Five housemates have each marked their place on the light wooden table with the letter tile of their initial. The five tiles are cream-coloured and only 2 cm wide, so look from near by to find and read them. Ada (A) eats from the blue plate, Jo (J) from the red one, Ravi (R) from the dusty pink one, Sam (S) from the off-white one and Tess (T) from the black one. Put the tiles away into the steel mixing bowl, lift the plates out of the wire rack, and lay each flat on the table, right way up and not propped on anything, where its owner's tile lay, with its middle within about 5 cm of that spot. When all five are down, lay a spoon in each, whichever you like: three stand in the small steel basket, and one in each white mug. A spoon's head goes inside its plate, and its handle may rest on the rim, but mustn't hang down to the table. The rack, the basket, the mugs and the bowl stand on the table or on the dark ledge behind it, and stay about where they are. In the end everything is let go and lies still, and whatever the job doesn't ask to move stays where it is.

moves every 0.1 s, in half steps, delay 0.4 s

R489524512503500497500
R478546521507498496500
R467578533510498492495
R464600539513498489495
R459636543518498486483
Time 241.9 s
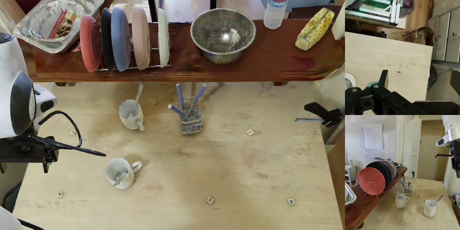C559 R399669315477593471404474493088e452602222

R455664549521498482487
R455690549523498481475
R455704549524498479485
R461692542522498479478
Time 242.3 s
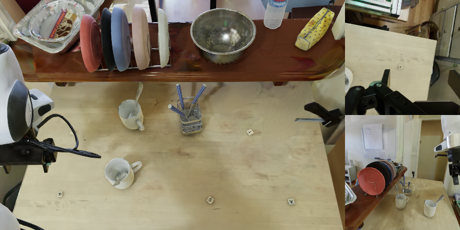C559 R393681320481595477403478490080e449601226

R466676537521498482487
R472654530518498486494
R479640528515500487500
R487628521513502491500
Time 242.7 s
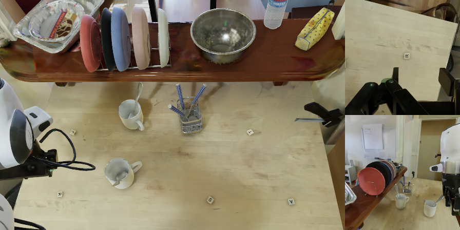C559 R388706326489599487402488487056e445599234

R489620518510502492500
R493600513505502497500
R493584511
R494562509
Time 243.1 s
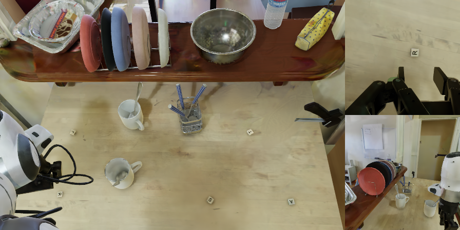C559 R384732330499600497401498483046e439598252

R494546509
R494528507
R494516509
R496506509
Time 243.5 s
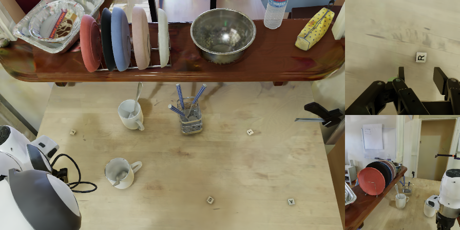C559 R383746331500600498401500483046e436599265

R495502511
R495500511
R497498512
R498498510
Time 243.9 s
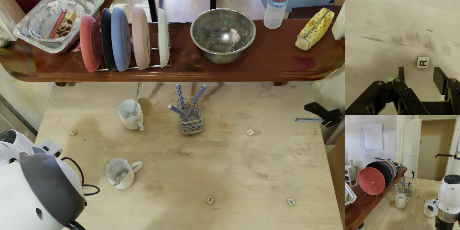C559 R383749330500600498401500483046e436600270

R498498510
R498500508
R497500505
hold
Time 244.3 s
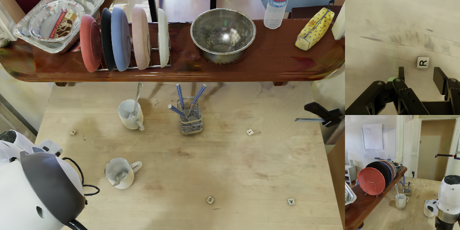C559 R383750330500600498401500483046e436600271

hold
hold
hold
hold
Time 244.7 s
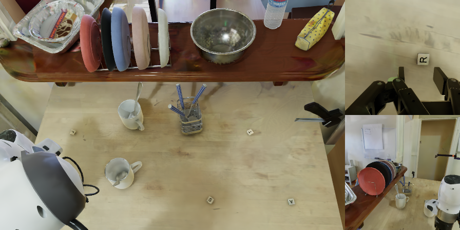C559 R383749332500600499401500484046e436600271

hold
R499500496
R498498491500502500500
R495498486
R494498484502504499500
R494498482
R496498483
R500498484500502500500
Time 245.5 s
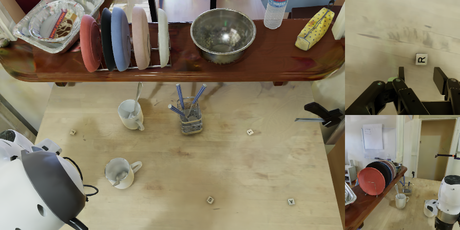C559 R382750331500600499401500485046e436600271

R502498484
R503498486
R501496486
R501496486
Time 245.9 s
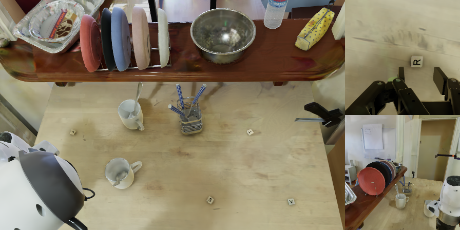C559 R380750330500600499401500486046e436600271

R501496488
R503496488
R503496488
R503496488
R502494492
R503494497
R504494501
R505498503
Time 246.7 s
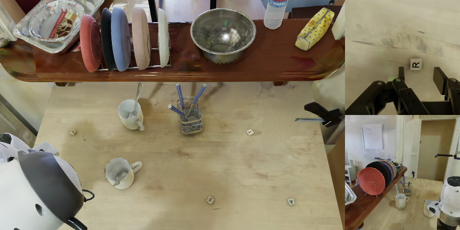C559 R380750328500600499401500487046e435600271

R503500503
R503502503
hold
hold
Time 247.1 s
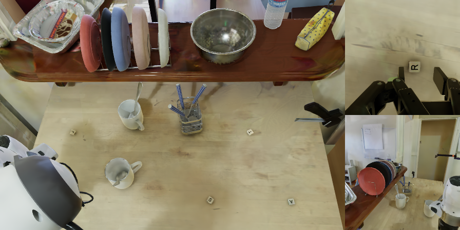C559 R380749328500600500401500487046e435600269

hold
hold
R498508500
R498514500
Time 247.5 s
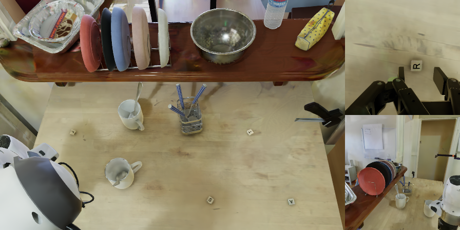C559 R381749328500600500401500487046e436600269

R498516501
R498522501
R499526504
R499524504
R498522501
R496520501
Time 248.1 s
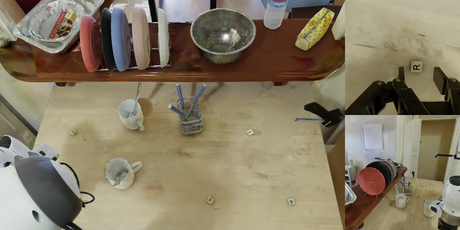C559 R381750328500600500401500487046e435600269

R493518502
R493518502
R493516502
R493516502
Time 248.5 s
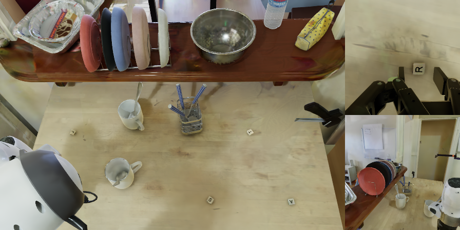C559 R382752328500600499401499485046e435601272

R493516502
R493516502
R493516502
R493518504
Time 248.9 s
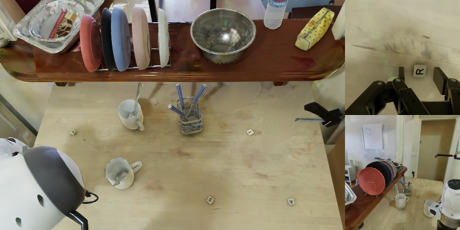C559 R382754328500600499401500485046e435601274

R493518504
R493518504
R491516504
R491516504
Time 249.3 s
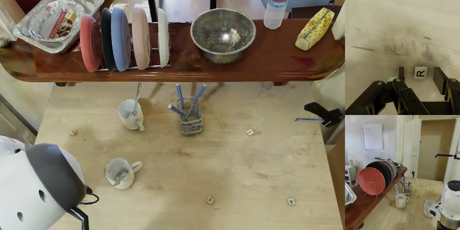C559 R382755328500600499401500485046e435602276

R491516504
R490516506
R491520504
R491522504
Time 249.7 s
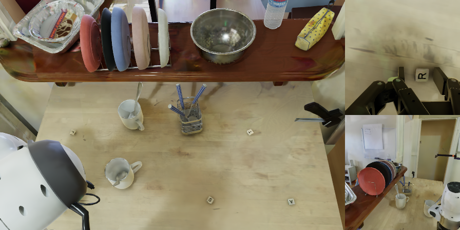C559 R382757327500600499401500485046e435602277

R491526502
R491528502498506500500
R494532501498506500500
R500500500500500500500
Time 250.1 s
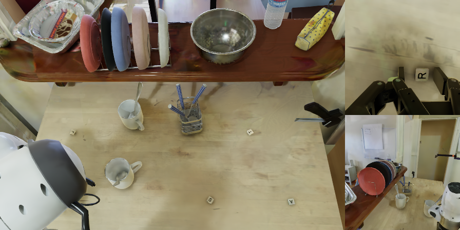C559 R382757328500600501401500484046e435602277

hold
hold
hold
R500500498500500500460
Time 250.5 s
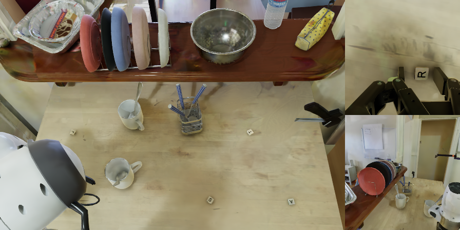C559 R382757328500600501401500484046e435602277

R500498498500500500460
R502500499498500500460
R506498499498502500467
R509494498498502500476
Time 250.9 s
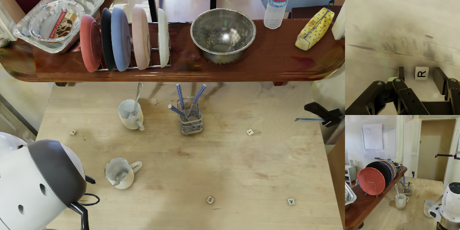C559 R381757328500600502401500484043e435602277

R509494498499500498482
R509494498499500498482e501502504
R508494500500500498482e501502504
R508494500e499502504
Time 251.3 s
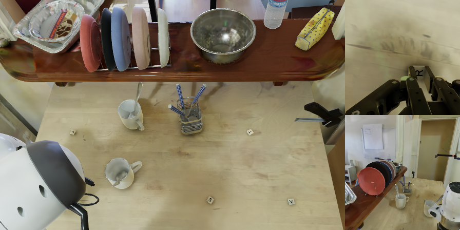C559 R381756328499600502401499484017e435602277

R510496502e495502503
R508496502e493502502
R506496501e493502502
R506496501e493502502
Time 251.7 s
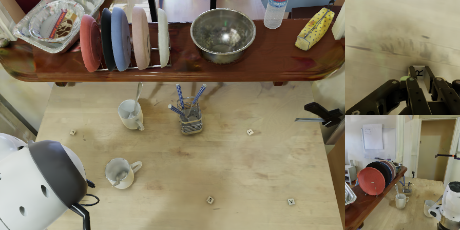C559 R381756328498600501401499485017e435602277

R506496501e493502504
R504498501e493504504
Re492504506
Re492504508
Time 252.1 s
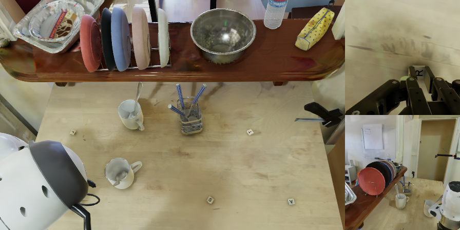C559 R381756328499600501401499484017e435602277

Re491504510
Re493504511
R498478500
R498456500
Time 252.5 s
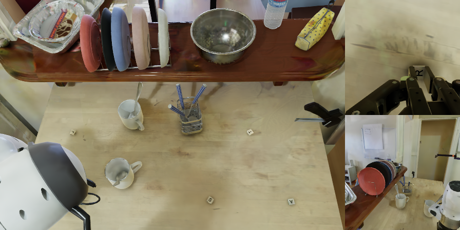C559 R382755328500600502401500484017e436602276

R510418525500502500490
R526390554504502501490
R542372589506504499490
R554366608508504500490
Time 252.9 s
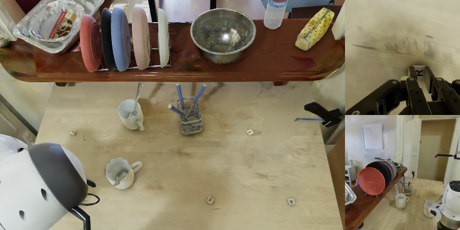C559 R382754328500600501401500486017e436601273

R562370616506506501490
R566378617505506503490
R573386615503506505490
R576394609503506505490
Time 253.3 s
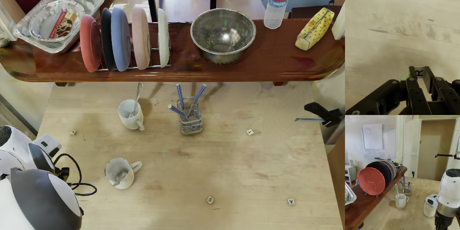C559 R387738338502600504401503490017e437598261

R588400604503506505490
R597404600503506505490
R610410597503506505490
R619414595503506503490
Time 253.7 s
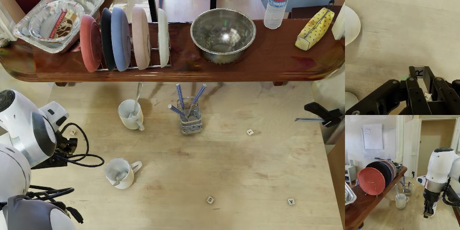C559 R399720355504600509400504497017e439597254

R625416596503504503490
R625418594504504501490
R625420596504504501490
R624422598504504501490
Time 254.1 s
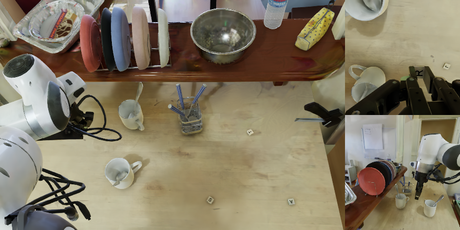C559 R416705369504599512400503504017e441597253

R625426603503504503490
R626430607503504503490
R628432609501504502490
R629434612501504502490
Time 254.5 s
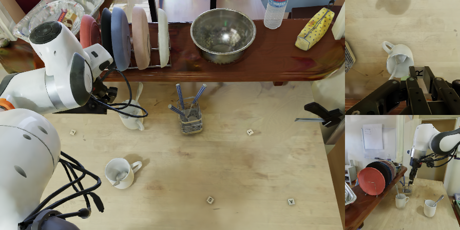C559 R436691380506599516401504511017e443597255

R629436614501502502490
R630438616503502503490
R634454619503502503490
R635470620503504503490
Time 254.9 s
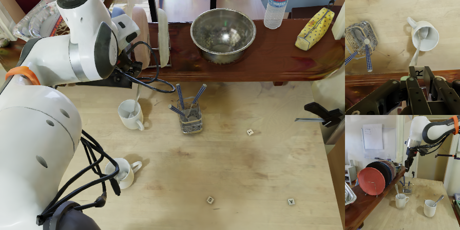C559 R456678392508598519402504518017e447597261

R639496621501504502490
R641516623501504502490
R642544625501502502490
R646562626504502501490
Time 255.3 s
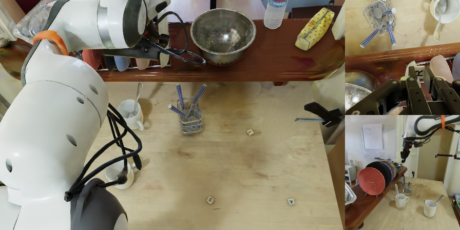C559 R475666405509597523403503525017e452600271

R648578627504502501490
R650586629506504499490
R642590627506502499490
R636594626509502498490
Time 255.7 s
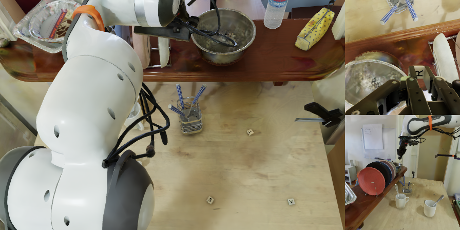C559 R496667418510596524405502531017e460605285

R609612611507498498490
R585630597507496498490
R557640580505494497490
R538642565505492497490
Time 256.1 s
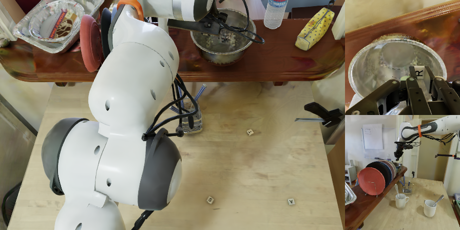C559 R515676430511596525407501537017e468616299

R526624552505492497490
R521608540505492497490e507556541
R517584533503492497490e502546533
R514570528502492499490
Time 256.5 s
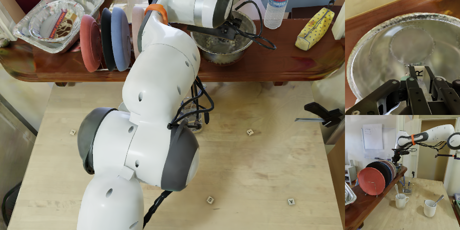C559 R524691439512596526408501539017e474626309

R508554527504492499490
R506546526504492499490
R507538522504492499518
R505534522504492501518
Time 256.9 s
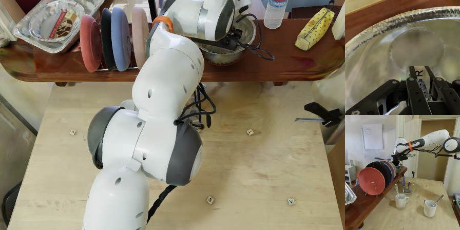C559 R526704442513596526408502539017e475632313

R505532520504492501518
R505532520504492501510
R505532520504492499500
R505532520504492499500
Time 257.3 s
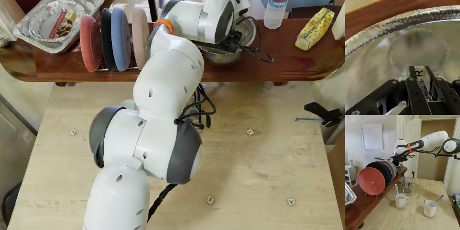C559 R526706442513596526408502539025e475633314

R506530518502492499500
R503522513
R502508509
R501498504
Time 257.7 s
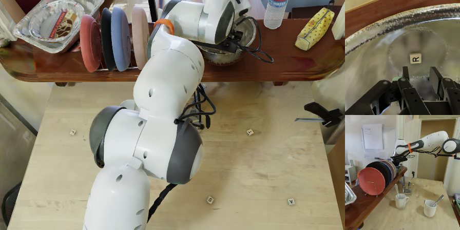C559 R527707443512595527407501538035e476634314

R500492500
R499492498
R499496496
R498500493
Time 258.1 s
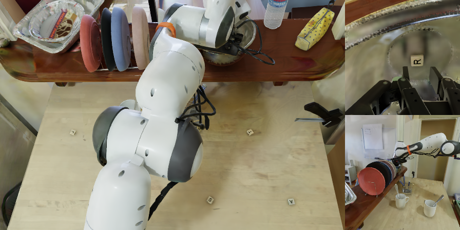C559 R527711445512595528406501535035e476637316

R498502493
R498502493
R498502493
R498502493
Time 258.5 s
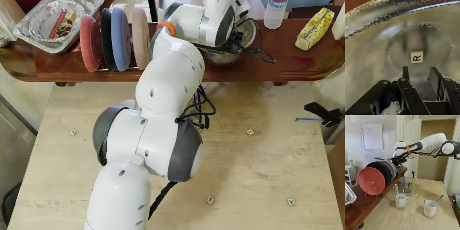C559 R527710446512595529406501535035e476637316

R498502493
R498502493
R498500493
R499498496
R499498496
R499496496
R499496496
R499496496
R499498496
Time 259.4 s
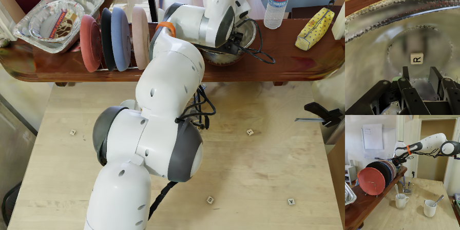C559 R527710445512595528406501535035e476637316

hold
hold
hold
hold
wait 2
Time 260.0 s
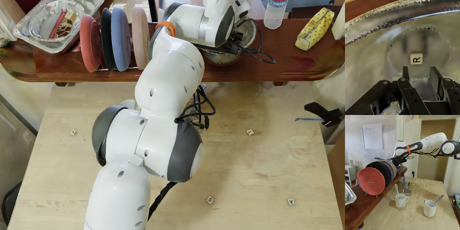C559 R527710445512595528406501535035e475636315

R499466498
R495434495
R491382487
R485342484
R461336468
R437346456498500501500
R402374437495498503500
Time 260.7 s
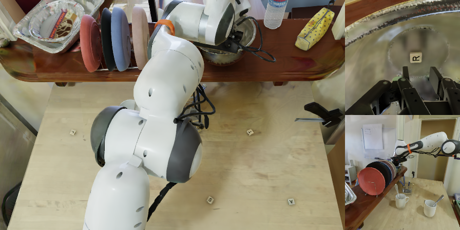C559 R527706444512595527406502535035e475634314

R377400421493498504500
R364416409493498504500
R358422399491500504500
R357430395491500502500
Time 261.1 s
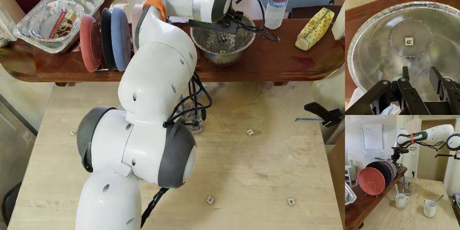C559 R521679438512596527406502534035e471624307

R359438395491500502500
R361464402492498500500
R366486410492498498500
R367524420492498498500
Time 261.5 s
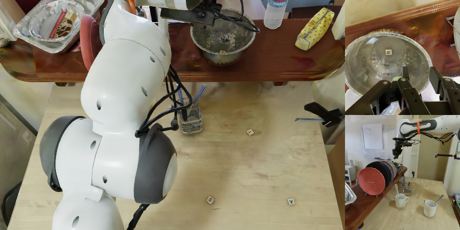C559 R503667428508597524406500533035e464613297

R370550427492500498500
R369580437493500496500
R371598448497498497500
R370610458499498496500
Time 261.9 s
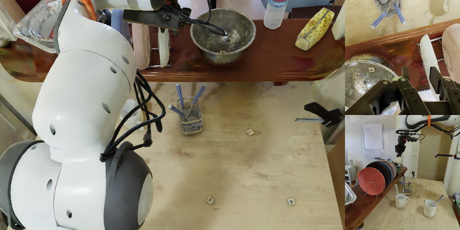C559 R479660412505598519405499531035e455603282

R370614460501498496500
R369612462501498496500
R369608464501498496500
R371606464501498496500
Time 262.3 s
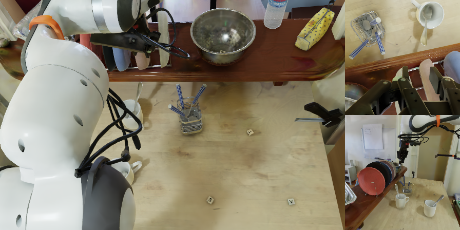C559 R458674402503599511405499530035e451600274

R370604468502498499500
R367604470502496499505
R366604474502496499505
R355614477502496500500
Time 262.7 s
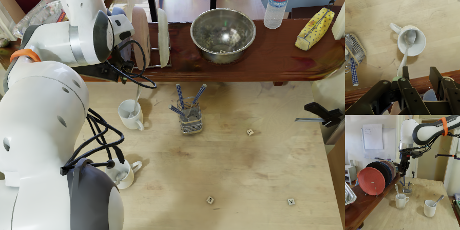C559 R440690394502600507404500529035e448599272

R344624480500496500500
R344624497500496502500
R347620512500498502500
R360610544501498504500
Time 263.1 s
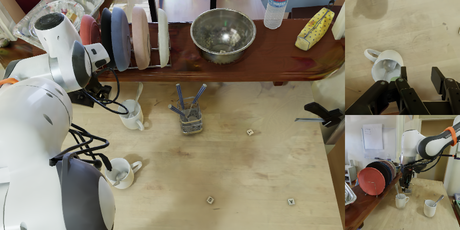C559 R418708384502600503404501527040e444600274

R369602571501498504500
R390598586501498506500
R406600590501500506500
R432594578503500505500e468576599
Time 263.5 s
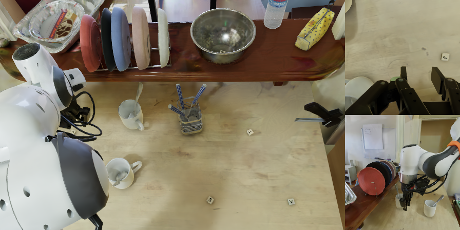C559 R398726378503600500403503525040e441604283

R451586564505500503500e471564577
R465566551508500502500
R471548544508500502500
R474530539508500502500
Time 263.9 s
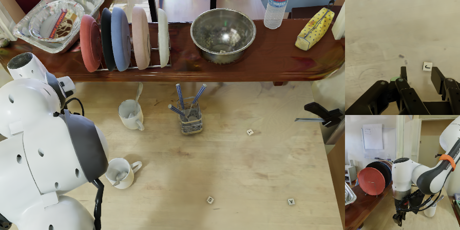C559 R386740383501600497403502524040e437612296

R476518539508500502500
R476510537510500502500
R477506536510500502500
R477504536510500502500
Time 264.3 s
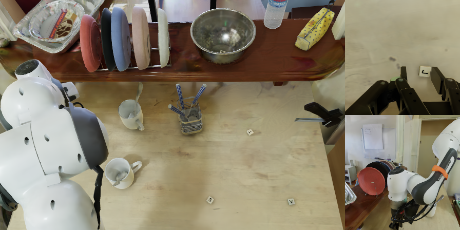C559 R385749385501600496403502524040e435617303

R477504534508500500500
R480506532508500500500
R481506526506500501500
R487506519
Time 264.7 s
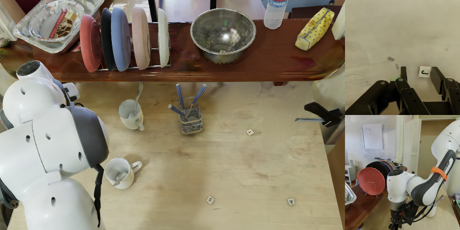C559 R384750386500600496403501524040e435618304

R493504513
R499502506
hold
hold
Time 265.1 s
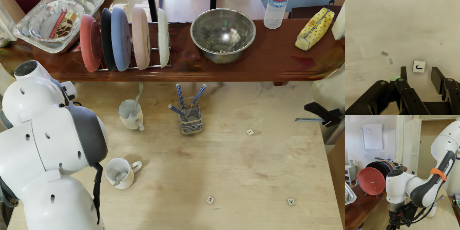C559 R382750389500600499403500524040e434619305

R503496497
R503496497
R503496497
R503496497
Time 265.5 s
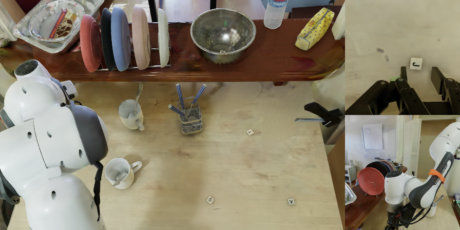C559 R382751390500600500403500524040e434620306

R503496497
R501496496
R503496497
R503496497
R503496497
R501498496
R501498496
R501500494
R501500494
R501500496
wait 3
R499506494500508500500
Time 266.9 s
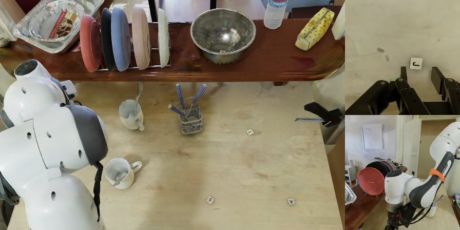C559 R382751390500600500403500524040e434620306

R498514489500514500500
R499522487500516500500
R496530491502514500500
R497530497502510500500
R495532503502506500500
R494528507
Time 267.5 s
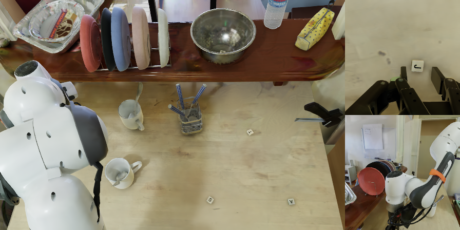C559 R382751389500600499404501527040e434620305

R494528509
R493524511
R493520511
R493516511502500500460
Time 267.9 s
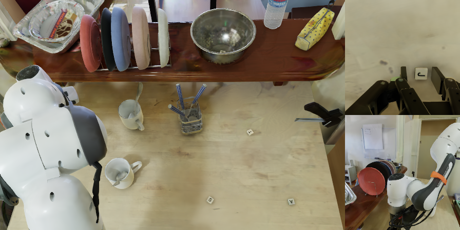C559 R383754387501600499405501532040e433620306

R491514512502500500460
R491514512502500500463
R493512511502500500473
R493510511502500500482
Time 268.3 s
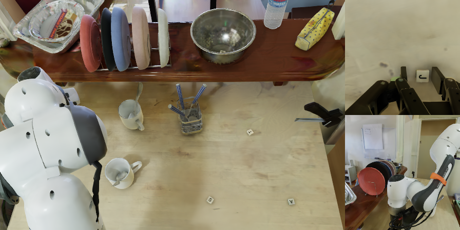C559 R383756386500600498405501532036e433620306

R496510509502500500482
R496510507500500500482
R497510505
R497510505
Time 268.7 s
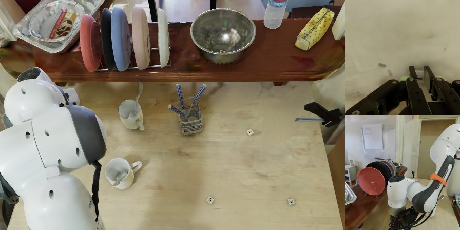C559 R382756387500600499405501532017e433621306

R497510503
R500510502
R500510500
R500510500
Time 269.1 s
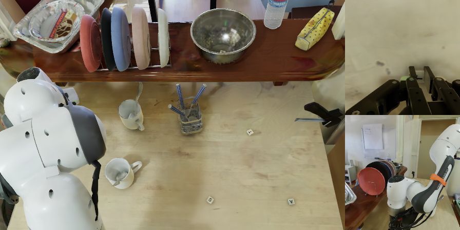C559 R382756388500600500405500532017e433621306

R500510500
R500510500
R500510500
R500510500
R500510500
R500510500
R500486500
R500464500
R525430483500502500490
R550396463502504500490
R581376446502504499490
R603368431500506498490
R627360436501504496490
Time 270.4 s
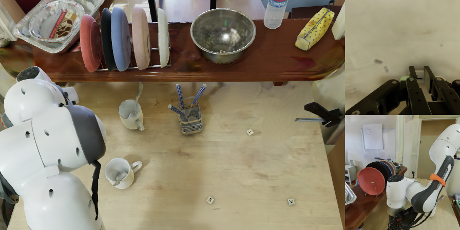C559 R381755389500600501405500532017e433619305

R638358447501502496490
R650352469501502496490
R658350485502502499490
R653354496502502499490
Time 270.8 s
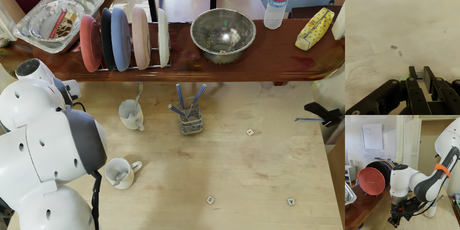C559 R392740388501600505407499537017e437612296

R646360503502502499490
R635368504500502498490
R626370508500500500490
R620372513500500502490
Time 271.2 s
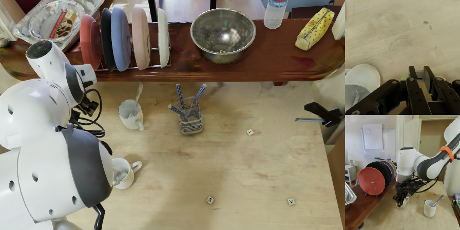C559 R413720392503599510409498540017e443604283

R619372517500500502490
R619372519500500502490
R618372521500500502490
R617372520500498502490
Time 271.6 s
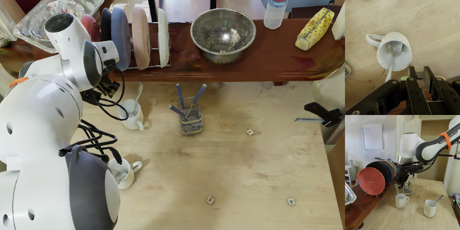C559 R434701397505599514410499544017e447600275

R614372522501498502490
R613382528501498504490
R611392533501498504490
R613420544499498504490
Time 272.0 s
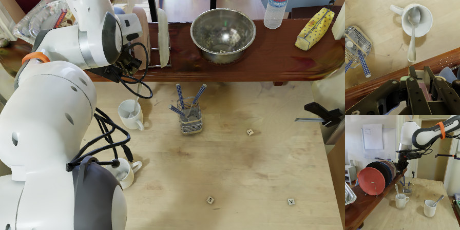C559 R452686403508598517412498547017e449600273

R613444552499498504490
R612480564499498504490
R614504573501498506490
R616534582501498506490
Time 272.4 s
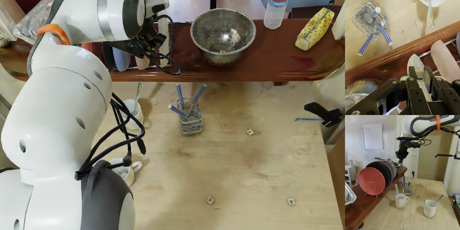C559 R474666410510597522414498551017e453601276

R618552589502498507490
R620562597505498505490
R621568604507498504490
R615570600507496504490
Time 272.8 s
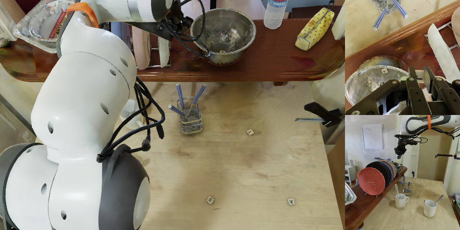C559 R493666419512596524416497554017e458606287

R610570597507496504490
R587582583507496504490
R565594571507494504490
R539600553505494505490
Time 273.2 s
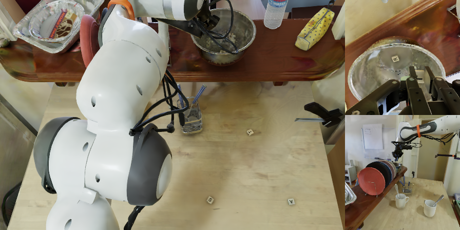C559 R509676431513596525417497556017e464615299

R522600538503492505490
R511582523502492507490
R508564516502494507490
R506540510502494507490
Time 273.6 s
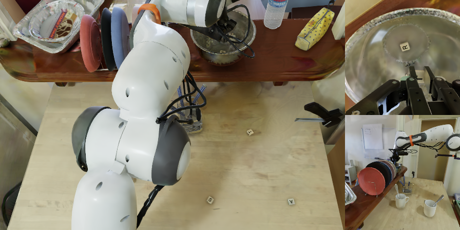C559 R522691442515595527418497557017e470628311

R505526505504494507490
R505510503504494507490
R504502499502494507490
R503494497502494507518
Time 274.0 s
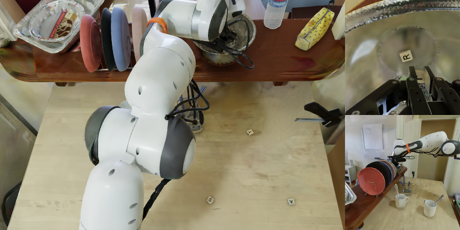C559 R524707446515595526418497557017e472636316

R503490497502494507518
R503488497502494507518
R503488495502494507510
R503488495502494507500
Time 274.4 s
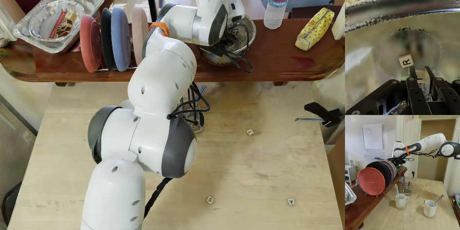C559 R524712447515595527418497557017e473638318

R503488495502494507500
R503488495502496507500
R499490496501496504500
R495492495
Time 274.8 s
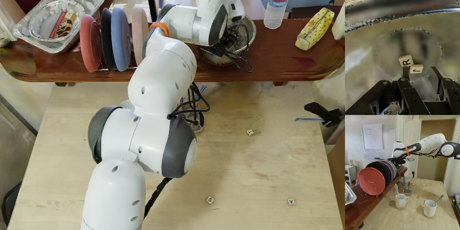C559 R524712447514595527418496557035e473638317

R491494496
R491496494
R493498494
R498500491
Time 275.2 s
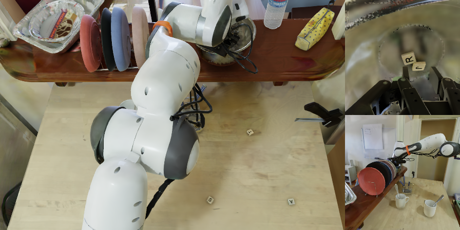C559 R526711447512595529417494555035e474638317

R498502491
R498504491
R500502492
R499502494
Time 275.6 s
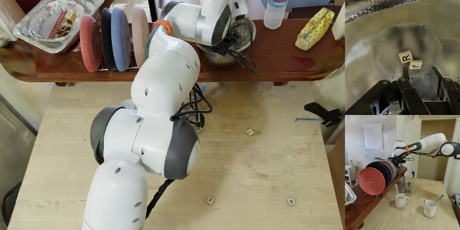C559 R525710448511595530416493554035e474637317

R501500496
hold
hold
hold
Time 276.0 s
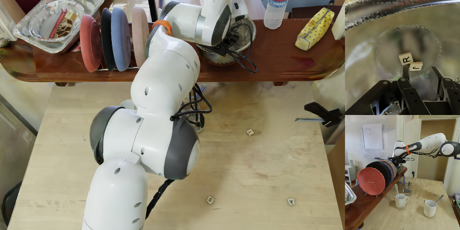C559 R525710447511595529416493554035e474637317

hold
R501468494
R498436489
R496386483
R494348476
R487342454498502500500
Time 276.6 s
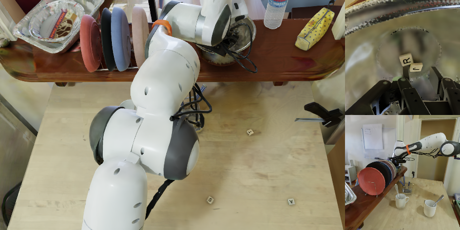C559 R524710447511595528416493554035e474636316

R482350432
R474386403494502501500
R468418379491502502500
R467462358489502503500
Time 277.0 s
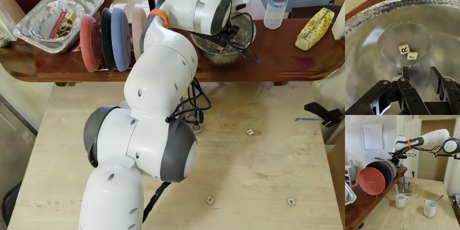C559 R523692443511595528416493554035e472629312

R467492348489502503500
R472532335489500503500
R476558327489500502500
R482584329493498502500
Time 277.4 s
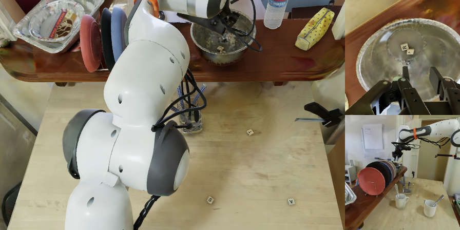C559 R519676432510596526417494555035e469619303

R485598334496498501500
R486602340496498501500
R486602346498498501500
R487596353498498500500
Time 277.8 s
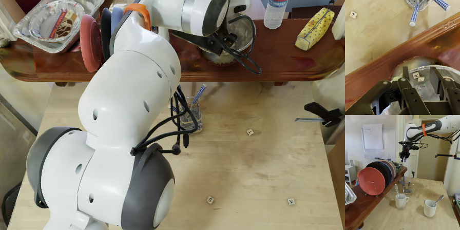C559 R515679409507598518418496557035e464607287

R490594357500498500500
R491590362500498500505
R494588363500498498505
R495590359500498498500
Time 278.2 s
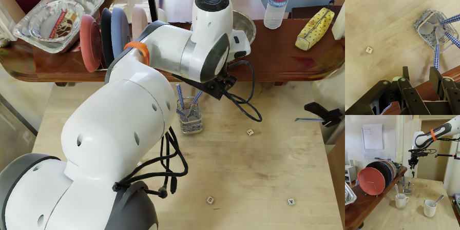C559 R513697381504599510418497557035e459600271

R499594354499498498500
R500598350499498498500
R502598348497498495500
R505584369499498496500
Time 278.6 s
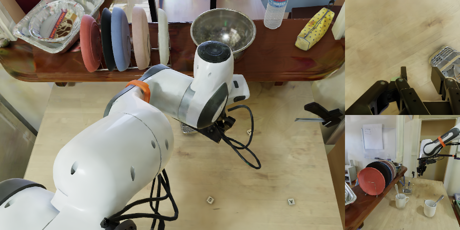C559 R510713358500600505418497558040e456598261

R508570391501498494500
R512564427503496495500
R517564448504496493500
R522562479504496493500
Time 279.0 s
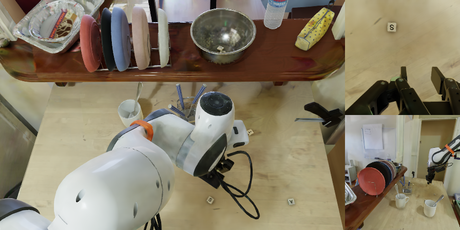C559 R508731332498600499419499558040e454597254

R527562498504496493500
R532554514504496493500
R536546521504498493500
R535532525504498493500
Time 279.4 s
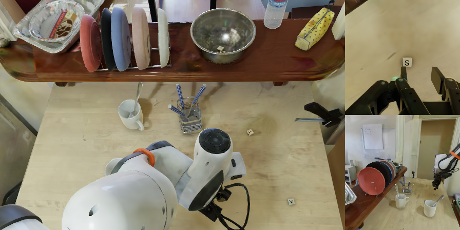C559 R506741320496600498419498558040e454597252

R533520527506498493500
R532508528506498493500
R532502530505498495500
R530498530505498495500
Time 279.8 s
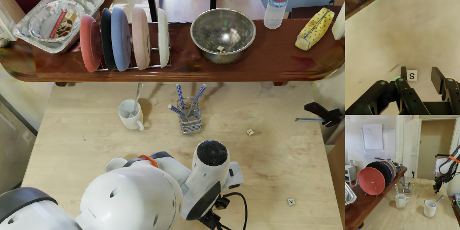C559 R505749317497600497418499558040e458597258

R530496530505498495500
R530496530505500495500
R530496530505500495500
R526498527505500495500
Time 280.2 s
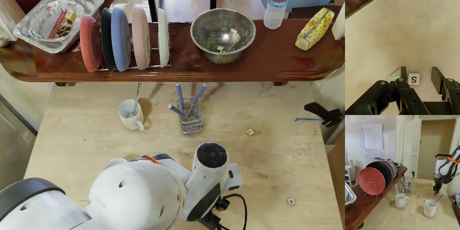C559 R505751317497600497418500558040e459598260

R520500519
R510502511
R503502505
hold
R496498501
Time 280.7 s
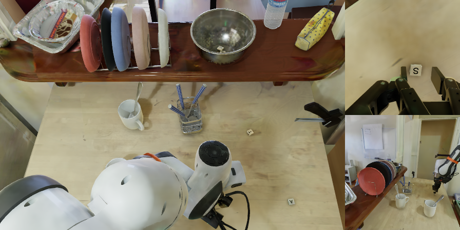C559 R509750320499600499418500558040e460598261

R496498499
R496498499
R499498498
R499498498
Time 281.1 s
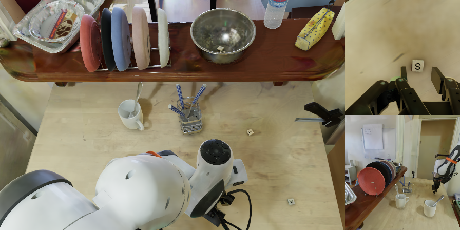C559 R510751321500600499418500557040e461598263

R499498498
R496498499
R496498499
R496498499
R496498499
R499498498
R498498500
R498498500
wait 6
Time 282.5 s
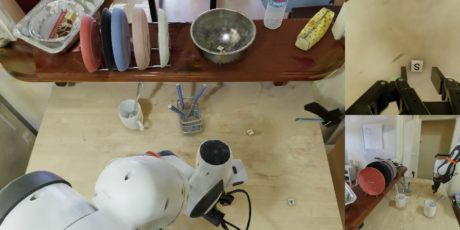C559 R509751321500600500418500557040e460598263

R500508498500506500500
R499516496500514500500
R499526496500516500500
R499534494498518500500
R503538497498512500500
R504538499496508499500
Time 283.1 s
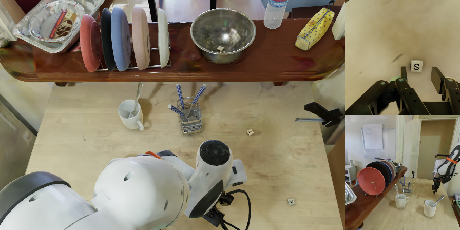C559 R509751321500600500419500558040e460598263

R504534501496506501500
R503530503
R503522505
R504516507
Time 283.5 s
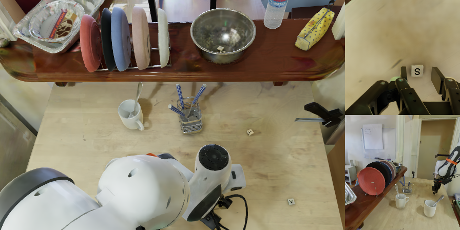C559 R509754320500600501422499563040e462599265

R506512510498502500460
R506510510498502500460
R506510510498502500463
R504510507498502500473
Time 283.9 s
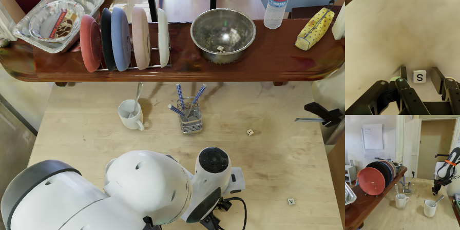C559 R508756319500600500423500564040e463600267

R502508507498502500482
R501508504498500500483
R500508502498500500483
R500508500
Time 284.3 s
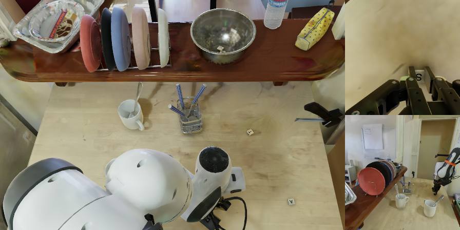C559 R509756320500600500423500564017e463600268

R500508500
R500508500
R500508500
R500508500
R500508500
R500508500
R500508500
R500508500
R500508500
R500508500
R500508500
R500484500
R500460502
R497420528500498500490
R492380550502496499490
R487352577505494497490
R485340593507492496490
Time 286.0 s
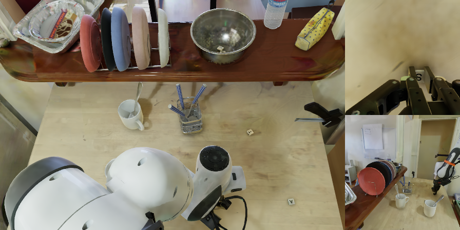C559 R509756320500600500424500565017e463600268

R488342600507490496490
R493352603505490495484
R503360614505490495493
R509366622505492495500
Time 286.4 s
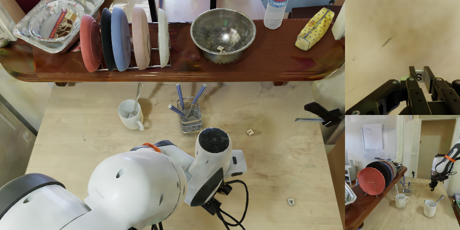C559 R510743330501600503423499563016e459598262

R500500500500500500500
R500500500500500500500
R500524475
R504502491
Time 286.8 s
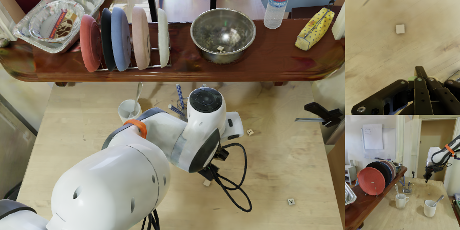C559 R509719352505599510419498558000e454597255

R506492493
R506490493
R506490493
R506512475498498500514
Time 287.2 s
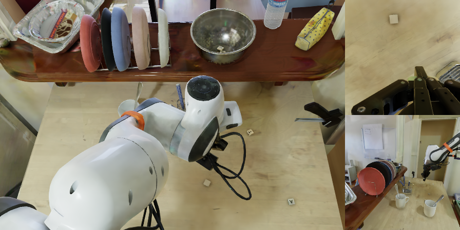C559 R508720353504599510419498558000e454597256

R506532458496498501512
R507574421488494505539
R510610391482490506530
R512622400484490506529
R513618421487490503521
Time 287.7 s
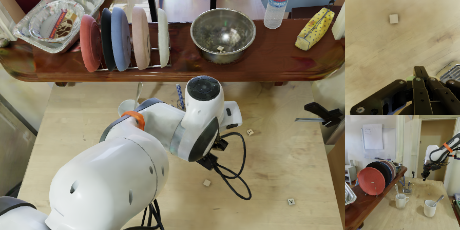C559 R508721352504599510419498558007e455597257

R511600453492490500512
R509586473496492499500
R508566485498494500500
R507552489
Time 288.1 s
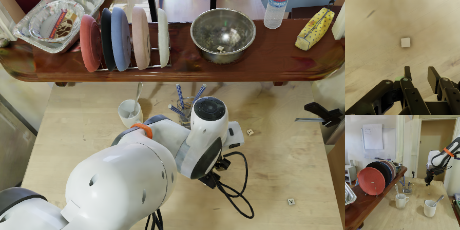C559 R508736339500600502418499557039e457598261

R506534491
R506522493
R504512493
R503506495
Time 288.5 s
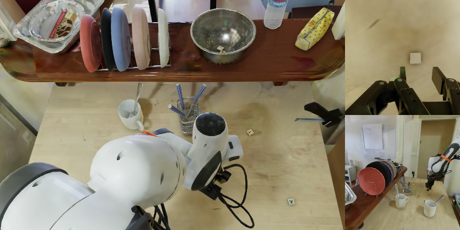C559 R509748337501600500418500557043e461600268

R503502495
R503502495
R503502495
R503502495
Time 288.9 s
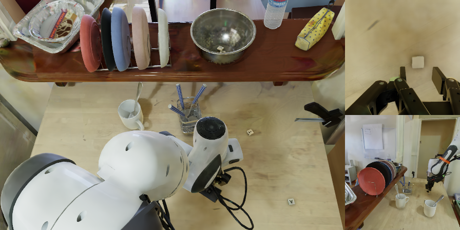C559 R509750336501600500418501557043e462600271

R503502495
R503502495
R503502495
R503500495
R501500496
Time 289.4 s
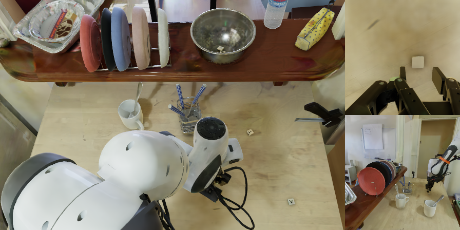C559 R509750336500600500417500555043e462600271

hold
hold
hold
R495506497500494500500
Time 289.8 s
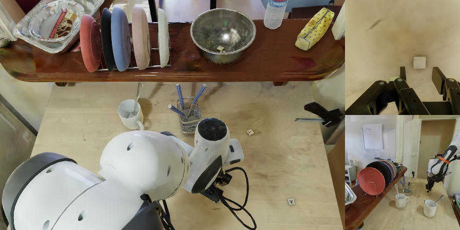C559 R509750336500600500416500555043e463601272

R491514496500490500500
R489524495500488502500
R488532497500488502500
R491534502500492502500
R493534504
R492528506
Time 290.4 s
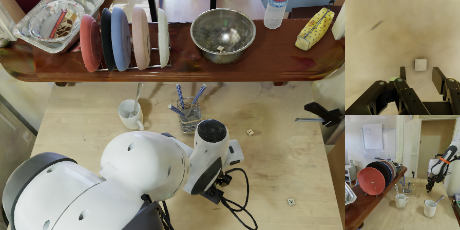C559 R509751335500600500415500552043e463601272

R494522507
R494512509
R496506509
R496508509500498500460
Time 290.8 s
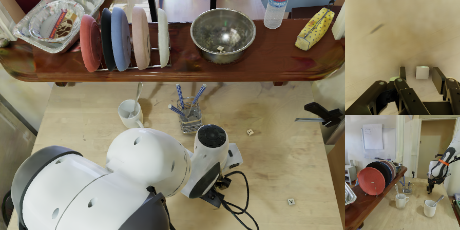C559 R508756334500600500413500549043e464602275

R496508509500498500460
R494508507500498500461
R491510504498498501470
R491510502498500501480
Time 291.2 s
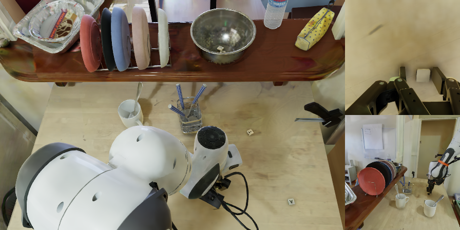C559 R508757334500600501413500549039e465602276

R494510501498500501483
R500500500500500500500
hold
R500500500500500500514
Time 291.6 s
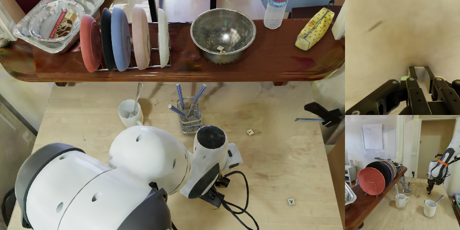C559 R508756335500600501413500549017e464602276

hold
R500478500500500500482
R502454500500500500475
R507418522502500499473
R510382542502500499482
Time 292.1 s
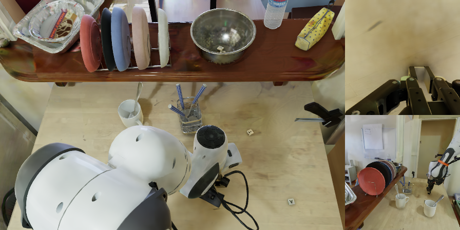C559 R508756335500600501412499548025e464602276

R513364565505502497482
R514358579505504497482
R513348600507504498490
R517340617507504496490
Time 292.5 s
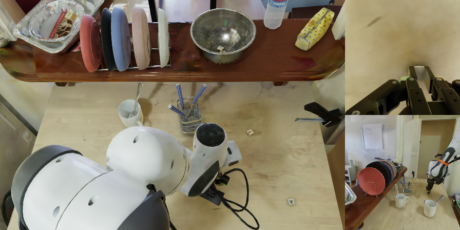C559 R509753337500600502412499547017e463601274

R521336625505506495490
R523336625505506495490
R522344619505506495490
R525350615505506495490
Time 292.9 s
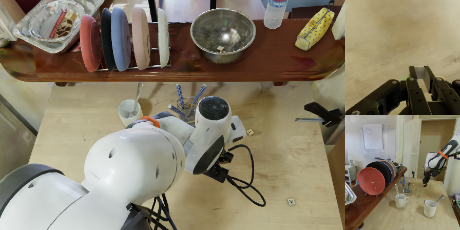C559 R512732353502600509411498546017e459599267

R526356613503508497490
R527362616503508497490
R530364621503508497490
R530364623503508497490
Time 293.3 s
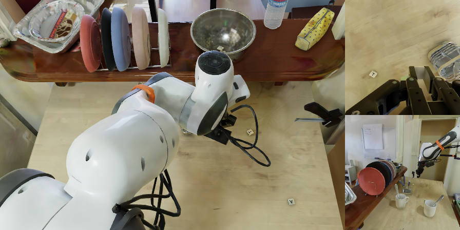C559 R514710373504599515411497545017e458599268

R532376629503508497490
R533384634502508499490
R534414640502508499490
R535440642504508499490
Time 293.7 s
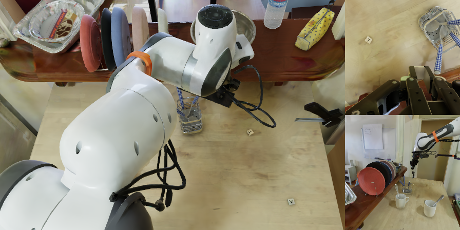C559 R517690390507598520411497545017e460601273

R536480647503508497490
R537508651503508497490
R536536647503510497490
R537550645503510497490
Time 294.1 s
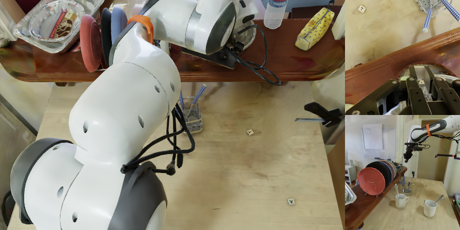C559 R520677407508597524411496545017e463605283

R533572617503510497490
R530586596500508498490
R525590566500508498490
R524586547503508497490
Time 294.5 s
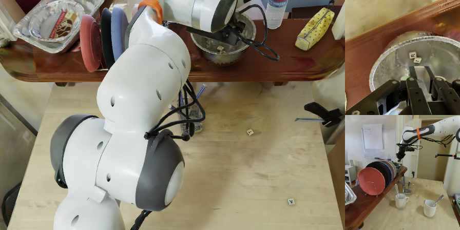C559 R524682431509596528411495545017e469618301

R521570532503508497490
R518554521503508497490
R513530515502508499490
R512514511502508499490
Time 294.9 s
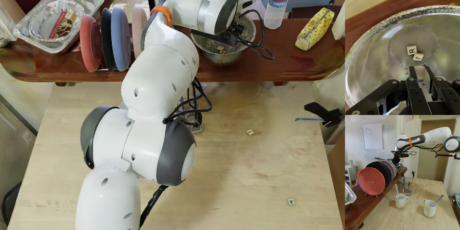C559 R527700442509596528411496545017e473631313

R510500509502508499490
R511492507502508499490
R509484504502508499518
R510480502502508499518
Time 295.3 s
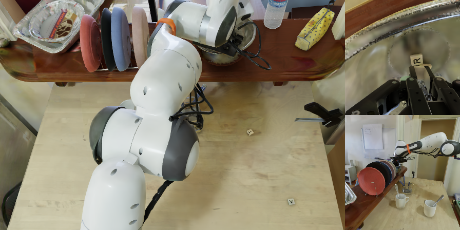C559 R527710444509596528411496545017e474636316

R510476502502508499518
R510476502502508499510
R510476502502508499500
R510476502502508499500
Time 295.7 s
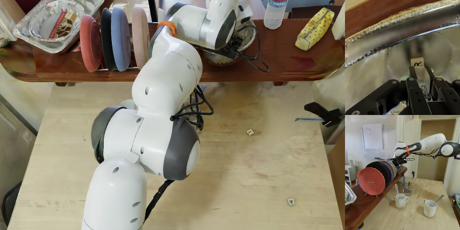C559 R528713445509596528411496545021e474637317

R508480500500506498500
R507486498
R506492493
R504498493
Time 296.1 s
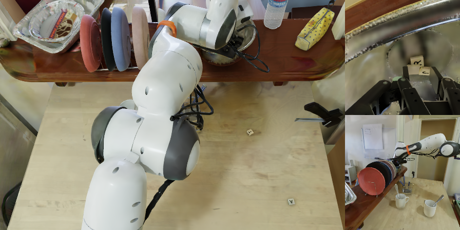C559 R528712445510595529411495546035e474637317

R502500490
R502500492
R500500492
R499500494
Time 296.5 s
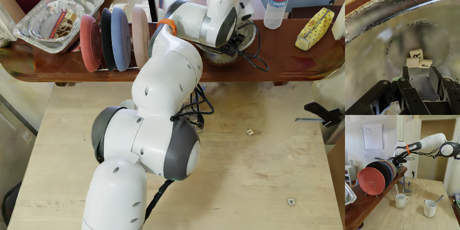C559 R529710446511595530412495548035e474637317

R499500496
hold
hold
hold
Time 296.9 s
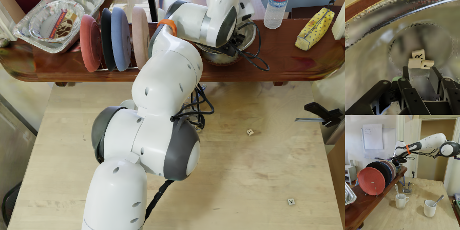C559 R529710446511595529412496548035e474637317

R498466493
R495436488
R492384482
R488346474
R493334463
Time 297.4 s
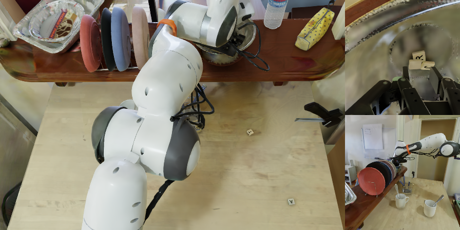C559 R529710445511595528412496548035e474637316

R499338454
R517382432500504502500
R529424414497510503500
R549468374492518506500
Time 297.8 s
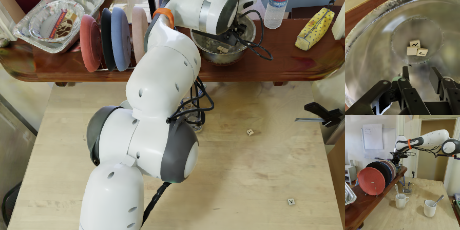C559 R528690442511595528412496548035e473631313

R558496337489526510500
R554522330488530514500
R542538335488530514500
R524568358488530514500
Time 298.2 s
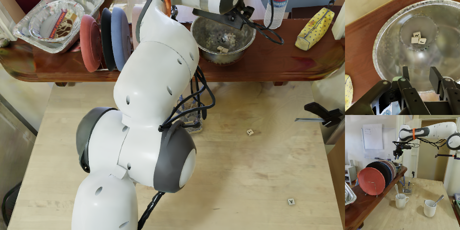C559 R532672431512596527415496552035e473622305

R513592380490530514500
R507626405491530512500
R508648426493530511500
R507666444496530509500
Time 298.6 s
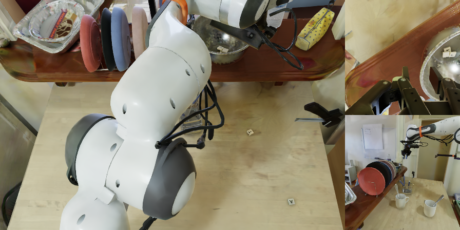C559 R543674410512598519423497564035e473615296

R507672454496530509500
R509674461496530507505
R514676468498530508505
R515678473498530508500
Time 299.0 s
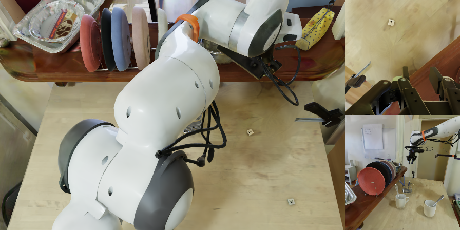C559 R546691394507599509435498576035e472611291

R516678475498530508500
R516660483501526506500
R514644493501520504500
R511614507503512503500e518546544
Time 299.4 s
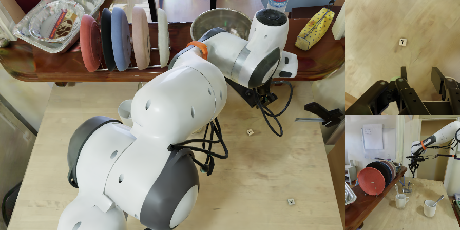C559 R548719384503600501449501586040e475615295

R507590514506508501500e511540538
R505564520508504500500
R505548522509500498500
R504534524509498498500
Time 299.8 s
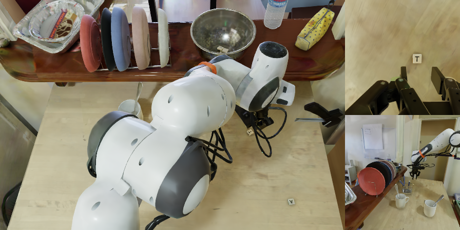C559 R549739380500600497457503590040e479620300

R503526521507498498500
R503520519507498498500
R503514519507498498500
R505512520507498498500
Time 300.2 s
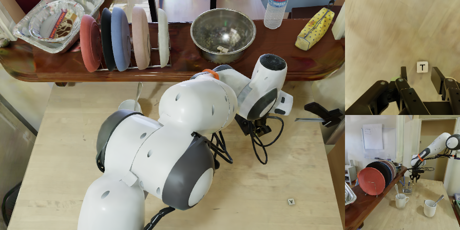C559 R550749379499600497461502592040e481625303

R505512520507498498500
R503512519507498498500
R502512517507496498500
R502510511
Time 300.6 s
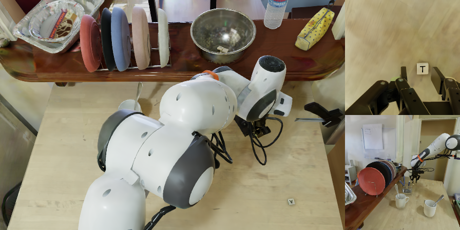C559 R549750379499600497461503592040e481625304

R503506505
hold
hold
R500496498
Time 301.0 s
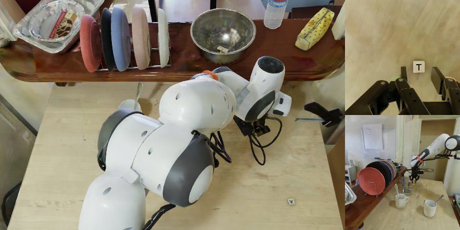C559 R550751382500600500460500592040e481626305

R498496500
R498496500
R498496500
R498496500
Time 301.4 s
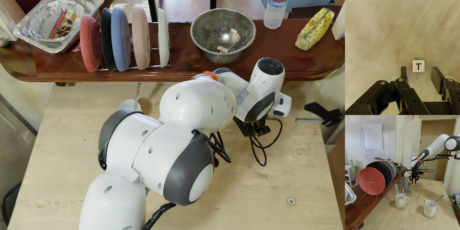C559 R550752382500600500459500591040e481626305

R498496500
R498496500
R498496500
R498496500
R498498500
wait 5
R494508499500498502500
R492514500500494502500
R490524500498494501500
R492532498500494502500
R498536500
R502538500
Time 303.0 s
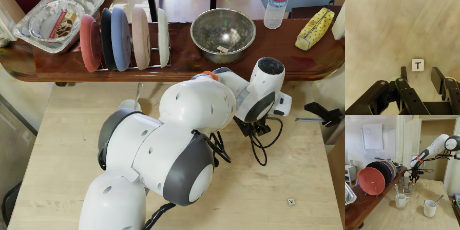C559 R550752382500600500459500591040e481626305

R505534503
R507530504
R507522504
R507518506
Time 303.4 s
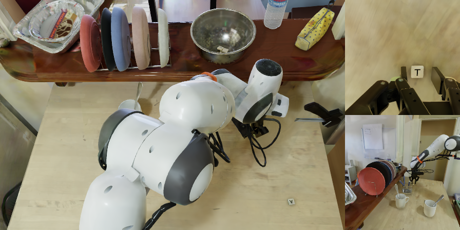C559 R548754381499600499457500590040e481627306

R507514506502500499460
R507512506502500499460
R507512506502500499463
R507514504500500500473
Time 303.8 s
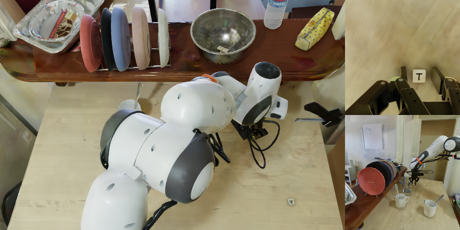C559 R548757381499600499456500590040e481628306

R505512503500500500482
R505512503500500500482
R505512503500498500482
R505512503
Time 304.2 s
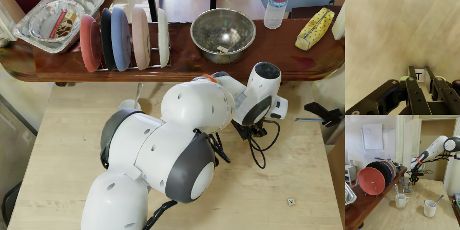C559 R548757381500600500456500590017e481628306

R505512503
R505512503
R505512503
R505512503
R505512503
R505512503
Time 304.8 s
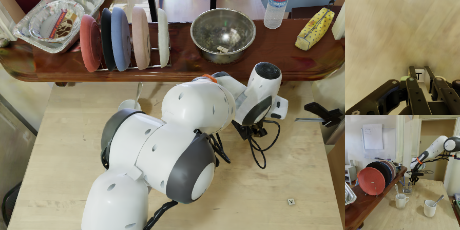C559 R548757381499600500456500590017e481628306

R505512503
R505512503
R505512503
R505512503
R505512503
R505490503
R505466503
R504416507502496499490
R500368508503492497490
R495326505505486495490
R488302499503482495490
R483294496503478495490
R480300491501478494490
R479306493502478492490
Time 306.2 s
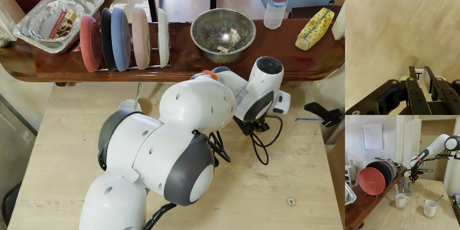C559 R550745385501600504454497589017e480624303

R481312495502478492490
R477324509502476490490
R474334522502476490490
R466356545504474491490
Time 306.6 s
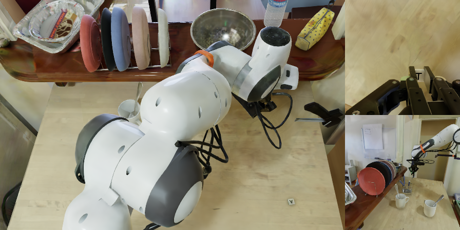C559 R549716388504599510445494583017e475614293

R460372564505474489490
R452396593505472489490
R445414614505470487490
R440438638505470487490
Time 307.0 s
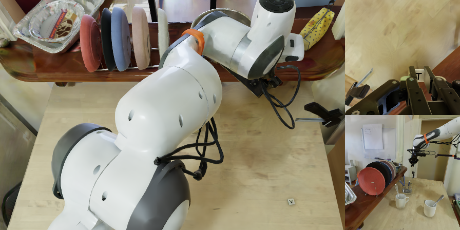C559 R546690393507598517435491576017e470608287

R440458654503470486490
R446492654501476488490
R456516646498482489490
R466550632496490491490
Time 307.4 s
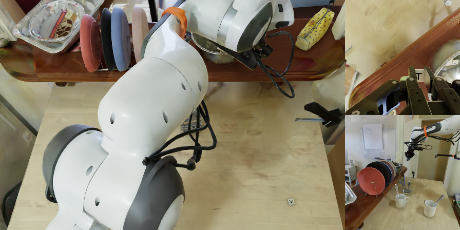C559 R537675409509596526424489564017e469610290

R473572621494496492490
R484600599493500494490
R493616581493504494490
R505618557495506495490
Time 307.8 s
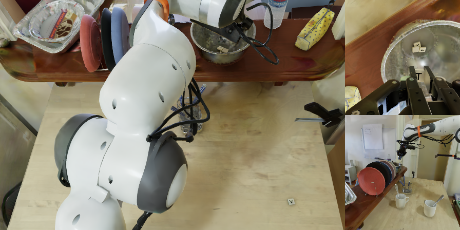C559 R526675431509595531417490554017e469618301

R512612542498508493490
R515590530499508494490
R511572521499506494490
R508550516499506496490
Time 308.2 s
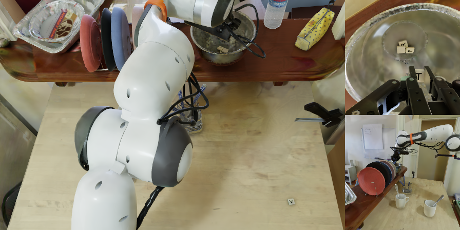C559 R523692443508595529415491552017e471629312

R505536512499506496490
R504522509499506496490
R504512509499506496490
R502504507499506496518
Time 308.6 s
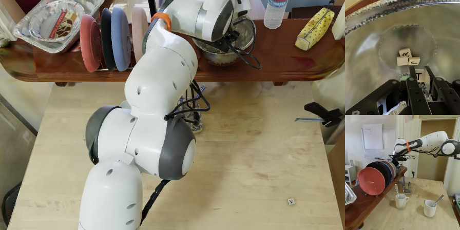C559 R524707446509595529415492553017e473635316

R502498507499506496518
R502496507499506496518
R502496507499506496516
R501496504499506496507
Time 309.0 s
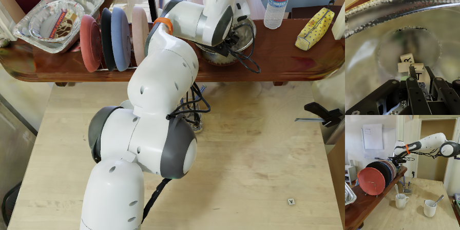C559 R525710446509595529415492553017e473637317

R501498504499504496500
hold
hold
hold
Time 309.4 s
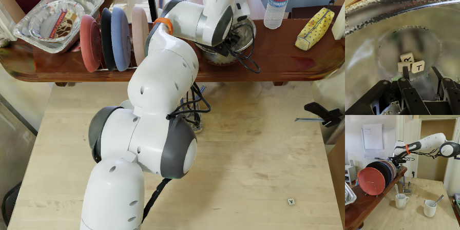C559 R525710447510595529416492554035e473637317

R503500497
R503500497
R503500497
hold
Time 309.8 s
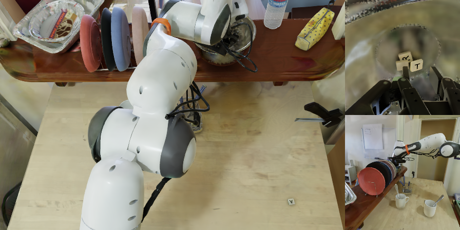C559 R525710448511595529417493555035e473638318

hold
hold
hold
hold
hold
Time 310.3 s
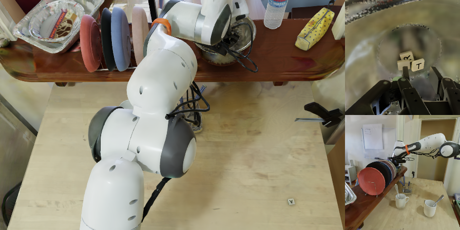C559 R525710447511595529417494555035e472638318

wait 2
R498468493
R495434488
R493384480
R490344467
R507336444
R527344424
R558378397
R583406378
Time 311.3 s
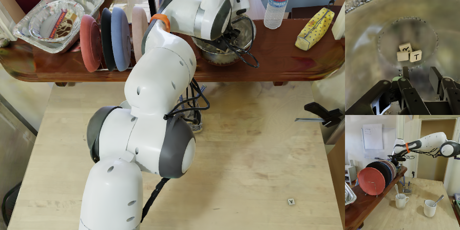C559 R525702447512595529417494555035e472636316

R591440364495498505500
R585462356494500507500
R565490353495504511500
R549512349495508511500
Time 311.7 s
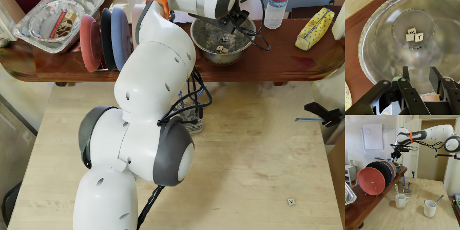C559 R533676437514594530418495557035e472626309

R534544346495514513500
R526566344495520513500
R516588343497524514500
R511600344497528514500
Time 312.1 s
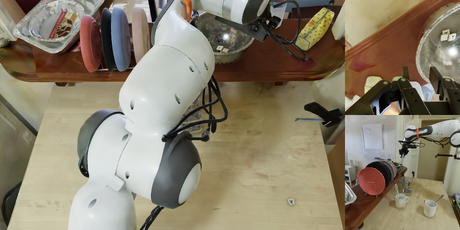C559 R549672417515596526421496561035e475618299

R507604345497532514500
R505604347497536514500
R506602349499536512504
R508600350499536512500
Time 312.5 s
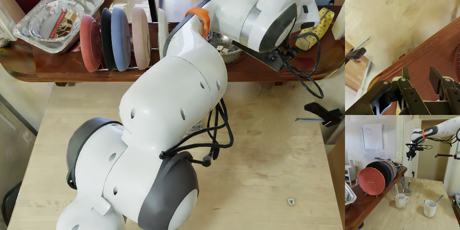C559 R558683395513597519430496571035e474611290

R509598352497536512500
R511596354497536512500
R514602351498538510500
R517608346498542510500
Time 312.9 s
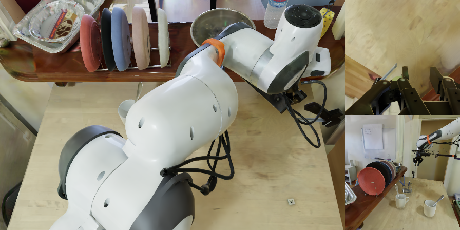C559 R562698375510599512442496582038e473608284

R519608348498542510500
R519606354498540510500
R521596373498536510500
R521592390498532508500
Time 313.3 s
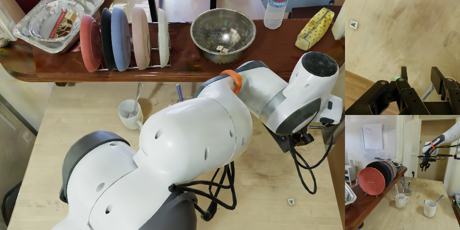C559 R568714351507600505459498591039e475606280

R518590420499526506500
R514594442501522504500
R507588471502514500500
R502582490502508500500
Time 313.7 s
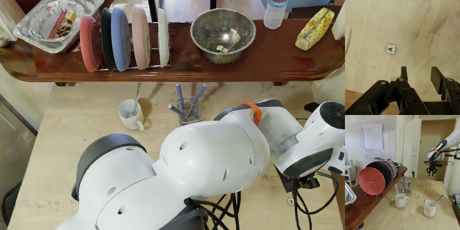C559 R572732325501600500480500598039e479608279

R499564504
R497550512
R499532514506498499500
R499522514506498499500
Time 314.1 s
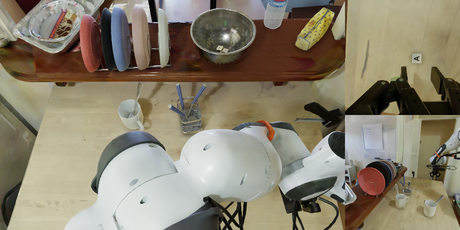C559 R574743316499600498489502599039e483611281

R501512515506496499500
R501506513506496499500
R501504515506496499500
R501504513506496499500
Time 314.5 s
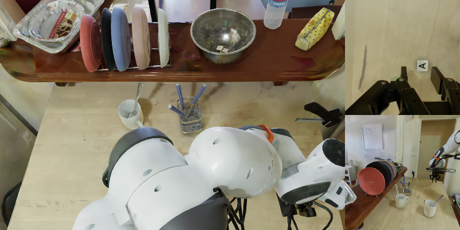C559 R574751316499600497491503600039e486614284

R499504512506496499500
R499504512506496499500
R500502510506496499500
R499502506
hold
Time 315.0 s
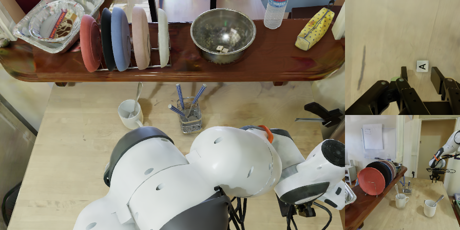C559 R574751316499600497491503600039e487614285

hold
hold
hold
hold
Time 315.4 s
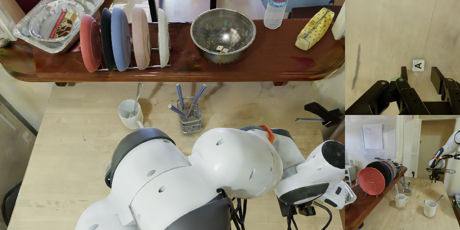C559 R575751317500600500489500599039e487614284

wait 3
R496504501
R493510502
R493520502
R493526502
R498530501
R502530500
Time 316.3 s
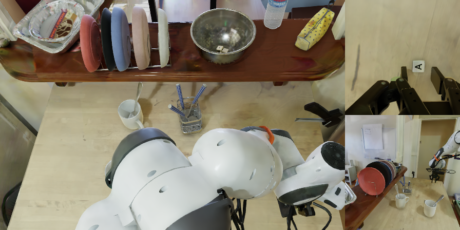C559 R574752317500600500489500599039e487614284

R504526499
R506522499
R506516499
R506510501
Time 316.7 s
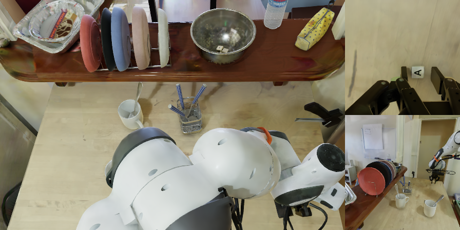C559 R573755318500600500489500599039e488615285

R506508501500500500461
R506508501500500500461
R504508501498500500464
R502504500498500501474
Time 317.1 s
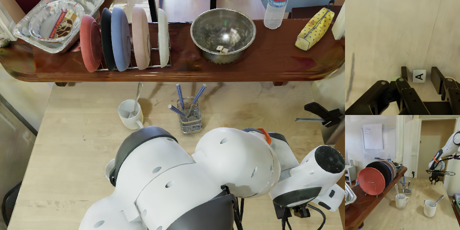C559 R573757318500600500489500599039e488616286

R502504500498500501482
R502504500498500501482
R502504500498500501482
R502504500
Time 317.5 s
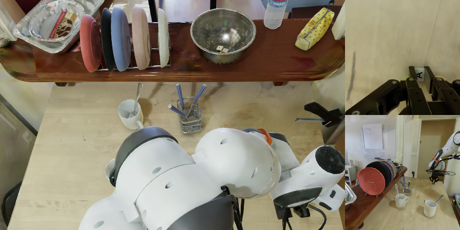C559 R573757317500600500489500599017e488616285

R502504500
R502504500
R502504500
R502504500
R500504500
R500504500
R499504498
R499504498
R499504498
R499504498
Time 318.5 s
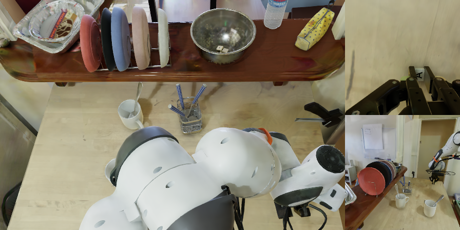C559 R573757318500600500489500599017e489616286

R499504498
R499482498
R498460500
R505426528502496499490
R513392555505494495490
R517372589508488494490
R519364610510486492490
R510368620510484492490
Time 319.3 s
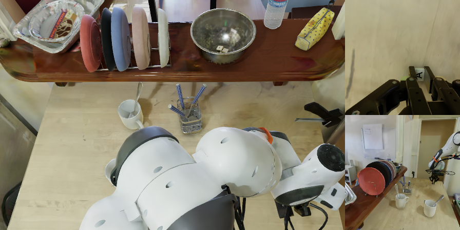C559 R574755319499600500487500599017e488615285

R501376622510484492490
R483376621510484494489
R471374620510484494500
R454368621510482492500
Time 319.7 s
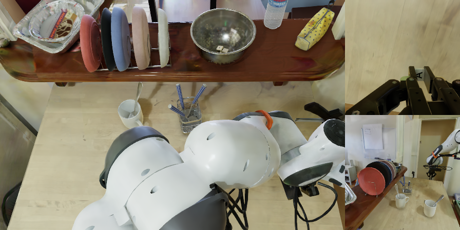C559 R578738334503600504479496598010e485613285

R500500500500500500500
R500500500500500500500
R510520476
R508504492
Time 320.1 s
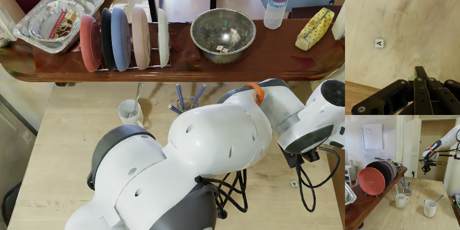C559 R575722354506599510468492595000e481612285

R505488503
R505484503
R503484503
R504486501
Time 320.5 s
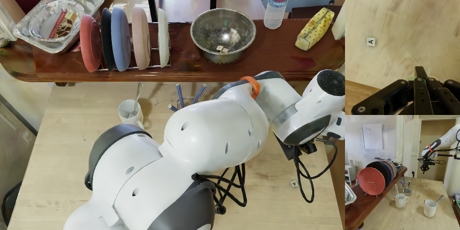C559 R575724354504600509469493595000e481612286

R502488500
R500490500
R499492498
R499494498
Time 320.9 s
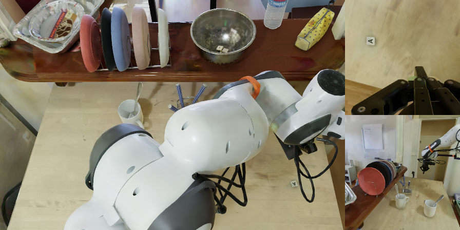C559 R575723354505599509469493595000e481612286

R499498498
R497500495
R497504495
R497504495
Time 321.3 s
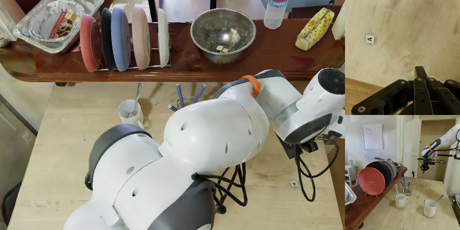C559 R576722355505599510469493595000e481612286

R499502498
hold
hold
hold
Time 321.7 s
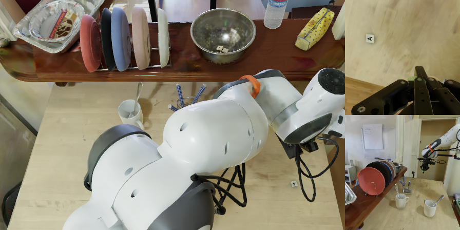C559 R575722354506599510468492595000e481611285

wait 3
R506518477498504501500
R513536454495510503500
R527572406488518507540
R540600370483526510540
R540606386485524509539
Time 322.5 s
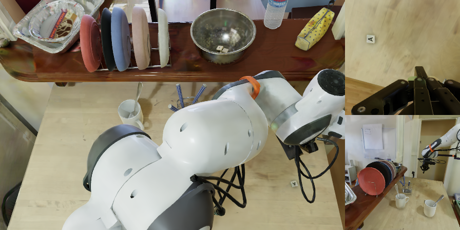C559 R575722354506599510469492595000e481611285

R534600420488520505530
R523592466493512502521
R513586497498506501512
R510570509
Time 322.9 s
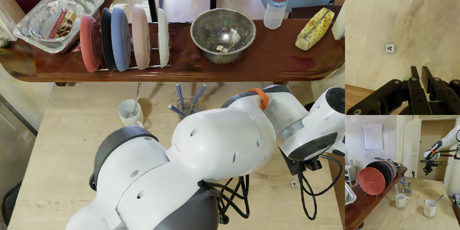C559 R578731340502600505476496597016e483612284

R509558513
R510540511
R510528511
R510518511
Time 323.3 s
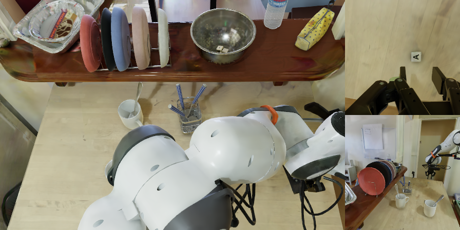C559 R580745332500600501482499598042e488617287

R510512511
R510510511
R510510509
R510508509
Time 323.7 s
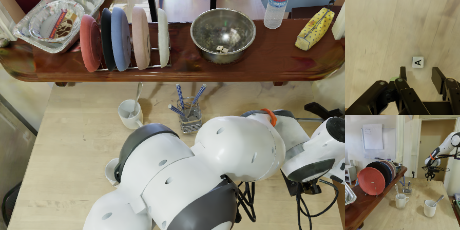C559 R580749332500600501482500598042e490619289

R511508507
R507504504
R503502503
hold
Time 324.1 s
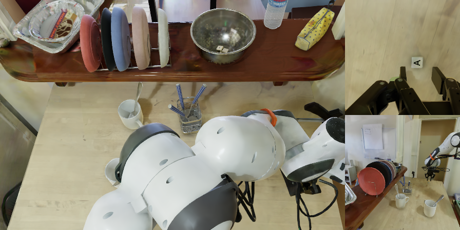C559 R580750333500600501482499598042e490619290

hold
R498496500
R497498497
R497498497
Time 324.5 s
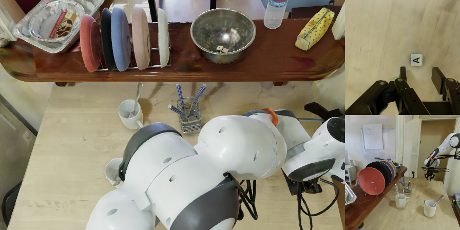C559 R582751333501600501482499598042e491620290

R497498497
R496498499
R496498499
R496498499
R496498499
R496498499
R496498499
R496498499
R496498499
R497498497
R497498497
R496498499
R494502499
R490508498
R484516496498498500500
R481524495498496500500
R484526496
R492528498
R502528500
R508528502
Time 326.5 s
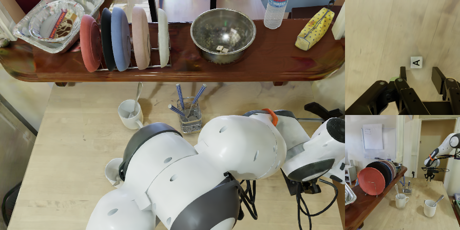C559 R580752333499600501482499598042e491621290

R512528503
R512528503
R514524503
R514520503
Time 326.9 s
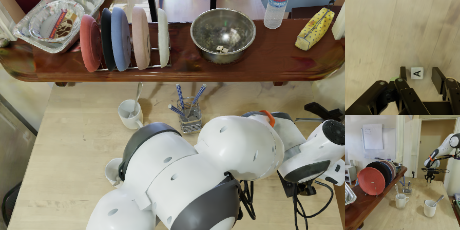C559 R577754332498600500481500598042e491621291

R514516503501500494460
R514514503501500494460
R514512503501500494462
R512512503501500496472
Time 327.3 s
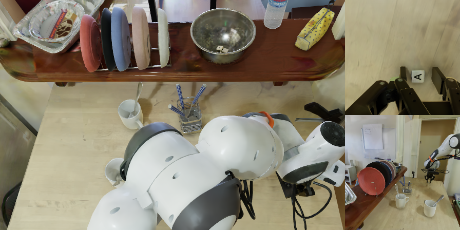C559 R577756332498600500481500598042e491621291

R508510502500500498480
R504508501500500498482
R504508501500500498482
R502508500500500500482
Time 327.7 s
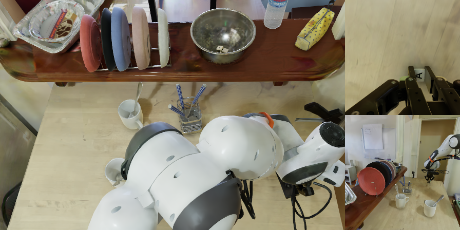C559 R578757333499600500481500598017e492622292

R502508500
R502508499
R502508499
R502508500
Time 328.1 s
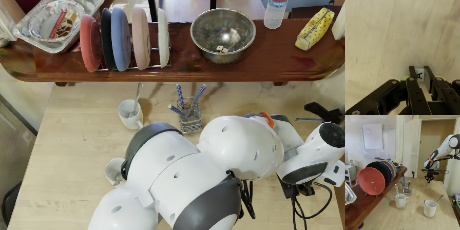C559 R579757333500600501481499598017e491621291

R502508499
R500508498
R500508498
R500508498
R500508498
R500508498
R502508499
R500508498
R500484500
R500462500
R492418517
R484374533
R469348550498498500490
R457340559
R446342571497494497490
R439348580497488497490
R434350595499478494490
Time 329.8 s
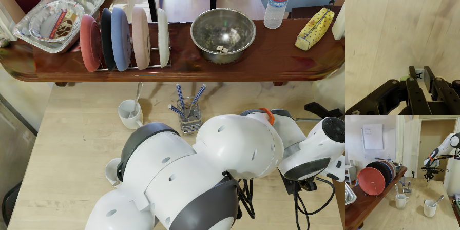C559 R579746338501600503479497598017e488618289

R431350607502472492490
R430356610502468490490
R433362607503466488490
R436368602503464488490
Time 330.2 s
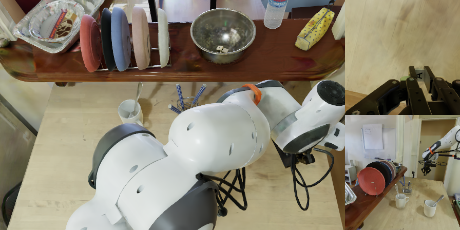C559 R572725352503600506470495595017e480611286

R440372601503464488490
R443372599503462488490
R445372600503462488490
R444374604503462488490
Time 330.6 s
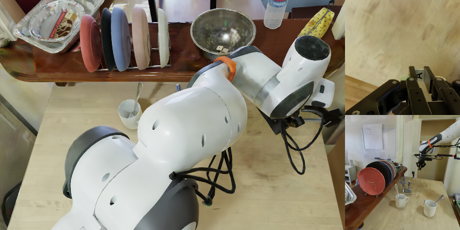C559 R561705372507599513454492588017e474608284

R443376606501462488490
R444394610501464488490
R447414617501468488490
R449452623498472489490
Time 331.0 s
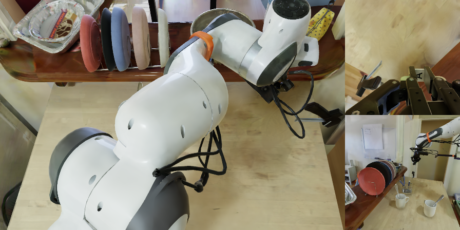C559 R552687390510597521437489577017e470607284

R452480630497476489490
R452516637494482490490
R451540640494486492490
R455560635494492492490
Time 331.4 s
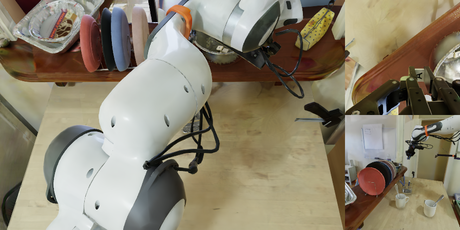C559 R541671408510595529424489564017e469609289

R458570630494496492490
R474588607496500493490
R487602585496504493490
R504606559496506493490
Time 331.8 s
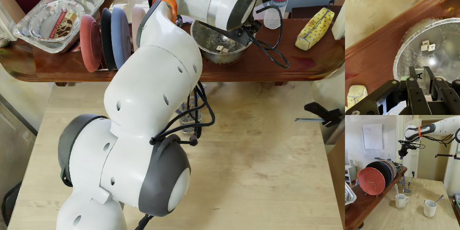C559 R533674425509595531418490556017e470616299

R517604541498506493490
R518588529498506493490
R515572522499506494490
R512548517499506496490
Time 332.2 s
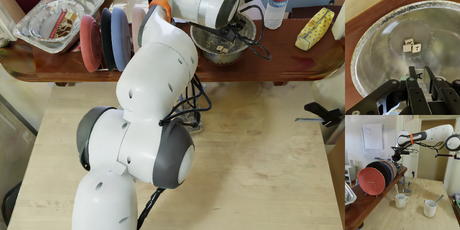C559 R526689440508595530415491552017e472628310

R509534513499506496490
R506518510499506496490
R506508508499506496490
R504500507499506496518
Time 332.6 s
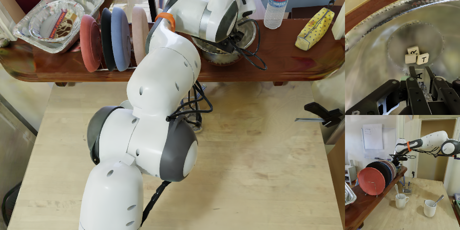C559 R528706445509595529415492552017e473635316

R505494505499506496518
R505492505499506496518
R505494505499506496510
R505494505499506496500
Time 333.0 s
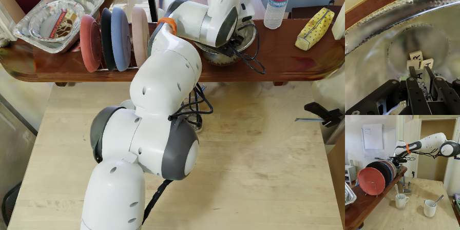C559 R528710445509595529415492553017e474637317

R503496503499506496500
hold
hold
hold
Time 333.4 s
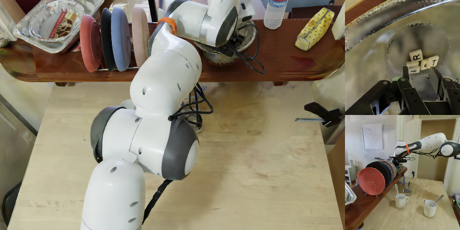C559 R529709446510595529416492553035e474637317

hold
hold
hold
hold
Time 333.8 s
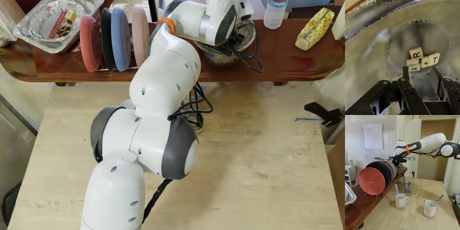C559 R529709446512595529417494555035e474637317

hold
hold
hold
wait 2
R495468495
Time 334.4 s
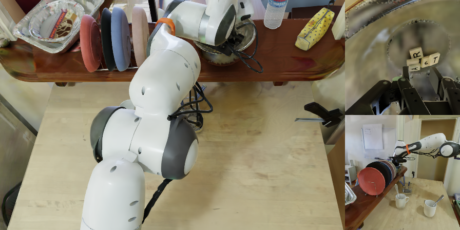C559 R529709446512595529417494555035e474638317

R495436488
R489386479
R483346469
R458334455499502498500
R435338445500504492500
R401362435499506485500
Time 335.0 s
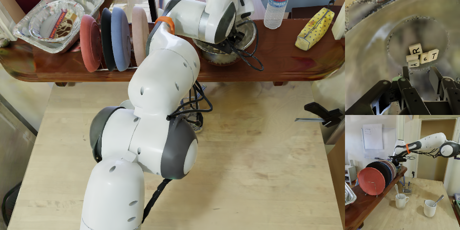C559 R529705446513595529417494555035e473636317

R375386422498508481500
R359402410499510479500
R354408405499510477500
R354416405502508476500
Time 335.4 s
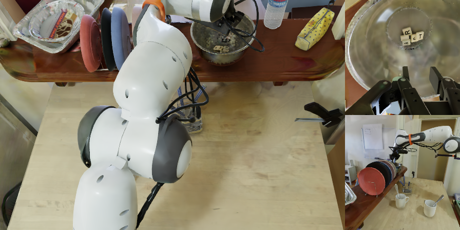C559 R523678443518593531417497556035e468626310

R354424409504508476500
R350442414504508476500
R345456419502508476500
R338476430502508476500
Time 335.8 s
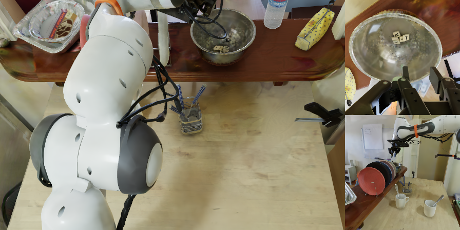C559 R503661436532590530421508560035e456613299

R331488440502508476500
R327500449502508476500
R325506457502508474500
R326508464502510474500
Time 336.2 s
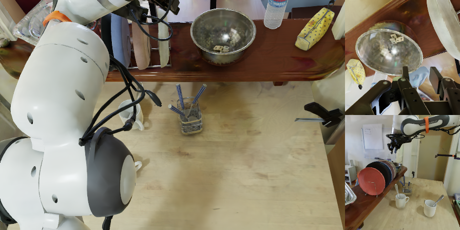C559 R483652428544584531425516564035e449606289

R326508470503510472500
R322508477503510472500
R317508484503510470500
R317518490501510469500
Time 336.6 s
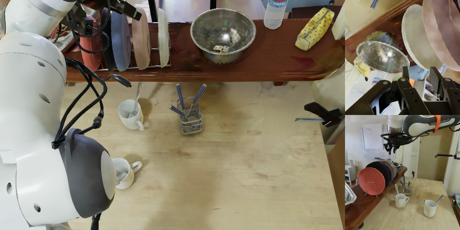C559 R453650421558576530432525568035e441605285

R318530495501512469500
R339550500503512472500
R359568503502510474500
R389590506501510478500
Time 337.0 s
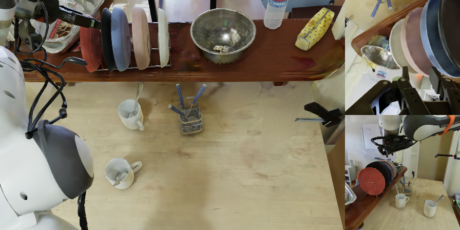C559 R426651416570565528440534572035e430609289

R412604507501510480500
R448594510500508484500
R477578511499506487500
R505550512498504493500
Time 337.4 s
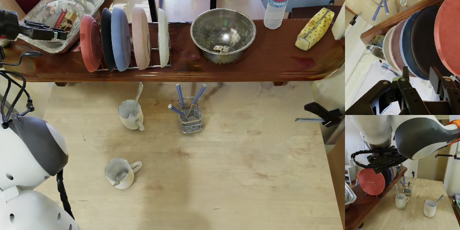C559 R403659414580553527448540576035e416621297

R524528512
R525512508
R521510505
R512510503
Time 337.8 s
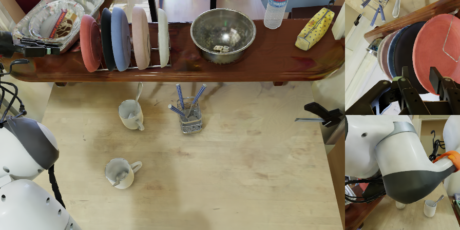C559 R397672415585547525454543578035e408630302

R506510501495498503500
R502510500495496503500
R502510500495496503500
R502510500495496503500
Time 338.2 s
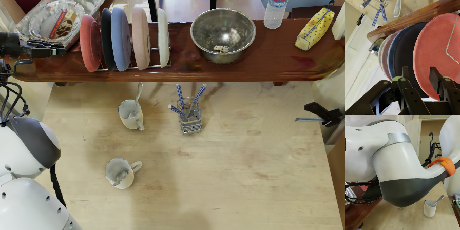C559 R401674417586545523457543579035e408632304

R502510500495496503500
R502510500495496503500
R500510500495496503500
R500506498
R499502496
R499498496
R499498496
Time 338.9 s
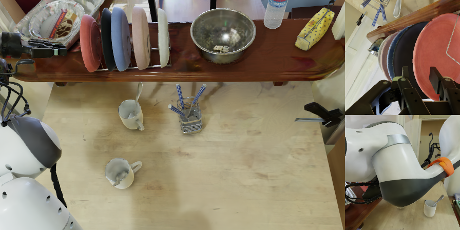C559 R401675417586545523456543579035e408632304

hold
hold
hold
hold
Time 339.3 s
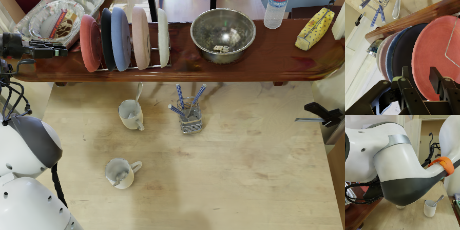C559 R401675417585546524455544578035e409631304

hold
hold
hold
R511506505
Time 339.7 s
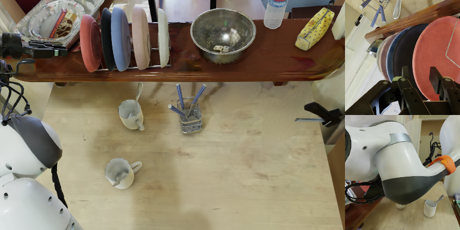C559 R401675417585547523455544577035e409630303

R525512508
R541520510
R553522511
R553520509
R548516506
R538512503
R531508499
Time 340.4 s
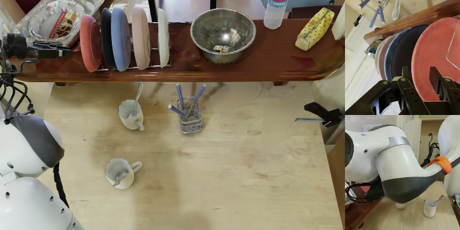C559 R405678418585547523454545577035e411629304

R523506499506502499500
R517504498508502500500
R513500499508502500500
R511498498508502500500
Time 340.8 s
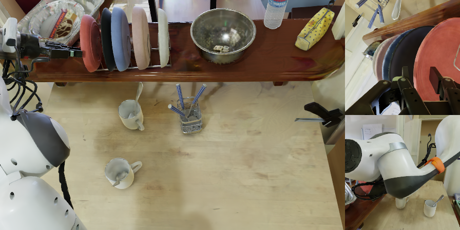C559 R411681420585548523454546576035e414628304

R509496498506502499500
R506496499506502499500
R504496499506502499500
R504496499506502499500
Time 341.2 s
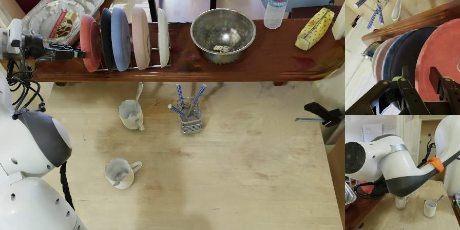C559 R413682420585548523453546576035e415626304

R504496499506502499464
R502496499504502499464
R500496498502502499468
R498498500502500499478
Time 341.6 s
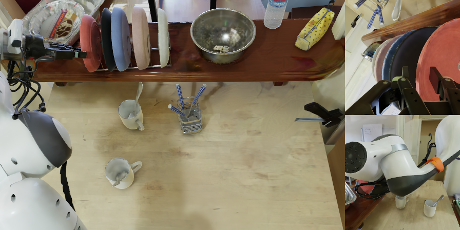C559 R413682420584548523453545576035e415626304

R496498499500500498487
R498498500500500498493
R498498500500500498493
R498498500500500498493
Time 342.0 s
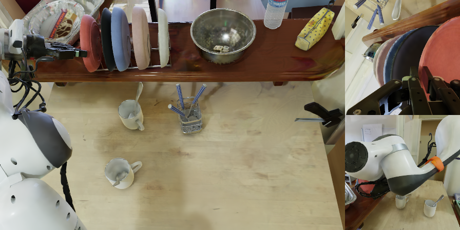C559 R414682420585548523454544577006e416626303

hold
hold
hold
hold
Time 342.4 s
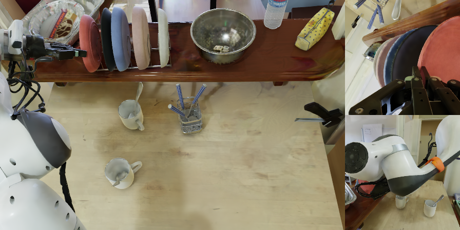C559 R414682420585547524454543578006e415625303

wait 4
R502486492
R502474482
R504452466
R506434452
R508420442
R511416437
R514418435
R514422435
R512424435494498501493
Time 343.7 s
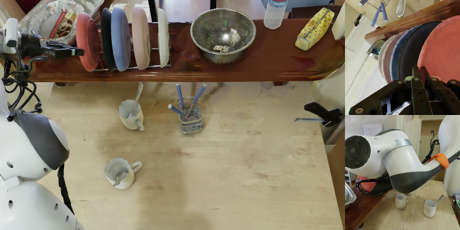C559 R413675416585547524455543578006e416622300

R509424436494496501493
R495426435493496502493
R481428436493496502493
R478452414490494522493
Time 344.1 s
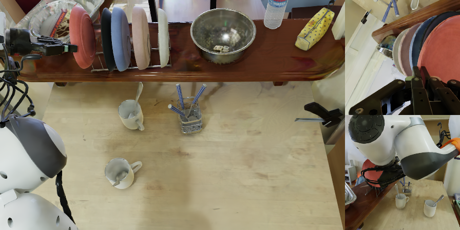C559 R414664409585546524456541579006e419616294

R481478394488492542493
R493502385484492556493
R503514386487490563493
R507536397490488567493
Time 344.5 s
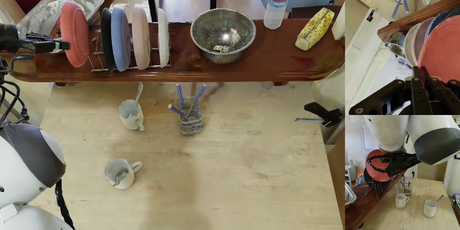C559 R412652400584548524454540579006e423609285

R507554405491488572493
R501580414492488576493
R495598419490486582493
R489616425491486586493
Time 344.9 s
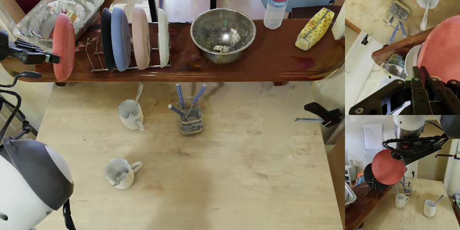C559 R410653386570568522444533576006e431603275

R485626428492486591493
R481632434494488593493
R480632438494490591493
R477630449496490585493
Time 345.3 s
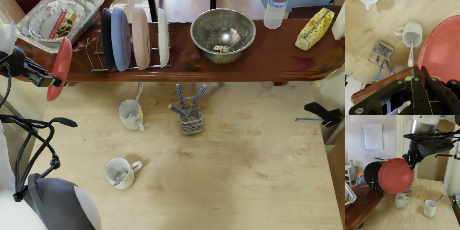C559 R408667373534592519432510572006e446597258

R473628458498492582493
R468620478500492568493
R467616492503494556493
R467608517505496540493
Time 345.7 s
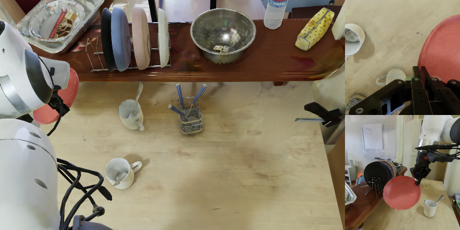C559 R406686365494599513430487570006e456597249

R468606539506498526493
R470616563507500512493
R472628580507500504493
R481626580507500498493
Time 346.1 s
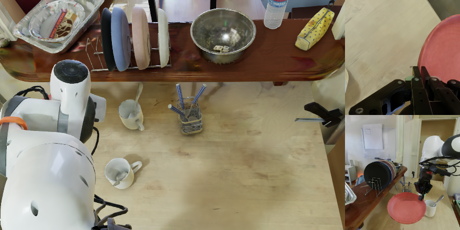C559 R401709358457590508437464569006e459598253

R487620577508500494493
R494598566510500492493
R496576557510500494493
R497550547509500496493
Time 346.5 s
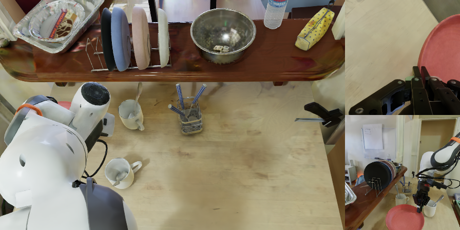C559 R397727361450586507440460569006e450599266

R496532542509500498493
R494516540510500500493
R495506536510500500493
R496498534508500502493
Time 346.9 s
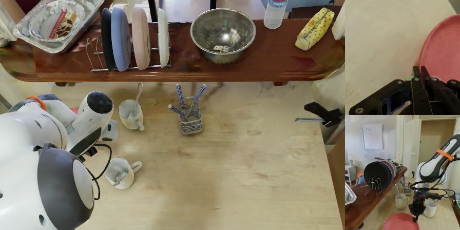C559 R397740364452588507439461569006e437602276

R498494534508500500493
R496492532508500502493
R496492532508500502493
R497494530508502502493
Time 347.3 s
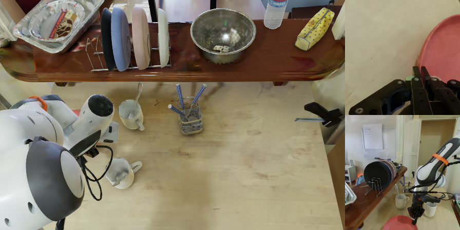C559 R396745365453588507439462569006e432604280

R500496527506502501493
R502498519
R502500511
R501500504
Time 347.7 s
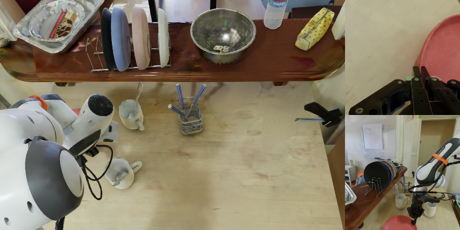C559 R396744366452588508439460568006e432604280

hold
hold
hold
hold
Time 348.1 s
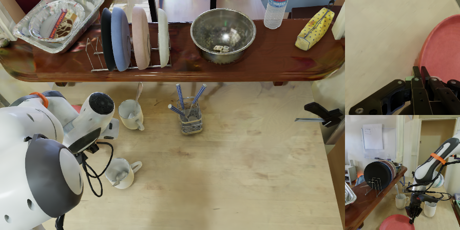C559 R396744369452587510439459568006e432604281

R500506498
R500514498
R500524498
R502532500
R501532502
R501530504
R501522506
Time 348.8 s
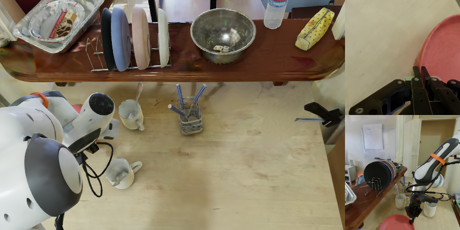C559 R396744369452587510440458568006e431605281

R501516506
R499510504
R499506504
R497502503500498500519
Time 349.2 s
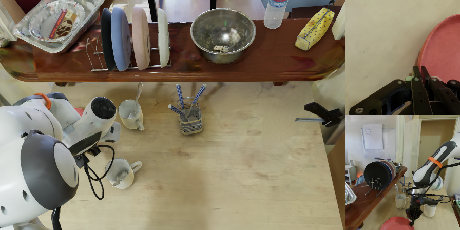C559 R396749369452587510440459568006e429607284

R500502502500498500519
R500500502500500500518
R500502500500500500508
hold
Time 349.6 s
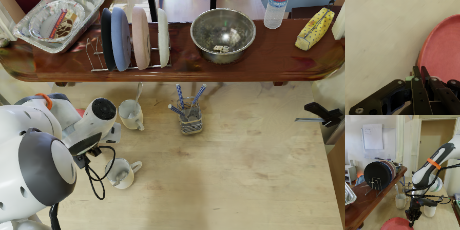C559 R396751369452587510439459568007e428607285

hold
hold
hold
hold
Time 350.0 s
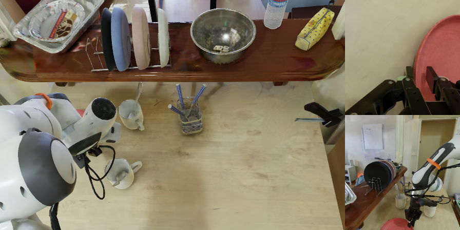C559 R396751369452587510439459568025e428607285

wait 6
R506484499
R515468499
R524436496
R533406492
R528378486498498500500
R522362479496494501500
R512366474489474493500
R510376469482454487500
R511398474479438478500
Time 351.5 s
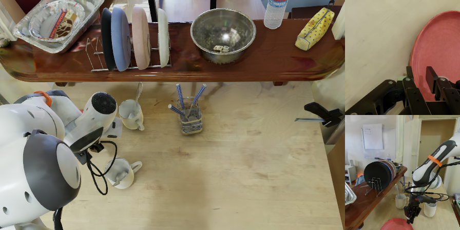C559 R399745372454588511437459566025e431605282

R516416485476430472500
R519438497477432470500
R522454503477436468500
R524464512478432466500
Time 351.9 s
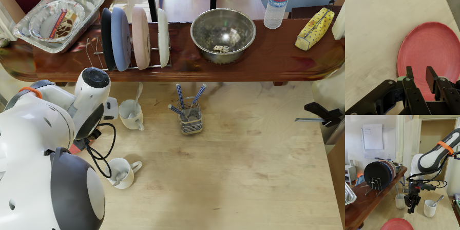C559 R401726371457590502425463555025e441600274

R527468517478428462500
R527462523477420459500
R530456528477416457500
R535448533476408455500
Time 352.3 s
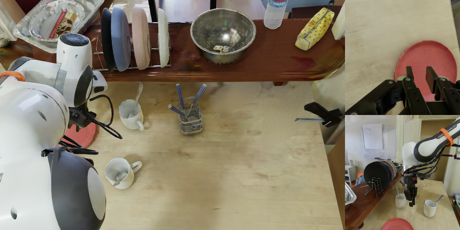C559 R401714370471594482407476527025e440601276

R538442540476404453500
R540434545475398449500
R539428551474392446500
R538422555473386444500
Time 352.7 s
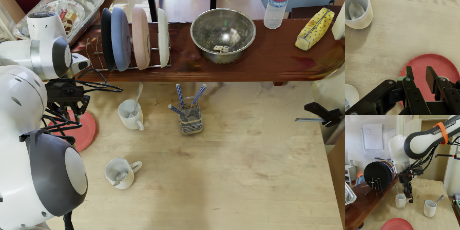C559 R403707373501594466402495482025e430607285

R536416556473384444500
R534412556474386444500
R533410551476390445500
R532412545477396449500
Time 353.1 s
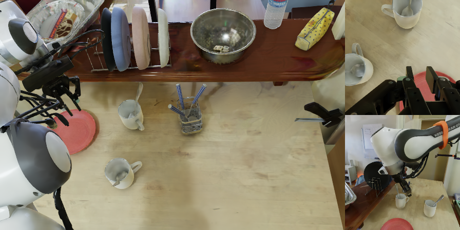C559 R407700378535588467422508438025e422612290

R534416539478400454500
R533426533481406460500
R535432527484412465500
R535438519485418470500
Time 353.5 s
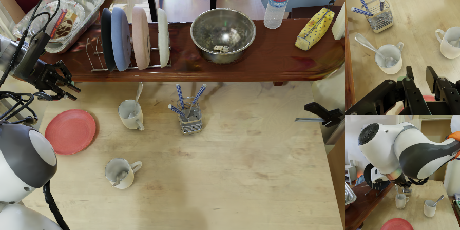C559 R410689388572569494481511402025e416615290

R534444514486424472500
R533452510488430474500
R529458509489436477500
R528462513487432476500
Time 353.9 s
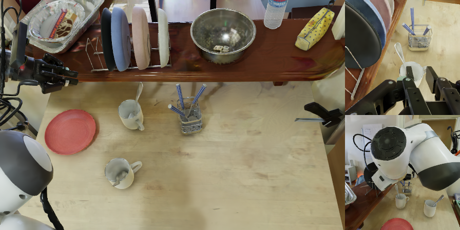C559 R412681395581556520523501403025e418611284

R528462521486426474500
R533468525487430476500
R541474526489438479500
R541484518491456485500
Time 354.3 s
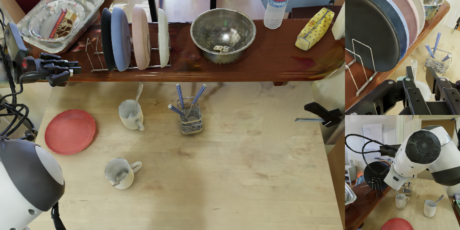C559 R414674400575547546557487419025e428604276

R536492513494470490500
R530500511497482495500
R527504515501490496500
R525504514502494499500
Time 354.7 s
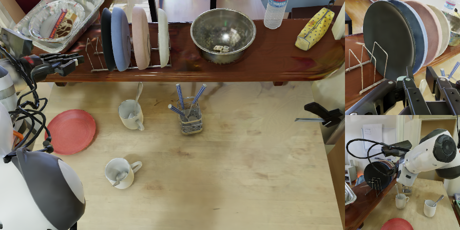C559 R417671407563543565577475442025e436600271

R523502514
R518500511
R515498508
R511498505
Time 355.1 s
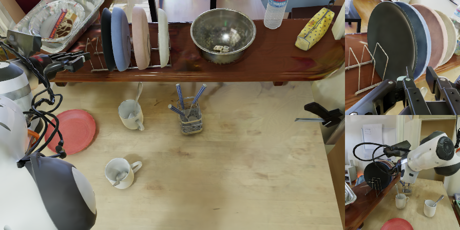C559 R420672408559543568580472447025e440599269

R511496505
R509498504
R506498501
hold
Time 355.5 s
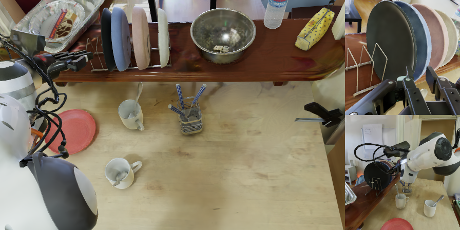C559 R422672409559543568581473448025e440599270

R497498495
R497498495
R497498495
R499496496
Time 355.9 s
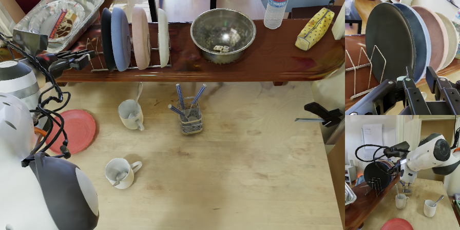C559 R423672410559542569581472448025e440599270

R501496496
R503496497
R503498497
hold
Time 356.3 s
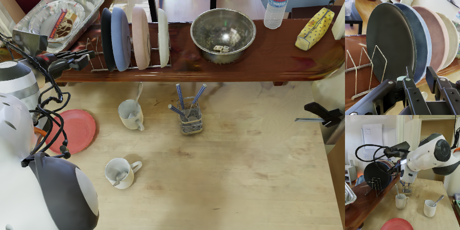C559 R423672410558542569581473448025e440599270

hold
hold
hold
R507506512
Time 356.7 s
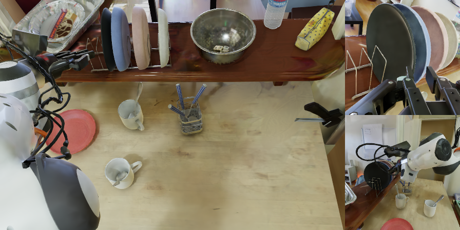C559 R423672410558542569581473448025e441599269

R517512523
R528520538500500500495
R533530549498500501495
R530532553
R527530556
R518522552
R513518548
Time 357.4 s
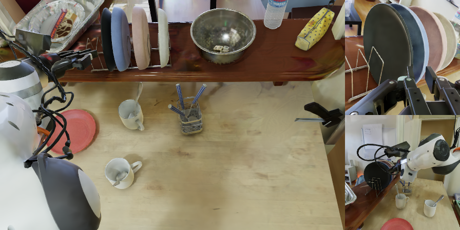C559 R426673411559542569581473448021e441599270

R506514543
R503512538
R502510533
R501508529
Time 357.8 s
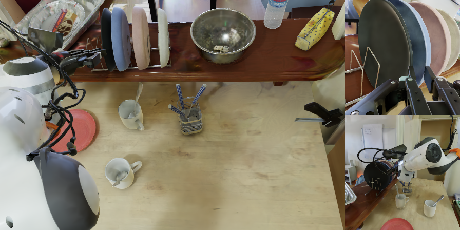C559 R431677416559543568581473448020e440600273

R502508527
R500506525
R500506525
R498506524
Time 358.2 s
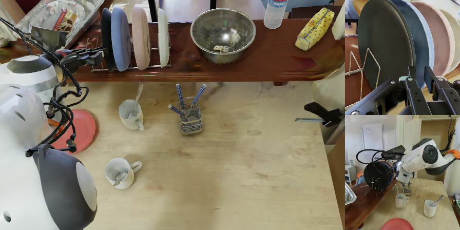C559 R431677417559543568581473448020e439601274

R498506524502498500480
R499506520502498500480
R499504514500500498484
R502502507500500498493
R501500502500500500493
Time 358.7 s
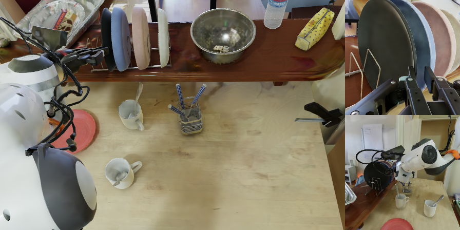C559 R432678419558543569581473448016e438601275

R500500500500500500493
hold
hold
hold
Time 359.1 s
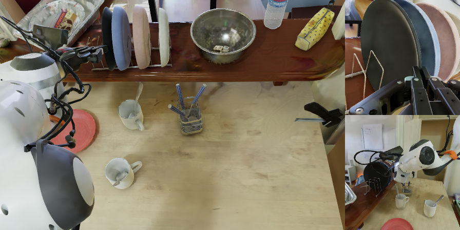C559 R431678421558543569581473449007e437602276

hold
hold
hold
hold
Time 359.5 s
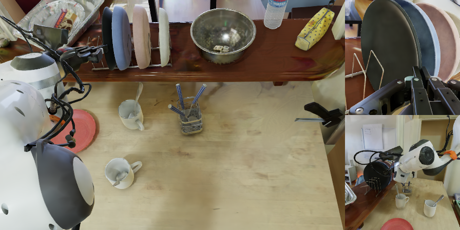C559 R431678421558543569581473449007e438601275

hold
R501486488
R501472480
R503450464
R505428448
R506406434
R508394424
R510390418
R513394415
R511396412
R509400412
R493402410498504500493
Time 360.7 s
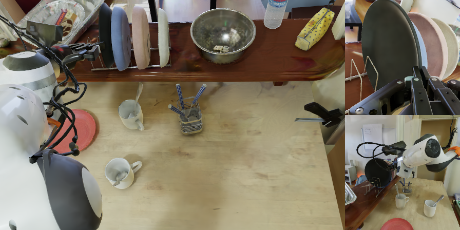C559 R431668415558542570582474449007e443599269

R479406408500504502493
R482402387511516513493
R492398366521528524493
R509398352533538535493
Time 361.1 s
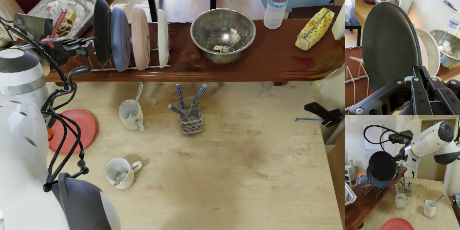C559 R432655407558542570581475448007e450597260

R523402347538544540493
R538426355541546543493
R549448366543546543493
R565486386545548544493
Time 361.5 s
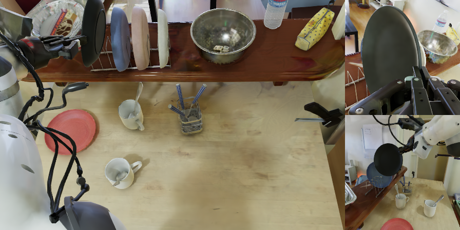C559 R429643395561541568578485439006e455597252

R578514400545548544493
R594550418545550544493
R607576432547552544493
R615596442547552544493
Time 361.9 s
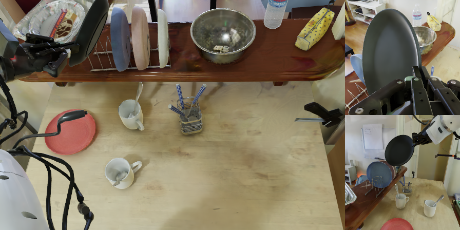C559 R432632377567541562562515423006e461598242

R618608448547550544493
R613616458546546546493
R610618461546544546493
R610614463548544547493e537522458
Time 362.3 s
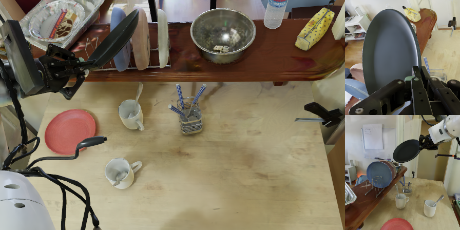C559 R447642367574543552530548418006e466600235

R609612465549544545493e535522459
R608610469549544543493
R609612473548542540493
R608616479544538538493
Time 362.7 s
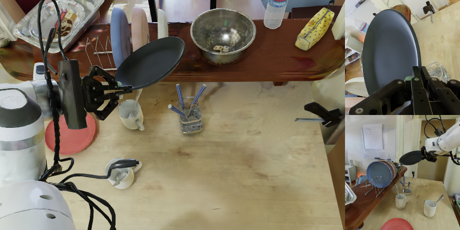C559 R464661362576550542495569428006e468601230

R607618485539534534493
R603620492533526527493
R600622502526520521493
R600626514518512513493
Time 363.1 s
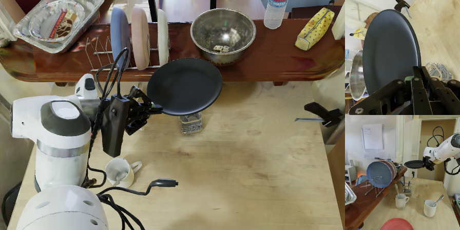C559 R481679359574556536464579451006e469602228

R599630524509508506493
R601634533
R605638542
R607632549
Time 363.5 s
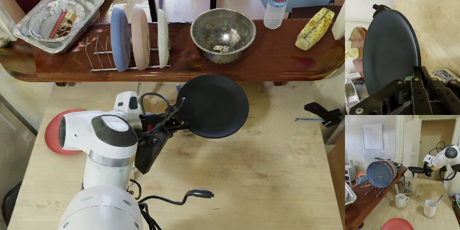C559 R495696357571560536449580467006e469602231

R608626555499500494493
R595612556498500493493
R585602558498498493493
R565580553498498491493
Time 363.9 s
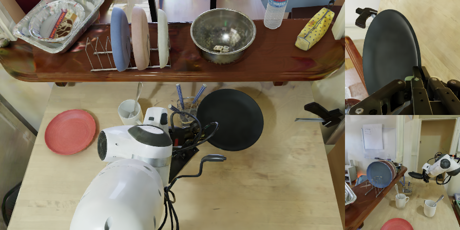C559 R511720359569563536444578471006e464599252

R554562548500498492493
R539540542501498494493
R530524538503496497493
R522506534503496497493
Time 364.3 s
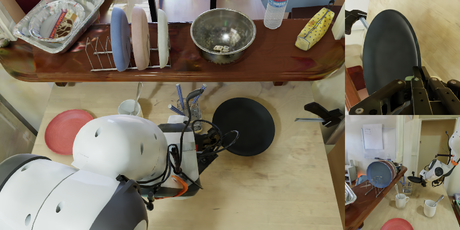C559 R522736363570563535444578471006e455602278

R520494529503496497493
R515486524503498495493
R511482523503498495493
R507480520505496497493e509494490
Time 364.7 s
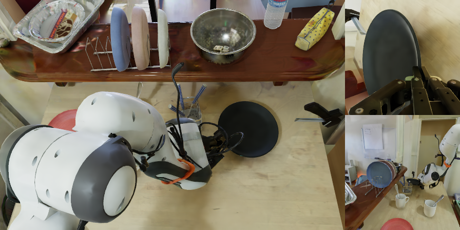C559 R526745365570563534445578470006e451608293

R506478518505498497493e509494488
R508476518505498497493
R508474516505498495493
R506474516503498495493
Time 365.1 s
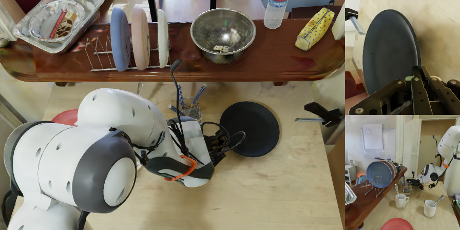C559 R527746366570563534445578470006e451610295

R503480511
R501484504
R500490498
R499494496
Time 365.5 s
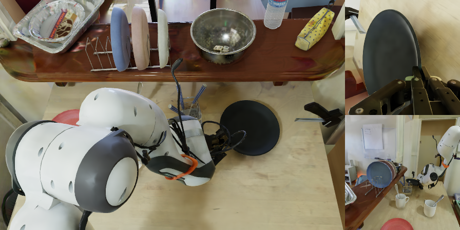C559 R528745368570562535445578470006e451610295

R499498494
R498500493
R498500493
R499500496
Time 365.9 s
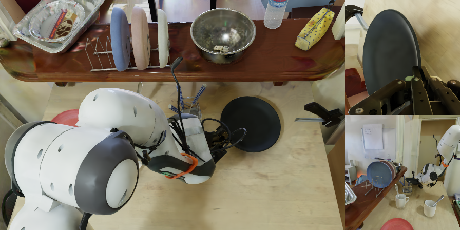C559 R528743369571561536446579472006e451609294

hold
hold
hold
hold
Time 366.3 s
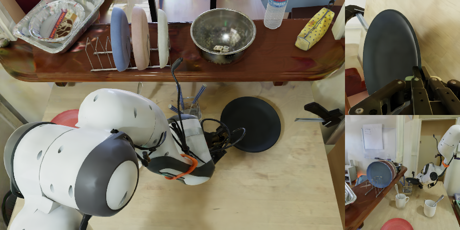C559 R528743368571561536447580471006e452609294

R501508496497500497493
R504516493493500494493
R505528487488500491493
R508538485484502488493
R507542487484502488493
R506542491484502488493
R505536495488500489493
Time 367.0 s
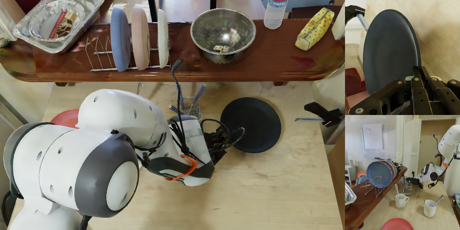C559 R528743367572560535449580468006e451609294

R506530499490500491493
R508522502493500494493
R507516504495502495493
R506512508497502495519
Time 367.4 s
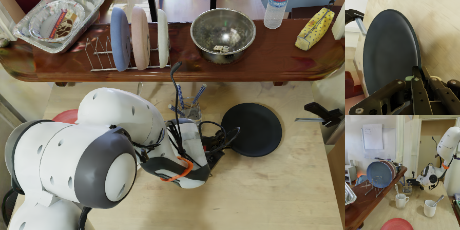C559 R529747365575559530453580463006e450611297

R506510510499502498519
R503512511499500498517
R501516506498500500508
R501516504
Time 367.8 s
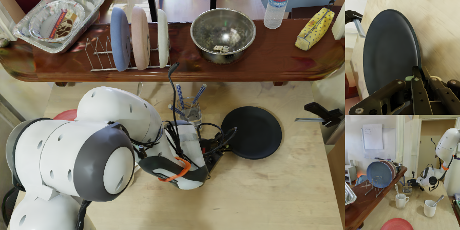C559 R529749363576558529454580461007e449612299

R500516502
R500512502
R500508500
R499506496
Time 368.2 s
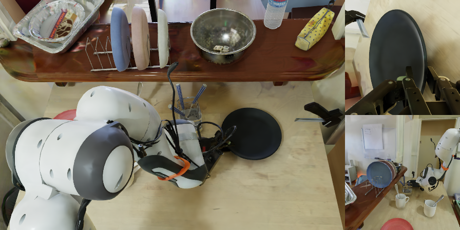C559 R530749365577557529455580461025e448613300

R497504495
R497502495
R497502495
R497500495
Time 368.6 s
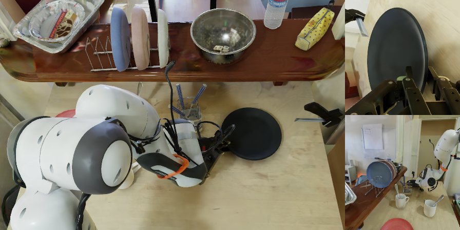C559 R530750365578556529457581460025e447614302

hold
hold
hold
hold
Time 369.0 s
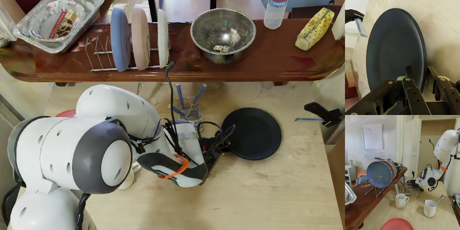C559 R530750365577557528456580460025e447615302

R485486494
R472474489
R457446483
R446418477
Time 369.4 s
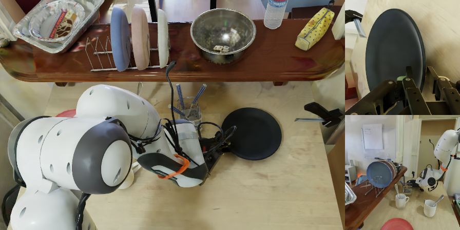C559 R530751365577557528455580460025e447614301

R440378475491498494500
R433352471486496488500
R398356471468490478500
R366372467454484470500
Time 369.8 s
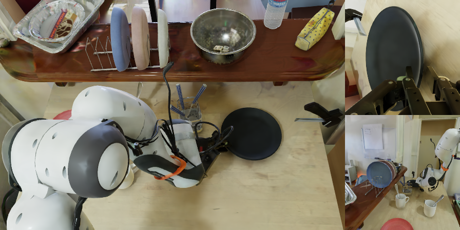C559 R526748365576558529454580461025e447612298

R345392470441480463500
R341404478436478458500
R347408494433476455500
R354408510431478452500
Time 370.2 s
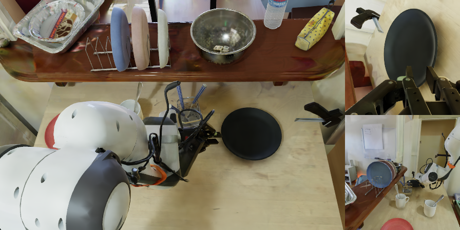C559 R516731365580554527461580455025e450602281

R354404532430478450500
R351402552431478446500
R351406569431478446506
R352412575431480444506
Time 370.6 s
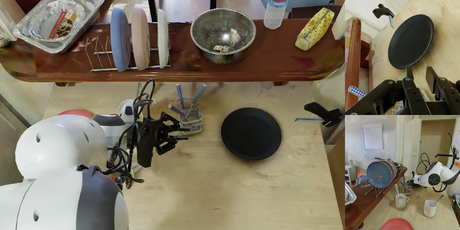C559 R490718364586546522481569430025e449599270

R351418577431482444506
R351420579431484444500
R343418587428484441500
R337416594426482441500
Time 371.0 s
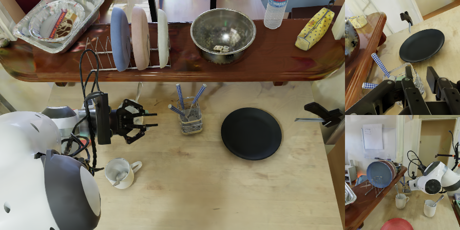C559 R464702371592530524510542410031e437601274

R352424602429484444500e405570567
R369432606435486445500e420572567
R404446616440488450500
R432458626445490454500
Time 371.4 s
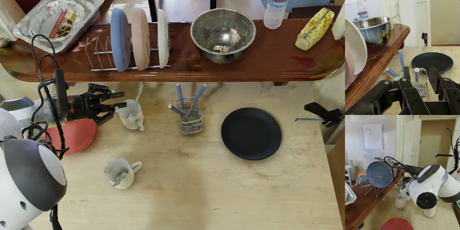C559 R444691382595516528527510404033e424606280

R469472610458494463500
R494482593468498472500
R515494565478500482500
R525502547484502490500
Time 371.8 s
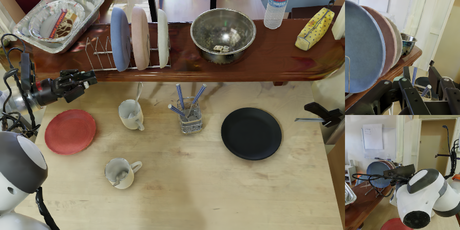C559 R423679399592502538537470412033e413614287

R525504533489502493500
R519504523491500496500
R510504519493500496500
R503506513493500496500
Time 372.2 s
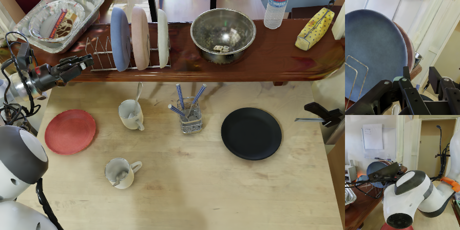C559 R424676410592496539534457416033e411619292

R501506513493500496500
R501506513493500496500
R501506513493500496500
R502506511
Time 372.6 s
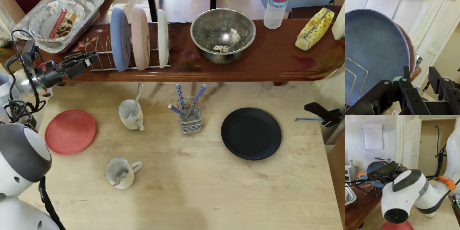C559 R426676411592496539533456416033e411619293

R500506508
R499504504
R496502501
hold
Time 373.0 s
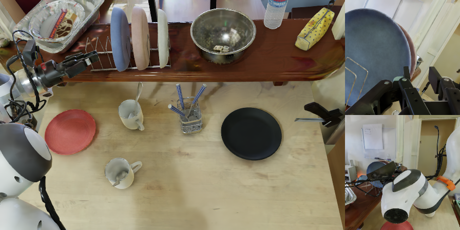C559 R427676412592495539533454418033e411620294

hold
R501498496
R503498497
R503498497
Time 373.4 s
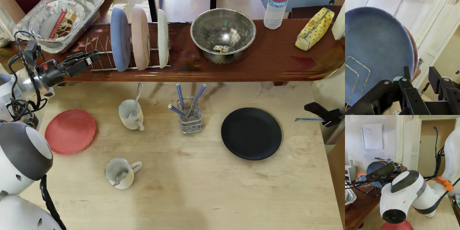C559 R426677413592495539532453418033e411621294

R503498497
R501498496
R501498496
R501498496
R501498496
R501498496
R501498496
R501498496
R501498496
R501498496
R501498496
R514498503
R528498511
R545496519
R560496525501498502500
R559500527
R553502525499496504500
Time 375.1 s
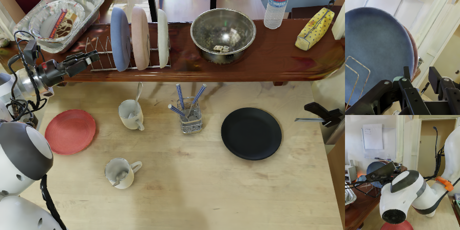C559 R427677413592495538532453418033e412621295

R540504522499494504500
R531506518499494504500
R521508515501494504500
R518508513501494504500
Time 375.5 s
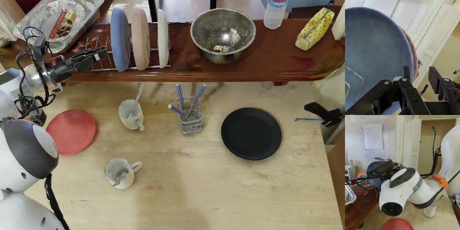C559 R434676416593494537530453417033e414620296

R514508512501494504500
R510508511501494504500
R508506510501494504500
R506506510501494504500
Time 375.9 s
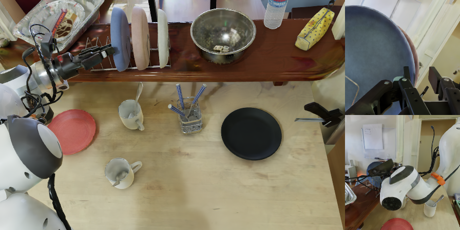C559 R439675417593494537530453417033e415620296

R506506510501494504500
R506508508501494504500
R505506505501496504467
R504504501501498502467
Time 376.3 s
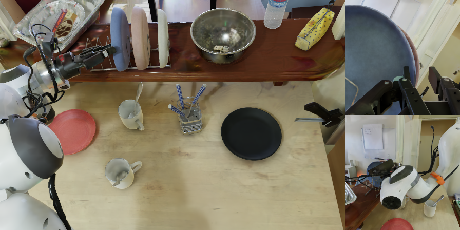C559 R439675418593494537530453417033e416619297

R500502500502498500471
R496500499502498500480
R496500499500500500489
R496496499500500500495
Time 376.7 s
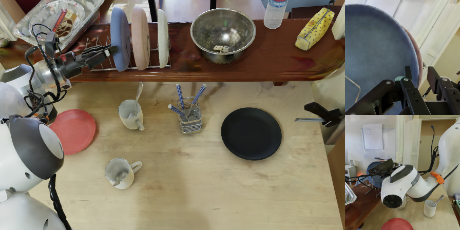C559 R441676419592496539532453418020e416619296

R496496499502500500495
R496496499502500500495
R496496499
R498498500
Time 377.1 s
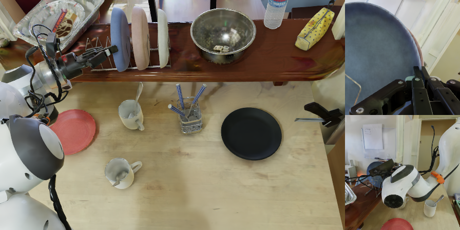C559 R441677419592496539533453418005e416619296

R498498500
hold
hold
hold
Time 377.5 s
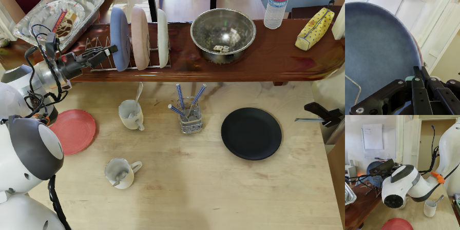C559 R440676419592496540533454418005e417618295

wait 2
R500486490
R500472482
R502450466
R504430451
R508416440
R510408433
R513408431495502495495
R512412433493502494495
R510414433491500494495
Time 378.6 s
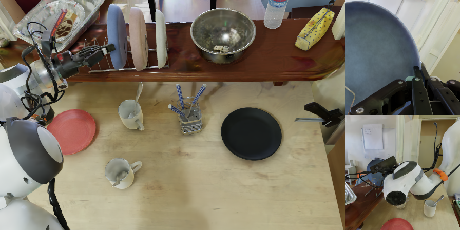C559 R439670415592497540535456417005e419614291

R506414434492500492495
R493414428496502493495
R479412425498506493495
R493408402510520500495
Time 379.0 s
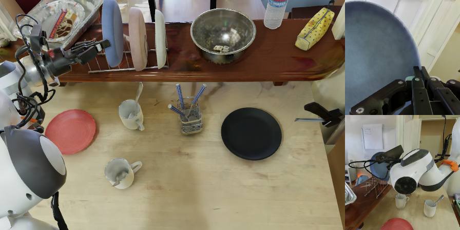C559 R440658407592498539535457417005e425608283

R511404379523532506495
R543430373532542512495
R563454377537546515495
R594496385545552519495
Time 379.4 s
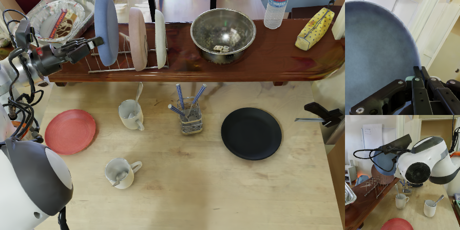C559 R439647398592497538534458415005e430603276

R617526391549558520495
R640558400553562519495
R652576408553562519495
R653584414553560517495
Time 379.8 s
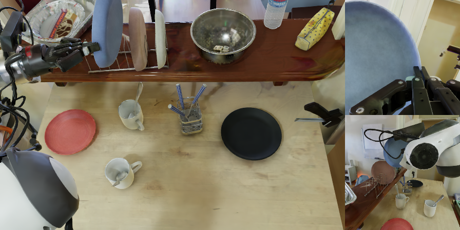C559 R444637381598499520519475405005e434601271

R648584415552558517495
R641586419551556519495
R640588425552554521495
R637590427552552521495
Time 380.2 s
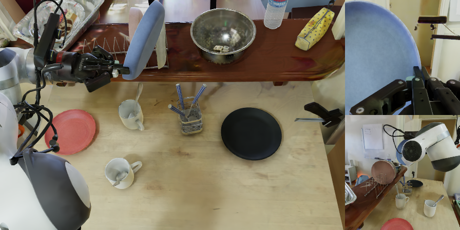C559 R467647365599510488487505401005e439600271

R637590427554552522495
R633594428554552522495
R626598430554554523495
R619608434554554522495
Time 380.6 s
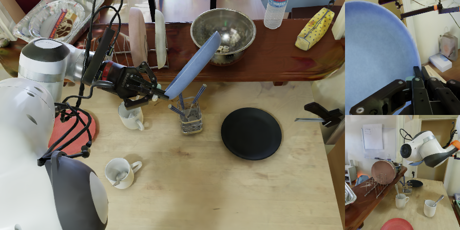C559 R487659355592523467462525411005e444599271

R612614439554554522495
R602624445553554519495
R597630448553554519495
R592636452551554519495
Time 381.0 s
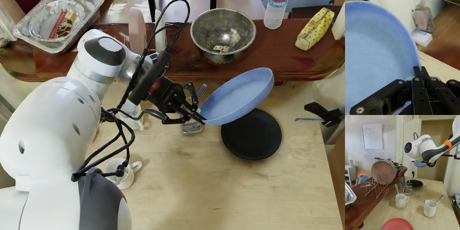C559 R510676344575546451434541437005e452599268

R591640456551554519495
R592642459549554518495
R596642460548554516495
R597638464544554513495
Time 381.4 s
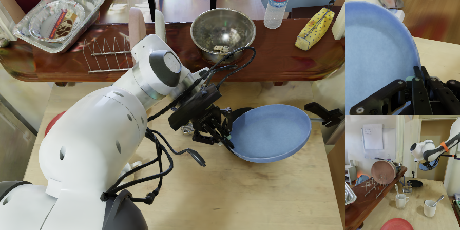C559 R524694336557565449418546466005e457599267

R597636466540550512495
R580624476529538507495e512536604
R565614485516522504495e515542607
R545596494506510501495
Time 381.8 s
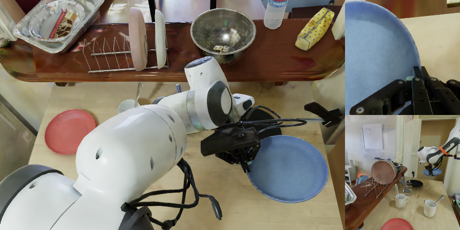C559 R538719328531586459407537507005e461600270

R526582504
R519562507
R517548508496494501495
R517532504496494501495
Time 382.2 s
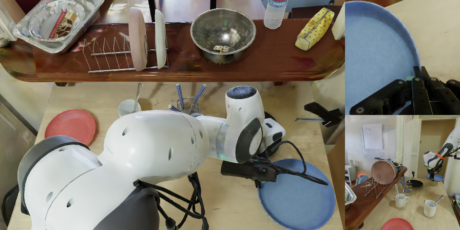C559 R546734324521592468410531529005e462603279

R517522504498494501495
R518514502498494501495
R517508504499494504495
R516506502499494504495
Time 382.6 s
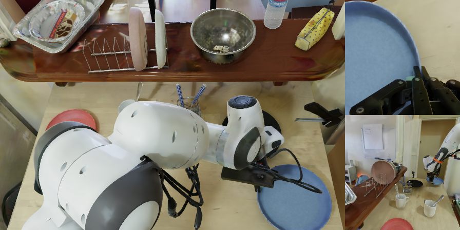C559 R546744324521592467410532531005e462607288

R516506504499494504495
R516504504497494503495
R516504504497494503495
R516504504
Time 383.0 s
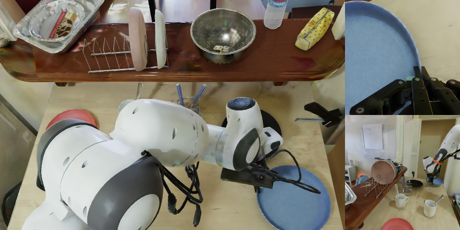C559 R547745324521592467410532531005e463608289

R514504501
R508502502
hold
hold
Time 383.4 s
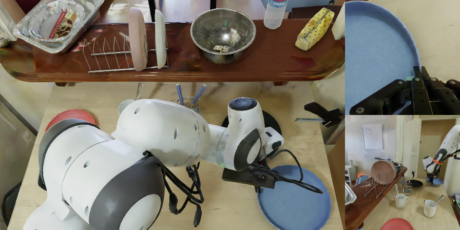C559 R548745324521592468409531530005e463608290

R496498499
R497498497
R497498497
R497498497
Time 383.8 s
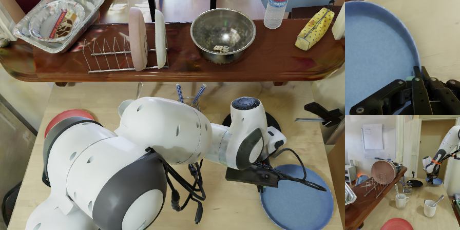C559 R549746325521592467409531528005e464609291

R497498497
R497498497
R497498497
R497498497
R497496497
R498496500
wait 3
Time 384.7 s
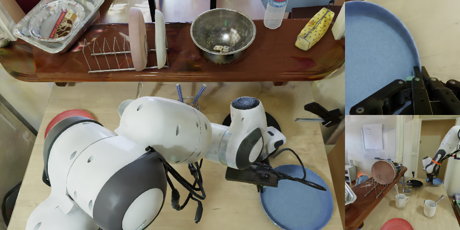C559 R549746325521592466409531528005e464609291

hold
hold
hold
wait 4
R498510500
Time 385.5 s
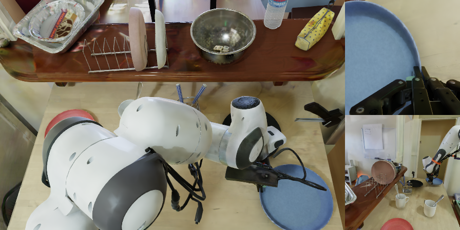C559 R549745325520592467409530529005e464609291

R498518500
R500528500500500498495
R500540502
R503544505
R504546507
R506542508
R508538508501498494495
R510530509
R510526509
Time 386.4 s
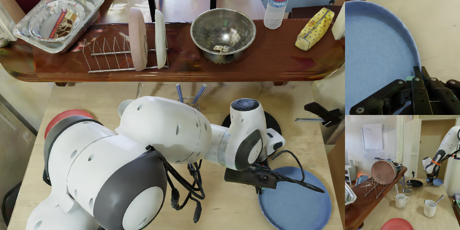C559 R548748324520592466409530529005e464610293

R508522508503500497521
R508520508503500497521
R508518510505500497521
R508518510505500497516
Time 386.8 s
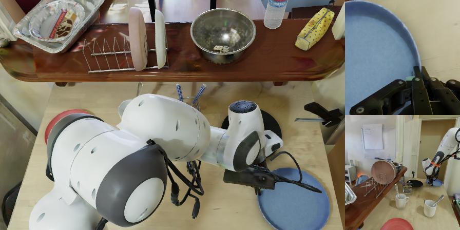C559 R548751324521591465409531528005e463611295

R507518506503500497507
R504516501
R502510499
R500504500
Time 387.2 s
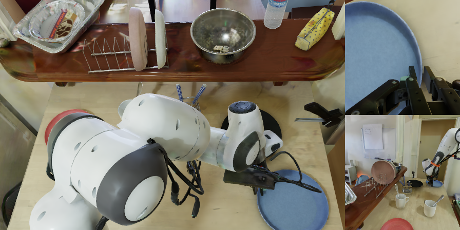C559 R548751325522592466409532528026e464612296

hold
R500496502
R500496500
R500496500
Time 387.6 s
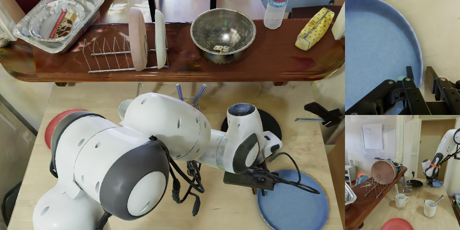C559 R549753325523591466410533528025e464613297

R500496500
R500496500
R500496502
R500496502
R498496500
R498496500
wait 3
R499500496
R497500495
R497500495
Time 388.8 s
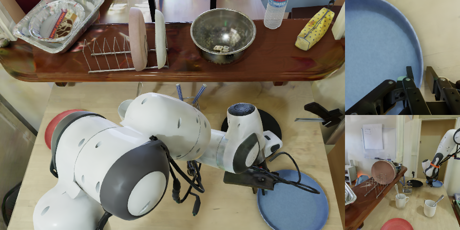C559 R549753325523592467410533528025e464612297

R497500495
R497500497
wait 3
R497482503
R494466509
R488436516
R485410521
R479376528
R476352529
R449354549
R424366568503502497500
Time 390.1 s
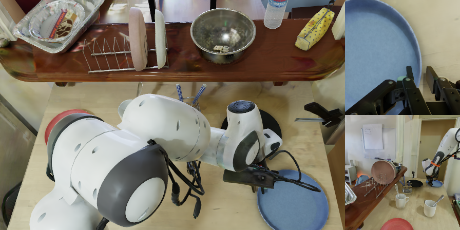C559 R548748326522592467409532528025e463609292

R401384587503502495500
R388398596504500493500
R385404602502500490500
R387406602503498488500
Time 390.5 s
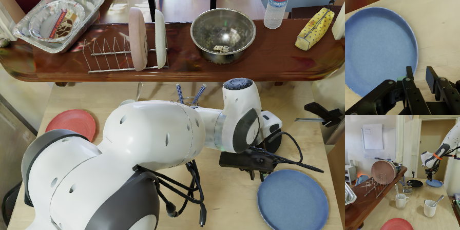C559 R544730331522592467409532527025e461604281

R390406603504498484500
R392406603505498481500
R392406605506496477500
R392406605507494473500
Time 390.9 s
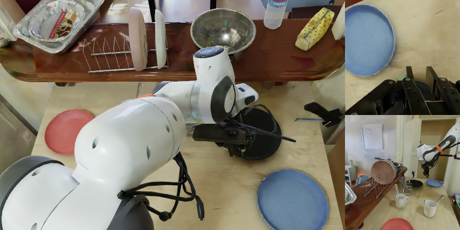C559 R527714345524592469410533527025e459600271

R391406607510494469500
R389408607512492466500
R389408609513492464500
R389410609513490462500
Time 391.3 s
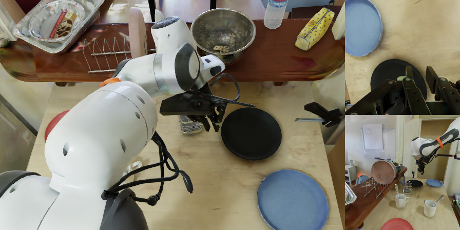C559 R508699361533591474412540526025e456599269

R389412611513490462506
R388416615512492460506
R387420618512492460505
R384422622512492460500
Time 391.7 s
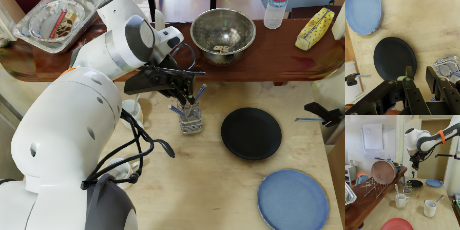C559 R491684376549586484418551525025e451599270

R381422623512492460500
R379422625512492460500
R369424633513490456500
R359426640515490454500
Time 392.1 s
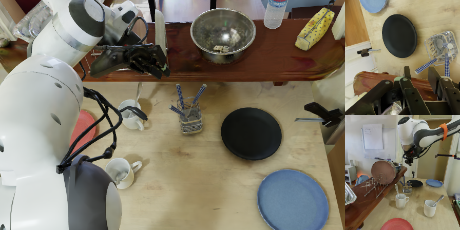C559 R477671388562578493425561525031e446600274

R360452637515490456500
R365480630512492458500
R381524615511492462500
R396556604510494466500e416618601
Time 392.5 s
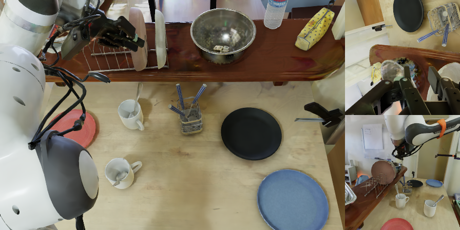C559 R461656403575566503436572526031e435605284

R428570583507496471500e441598580
R457570566505496479500
R488560549503498488500
R510548535
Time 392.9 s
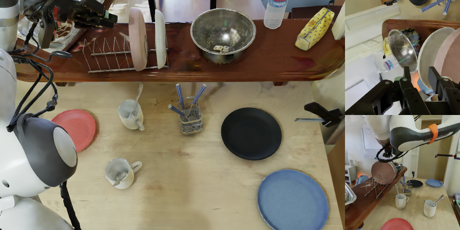C559 R443651420586549514449581529031e422617297

R510538527
R502536525
R490536524
R482536522500494500500
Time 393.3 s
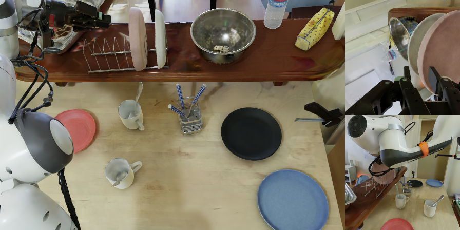C559 R441657426590540514457585531031e418624303

R478534521500494500500
R476534521498494500500
R476534521498492500500
R476534521498492500500
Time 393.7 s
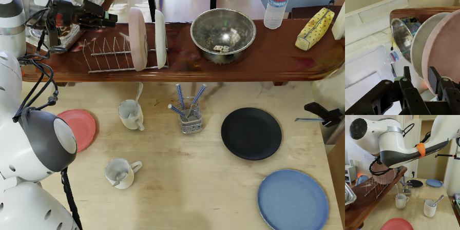C559 R444657426591540513458585532031e419624304

R481532518
R490524514
R496512507
R501502504
R501494502
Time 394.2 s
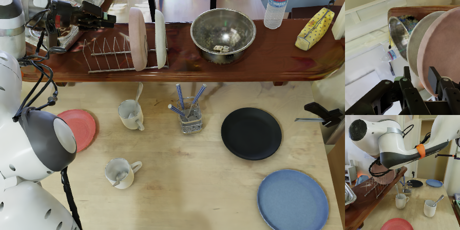C559 R442660428590540516457585530031e418625304

R502492500
R500494500
hold
hold
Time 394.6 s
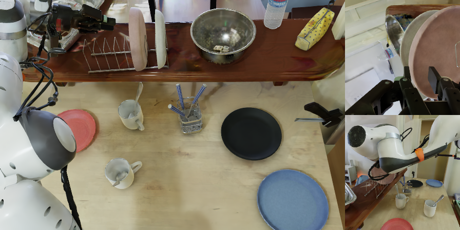C559 R441662429590540516457585529031e418626305

hold
hold
R513508499
R526514502
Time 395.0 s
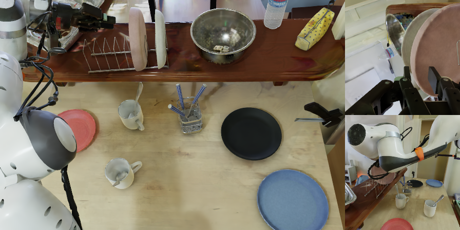C559 R441661429590540516457585530031e418626306

R544522507
R556530507
R556528506
R553524503
R542516498
R532512495
R525506492
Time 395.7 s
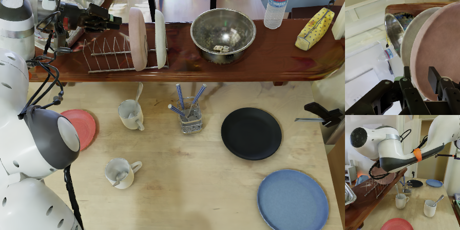C559 R448665431590540516457585529031e420626306

R519504490
R515502491
R513500491
R511500490
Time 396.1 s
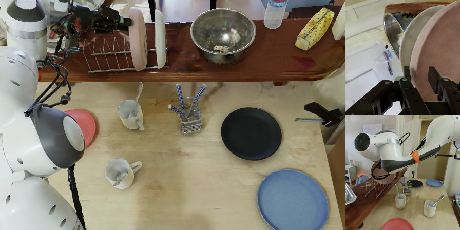C559 R452667433590540516457585529031e421626307

R511498490
R511498490
R511498490
R508498492502500500468
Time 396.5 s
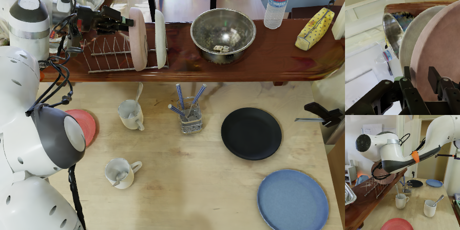C559 R453668433590540516457585529031e422626307

R504498493502500500468
R499498494500500500472
R497498497500500500481
R494500499500500500491
hold
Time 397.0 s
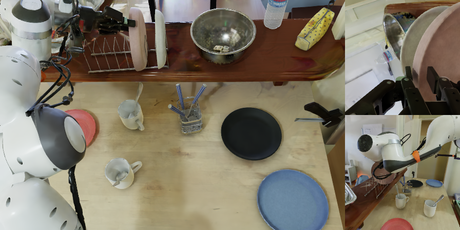C559 R455668432590540516457585530023e422625306

hold
hold
hold
hold
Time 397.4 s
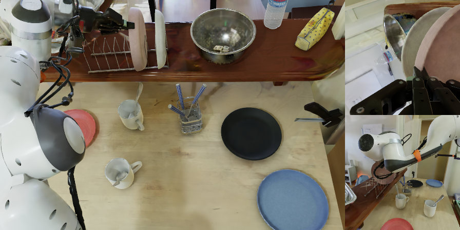C559 R455668431590541516456585530003e423624305

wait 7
R502488492
R502474482
R504452468
R506432452
R507416438
R509410430
R512410427
R514414427495498497496
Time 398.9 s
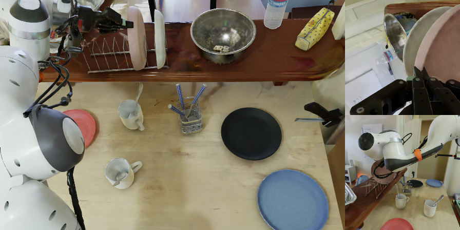C559 R454666431590541517456584531003e423622304

R516418428495498495496
R518418428495498495496
R516416426495500495496
R514412425493500496496
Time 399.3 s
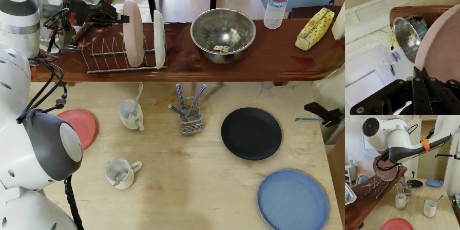C559 R454653423589542517455583532003e425615297

R496426417489494503496
R477444410483486510496
R455498405476478523496
R440548399469470534496
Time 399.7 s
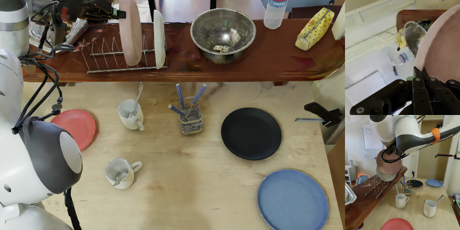C559 R455642415589542516455583532003e429609289

R426606389460460548496
R416644387453452557496
R418656389455450559496
R423650393457450557496
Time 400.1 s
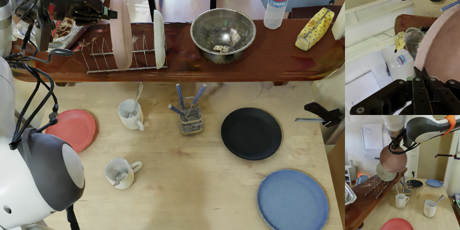C559 R450637406585549518448582524003e433605281

R428642398460452554496
R430636400462454555496
R431634405464454555496
R430634407464456555496
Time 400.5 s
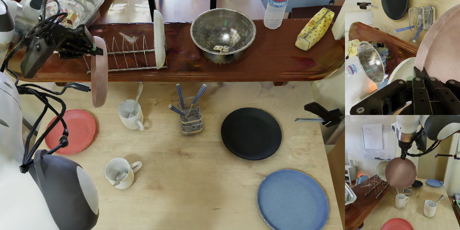C559 R436658392564574519425566495003e441600270

R430632409464456555496
R427632410466456555496
R418642406463454559496
R413650402460452562496
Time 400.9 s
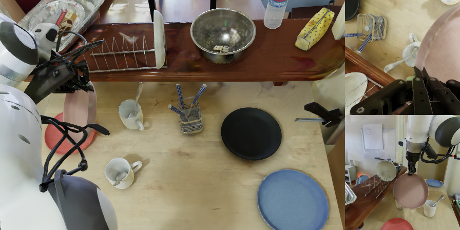C559 R423683377534594510414535463003e448598263

R416646407462454561496
R421642419465456557496
R433626436472462547496
R444612451476466539496
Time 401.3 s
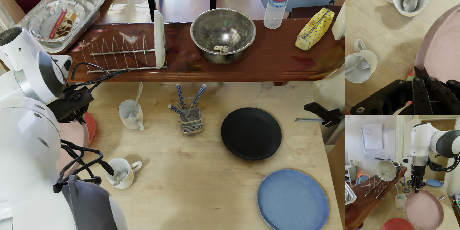C559 R410705362504600492419499442003e450598263

R459602474485474527496
R470598487491482520496
R484584500497488512496
R492572506501492506496
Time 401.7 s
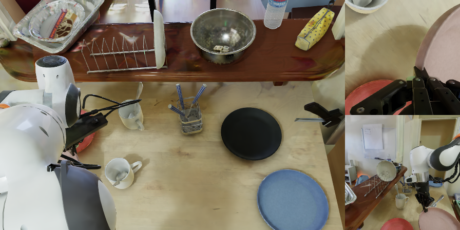C559 R399725348480594472436466431003e444599270

R493552511503494505496
R493536513
R491520512
R491512512
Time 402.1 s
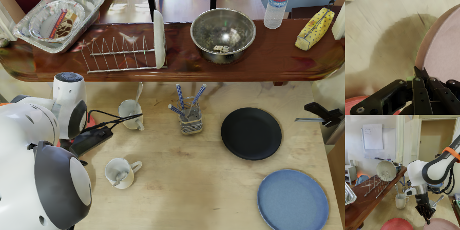C559 R396738345475591466443458430003e436602277

R491504512
R493500513
R493498513
R493498513
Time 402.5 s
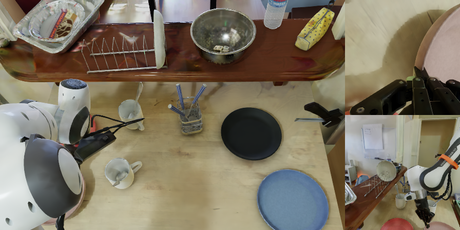C559 R397744345475590466444457429003e431604280

R494498509
R497500505
hold
hold
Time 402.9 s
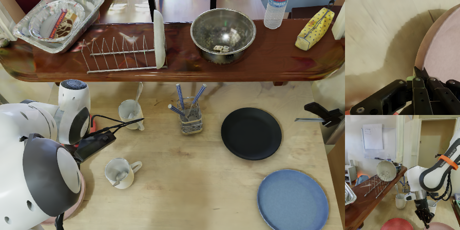C559 R396745346474591466445458428003e431605281

hold
hold
hold
hold
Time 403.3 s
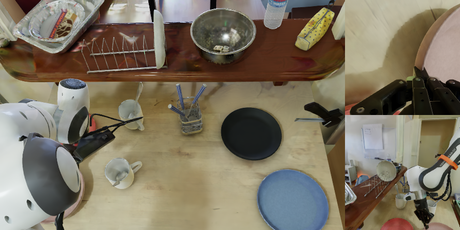C559 R395745346474591467445458428003e431605281

hold
R500506500498500500496
R501512502
R503520503497500497496
R505526505
R503526505
R503524505
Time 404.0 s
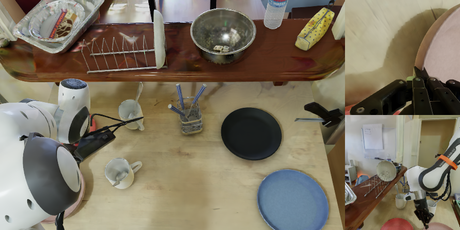C559 R395745346474591467445458428003e430605282

R503518505
R503514505498500500496
R501508504
R501506502
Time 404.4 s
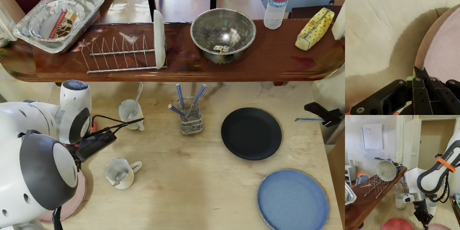C559 R396748347475590466445457428003e429606283

R500502502498500500522
R500502500498500500522
R500500500498500500519
R500500498498500500510
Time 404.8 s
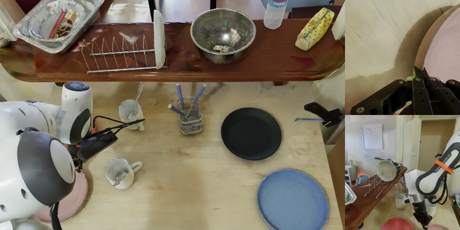C559 R396750347475590465445457429003e427608285

hold
hold
hold
hold
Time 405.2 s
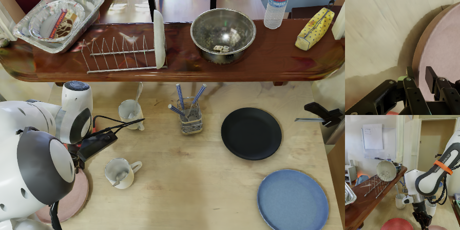C559 R396750348475590465445457429025e427608285

hold
hold
hold
hold
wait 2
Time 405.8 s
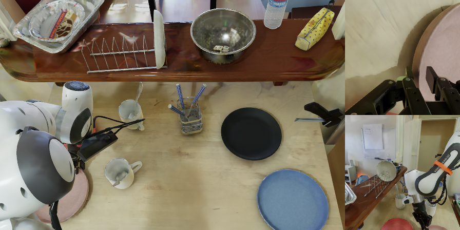C559 R396750347475590465445457429025e427608286

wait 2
R505484505
R510470511
R514438518
R521412522
R523374524503504497500
R523346524506506493500
R529352540512514484500
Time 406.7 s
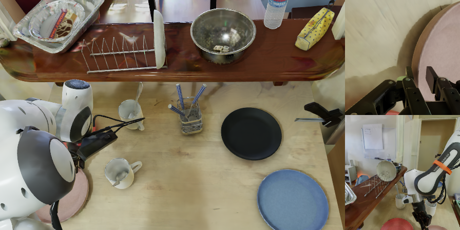C559 R396748349475590464445456429025e428607285

R536368554516520475500
R549386578523526464500
R557400594527530455500
R565396621534538445500
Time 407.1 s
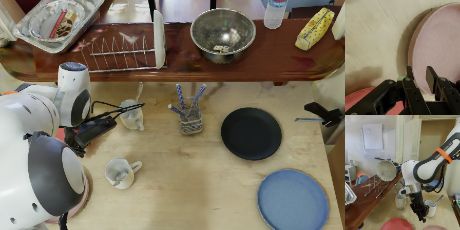C559 R399734354477591465444458429025e433604281

R571388639540542438500
R568386642540542438505
R565390639538542439505
R561398638537540441505
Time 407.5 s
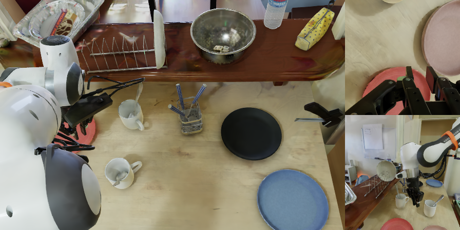C559 R407716367490597479430478432025e440601275

R560406640535540441500
R561404647538540439500
R563398653538540435500
R568394652539540433500
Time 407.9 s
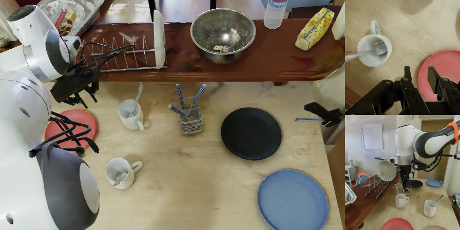C559 R420697389520598500415517450030e437602277

R571392649541540434500
R572400633538538437500
R574406619538534439500
R582412602535532443500
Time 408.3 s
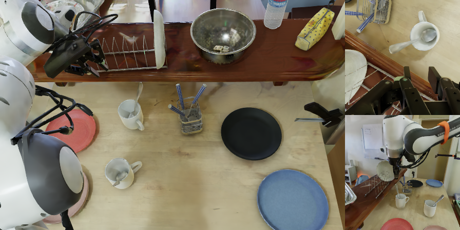C559 R432682408548587509417548472032e428608286

R589416590532530446500
R579438571527524457500
R567458555520516468500
R548482539513508479500
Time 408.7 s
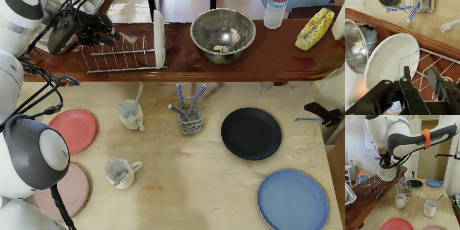C559 R443670423570571512429570494032e420618297

R533494525510504486500
R519498517506500491500
R509496515506498493500
R501494515505496495500
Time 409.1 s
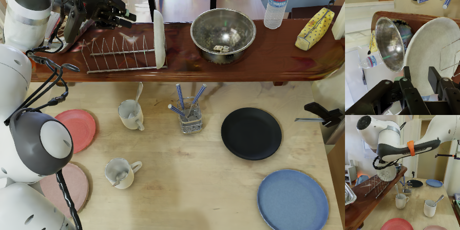C559 R458663432583554509445583511032e417628307

R497494514505496495500
R494494515505496497500
R492494515505496497500
R492494515505496497500
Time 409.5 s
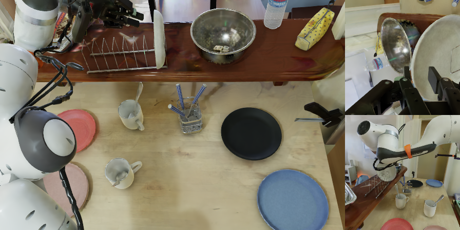C559 R462664433585553507447584513032e418630309

R492494515505496497500
R493494513505496497500
R495496511505496497500
R497498505
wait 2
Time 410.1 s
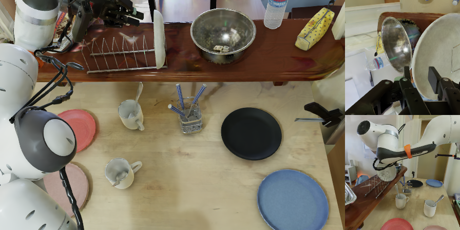C559 R461663434585552508447584513032e418630309

R499502496
R501502496
R503504497
R503502497
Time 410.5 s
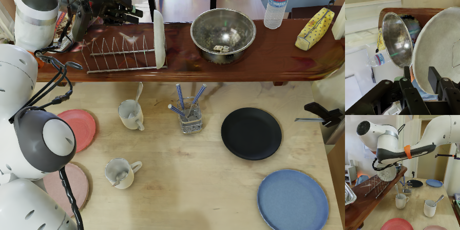C559 R461663435585551510448584514032e418631309

hold
hold
hold
hold
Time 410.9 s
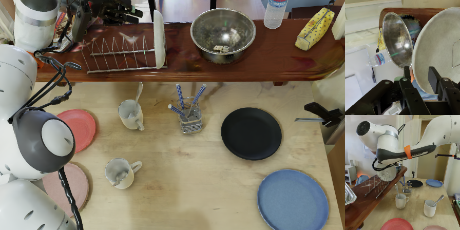C559 R461663435586551510448584514032e417631309

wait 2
R513506499
R524514502
R540524504
R552532507
R552532507
R550530506
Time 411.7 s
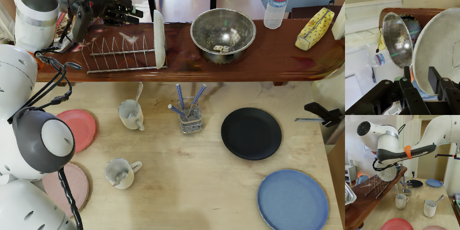C559 R462663435586551510448584514032e418630309

R538522505
R530516505
R521510505
R517508504
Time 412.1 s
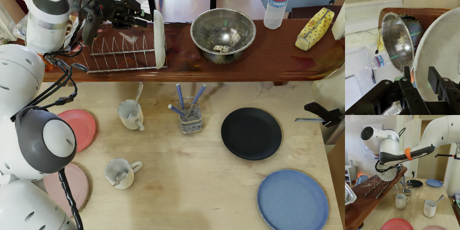C559 R469668435586550510449585514032e419629309

R513504505
R511502505
R509500504
R509500504
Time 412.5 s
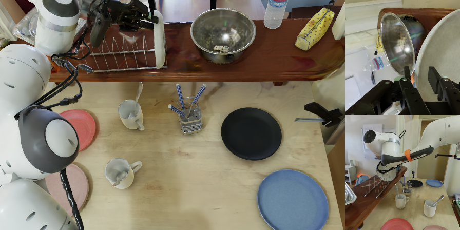C559 R472670435586551510448585514032e420629309

R507500504
R507500506
R505500505500500500468
R503500505500500500468
R499500504500500500472
R497500503500500502481
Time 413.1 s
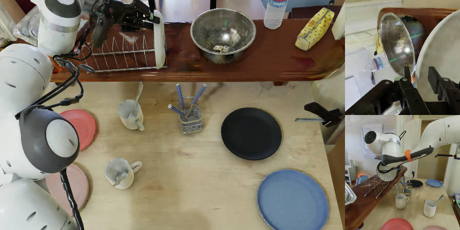C559 R473670436586551510448584514032e420629309

R497500503500500502491
R498498501500500500493
R500498502500500500493
R498498500500500500493
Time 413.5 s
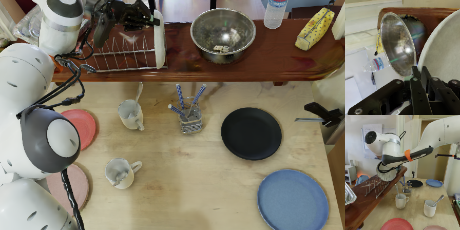C559 R474671436585551510448584514007e420629309

hold
hold
hold
hold
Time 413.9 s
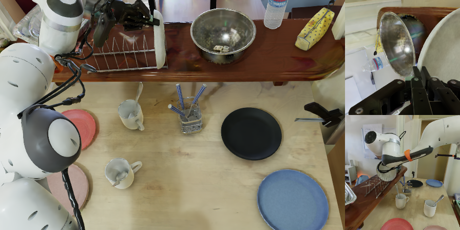C559 R473670436585551511448584514007e421628309

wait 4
R502484492
R505468487
R508444477
R510426469
R509416461
R509412457494500501493
R507414454492500500493
R509416455492500498493
R509414455492500498493
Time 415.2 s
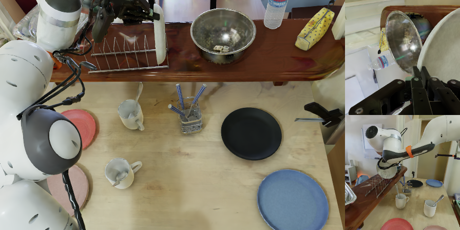C559 R475661435585551512448584516007e422625307

R509414455492500498493
R510412449491498502493
R512412443490496506493
R527444430486490517493
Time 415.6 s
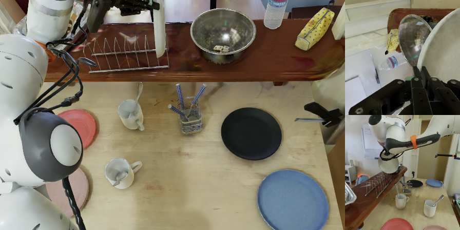C559 R476648430585552511447583516007e425620302

R542478420482486531493
R564540400474478549493
R578592383467472566493
R581636378466464580493
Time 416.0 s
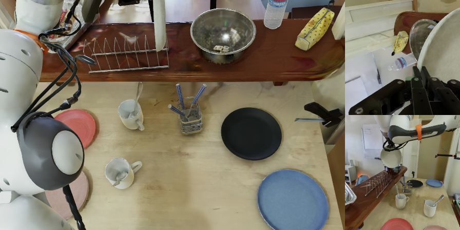C559 R478636424584553511446583515007e428615298

R581656378466460588493
R574660382470460587493
R566654391473462584493
R558646399477464579493
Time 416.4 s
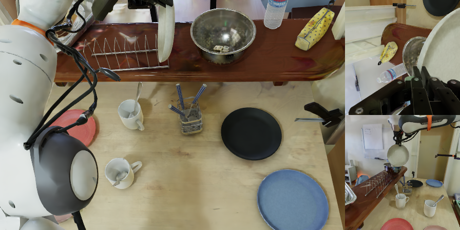C559 R491639409567574508426567500007e440605285

R556640407478464575493
R559636411480468571493
R561634412479470567493
R560632408480474557493
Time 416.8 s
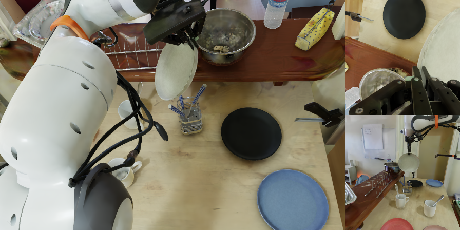C559 R503658393534594503408534480007e452600275

R559632409479478551493
R551634408484480541493
R546636406485484535493
R539638400489486530493
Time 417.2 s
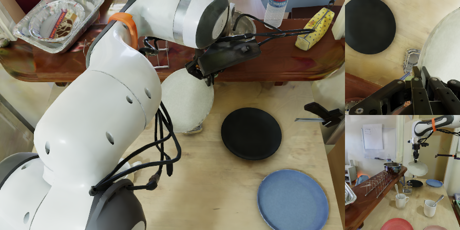C559 R511677377497600494407495464006e456601276

R534636395491490529494
R530636392494492525494
R530638392496494524494
R533638399499494520494
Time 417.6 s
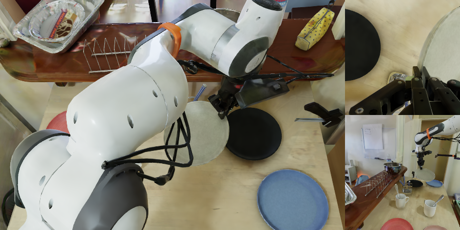C559 R520699359476595482415470456006e458605285

R533636405500494518494
R529628431501496513494
R524620454502498509494
R519602482
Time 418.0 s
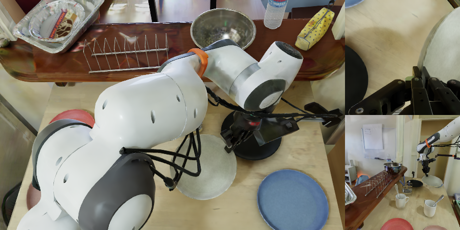C559 R524718341465590475422457454006e461608291

R515584497
R516564504e515528530
R515548506
R517532504507504498494
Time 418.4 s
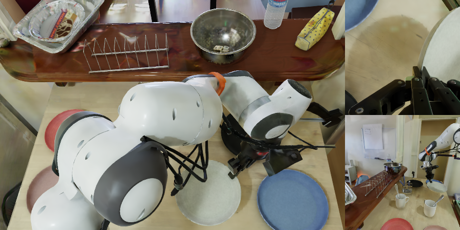C559 R525735331459587472427450453006e465613297

R517522504507504498494
R518516502507504498494
R516512502507504498494
R516512502506504499494
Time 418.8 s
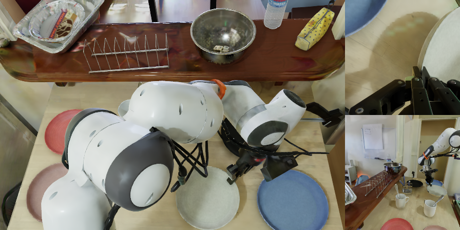C559 R525743331459586471427450453006e466617301

R516512502506504499494
R516512502506504499494
R516510502505504497494
R514508501
R510506500
R506502499
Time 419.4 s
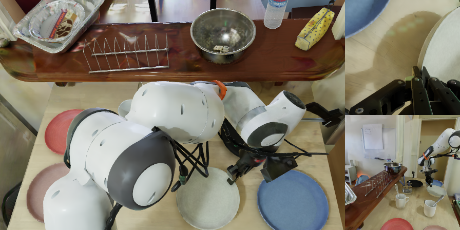C559 R525744331459587472427450453006e467617302

R504500499
hold
hold
hold
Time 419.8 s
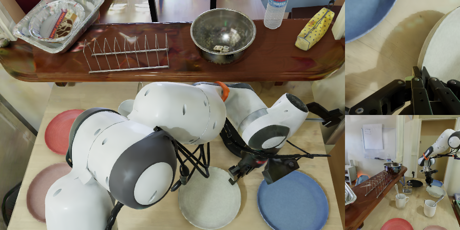C559 R527745332459588474426452453006e467618302

hold
hold
hold
hold
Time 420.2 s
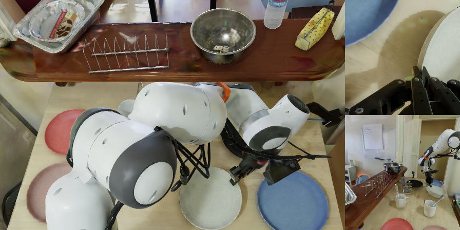C559 R528745331459588474426452453006e467618302

hold
hold
hold
R500506500499500504494
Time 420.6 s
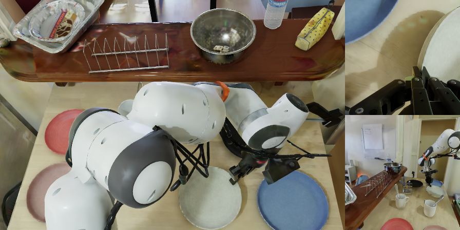C559 R527745332460588474426452453006e467618303

R502512500
R503518503496500507494
R507522504496500509494
R507522504496500509494
R505520505495500511494
R501514504497500512494
R499510506497500512494
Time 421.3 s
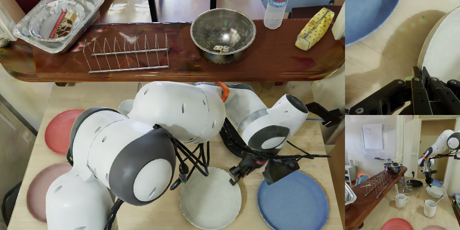C559 R528747332460587473426452453006e467620304

R499504506500500510494
R497502505500500510494
R495498503500500508519
R493496502500500508519
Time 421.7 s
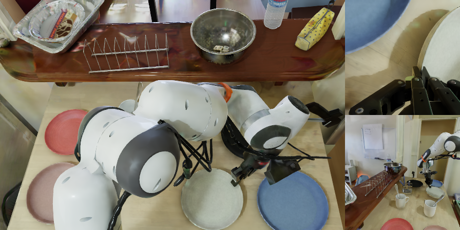C559 R529750332458586471427449454006e469623307

R493496502500500508518
R493496502500500508509
R496498501501500506500
hold
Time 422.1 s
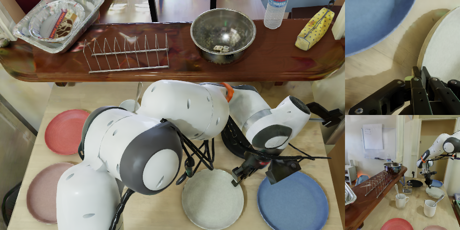C559 R530751332458586471427449454016e470624308

hold
hold
hold
hold
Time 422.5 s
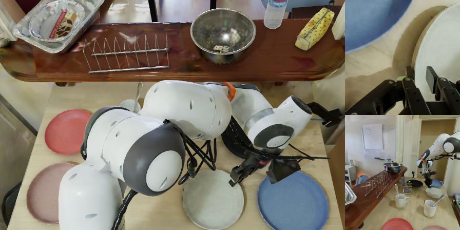C559 R529750332455584471429446454025e471624308

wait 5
R508484502
R515468508
R524436512
R533410516
R522372520502498499500
R508344525504496499500
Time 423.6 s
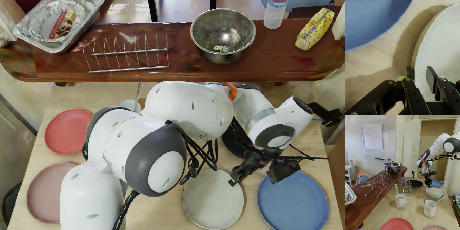C559 R529750333454584471429446454025e471624308

R478358540513486499500
R454382553519476498500
R417394579529456499505
R390396597537438501505
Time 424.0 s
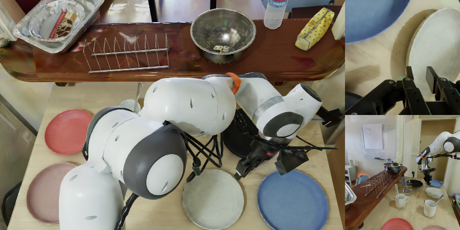C559 R533736336455584470432446451025e471622305

R370392612545424503508
R362388619549418502500
R369398616553418503506
R378412612553420501500
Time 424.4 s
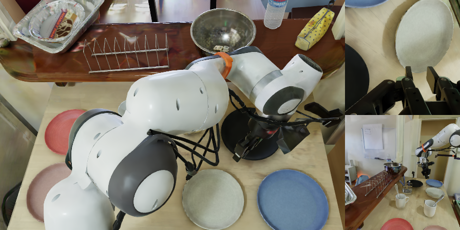C559 R529720345460587472439452437029e467615299

R391442601549428502500
R403470594545434501500
R409506587539440501500
R411530585537444501500
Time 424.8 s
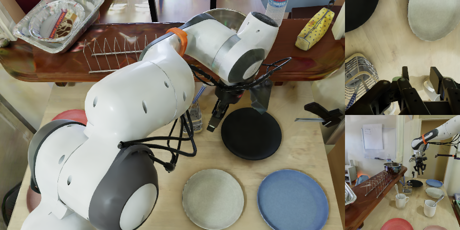C559 R507702366469593478477471407038e459607289

R426548568531456501500
R438554551524468502500
R460554529516482502500
R476552515512492503500
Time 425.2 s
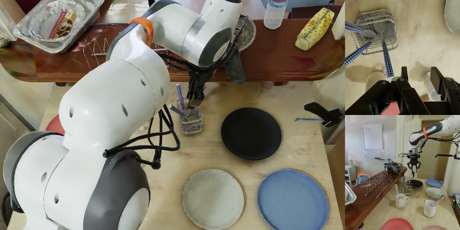C559 R494698379474596486505487401038e456605286

R484542508509498504500
R488532507507500504500
R488520507508500502500
R490512508508502502500e506496491
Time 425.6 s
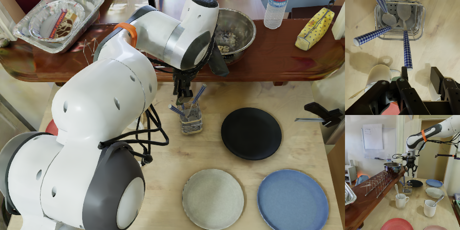C559 R486705386476597491522496403038e454605287

R490510508508502502500
R492508506506502501500
R495506503506502501500
R495504503506502501500
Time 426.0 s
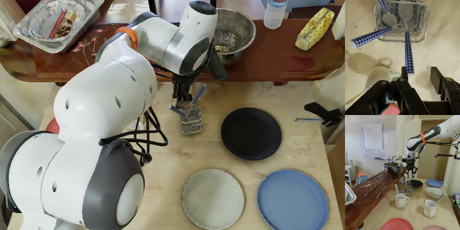C559 R485708386476597491523497403038e454606288

R495502503
R494500501
R494496499
R494496499
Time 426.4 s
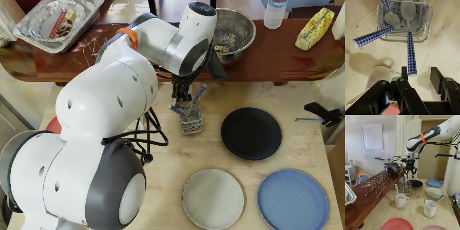C559 R485709387476597492523498403038e454606288

R496496499
hold
hold
hold
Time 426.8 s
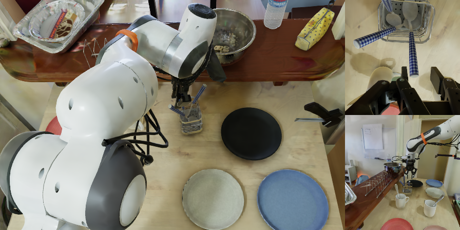C559 R484710387475597494522499403038e455605287

hold
hold
hold
hold
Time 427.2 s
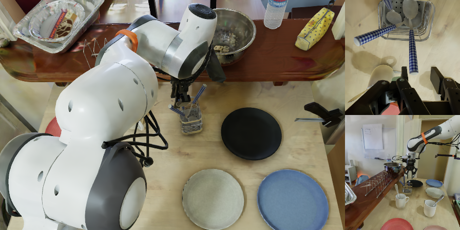C559 R484709387475597494522500403038e455605287

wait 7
R499520504
R497536505
R493550504
R491560502
R490552500
R490542500
R492528498
R494518499
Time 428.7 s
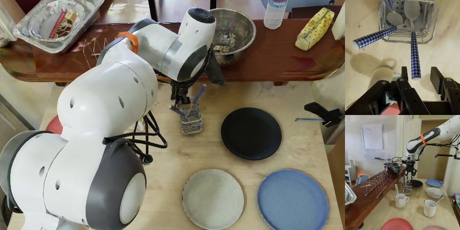C559 R483715387475597494522500403038e454606289

R496510499
R496506499
R496502499
R496502499
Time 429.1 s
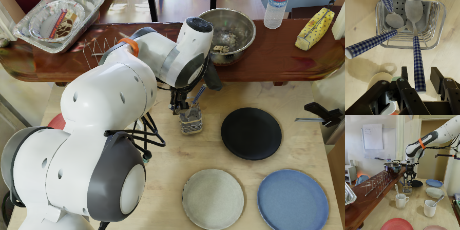C559 R482721387475597493523499403038e454608291

R496500499502500499462
R496500499502500499462
R497500497502500500465
R497498497500500500475
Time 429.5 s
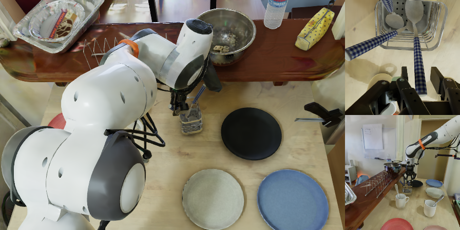C559 R482721387475597494523499403038e454608291

R497496497500500500484
R497496497500500500486
R497496497500500500486
R497496497500500500486
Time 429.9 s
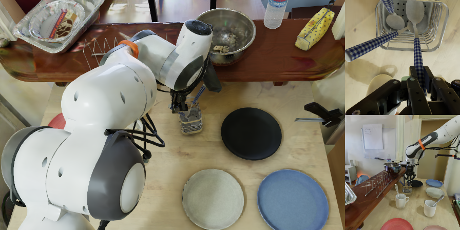C559 R482722388475597494522500403014e454608291

R497496497
R499496498
hold
hold
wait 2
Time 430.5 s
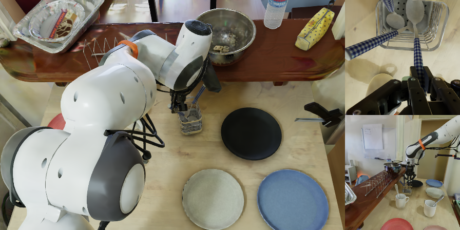C559 R482722387475597494523500403014e454607291

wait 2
R499488498
R494474499
R486452497
R481434493
R476420488
R475414484
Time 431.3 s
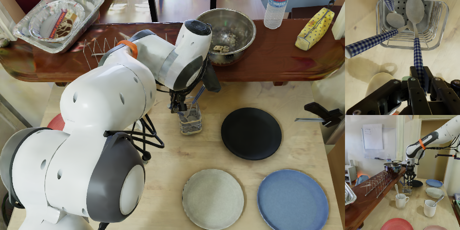C559 R481721387475597495523501403014e454607290

R479406485
R483402486
R501390486498500491490
R520380484500498484490
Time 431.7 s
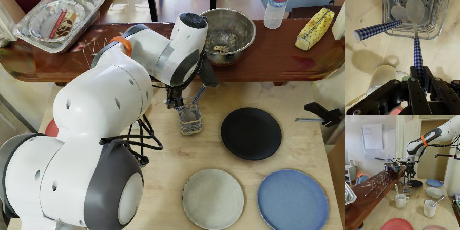C559 R478712388475597496524502403014e454605285

R554410474506494468490
R583444465510490457490
R624506448517484440490
R653554437523480430490
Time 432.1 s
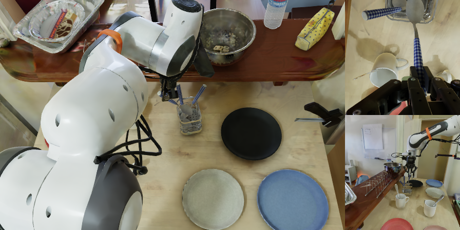C559 R477698386478597497525503403014e454601277

R649592431525480432490
R634606432522482442490
R612618439519486455490
R601622449517488463490
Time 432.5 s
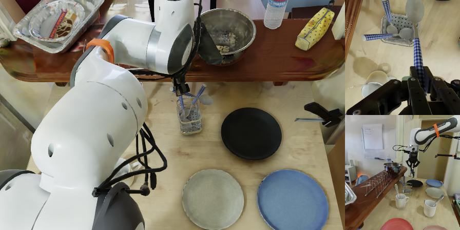C559 R495693382507600504534501406014e456599268

R592634459515492473490
R590646468512496476490
R573650481506498483490
R557650493503502488490
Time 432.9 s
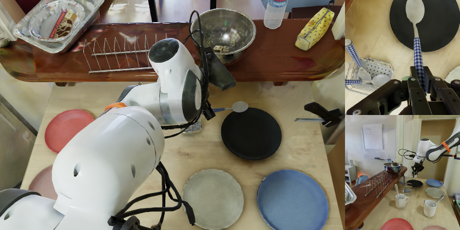C559 R514710372533593516544500410014e459598263

R542624506501502494490
R534596514499504496490
R535562519499504494490
R534538521501504494490
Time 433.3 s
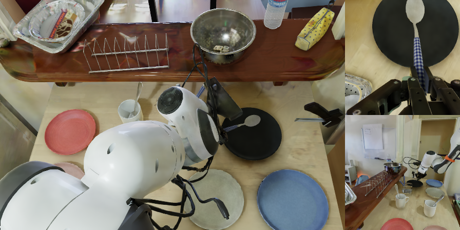C559 R522731366541589523547501412014e460601273

R532524520501504494490
R529516517501504494490
R527512515501502494490
R525508514501502494490
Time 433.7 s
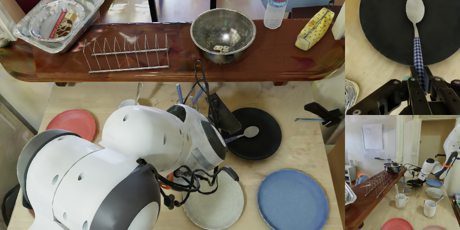C559 R522743365540589522547500412014e461605285

R525506514501502494516
R526504512501502494516
R526504512501504496516e508510516
R526504512499504496507e509510515
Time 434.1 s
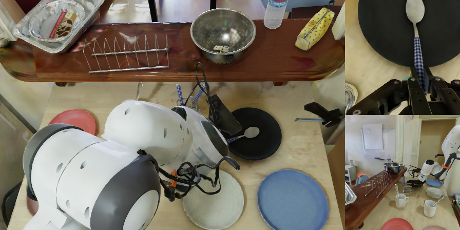C559 R523745366541589522547500412014e461607288

R522504510
R517504506
R510504502
R504502499
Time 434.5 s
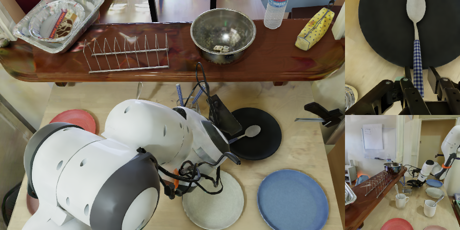C559 R524745367542588523547501412030e461607289

hold
R499498496
R499496496
R499496498
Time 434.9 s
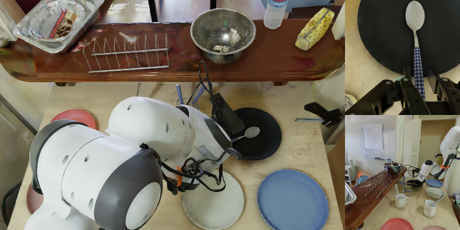C559 R526746368543588522546500411030e461608291

R499496498
R499496498
R499496498
R499496498
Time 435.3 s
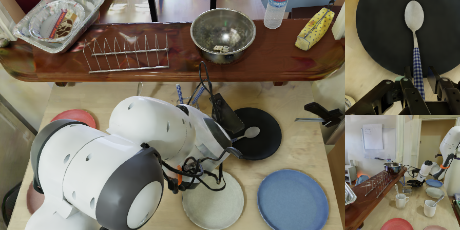C559 R526746368543588521546499411030e461608291

R499496498
R497496497
R497498497
R497500495
R497502495
R497502495
hold
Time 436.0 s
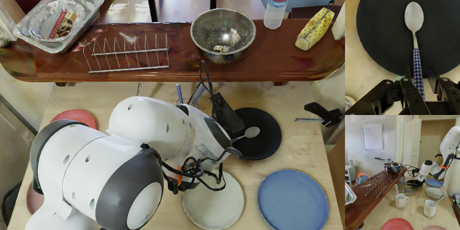C559 R527746368543588522546499411030e461608291

hold
hold
hold
hold
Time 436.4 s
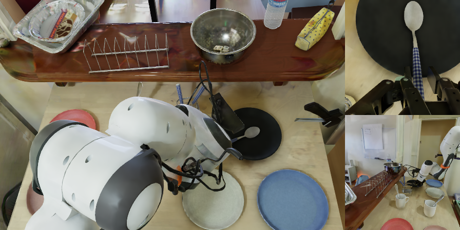C559 R526746367543588521546499411030e461608290

R498478500
R494456499
R488416499502498500500
R482384500
R473368508503494505500
R463364516504492507500
R442368543505488512505
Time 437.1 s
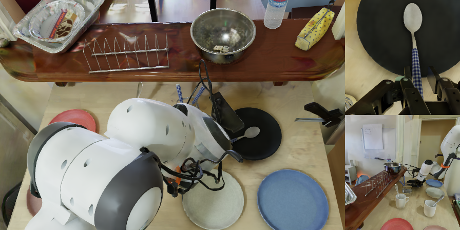C559 R526742368544587521545499411030e461606285

R425372570507486512505
R406386598507484514507
R396396621505484512500
R407434621503486511505
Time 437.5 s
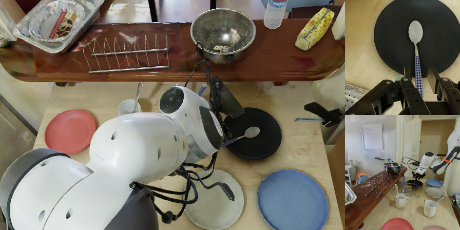C559 R523722372542587525547502412031e460600271

R420468616504488509500
R450510595501492506500
R474538582499494504500
R496552565
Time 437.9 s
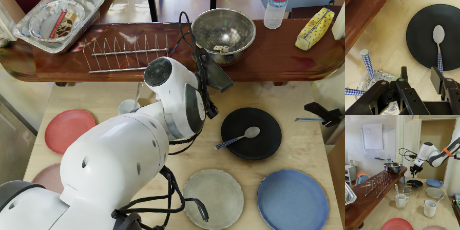C559 R508704386534588532553510416039e458598264

R507554557
R510544550
R510534544
R509522537
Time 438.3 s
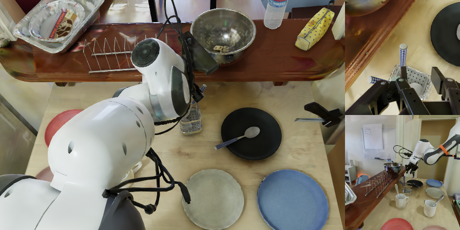C559 R502704394531589533555512417040e456599269

R508514533
R507510531
R507508529
R506508524
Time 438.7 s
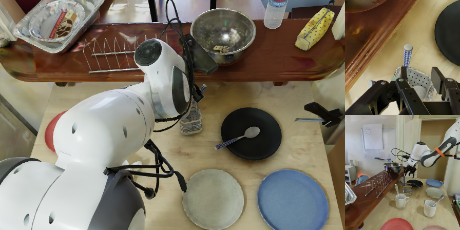C559 R502709397531590532555511417040e455601275

R506508516
R504506509
hold
hold
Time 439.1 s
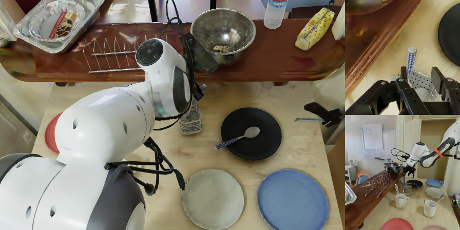C559 R502710399530589533555512418040e455601277

R497496497
R495496497
R495496495
R495498495
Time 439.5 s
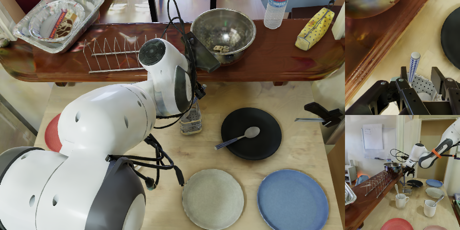C559 R503711401531589534556512418040e455602280

R495498495
R497498495
R497498495
R497498495
R498498493
R498500493
R498502493
R499502496
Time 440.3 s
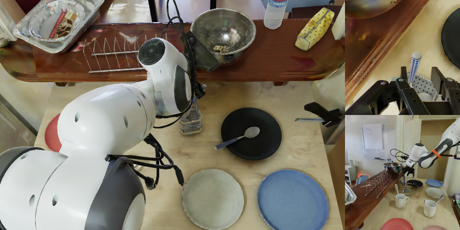C559 R503711401530589534556512418040e455602280

hold
hold
hold
hold
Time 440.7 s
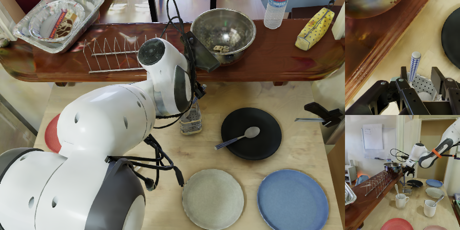C559 R503710401530589534556513418040e455602279

R506514508
R513530515496500501500
R518544521
R524556528496498501500
R527554533
R528548538
R524538537
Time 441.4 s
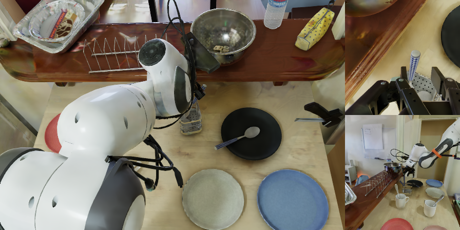C559 R503712401529589534555513418040e455602280

R518528535
R515520530
R514514528
R512512526
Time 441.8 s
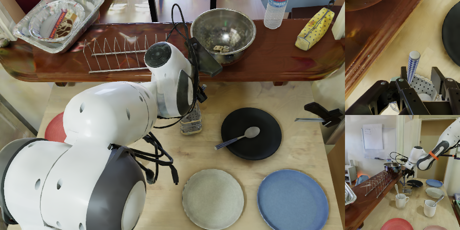C559 R505719402529591531555511417040e455604285

R511510523
R509510523502498499460
R509510523502498499460
R509510523502498499464
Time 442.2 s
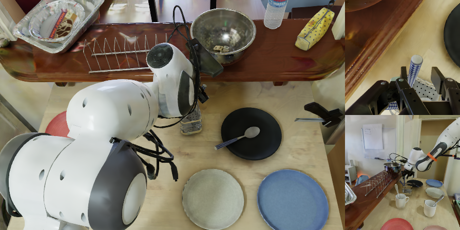C559 R506720403529591531555511417040e455605287

R510510519502498500473
R507508514500498500482
R504506507500498500486
R501506502498500500486
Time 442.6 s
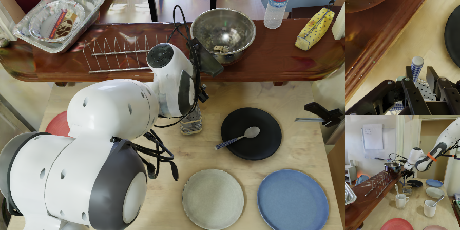C559 R506720403529590531555511417022e455606288

R499506498498500500486
R497506495
R497506495
R497506495
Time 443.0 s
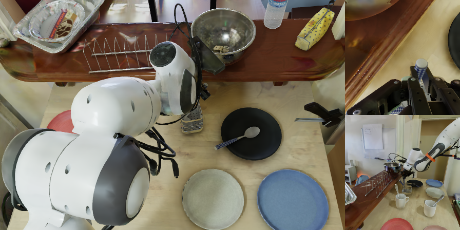C559 R507721406529590533556512418014e455607290

R497506495
R497506495
R497506495
R497506495
R497506495
R497506495
R497506495
R497506495
R497506495
R501492496
R505478497
R512456501
R519434505
R523414506
R522400501
R517390496
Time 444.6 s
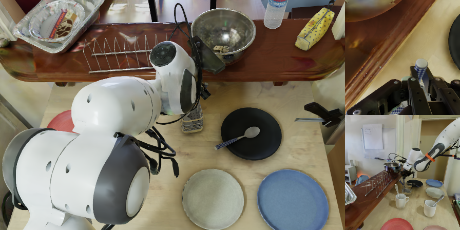C559 R508720406529590533557511418014e455607290

R512384493
R509376471496506507490
R507372448495510513490
R511404414491518518490
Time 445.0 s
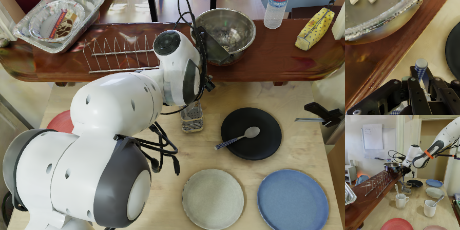C559 R512711409530590532556511418014e456606288

R513436388488524524490
R522492341482534533490
R528534303477544542490
R529560289477548544490
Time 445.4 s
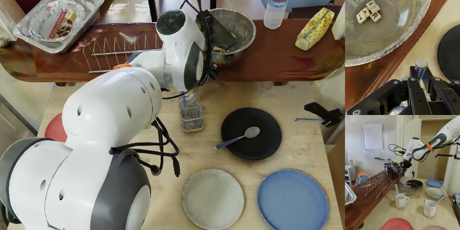C559 R515697406528591530552512415014e457603281

R524566292479548544490
R517564302481546543490
R511560313482544541490
R509560313481546543490
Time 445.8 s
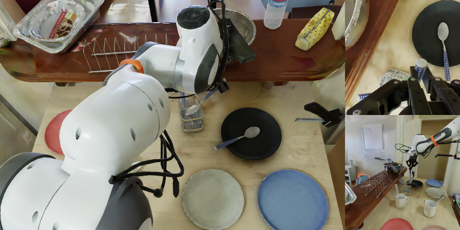C559 R520698388518597517537510407014e458601274

R511562311481546543490
R513566305481548545490
R517570302480548547490
R516564327482542541490
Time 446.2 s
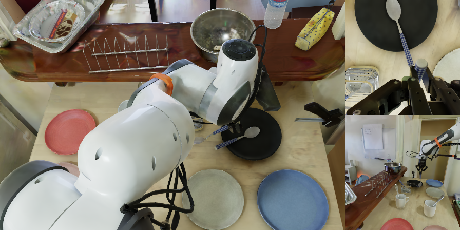C559 R527713357499600502509502400014e462599268

R513556355485536535490
R503570402489524526490
R497586435491516520490
R490582467495508513490
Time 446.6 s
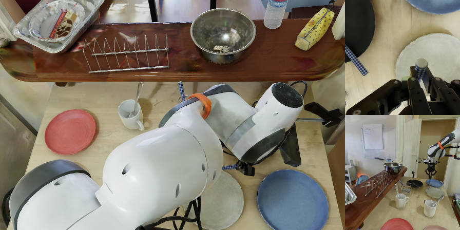C559 R532724328477597495484491402014e465600267

R492572484496504507490
R497550495
R498530500
R500512502
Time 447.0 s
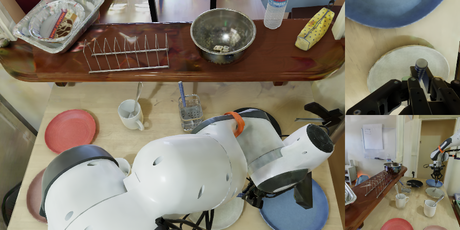C559 R534735316466594494475485404014e469602272

R499502504
R499496504
R499496504
R499494504502500500516
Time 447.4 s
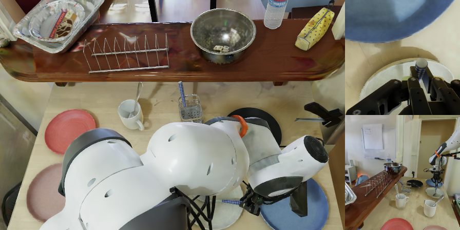C559 R533745314464593492474482405014e472606281

R499494504502500500516
R499494504502500500516
R501492504502500499507
R501492504e502494482
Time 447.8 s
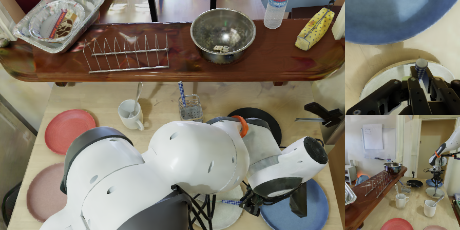C559 R533745314464593492474482405014e473606282

R500492502
R498490500
R497488497
R497490497
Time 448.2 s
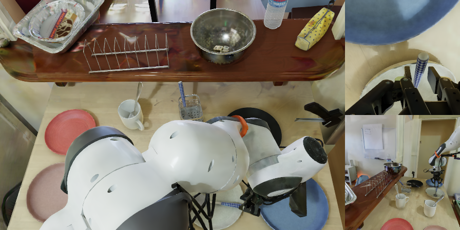C559 R533746314464593492474482405029e473607282

R495492497
R493498496
R491500494
R493502494
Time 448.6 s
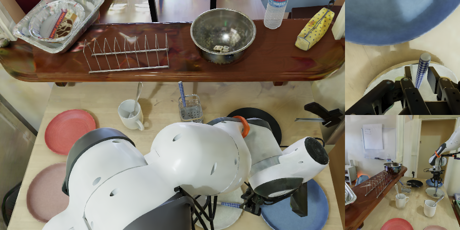C559 R534745315464593494474484405029e473606281

R497502497
hold
hold
hold
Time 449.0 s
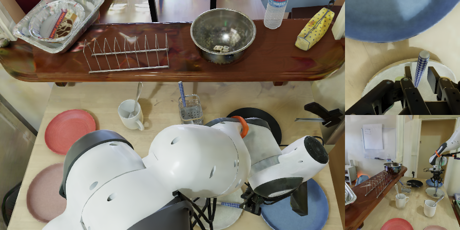C559 R533744314465593493475483405029e473606280

hold
R504478501
R506456501
R503422515502496499500
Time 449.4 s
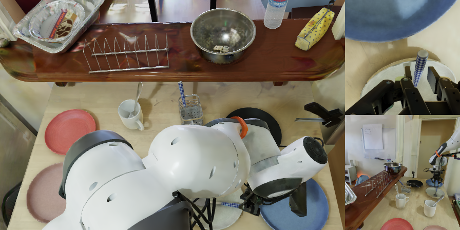C559 R533745314464593493474483405029e473606279

R495396528504494499500
R472392563508484494500
R450400597509474490500
R426412624510466486500
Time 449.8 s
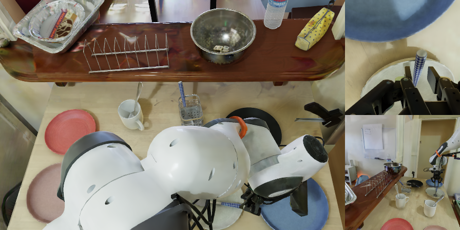C559 R534743314466594492474483405029e472605277

R413424637511462482500
R409434638511460480500
R413438635512458478500
R410444630512458478500
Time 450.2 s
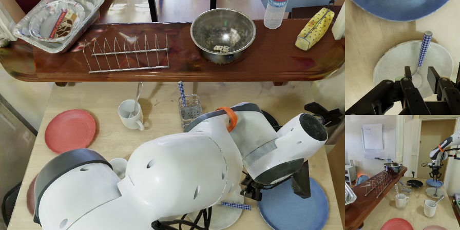C559 R530726326473596494483489402029e467601268

R408448626512460478500
R398454621512460476506
R391456617512460476506
R382460611513458479507
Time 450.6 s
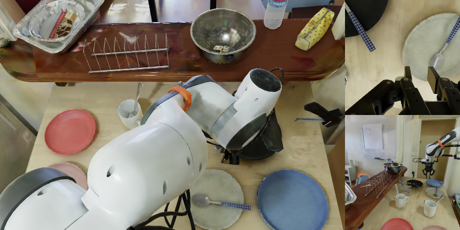C559 R516716347484599495504496400029e461599264

R375464607513458479500
R373466605512460478506
R372468604512460478500
R361466614512456476507
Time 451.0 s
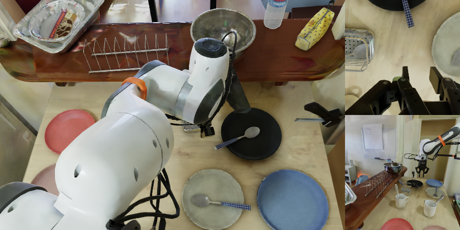C559 R499708365498600500525501403036e457598262

R350466624512454474500
R354480625512454474505
R363496623510458476500
R389528607507464479500
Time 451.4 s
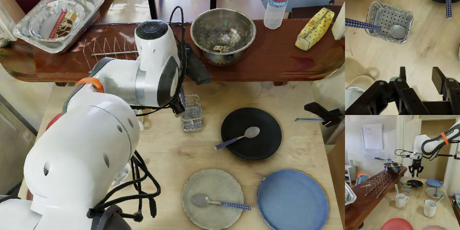C559 R482702378508599507543503410043e454598262

R413552594504470483500
R444570577503478488500
R463580565500484492500
R484576550499492496500
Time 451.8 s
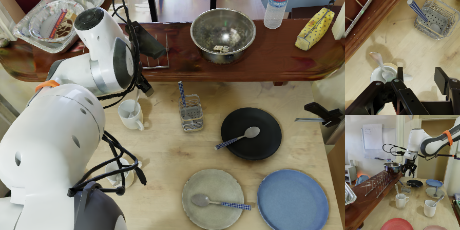C559 R457695395519596520565503424049e450598267

R496568540
R501554531
R504542526
R505532522
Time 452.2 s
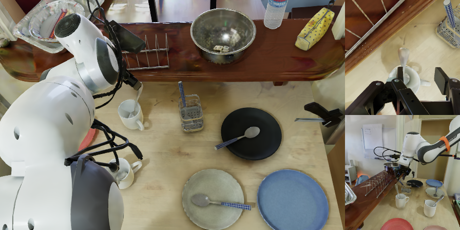C559 R450703402522594524572501431049e448600275

R506526518
R504522517
R504522515
R504522515
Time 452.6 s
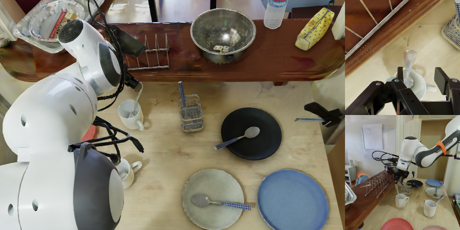C559 R450707404522594524573501432049e447602279

R504524515
R503522513
R500516510
R496508507
R495500503
R496496499
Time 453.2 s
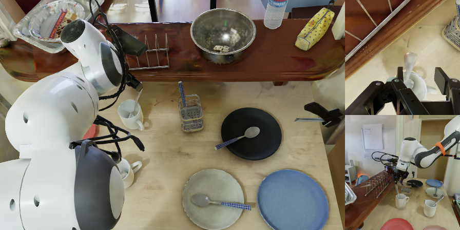C559 R451709406522595524573500431049e447602280

R499494496
R499496494
R499498494
R499498494
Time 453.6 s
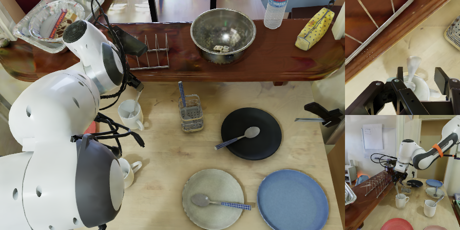C559 R450711407523594524573500431049e446603283

R499498494
R499498494
R499498494
R499498494
R499498494
R499500494
R500500492
R499502494
R499502494
R500500498
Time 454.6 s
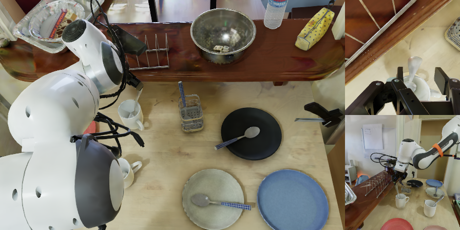C559 R450710407523594524573500431049e446603282

R500500498
hold
hold
R504516507500498500500
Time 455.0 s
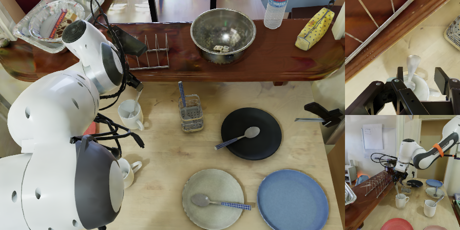C559 R450710406522594524573500431049e446603282

R507532514500496500500
R511548521
R513558530
R512558534502494500500
R512552534502494500500
R511540531502494499500
R511530531504494499500
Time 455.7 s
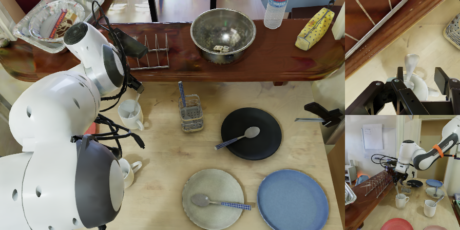C559 R451714406522595523573499431049e446604283

R509520531504494499500
R509514531504494499500
R507510529504496499500
R507508529504496499500
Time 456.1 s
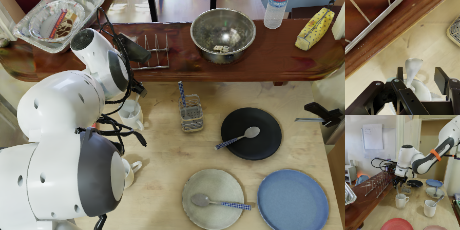C559 R452720407522595522573499432049e446605287

R507508529504496499460
R505508528504496499460
R506508524502496499460
R504508517500496498464
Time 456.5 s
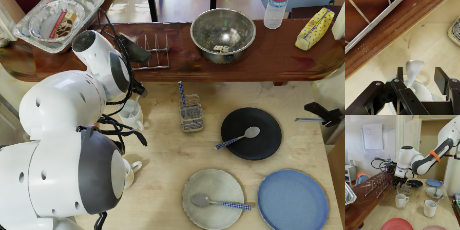C559 R452721407522595522573499432049e446606288

R502504511500498498473
R499502504500498500477
R498502500500500500477
R498502500500500500477
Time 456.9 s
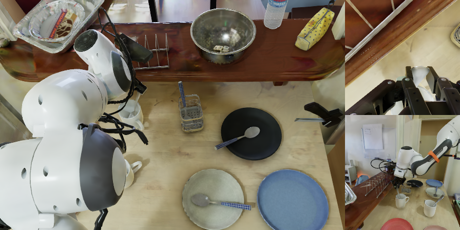C559 R453721410522595524574500432025e446606289

hold
hold
hold
hold
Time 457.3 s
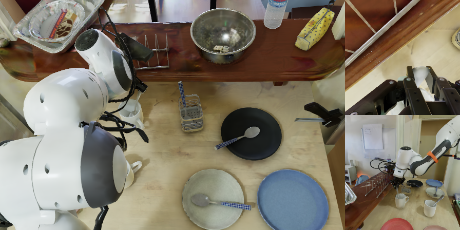C559 R453722411522595524574499433023e446607290

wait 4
R499486498
R500472498
R500446500
R502422499
R505398495
R507384489
R502364482
R496352474493500504490
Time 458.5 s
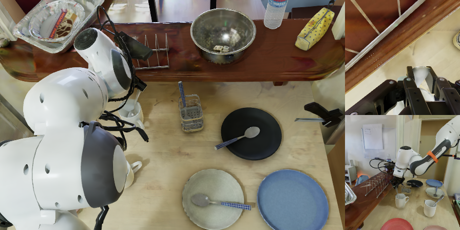C559 R453720412522594525575500434023e446607290

R478372454487498509490
R462394435485498513490
R435450404477498519490
R414496378470498523490
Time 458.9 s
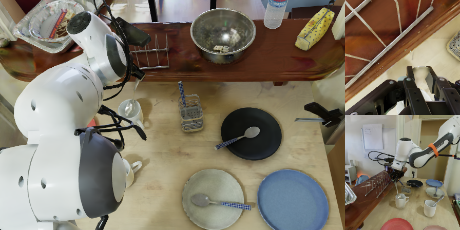C559 R454703414523594526574500433023e447604284

R390544352464498530490
R376574332461496534490
R374586323460496536490
R377586322460496536490
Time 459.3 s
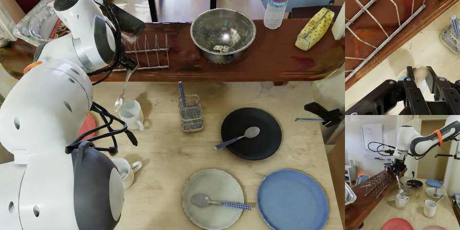C559 R448693408518596520573500432023e447602278

R384578327463498534490
R387572332465498535490
R394564342467496533490
R399558350470496532490
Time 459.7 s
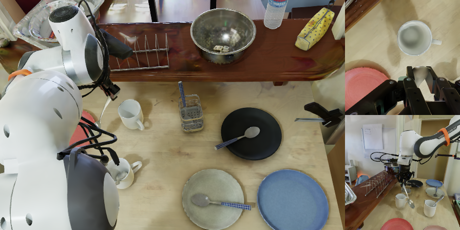C559 R431705389503600502573500432023e446600275

R401558356470496530490
R402560361472498530490
R422574390477498525490
R443590422485496519490
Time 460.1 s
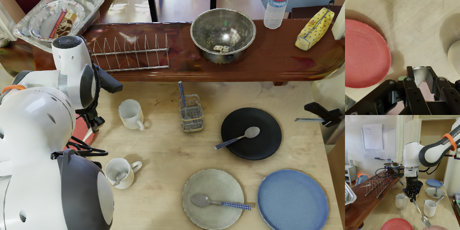C559 R412722365486597483573499431023e444600274

R467582457493496513490
R481570477498498510490
R486546488500498508490
R487526493501498506490
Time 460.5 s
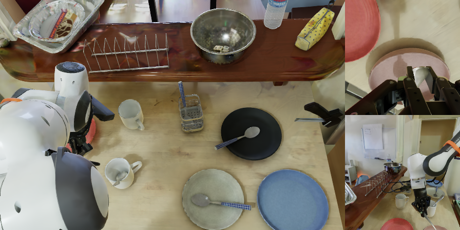C559 R400733349475592470573498432023e442601276

R487510495501498506490
R487502495502498507490
R484496496502498507490
R485492494502498507490
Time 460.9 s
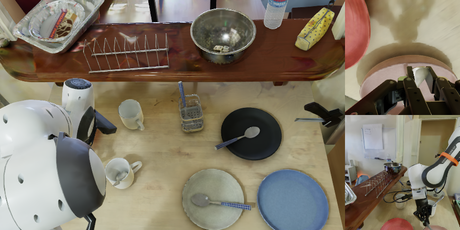C559 R400744346474591468573497432023e440603282

R485490492502498507516
R487490493501496506516
R487490493501496504516
R487490493501498504509
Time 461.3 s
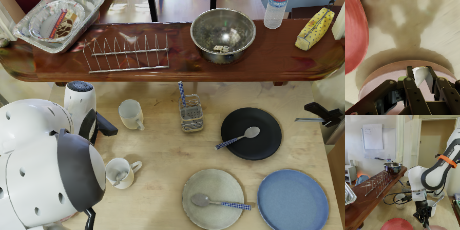C559 R400746347474591469573497432023e440604283

R489490493
R495490495
R501490496
R505492497
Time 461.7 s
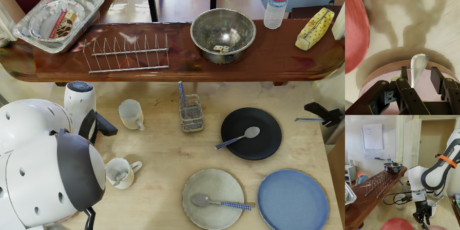C559 R399746346473591469573498432039e439604283

R505494497
R503496495
R501498494
R501498494
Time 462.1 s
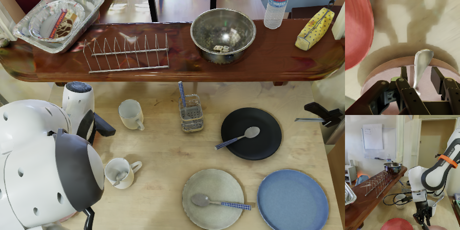C559 R397745346472591469574499432039e439604283

hold
hold
hold
hold
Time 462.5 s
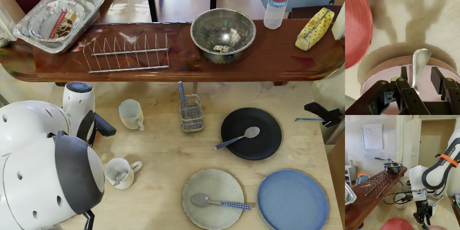C559 R398745346472591469574500432039e440603282

R501478502
R503454505
R504428507499504498500
R508410510499510494500
R515406508496528483500
R522406503493542471500
R525420498492552467500
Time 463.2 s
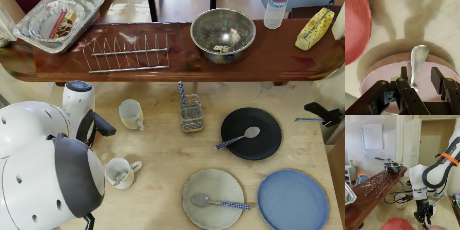C559 R398741346471591469574500432039e441602279

R528434496492556465500
R531448493491558463500
R533458490491560461500
R540460487490564458500
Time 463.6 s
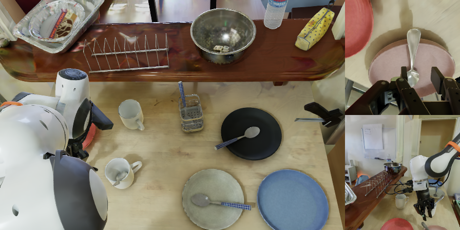C559 R399729346473592471564495424039e443600271

R545460484490568456500
R552458482489574452500
R558454481490578450500
R569452480490584446506
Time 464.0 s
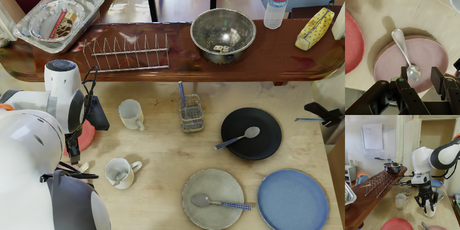C559 R403720345480594473535481408039e445598263

R575450481489590444506
R578452482490590442506
R576454486490590442500
R573460489490584446500
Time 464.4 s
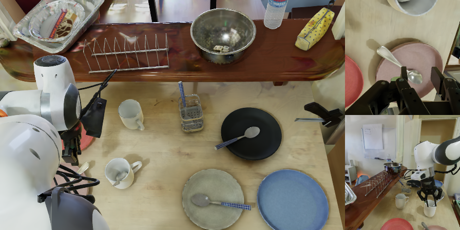C559 R409714342489595472501472404040e447597258

R568466492492580449500
R565474495493572451500
R561478496493568453500
R559486496492564455500
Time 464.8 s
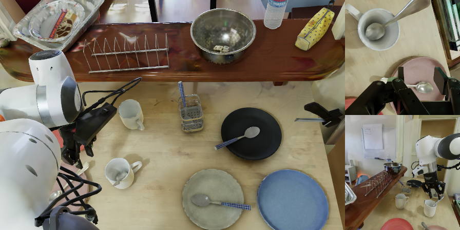C559 R418708337499594467454470416047e448597253

R559492496492562457500
R561504494492560457500
R562514492492558457500
R549522493494544466500
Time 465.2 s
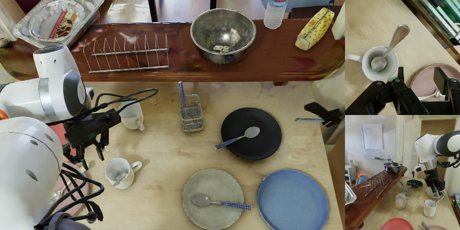C559 R427704333505592461423479440047e447597252

R538528495495532472500
R528532495497520479500
R522536493498512483500
R519532498501506486500
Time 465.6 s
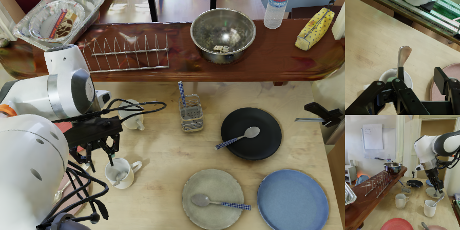C559 R434704330508589454406492468047e447597252

R517528504503504488500
R516522512505504489500
R514516518505504489500
R514514520507504489500
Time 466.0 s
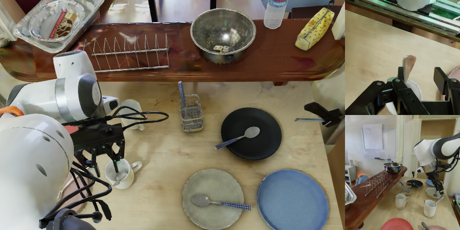C559 R436707327508587451404494474047e447597253

R514512520507504489500
R514512520507504489500
R514512520507504489500
R512510517504502491500
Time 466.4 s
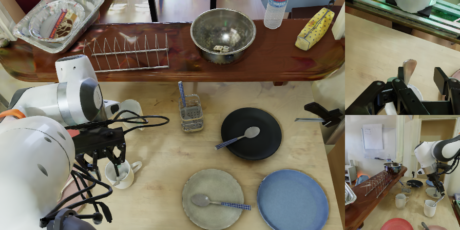C559 R436709326508586450403494475047e447597253

R507508512502500492500
R502504507
R501502504
hold
R499496504
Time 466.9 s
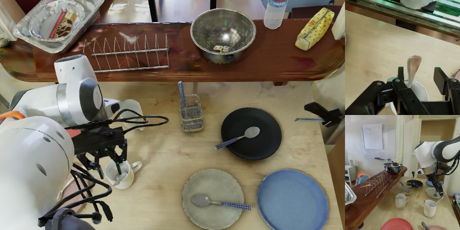C559 R438710327511587453403499476047e447597254

R499496504
R500496502
hold
hold
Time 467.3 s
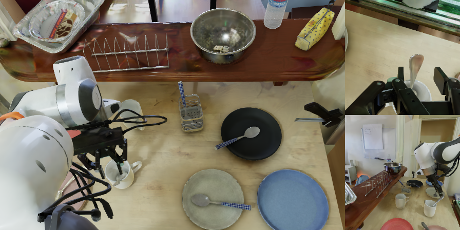C559 R438711328512587453403501476047e446597255

hold
hold
R501514488500504502500
R503528478
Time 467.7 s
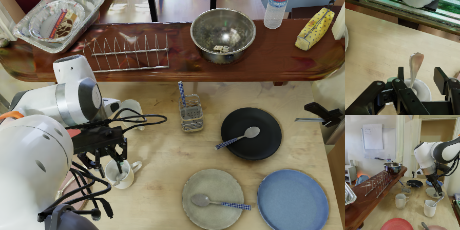C559 R438711328512587453403501476047e446597255

R506542468500506502500
R505554464500508502500
R504552468501506502500
R500544473501506502500
R499534479
R498526483
R497520487503504503500
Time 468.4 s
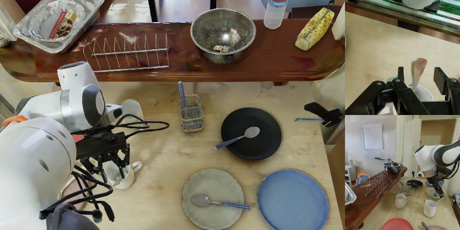C559 R439715325512587451403501477047e446597255

R496516491503504503500
R496512493503504503500
R496508493
R495508495503504503460
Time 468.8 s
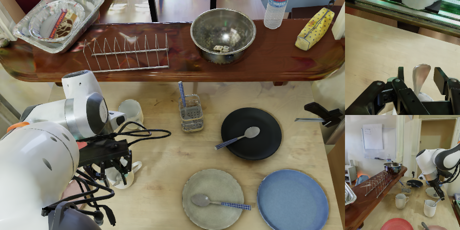C559 R440720323512586451403501477047e446597256

R495508495503504503460
R496506493503504503460
R496502493501504502466
R497498495501502502475
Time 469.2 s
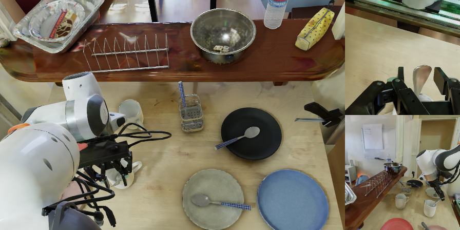C559 R440721322512586451403501477045e446597256

R499498496502500500476
R499498496502500500477
R499498498500500500477
hold
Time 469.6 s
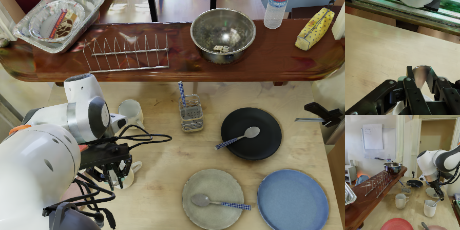C559 R440722322510587452402500479023e446597255

hold
hold
hold
hold
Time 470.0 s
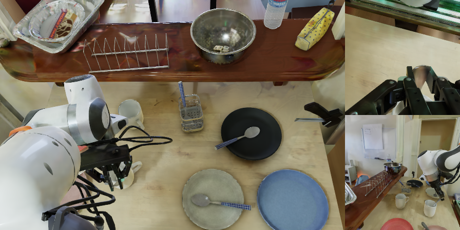C559 R440722321510587452402500479023e447597254

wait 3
R500484500
R500470498
R500444498
R500422498
R500402498
R500392498
R498376501503496503490
R495364505503494503490
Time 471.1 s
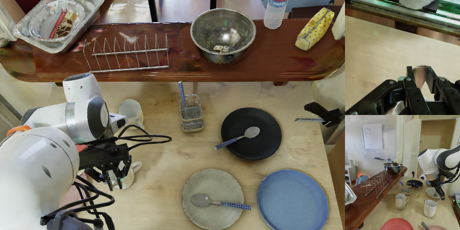C559 R440717321510587452402500479023e447597251

R483382527510488509490
R472406547515480514490
R453462583524468520490
R438508612529458526490
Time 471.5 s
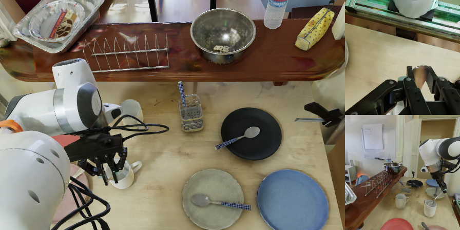C559 R439702321511587453402501480023e447597244

R421556647538448530490
R410590667543442533490
R403612676545438536490
R402624674545438536490
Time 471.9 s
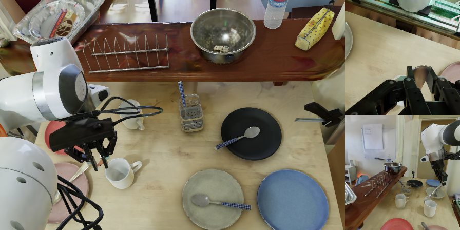C559 R434691330509593465405497469023e447597241

R408626657543440533490
R416624642542442529490
R427624606539448526490
R435626579536454523490
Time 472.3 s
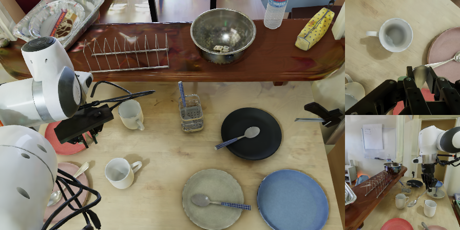C559 R419704354498600490419493442023e447597251

R455632549527464517490
R470638532520472509490
R487616521514480503490
R494594517510486500490
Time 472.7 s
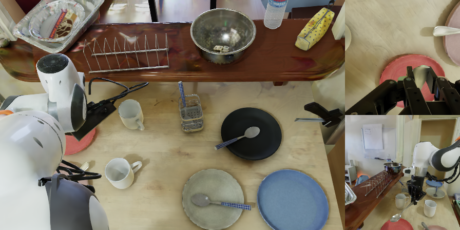C559 R407719370484599507434495425023e444598265

R496564516506490499490
R497542514506492501490
R495524513506494501490
R494516515506494501490
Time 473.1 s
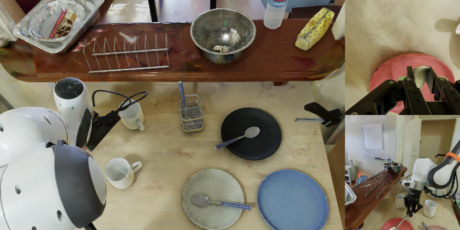C559 R403740373477596513444498417023e441602279

R497512514506494499490
R497510514504494499490
R497510514504494499516
R497508514504494501516
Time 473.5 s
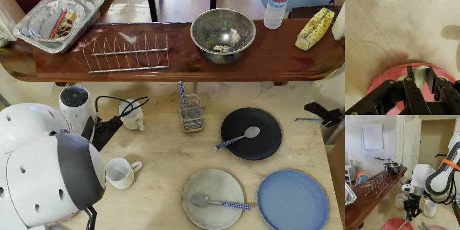C559 R403745373477596513444498417023e440604283

R497508514504494501516
R497508514504494501509
R499508512
R502508509
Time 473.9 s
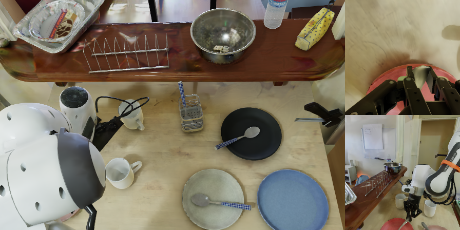C559 R403745373477596513444498417027e439604284

R502504507
R503502503
hold
hold
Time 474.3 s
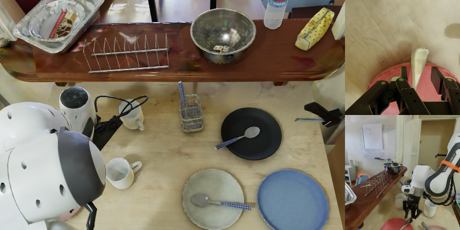C559 R402746374476596514446499416039e439605285

R499496498
R499496498
hold
hold
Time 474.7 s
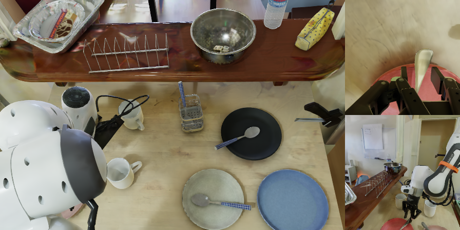C559 R402746375476596514446499416039e439605286

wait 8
R501500496
R501502496
R501502496
R501502496
R501502496
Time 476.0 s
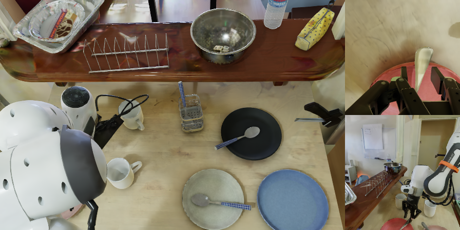C559 R402746375476596515447499416039e439605286

R501502496
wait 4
R500474498
R502452499
R518416500499504498500
R534388502499506498500
R572380516495516495500
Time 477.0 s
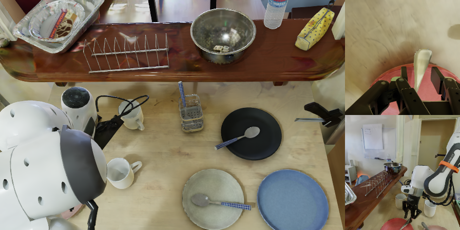C559 R402746375476596515446499416039e440604284

R604380528493526494500
R628394540491532494500
R640408551491534494500
R650422559489536493500
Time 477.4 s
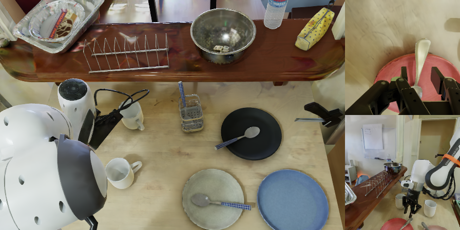C559 R404736376476596515444499417039e442602279

R655430565490538491500
R666436571488540491500
R673442577488542491500
R683446584486544490500
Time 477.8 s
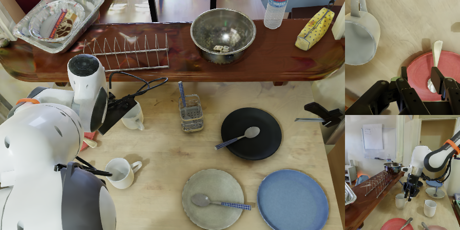C559 R422719381481597516432499427039e446599269

R692452590486546490500
R691468594484546490500
R687480595484544490500
R654510585486538490500
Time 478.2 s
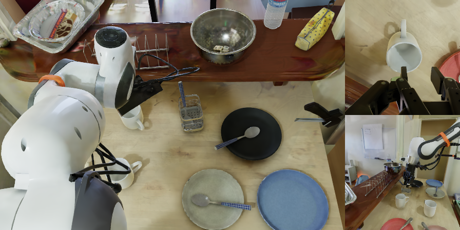C559 R449706391487598516416498446039e450599270

R626532574488530491500
R589560559487522493500
R566576549489516493500
R542576537491510494500
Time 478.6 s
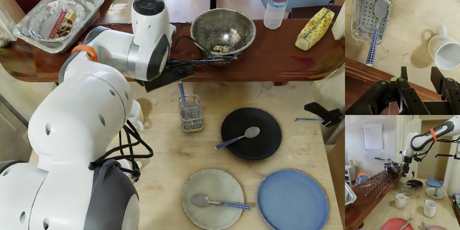C559 R476699401493599514406498467039e454602278

R530568530493506494500
R522552526
R521538526
R519524523
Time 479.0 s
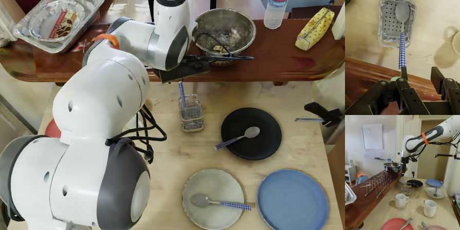C559 R485706406496599510403498476039e456606288

R518518521
R518514521
R518514519
R518516519
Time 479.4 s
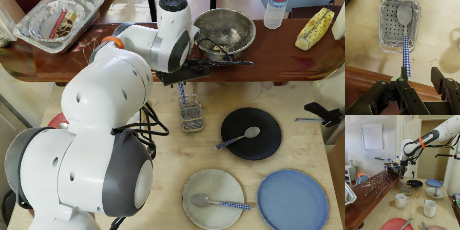C559 R486711407496600508403498477039e456608292

R518516519
R517516516
R514512512
R508506508
R503500503
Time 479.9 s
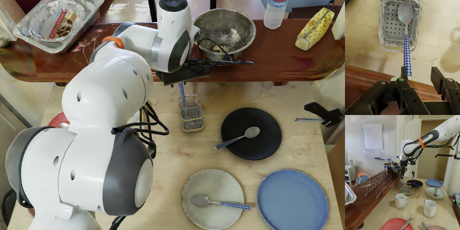C559 R486712408497600509403499478039e456609293

hold
R499496498
R497496495
R497498495
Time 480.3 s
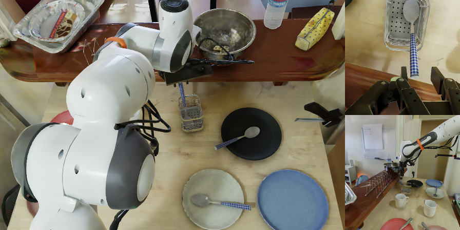C559 R488714409498600509403500478039e457610295

R497498495
R497498495
R497498495
R497498495
R497498495
R497498495
R497498495
R497498495
R497500495
R498500493
R498502493
R499500496
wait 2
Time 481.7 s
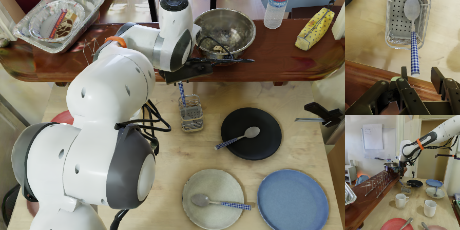C559 R488713410498600509403500478039e457610295

hold
R500518502
R501536504498500501500
R501550506
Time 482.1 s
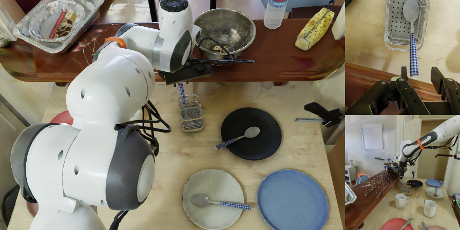C559 R488713409498600509403500478039e457610295

R503562513498500501500
R503560519
R503554523
R503542523
R503532523
R501522523
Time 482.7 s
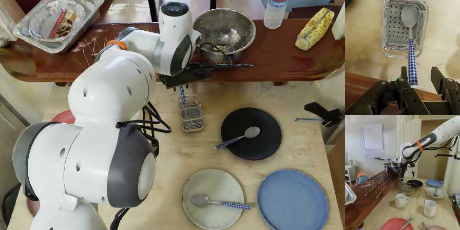C559 R488719407498600505403499478039e457611296

R501516521
R501514521
R501512521
R501512521504500501461
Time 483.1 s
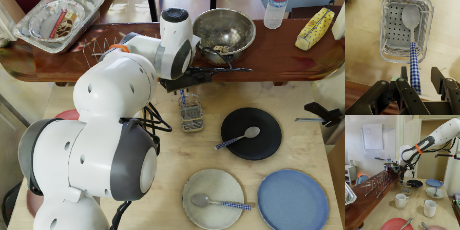C559 R488724408498600505403499478039e457612298

R501512521504500501461
R502512519504500501464
R501508515502500500474
R502502511502498500483
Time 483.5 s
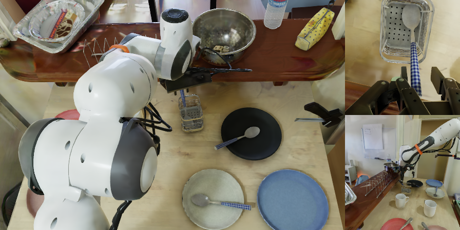C559 R488724408498600505403500478035e457613299

R501502506500498500486
R501502504500498500486
R501500502500498500486
hold
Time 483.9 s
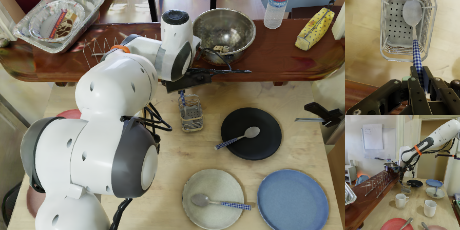C559 R488725410498600507402499479013e457613300

hold
hold
hold
hold
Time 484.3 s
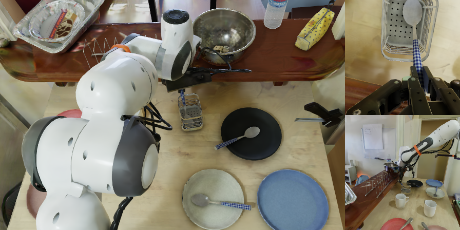C559 R488725410498600507402499478013e457614300

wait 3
R501486502
R505474505
R505448514
R506428518
R504406515
R503394513
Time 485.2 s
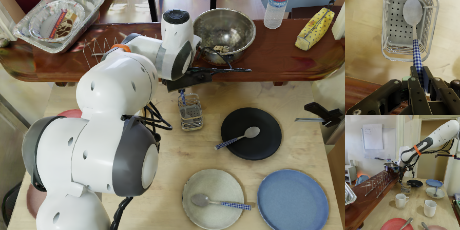C559 R489725411498600507402500478013e457614300

R506376499
R512362486
R530380460
R546402439494500499490
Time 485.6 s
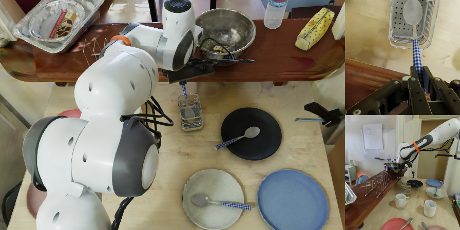C559 R490717414498600508402500478013e457614300

R577452404486498497490
R600492378481498493490
R622534353473496491490
R633558337467496490490
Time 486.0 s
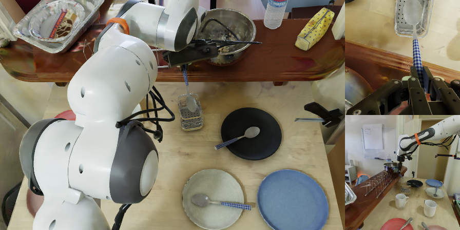C559 R493698414497600508402499478013e458611296

R628566338465494491490
R619564344467494492490
R612560354467494492490
R610560360469494490490
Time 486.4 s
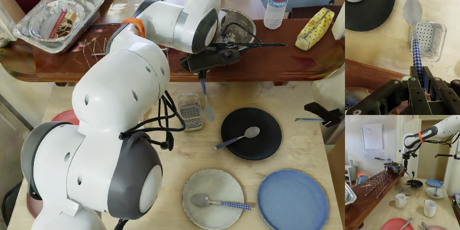C559 R511701398500600498403500477013e461609293

R615562359467494490490
R621566359467494490490
R630570355466494490490
R637574354466494488490
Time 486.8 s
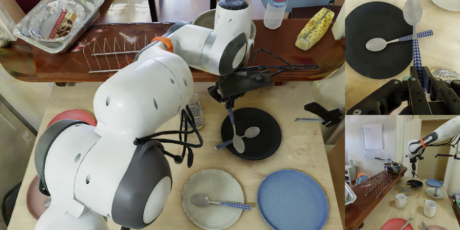C559 R528710379504599484403500475013e464610292

R622568373470494489490
R606560394474494489490e544530521
R575572428480494491490e539534524
R553586453485496492490
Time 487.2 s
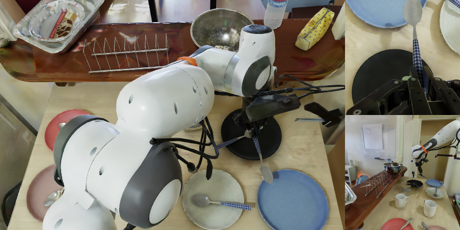C559 R550722354508594466404499472013e470613295

R529582480491496494490
R514574493495496495490
R508550502
R505532505
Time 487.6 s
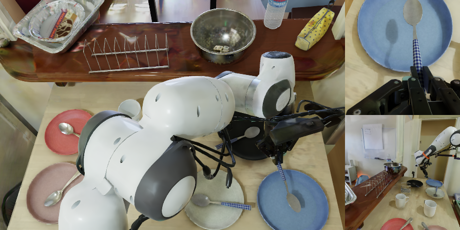C559 R562732341512589456404498471013e475618299

R505514505
R505506503
R505502503
R505502503
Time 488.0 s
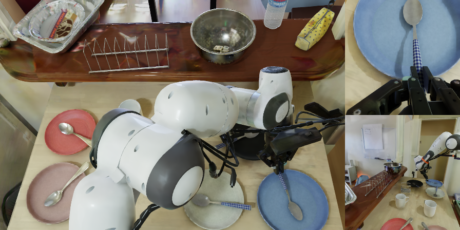C559 R564745338513587453405497469013e478623304

R505502503503502497516
R505502503503502497516
R505502503503502497516
R503500503503502497508
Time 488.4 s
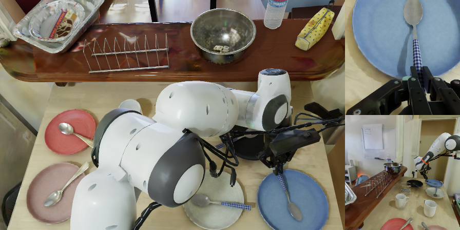C559 R564746339513587453405498469013e478624304

R503500505
R503498503
R501496502
R500494500
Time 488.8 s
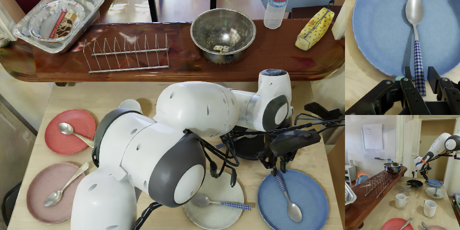C559 R565746338513587453405498469030e478624304

R498494500
R496494499
R496494499
R497496497
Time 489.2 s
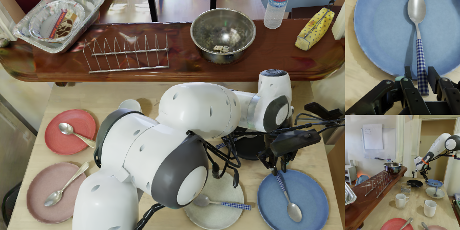C559 R565747339514587454405499469030e479624304

R497498497
R495500495
R495500495
R495500495
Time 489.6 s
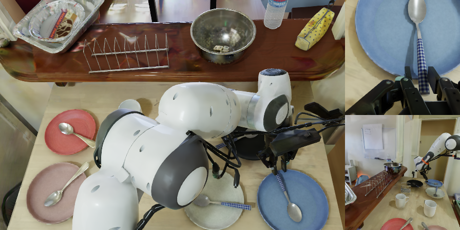C559 R566746340515588454405500470030e479624304

R497500497
hold
hold
hold
R498480501
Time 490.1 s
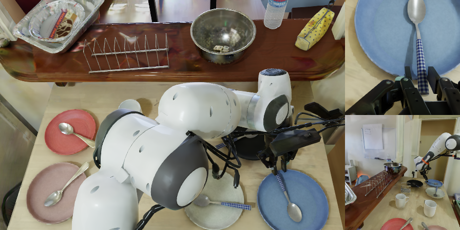C559 R565746339514588454405500470030e479623303

R497462505
R496428509
R493398511501500502500
R493376511511500505500
R494364509520500509500
R493362504528498513522
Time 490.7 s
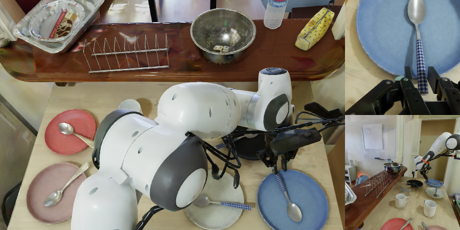C559 R565743340515588455405500470030e478621301

R490366498533498516522
R487388493531498518528
R485410492527496517519
R484438496521496515511
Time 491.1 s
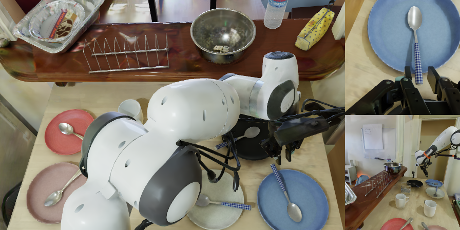C559 R566727342515590460404503471031e476615295

R484460500516496512500
R485480503510496511500
R486490505508496510500
R491498504504496509500
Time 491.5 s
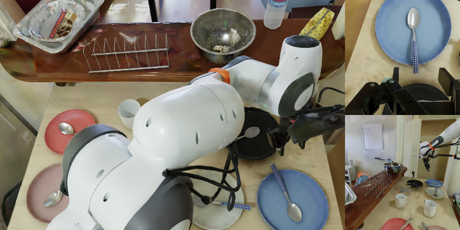C559 R566707341510596475404503471061e473607283

R493502504504496509500
R493502502502496509500
R493502502502496509500
R495502503502496507500
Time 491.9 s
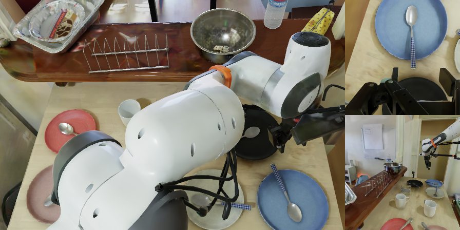C559 R565704341509597479404503471061e472605280

R495502503502496507500
R497502503501498506500
hold
hold
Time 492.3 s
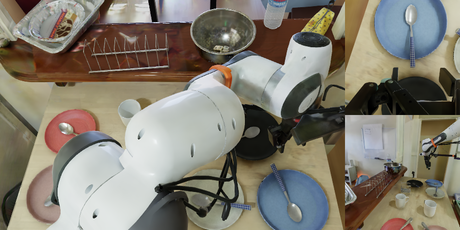C559 R565704341508598480404502471061e472605280

R505498503
R507500504
R505500503
R505502503
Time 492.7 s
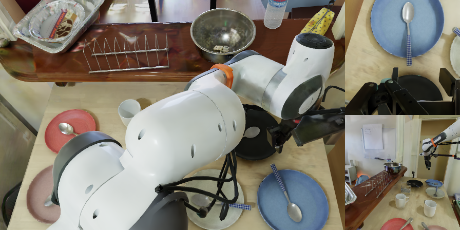C559 R563704341505598481405499470061e472605280

R503504503
R501504502
hold
hold
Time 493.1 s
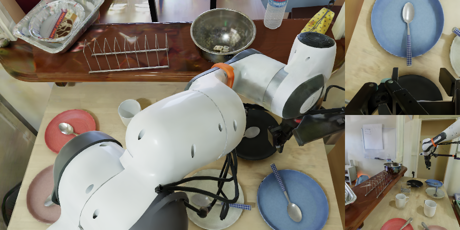C559 R564703341505598481405499470061e472605280

hold
hold
hold
hold
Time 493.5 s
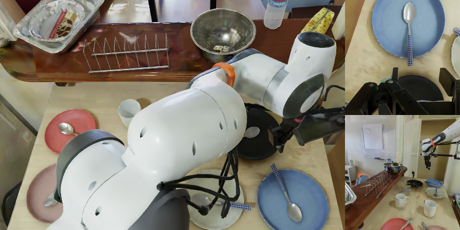C559 R565704342505598480405499470061e472606281

hold
hold
hold
hold
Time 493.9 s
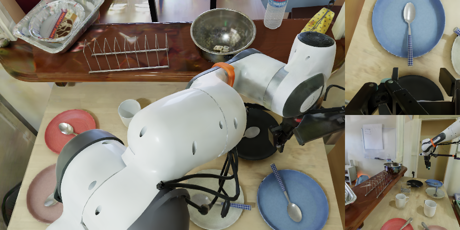C559 R564704342505598480405499470061e472606281

hold
hold
hold
hold
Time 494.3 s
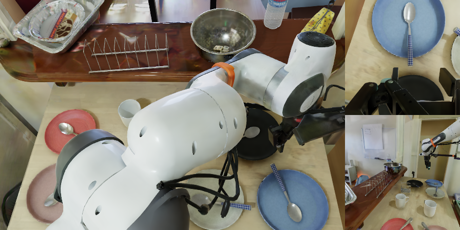C559 R564704342505598480405499470061e472606281

hold
hold
hold
hold
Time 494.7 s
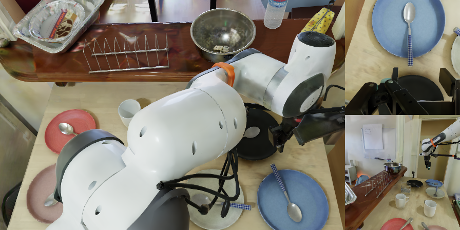C559 R564704342505598480405499470061e472606281

done
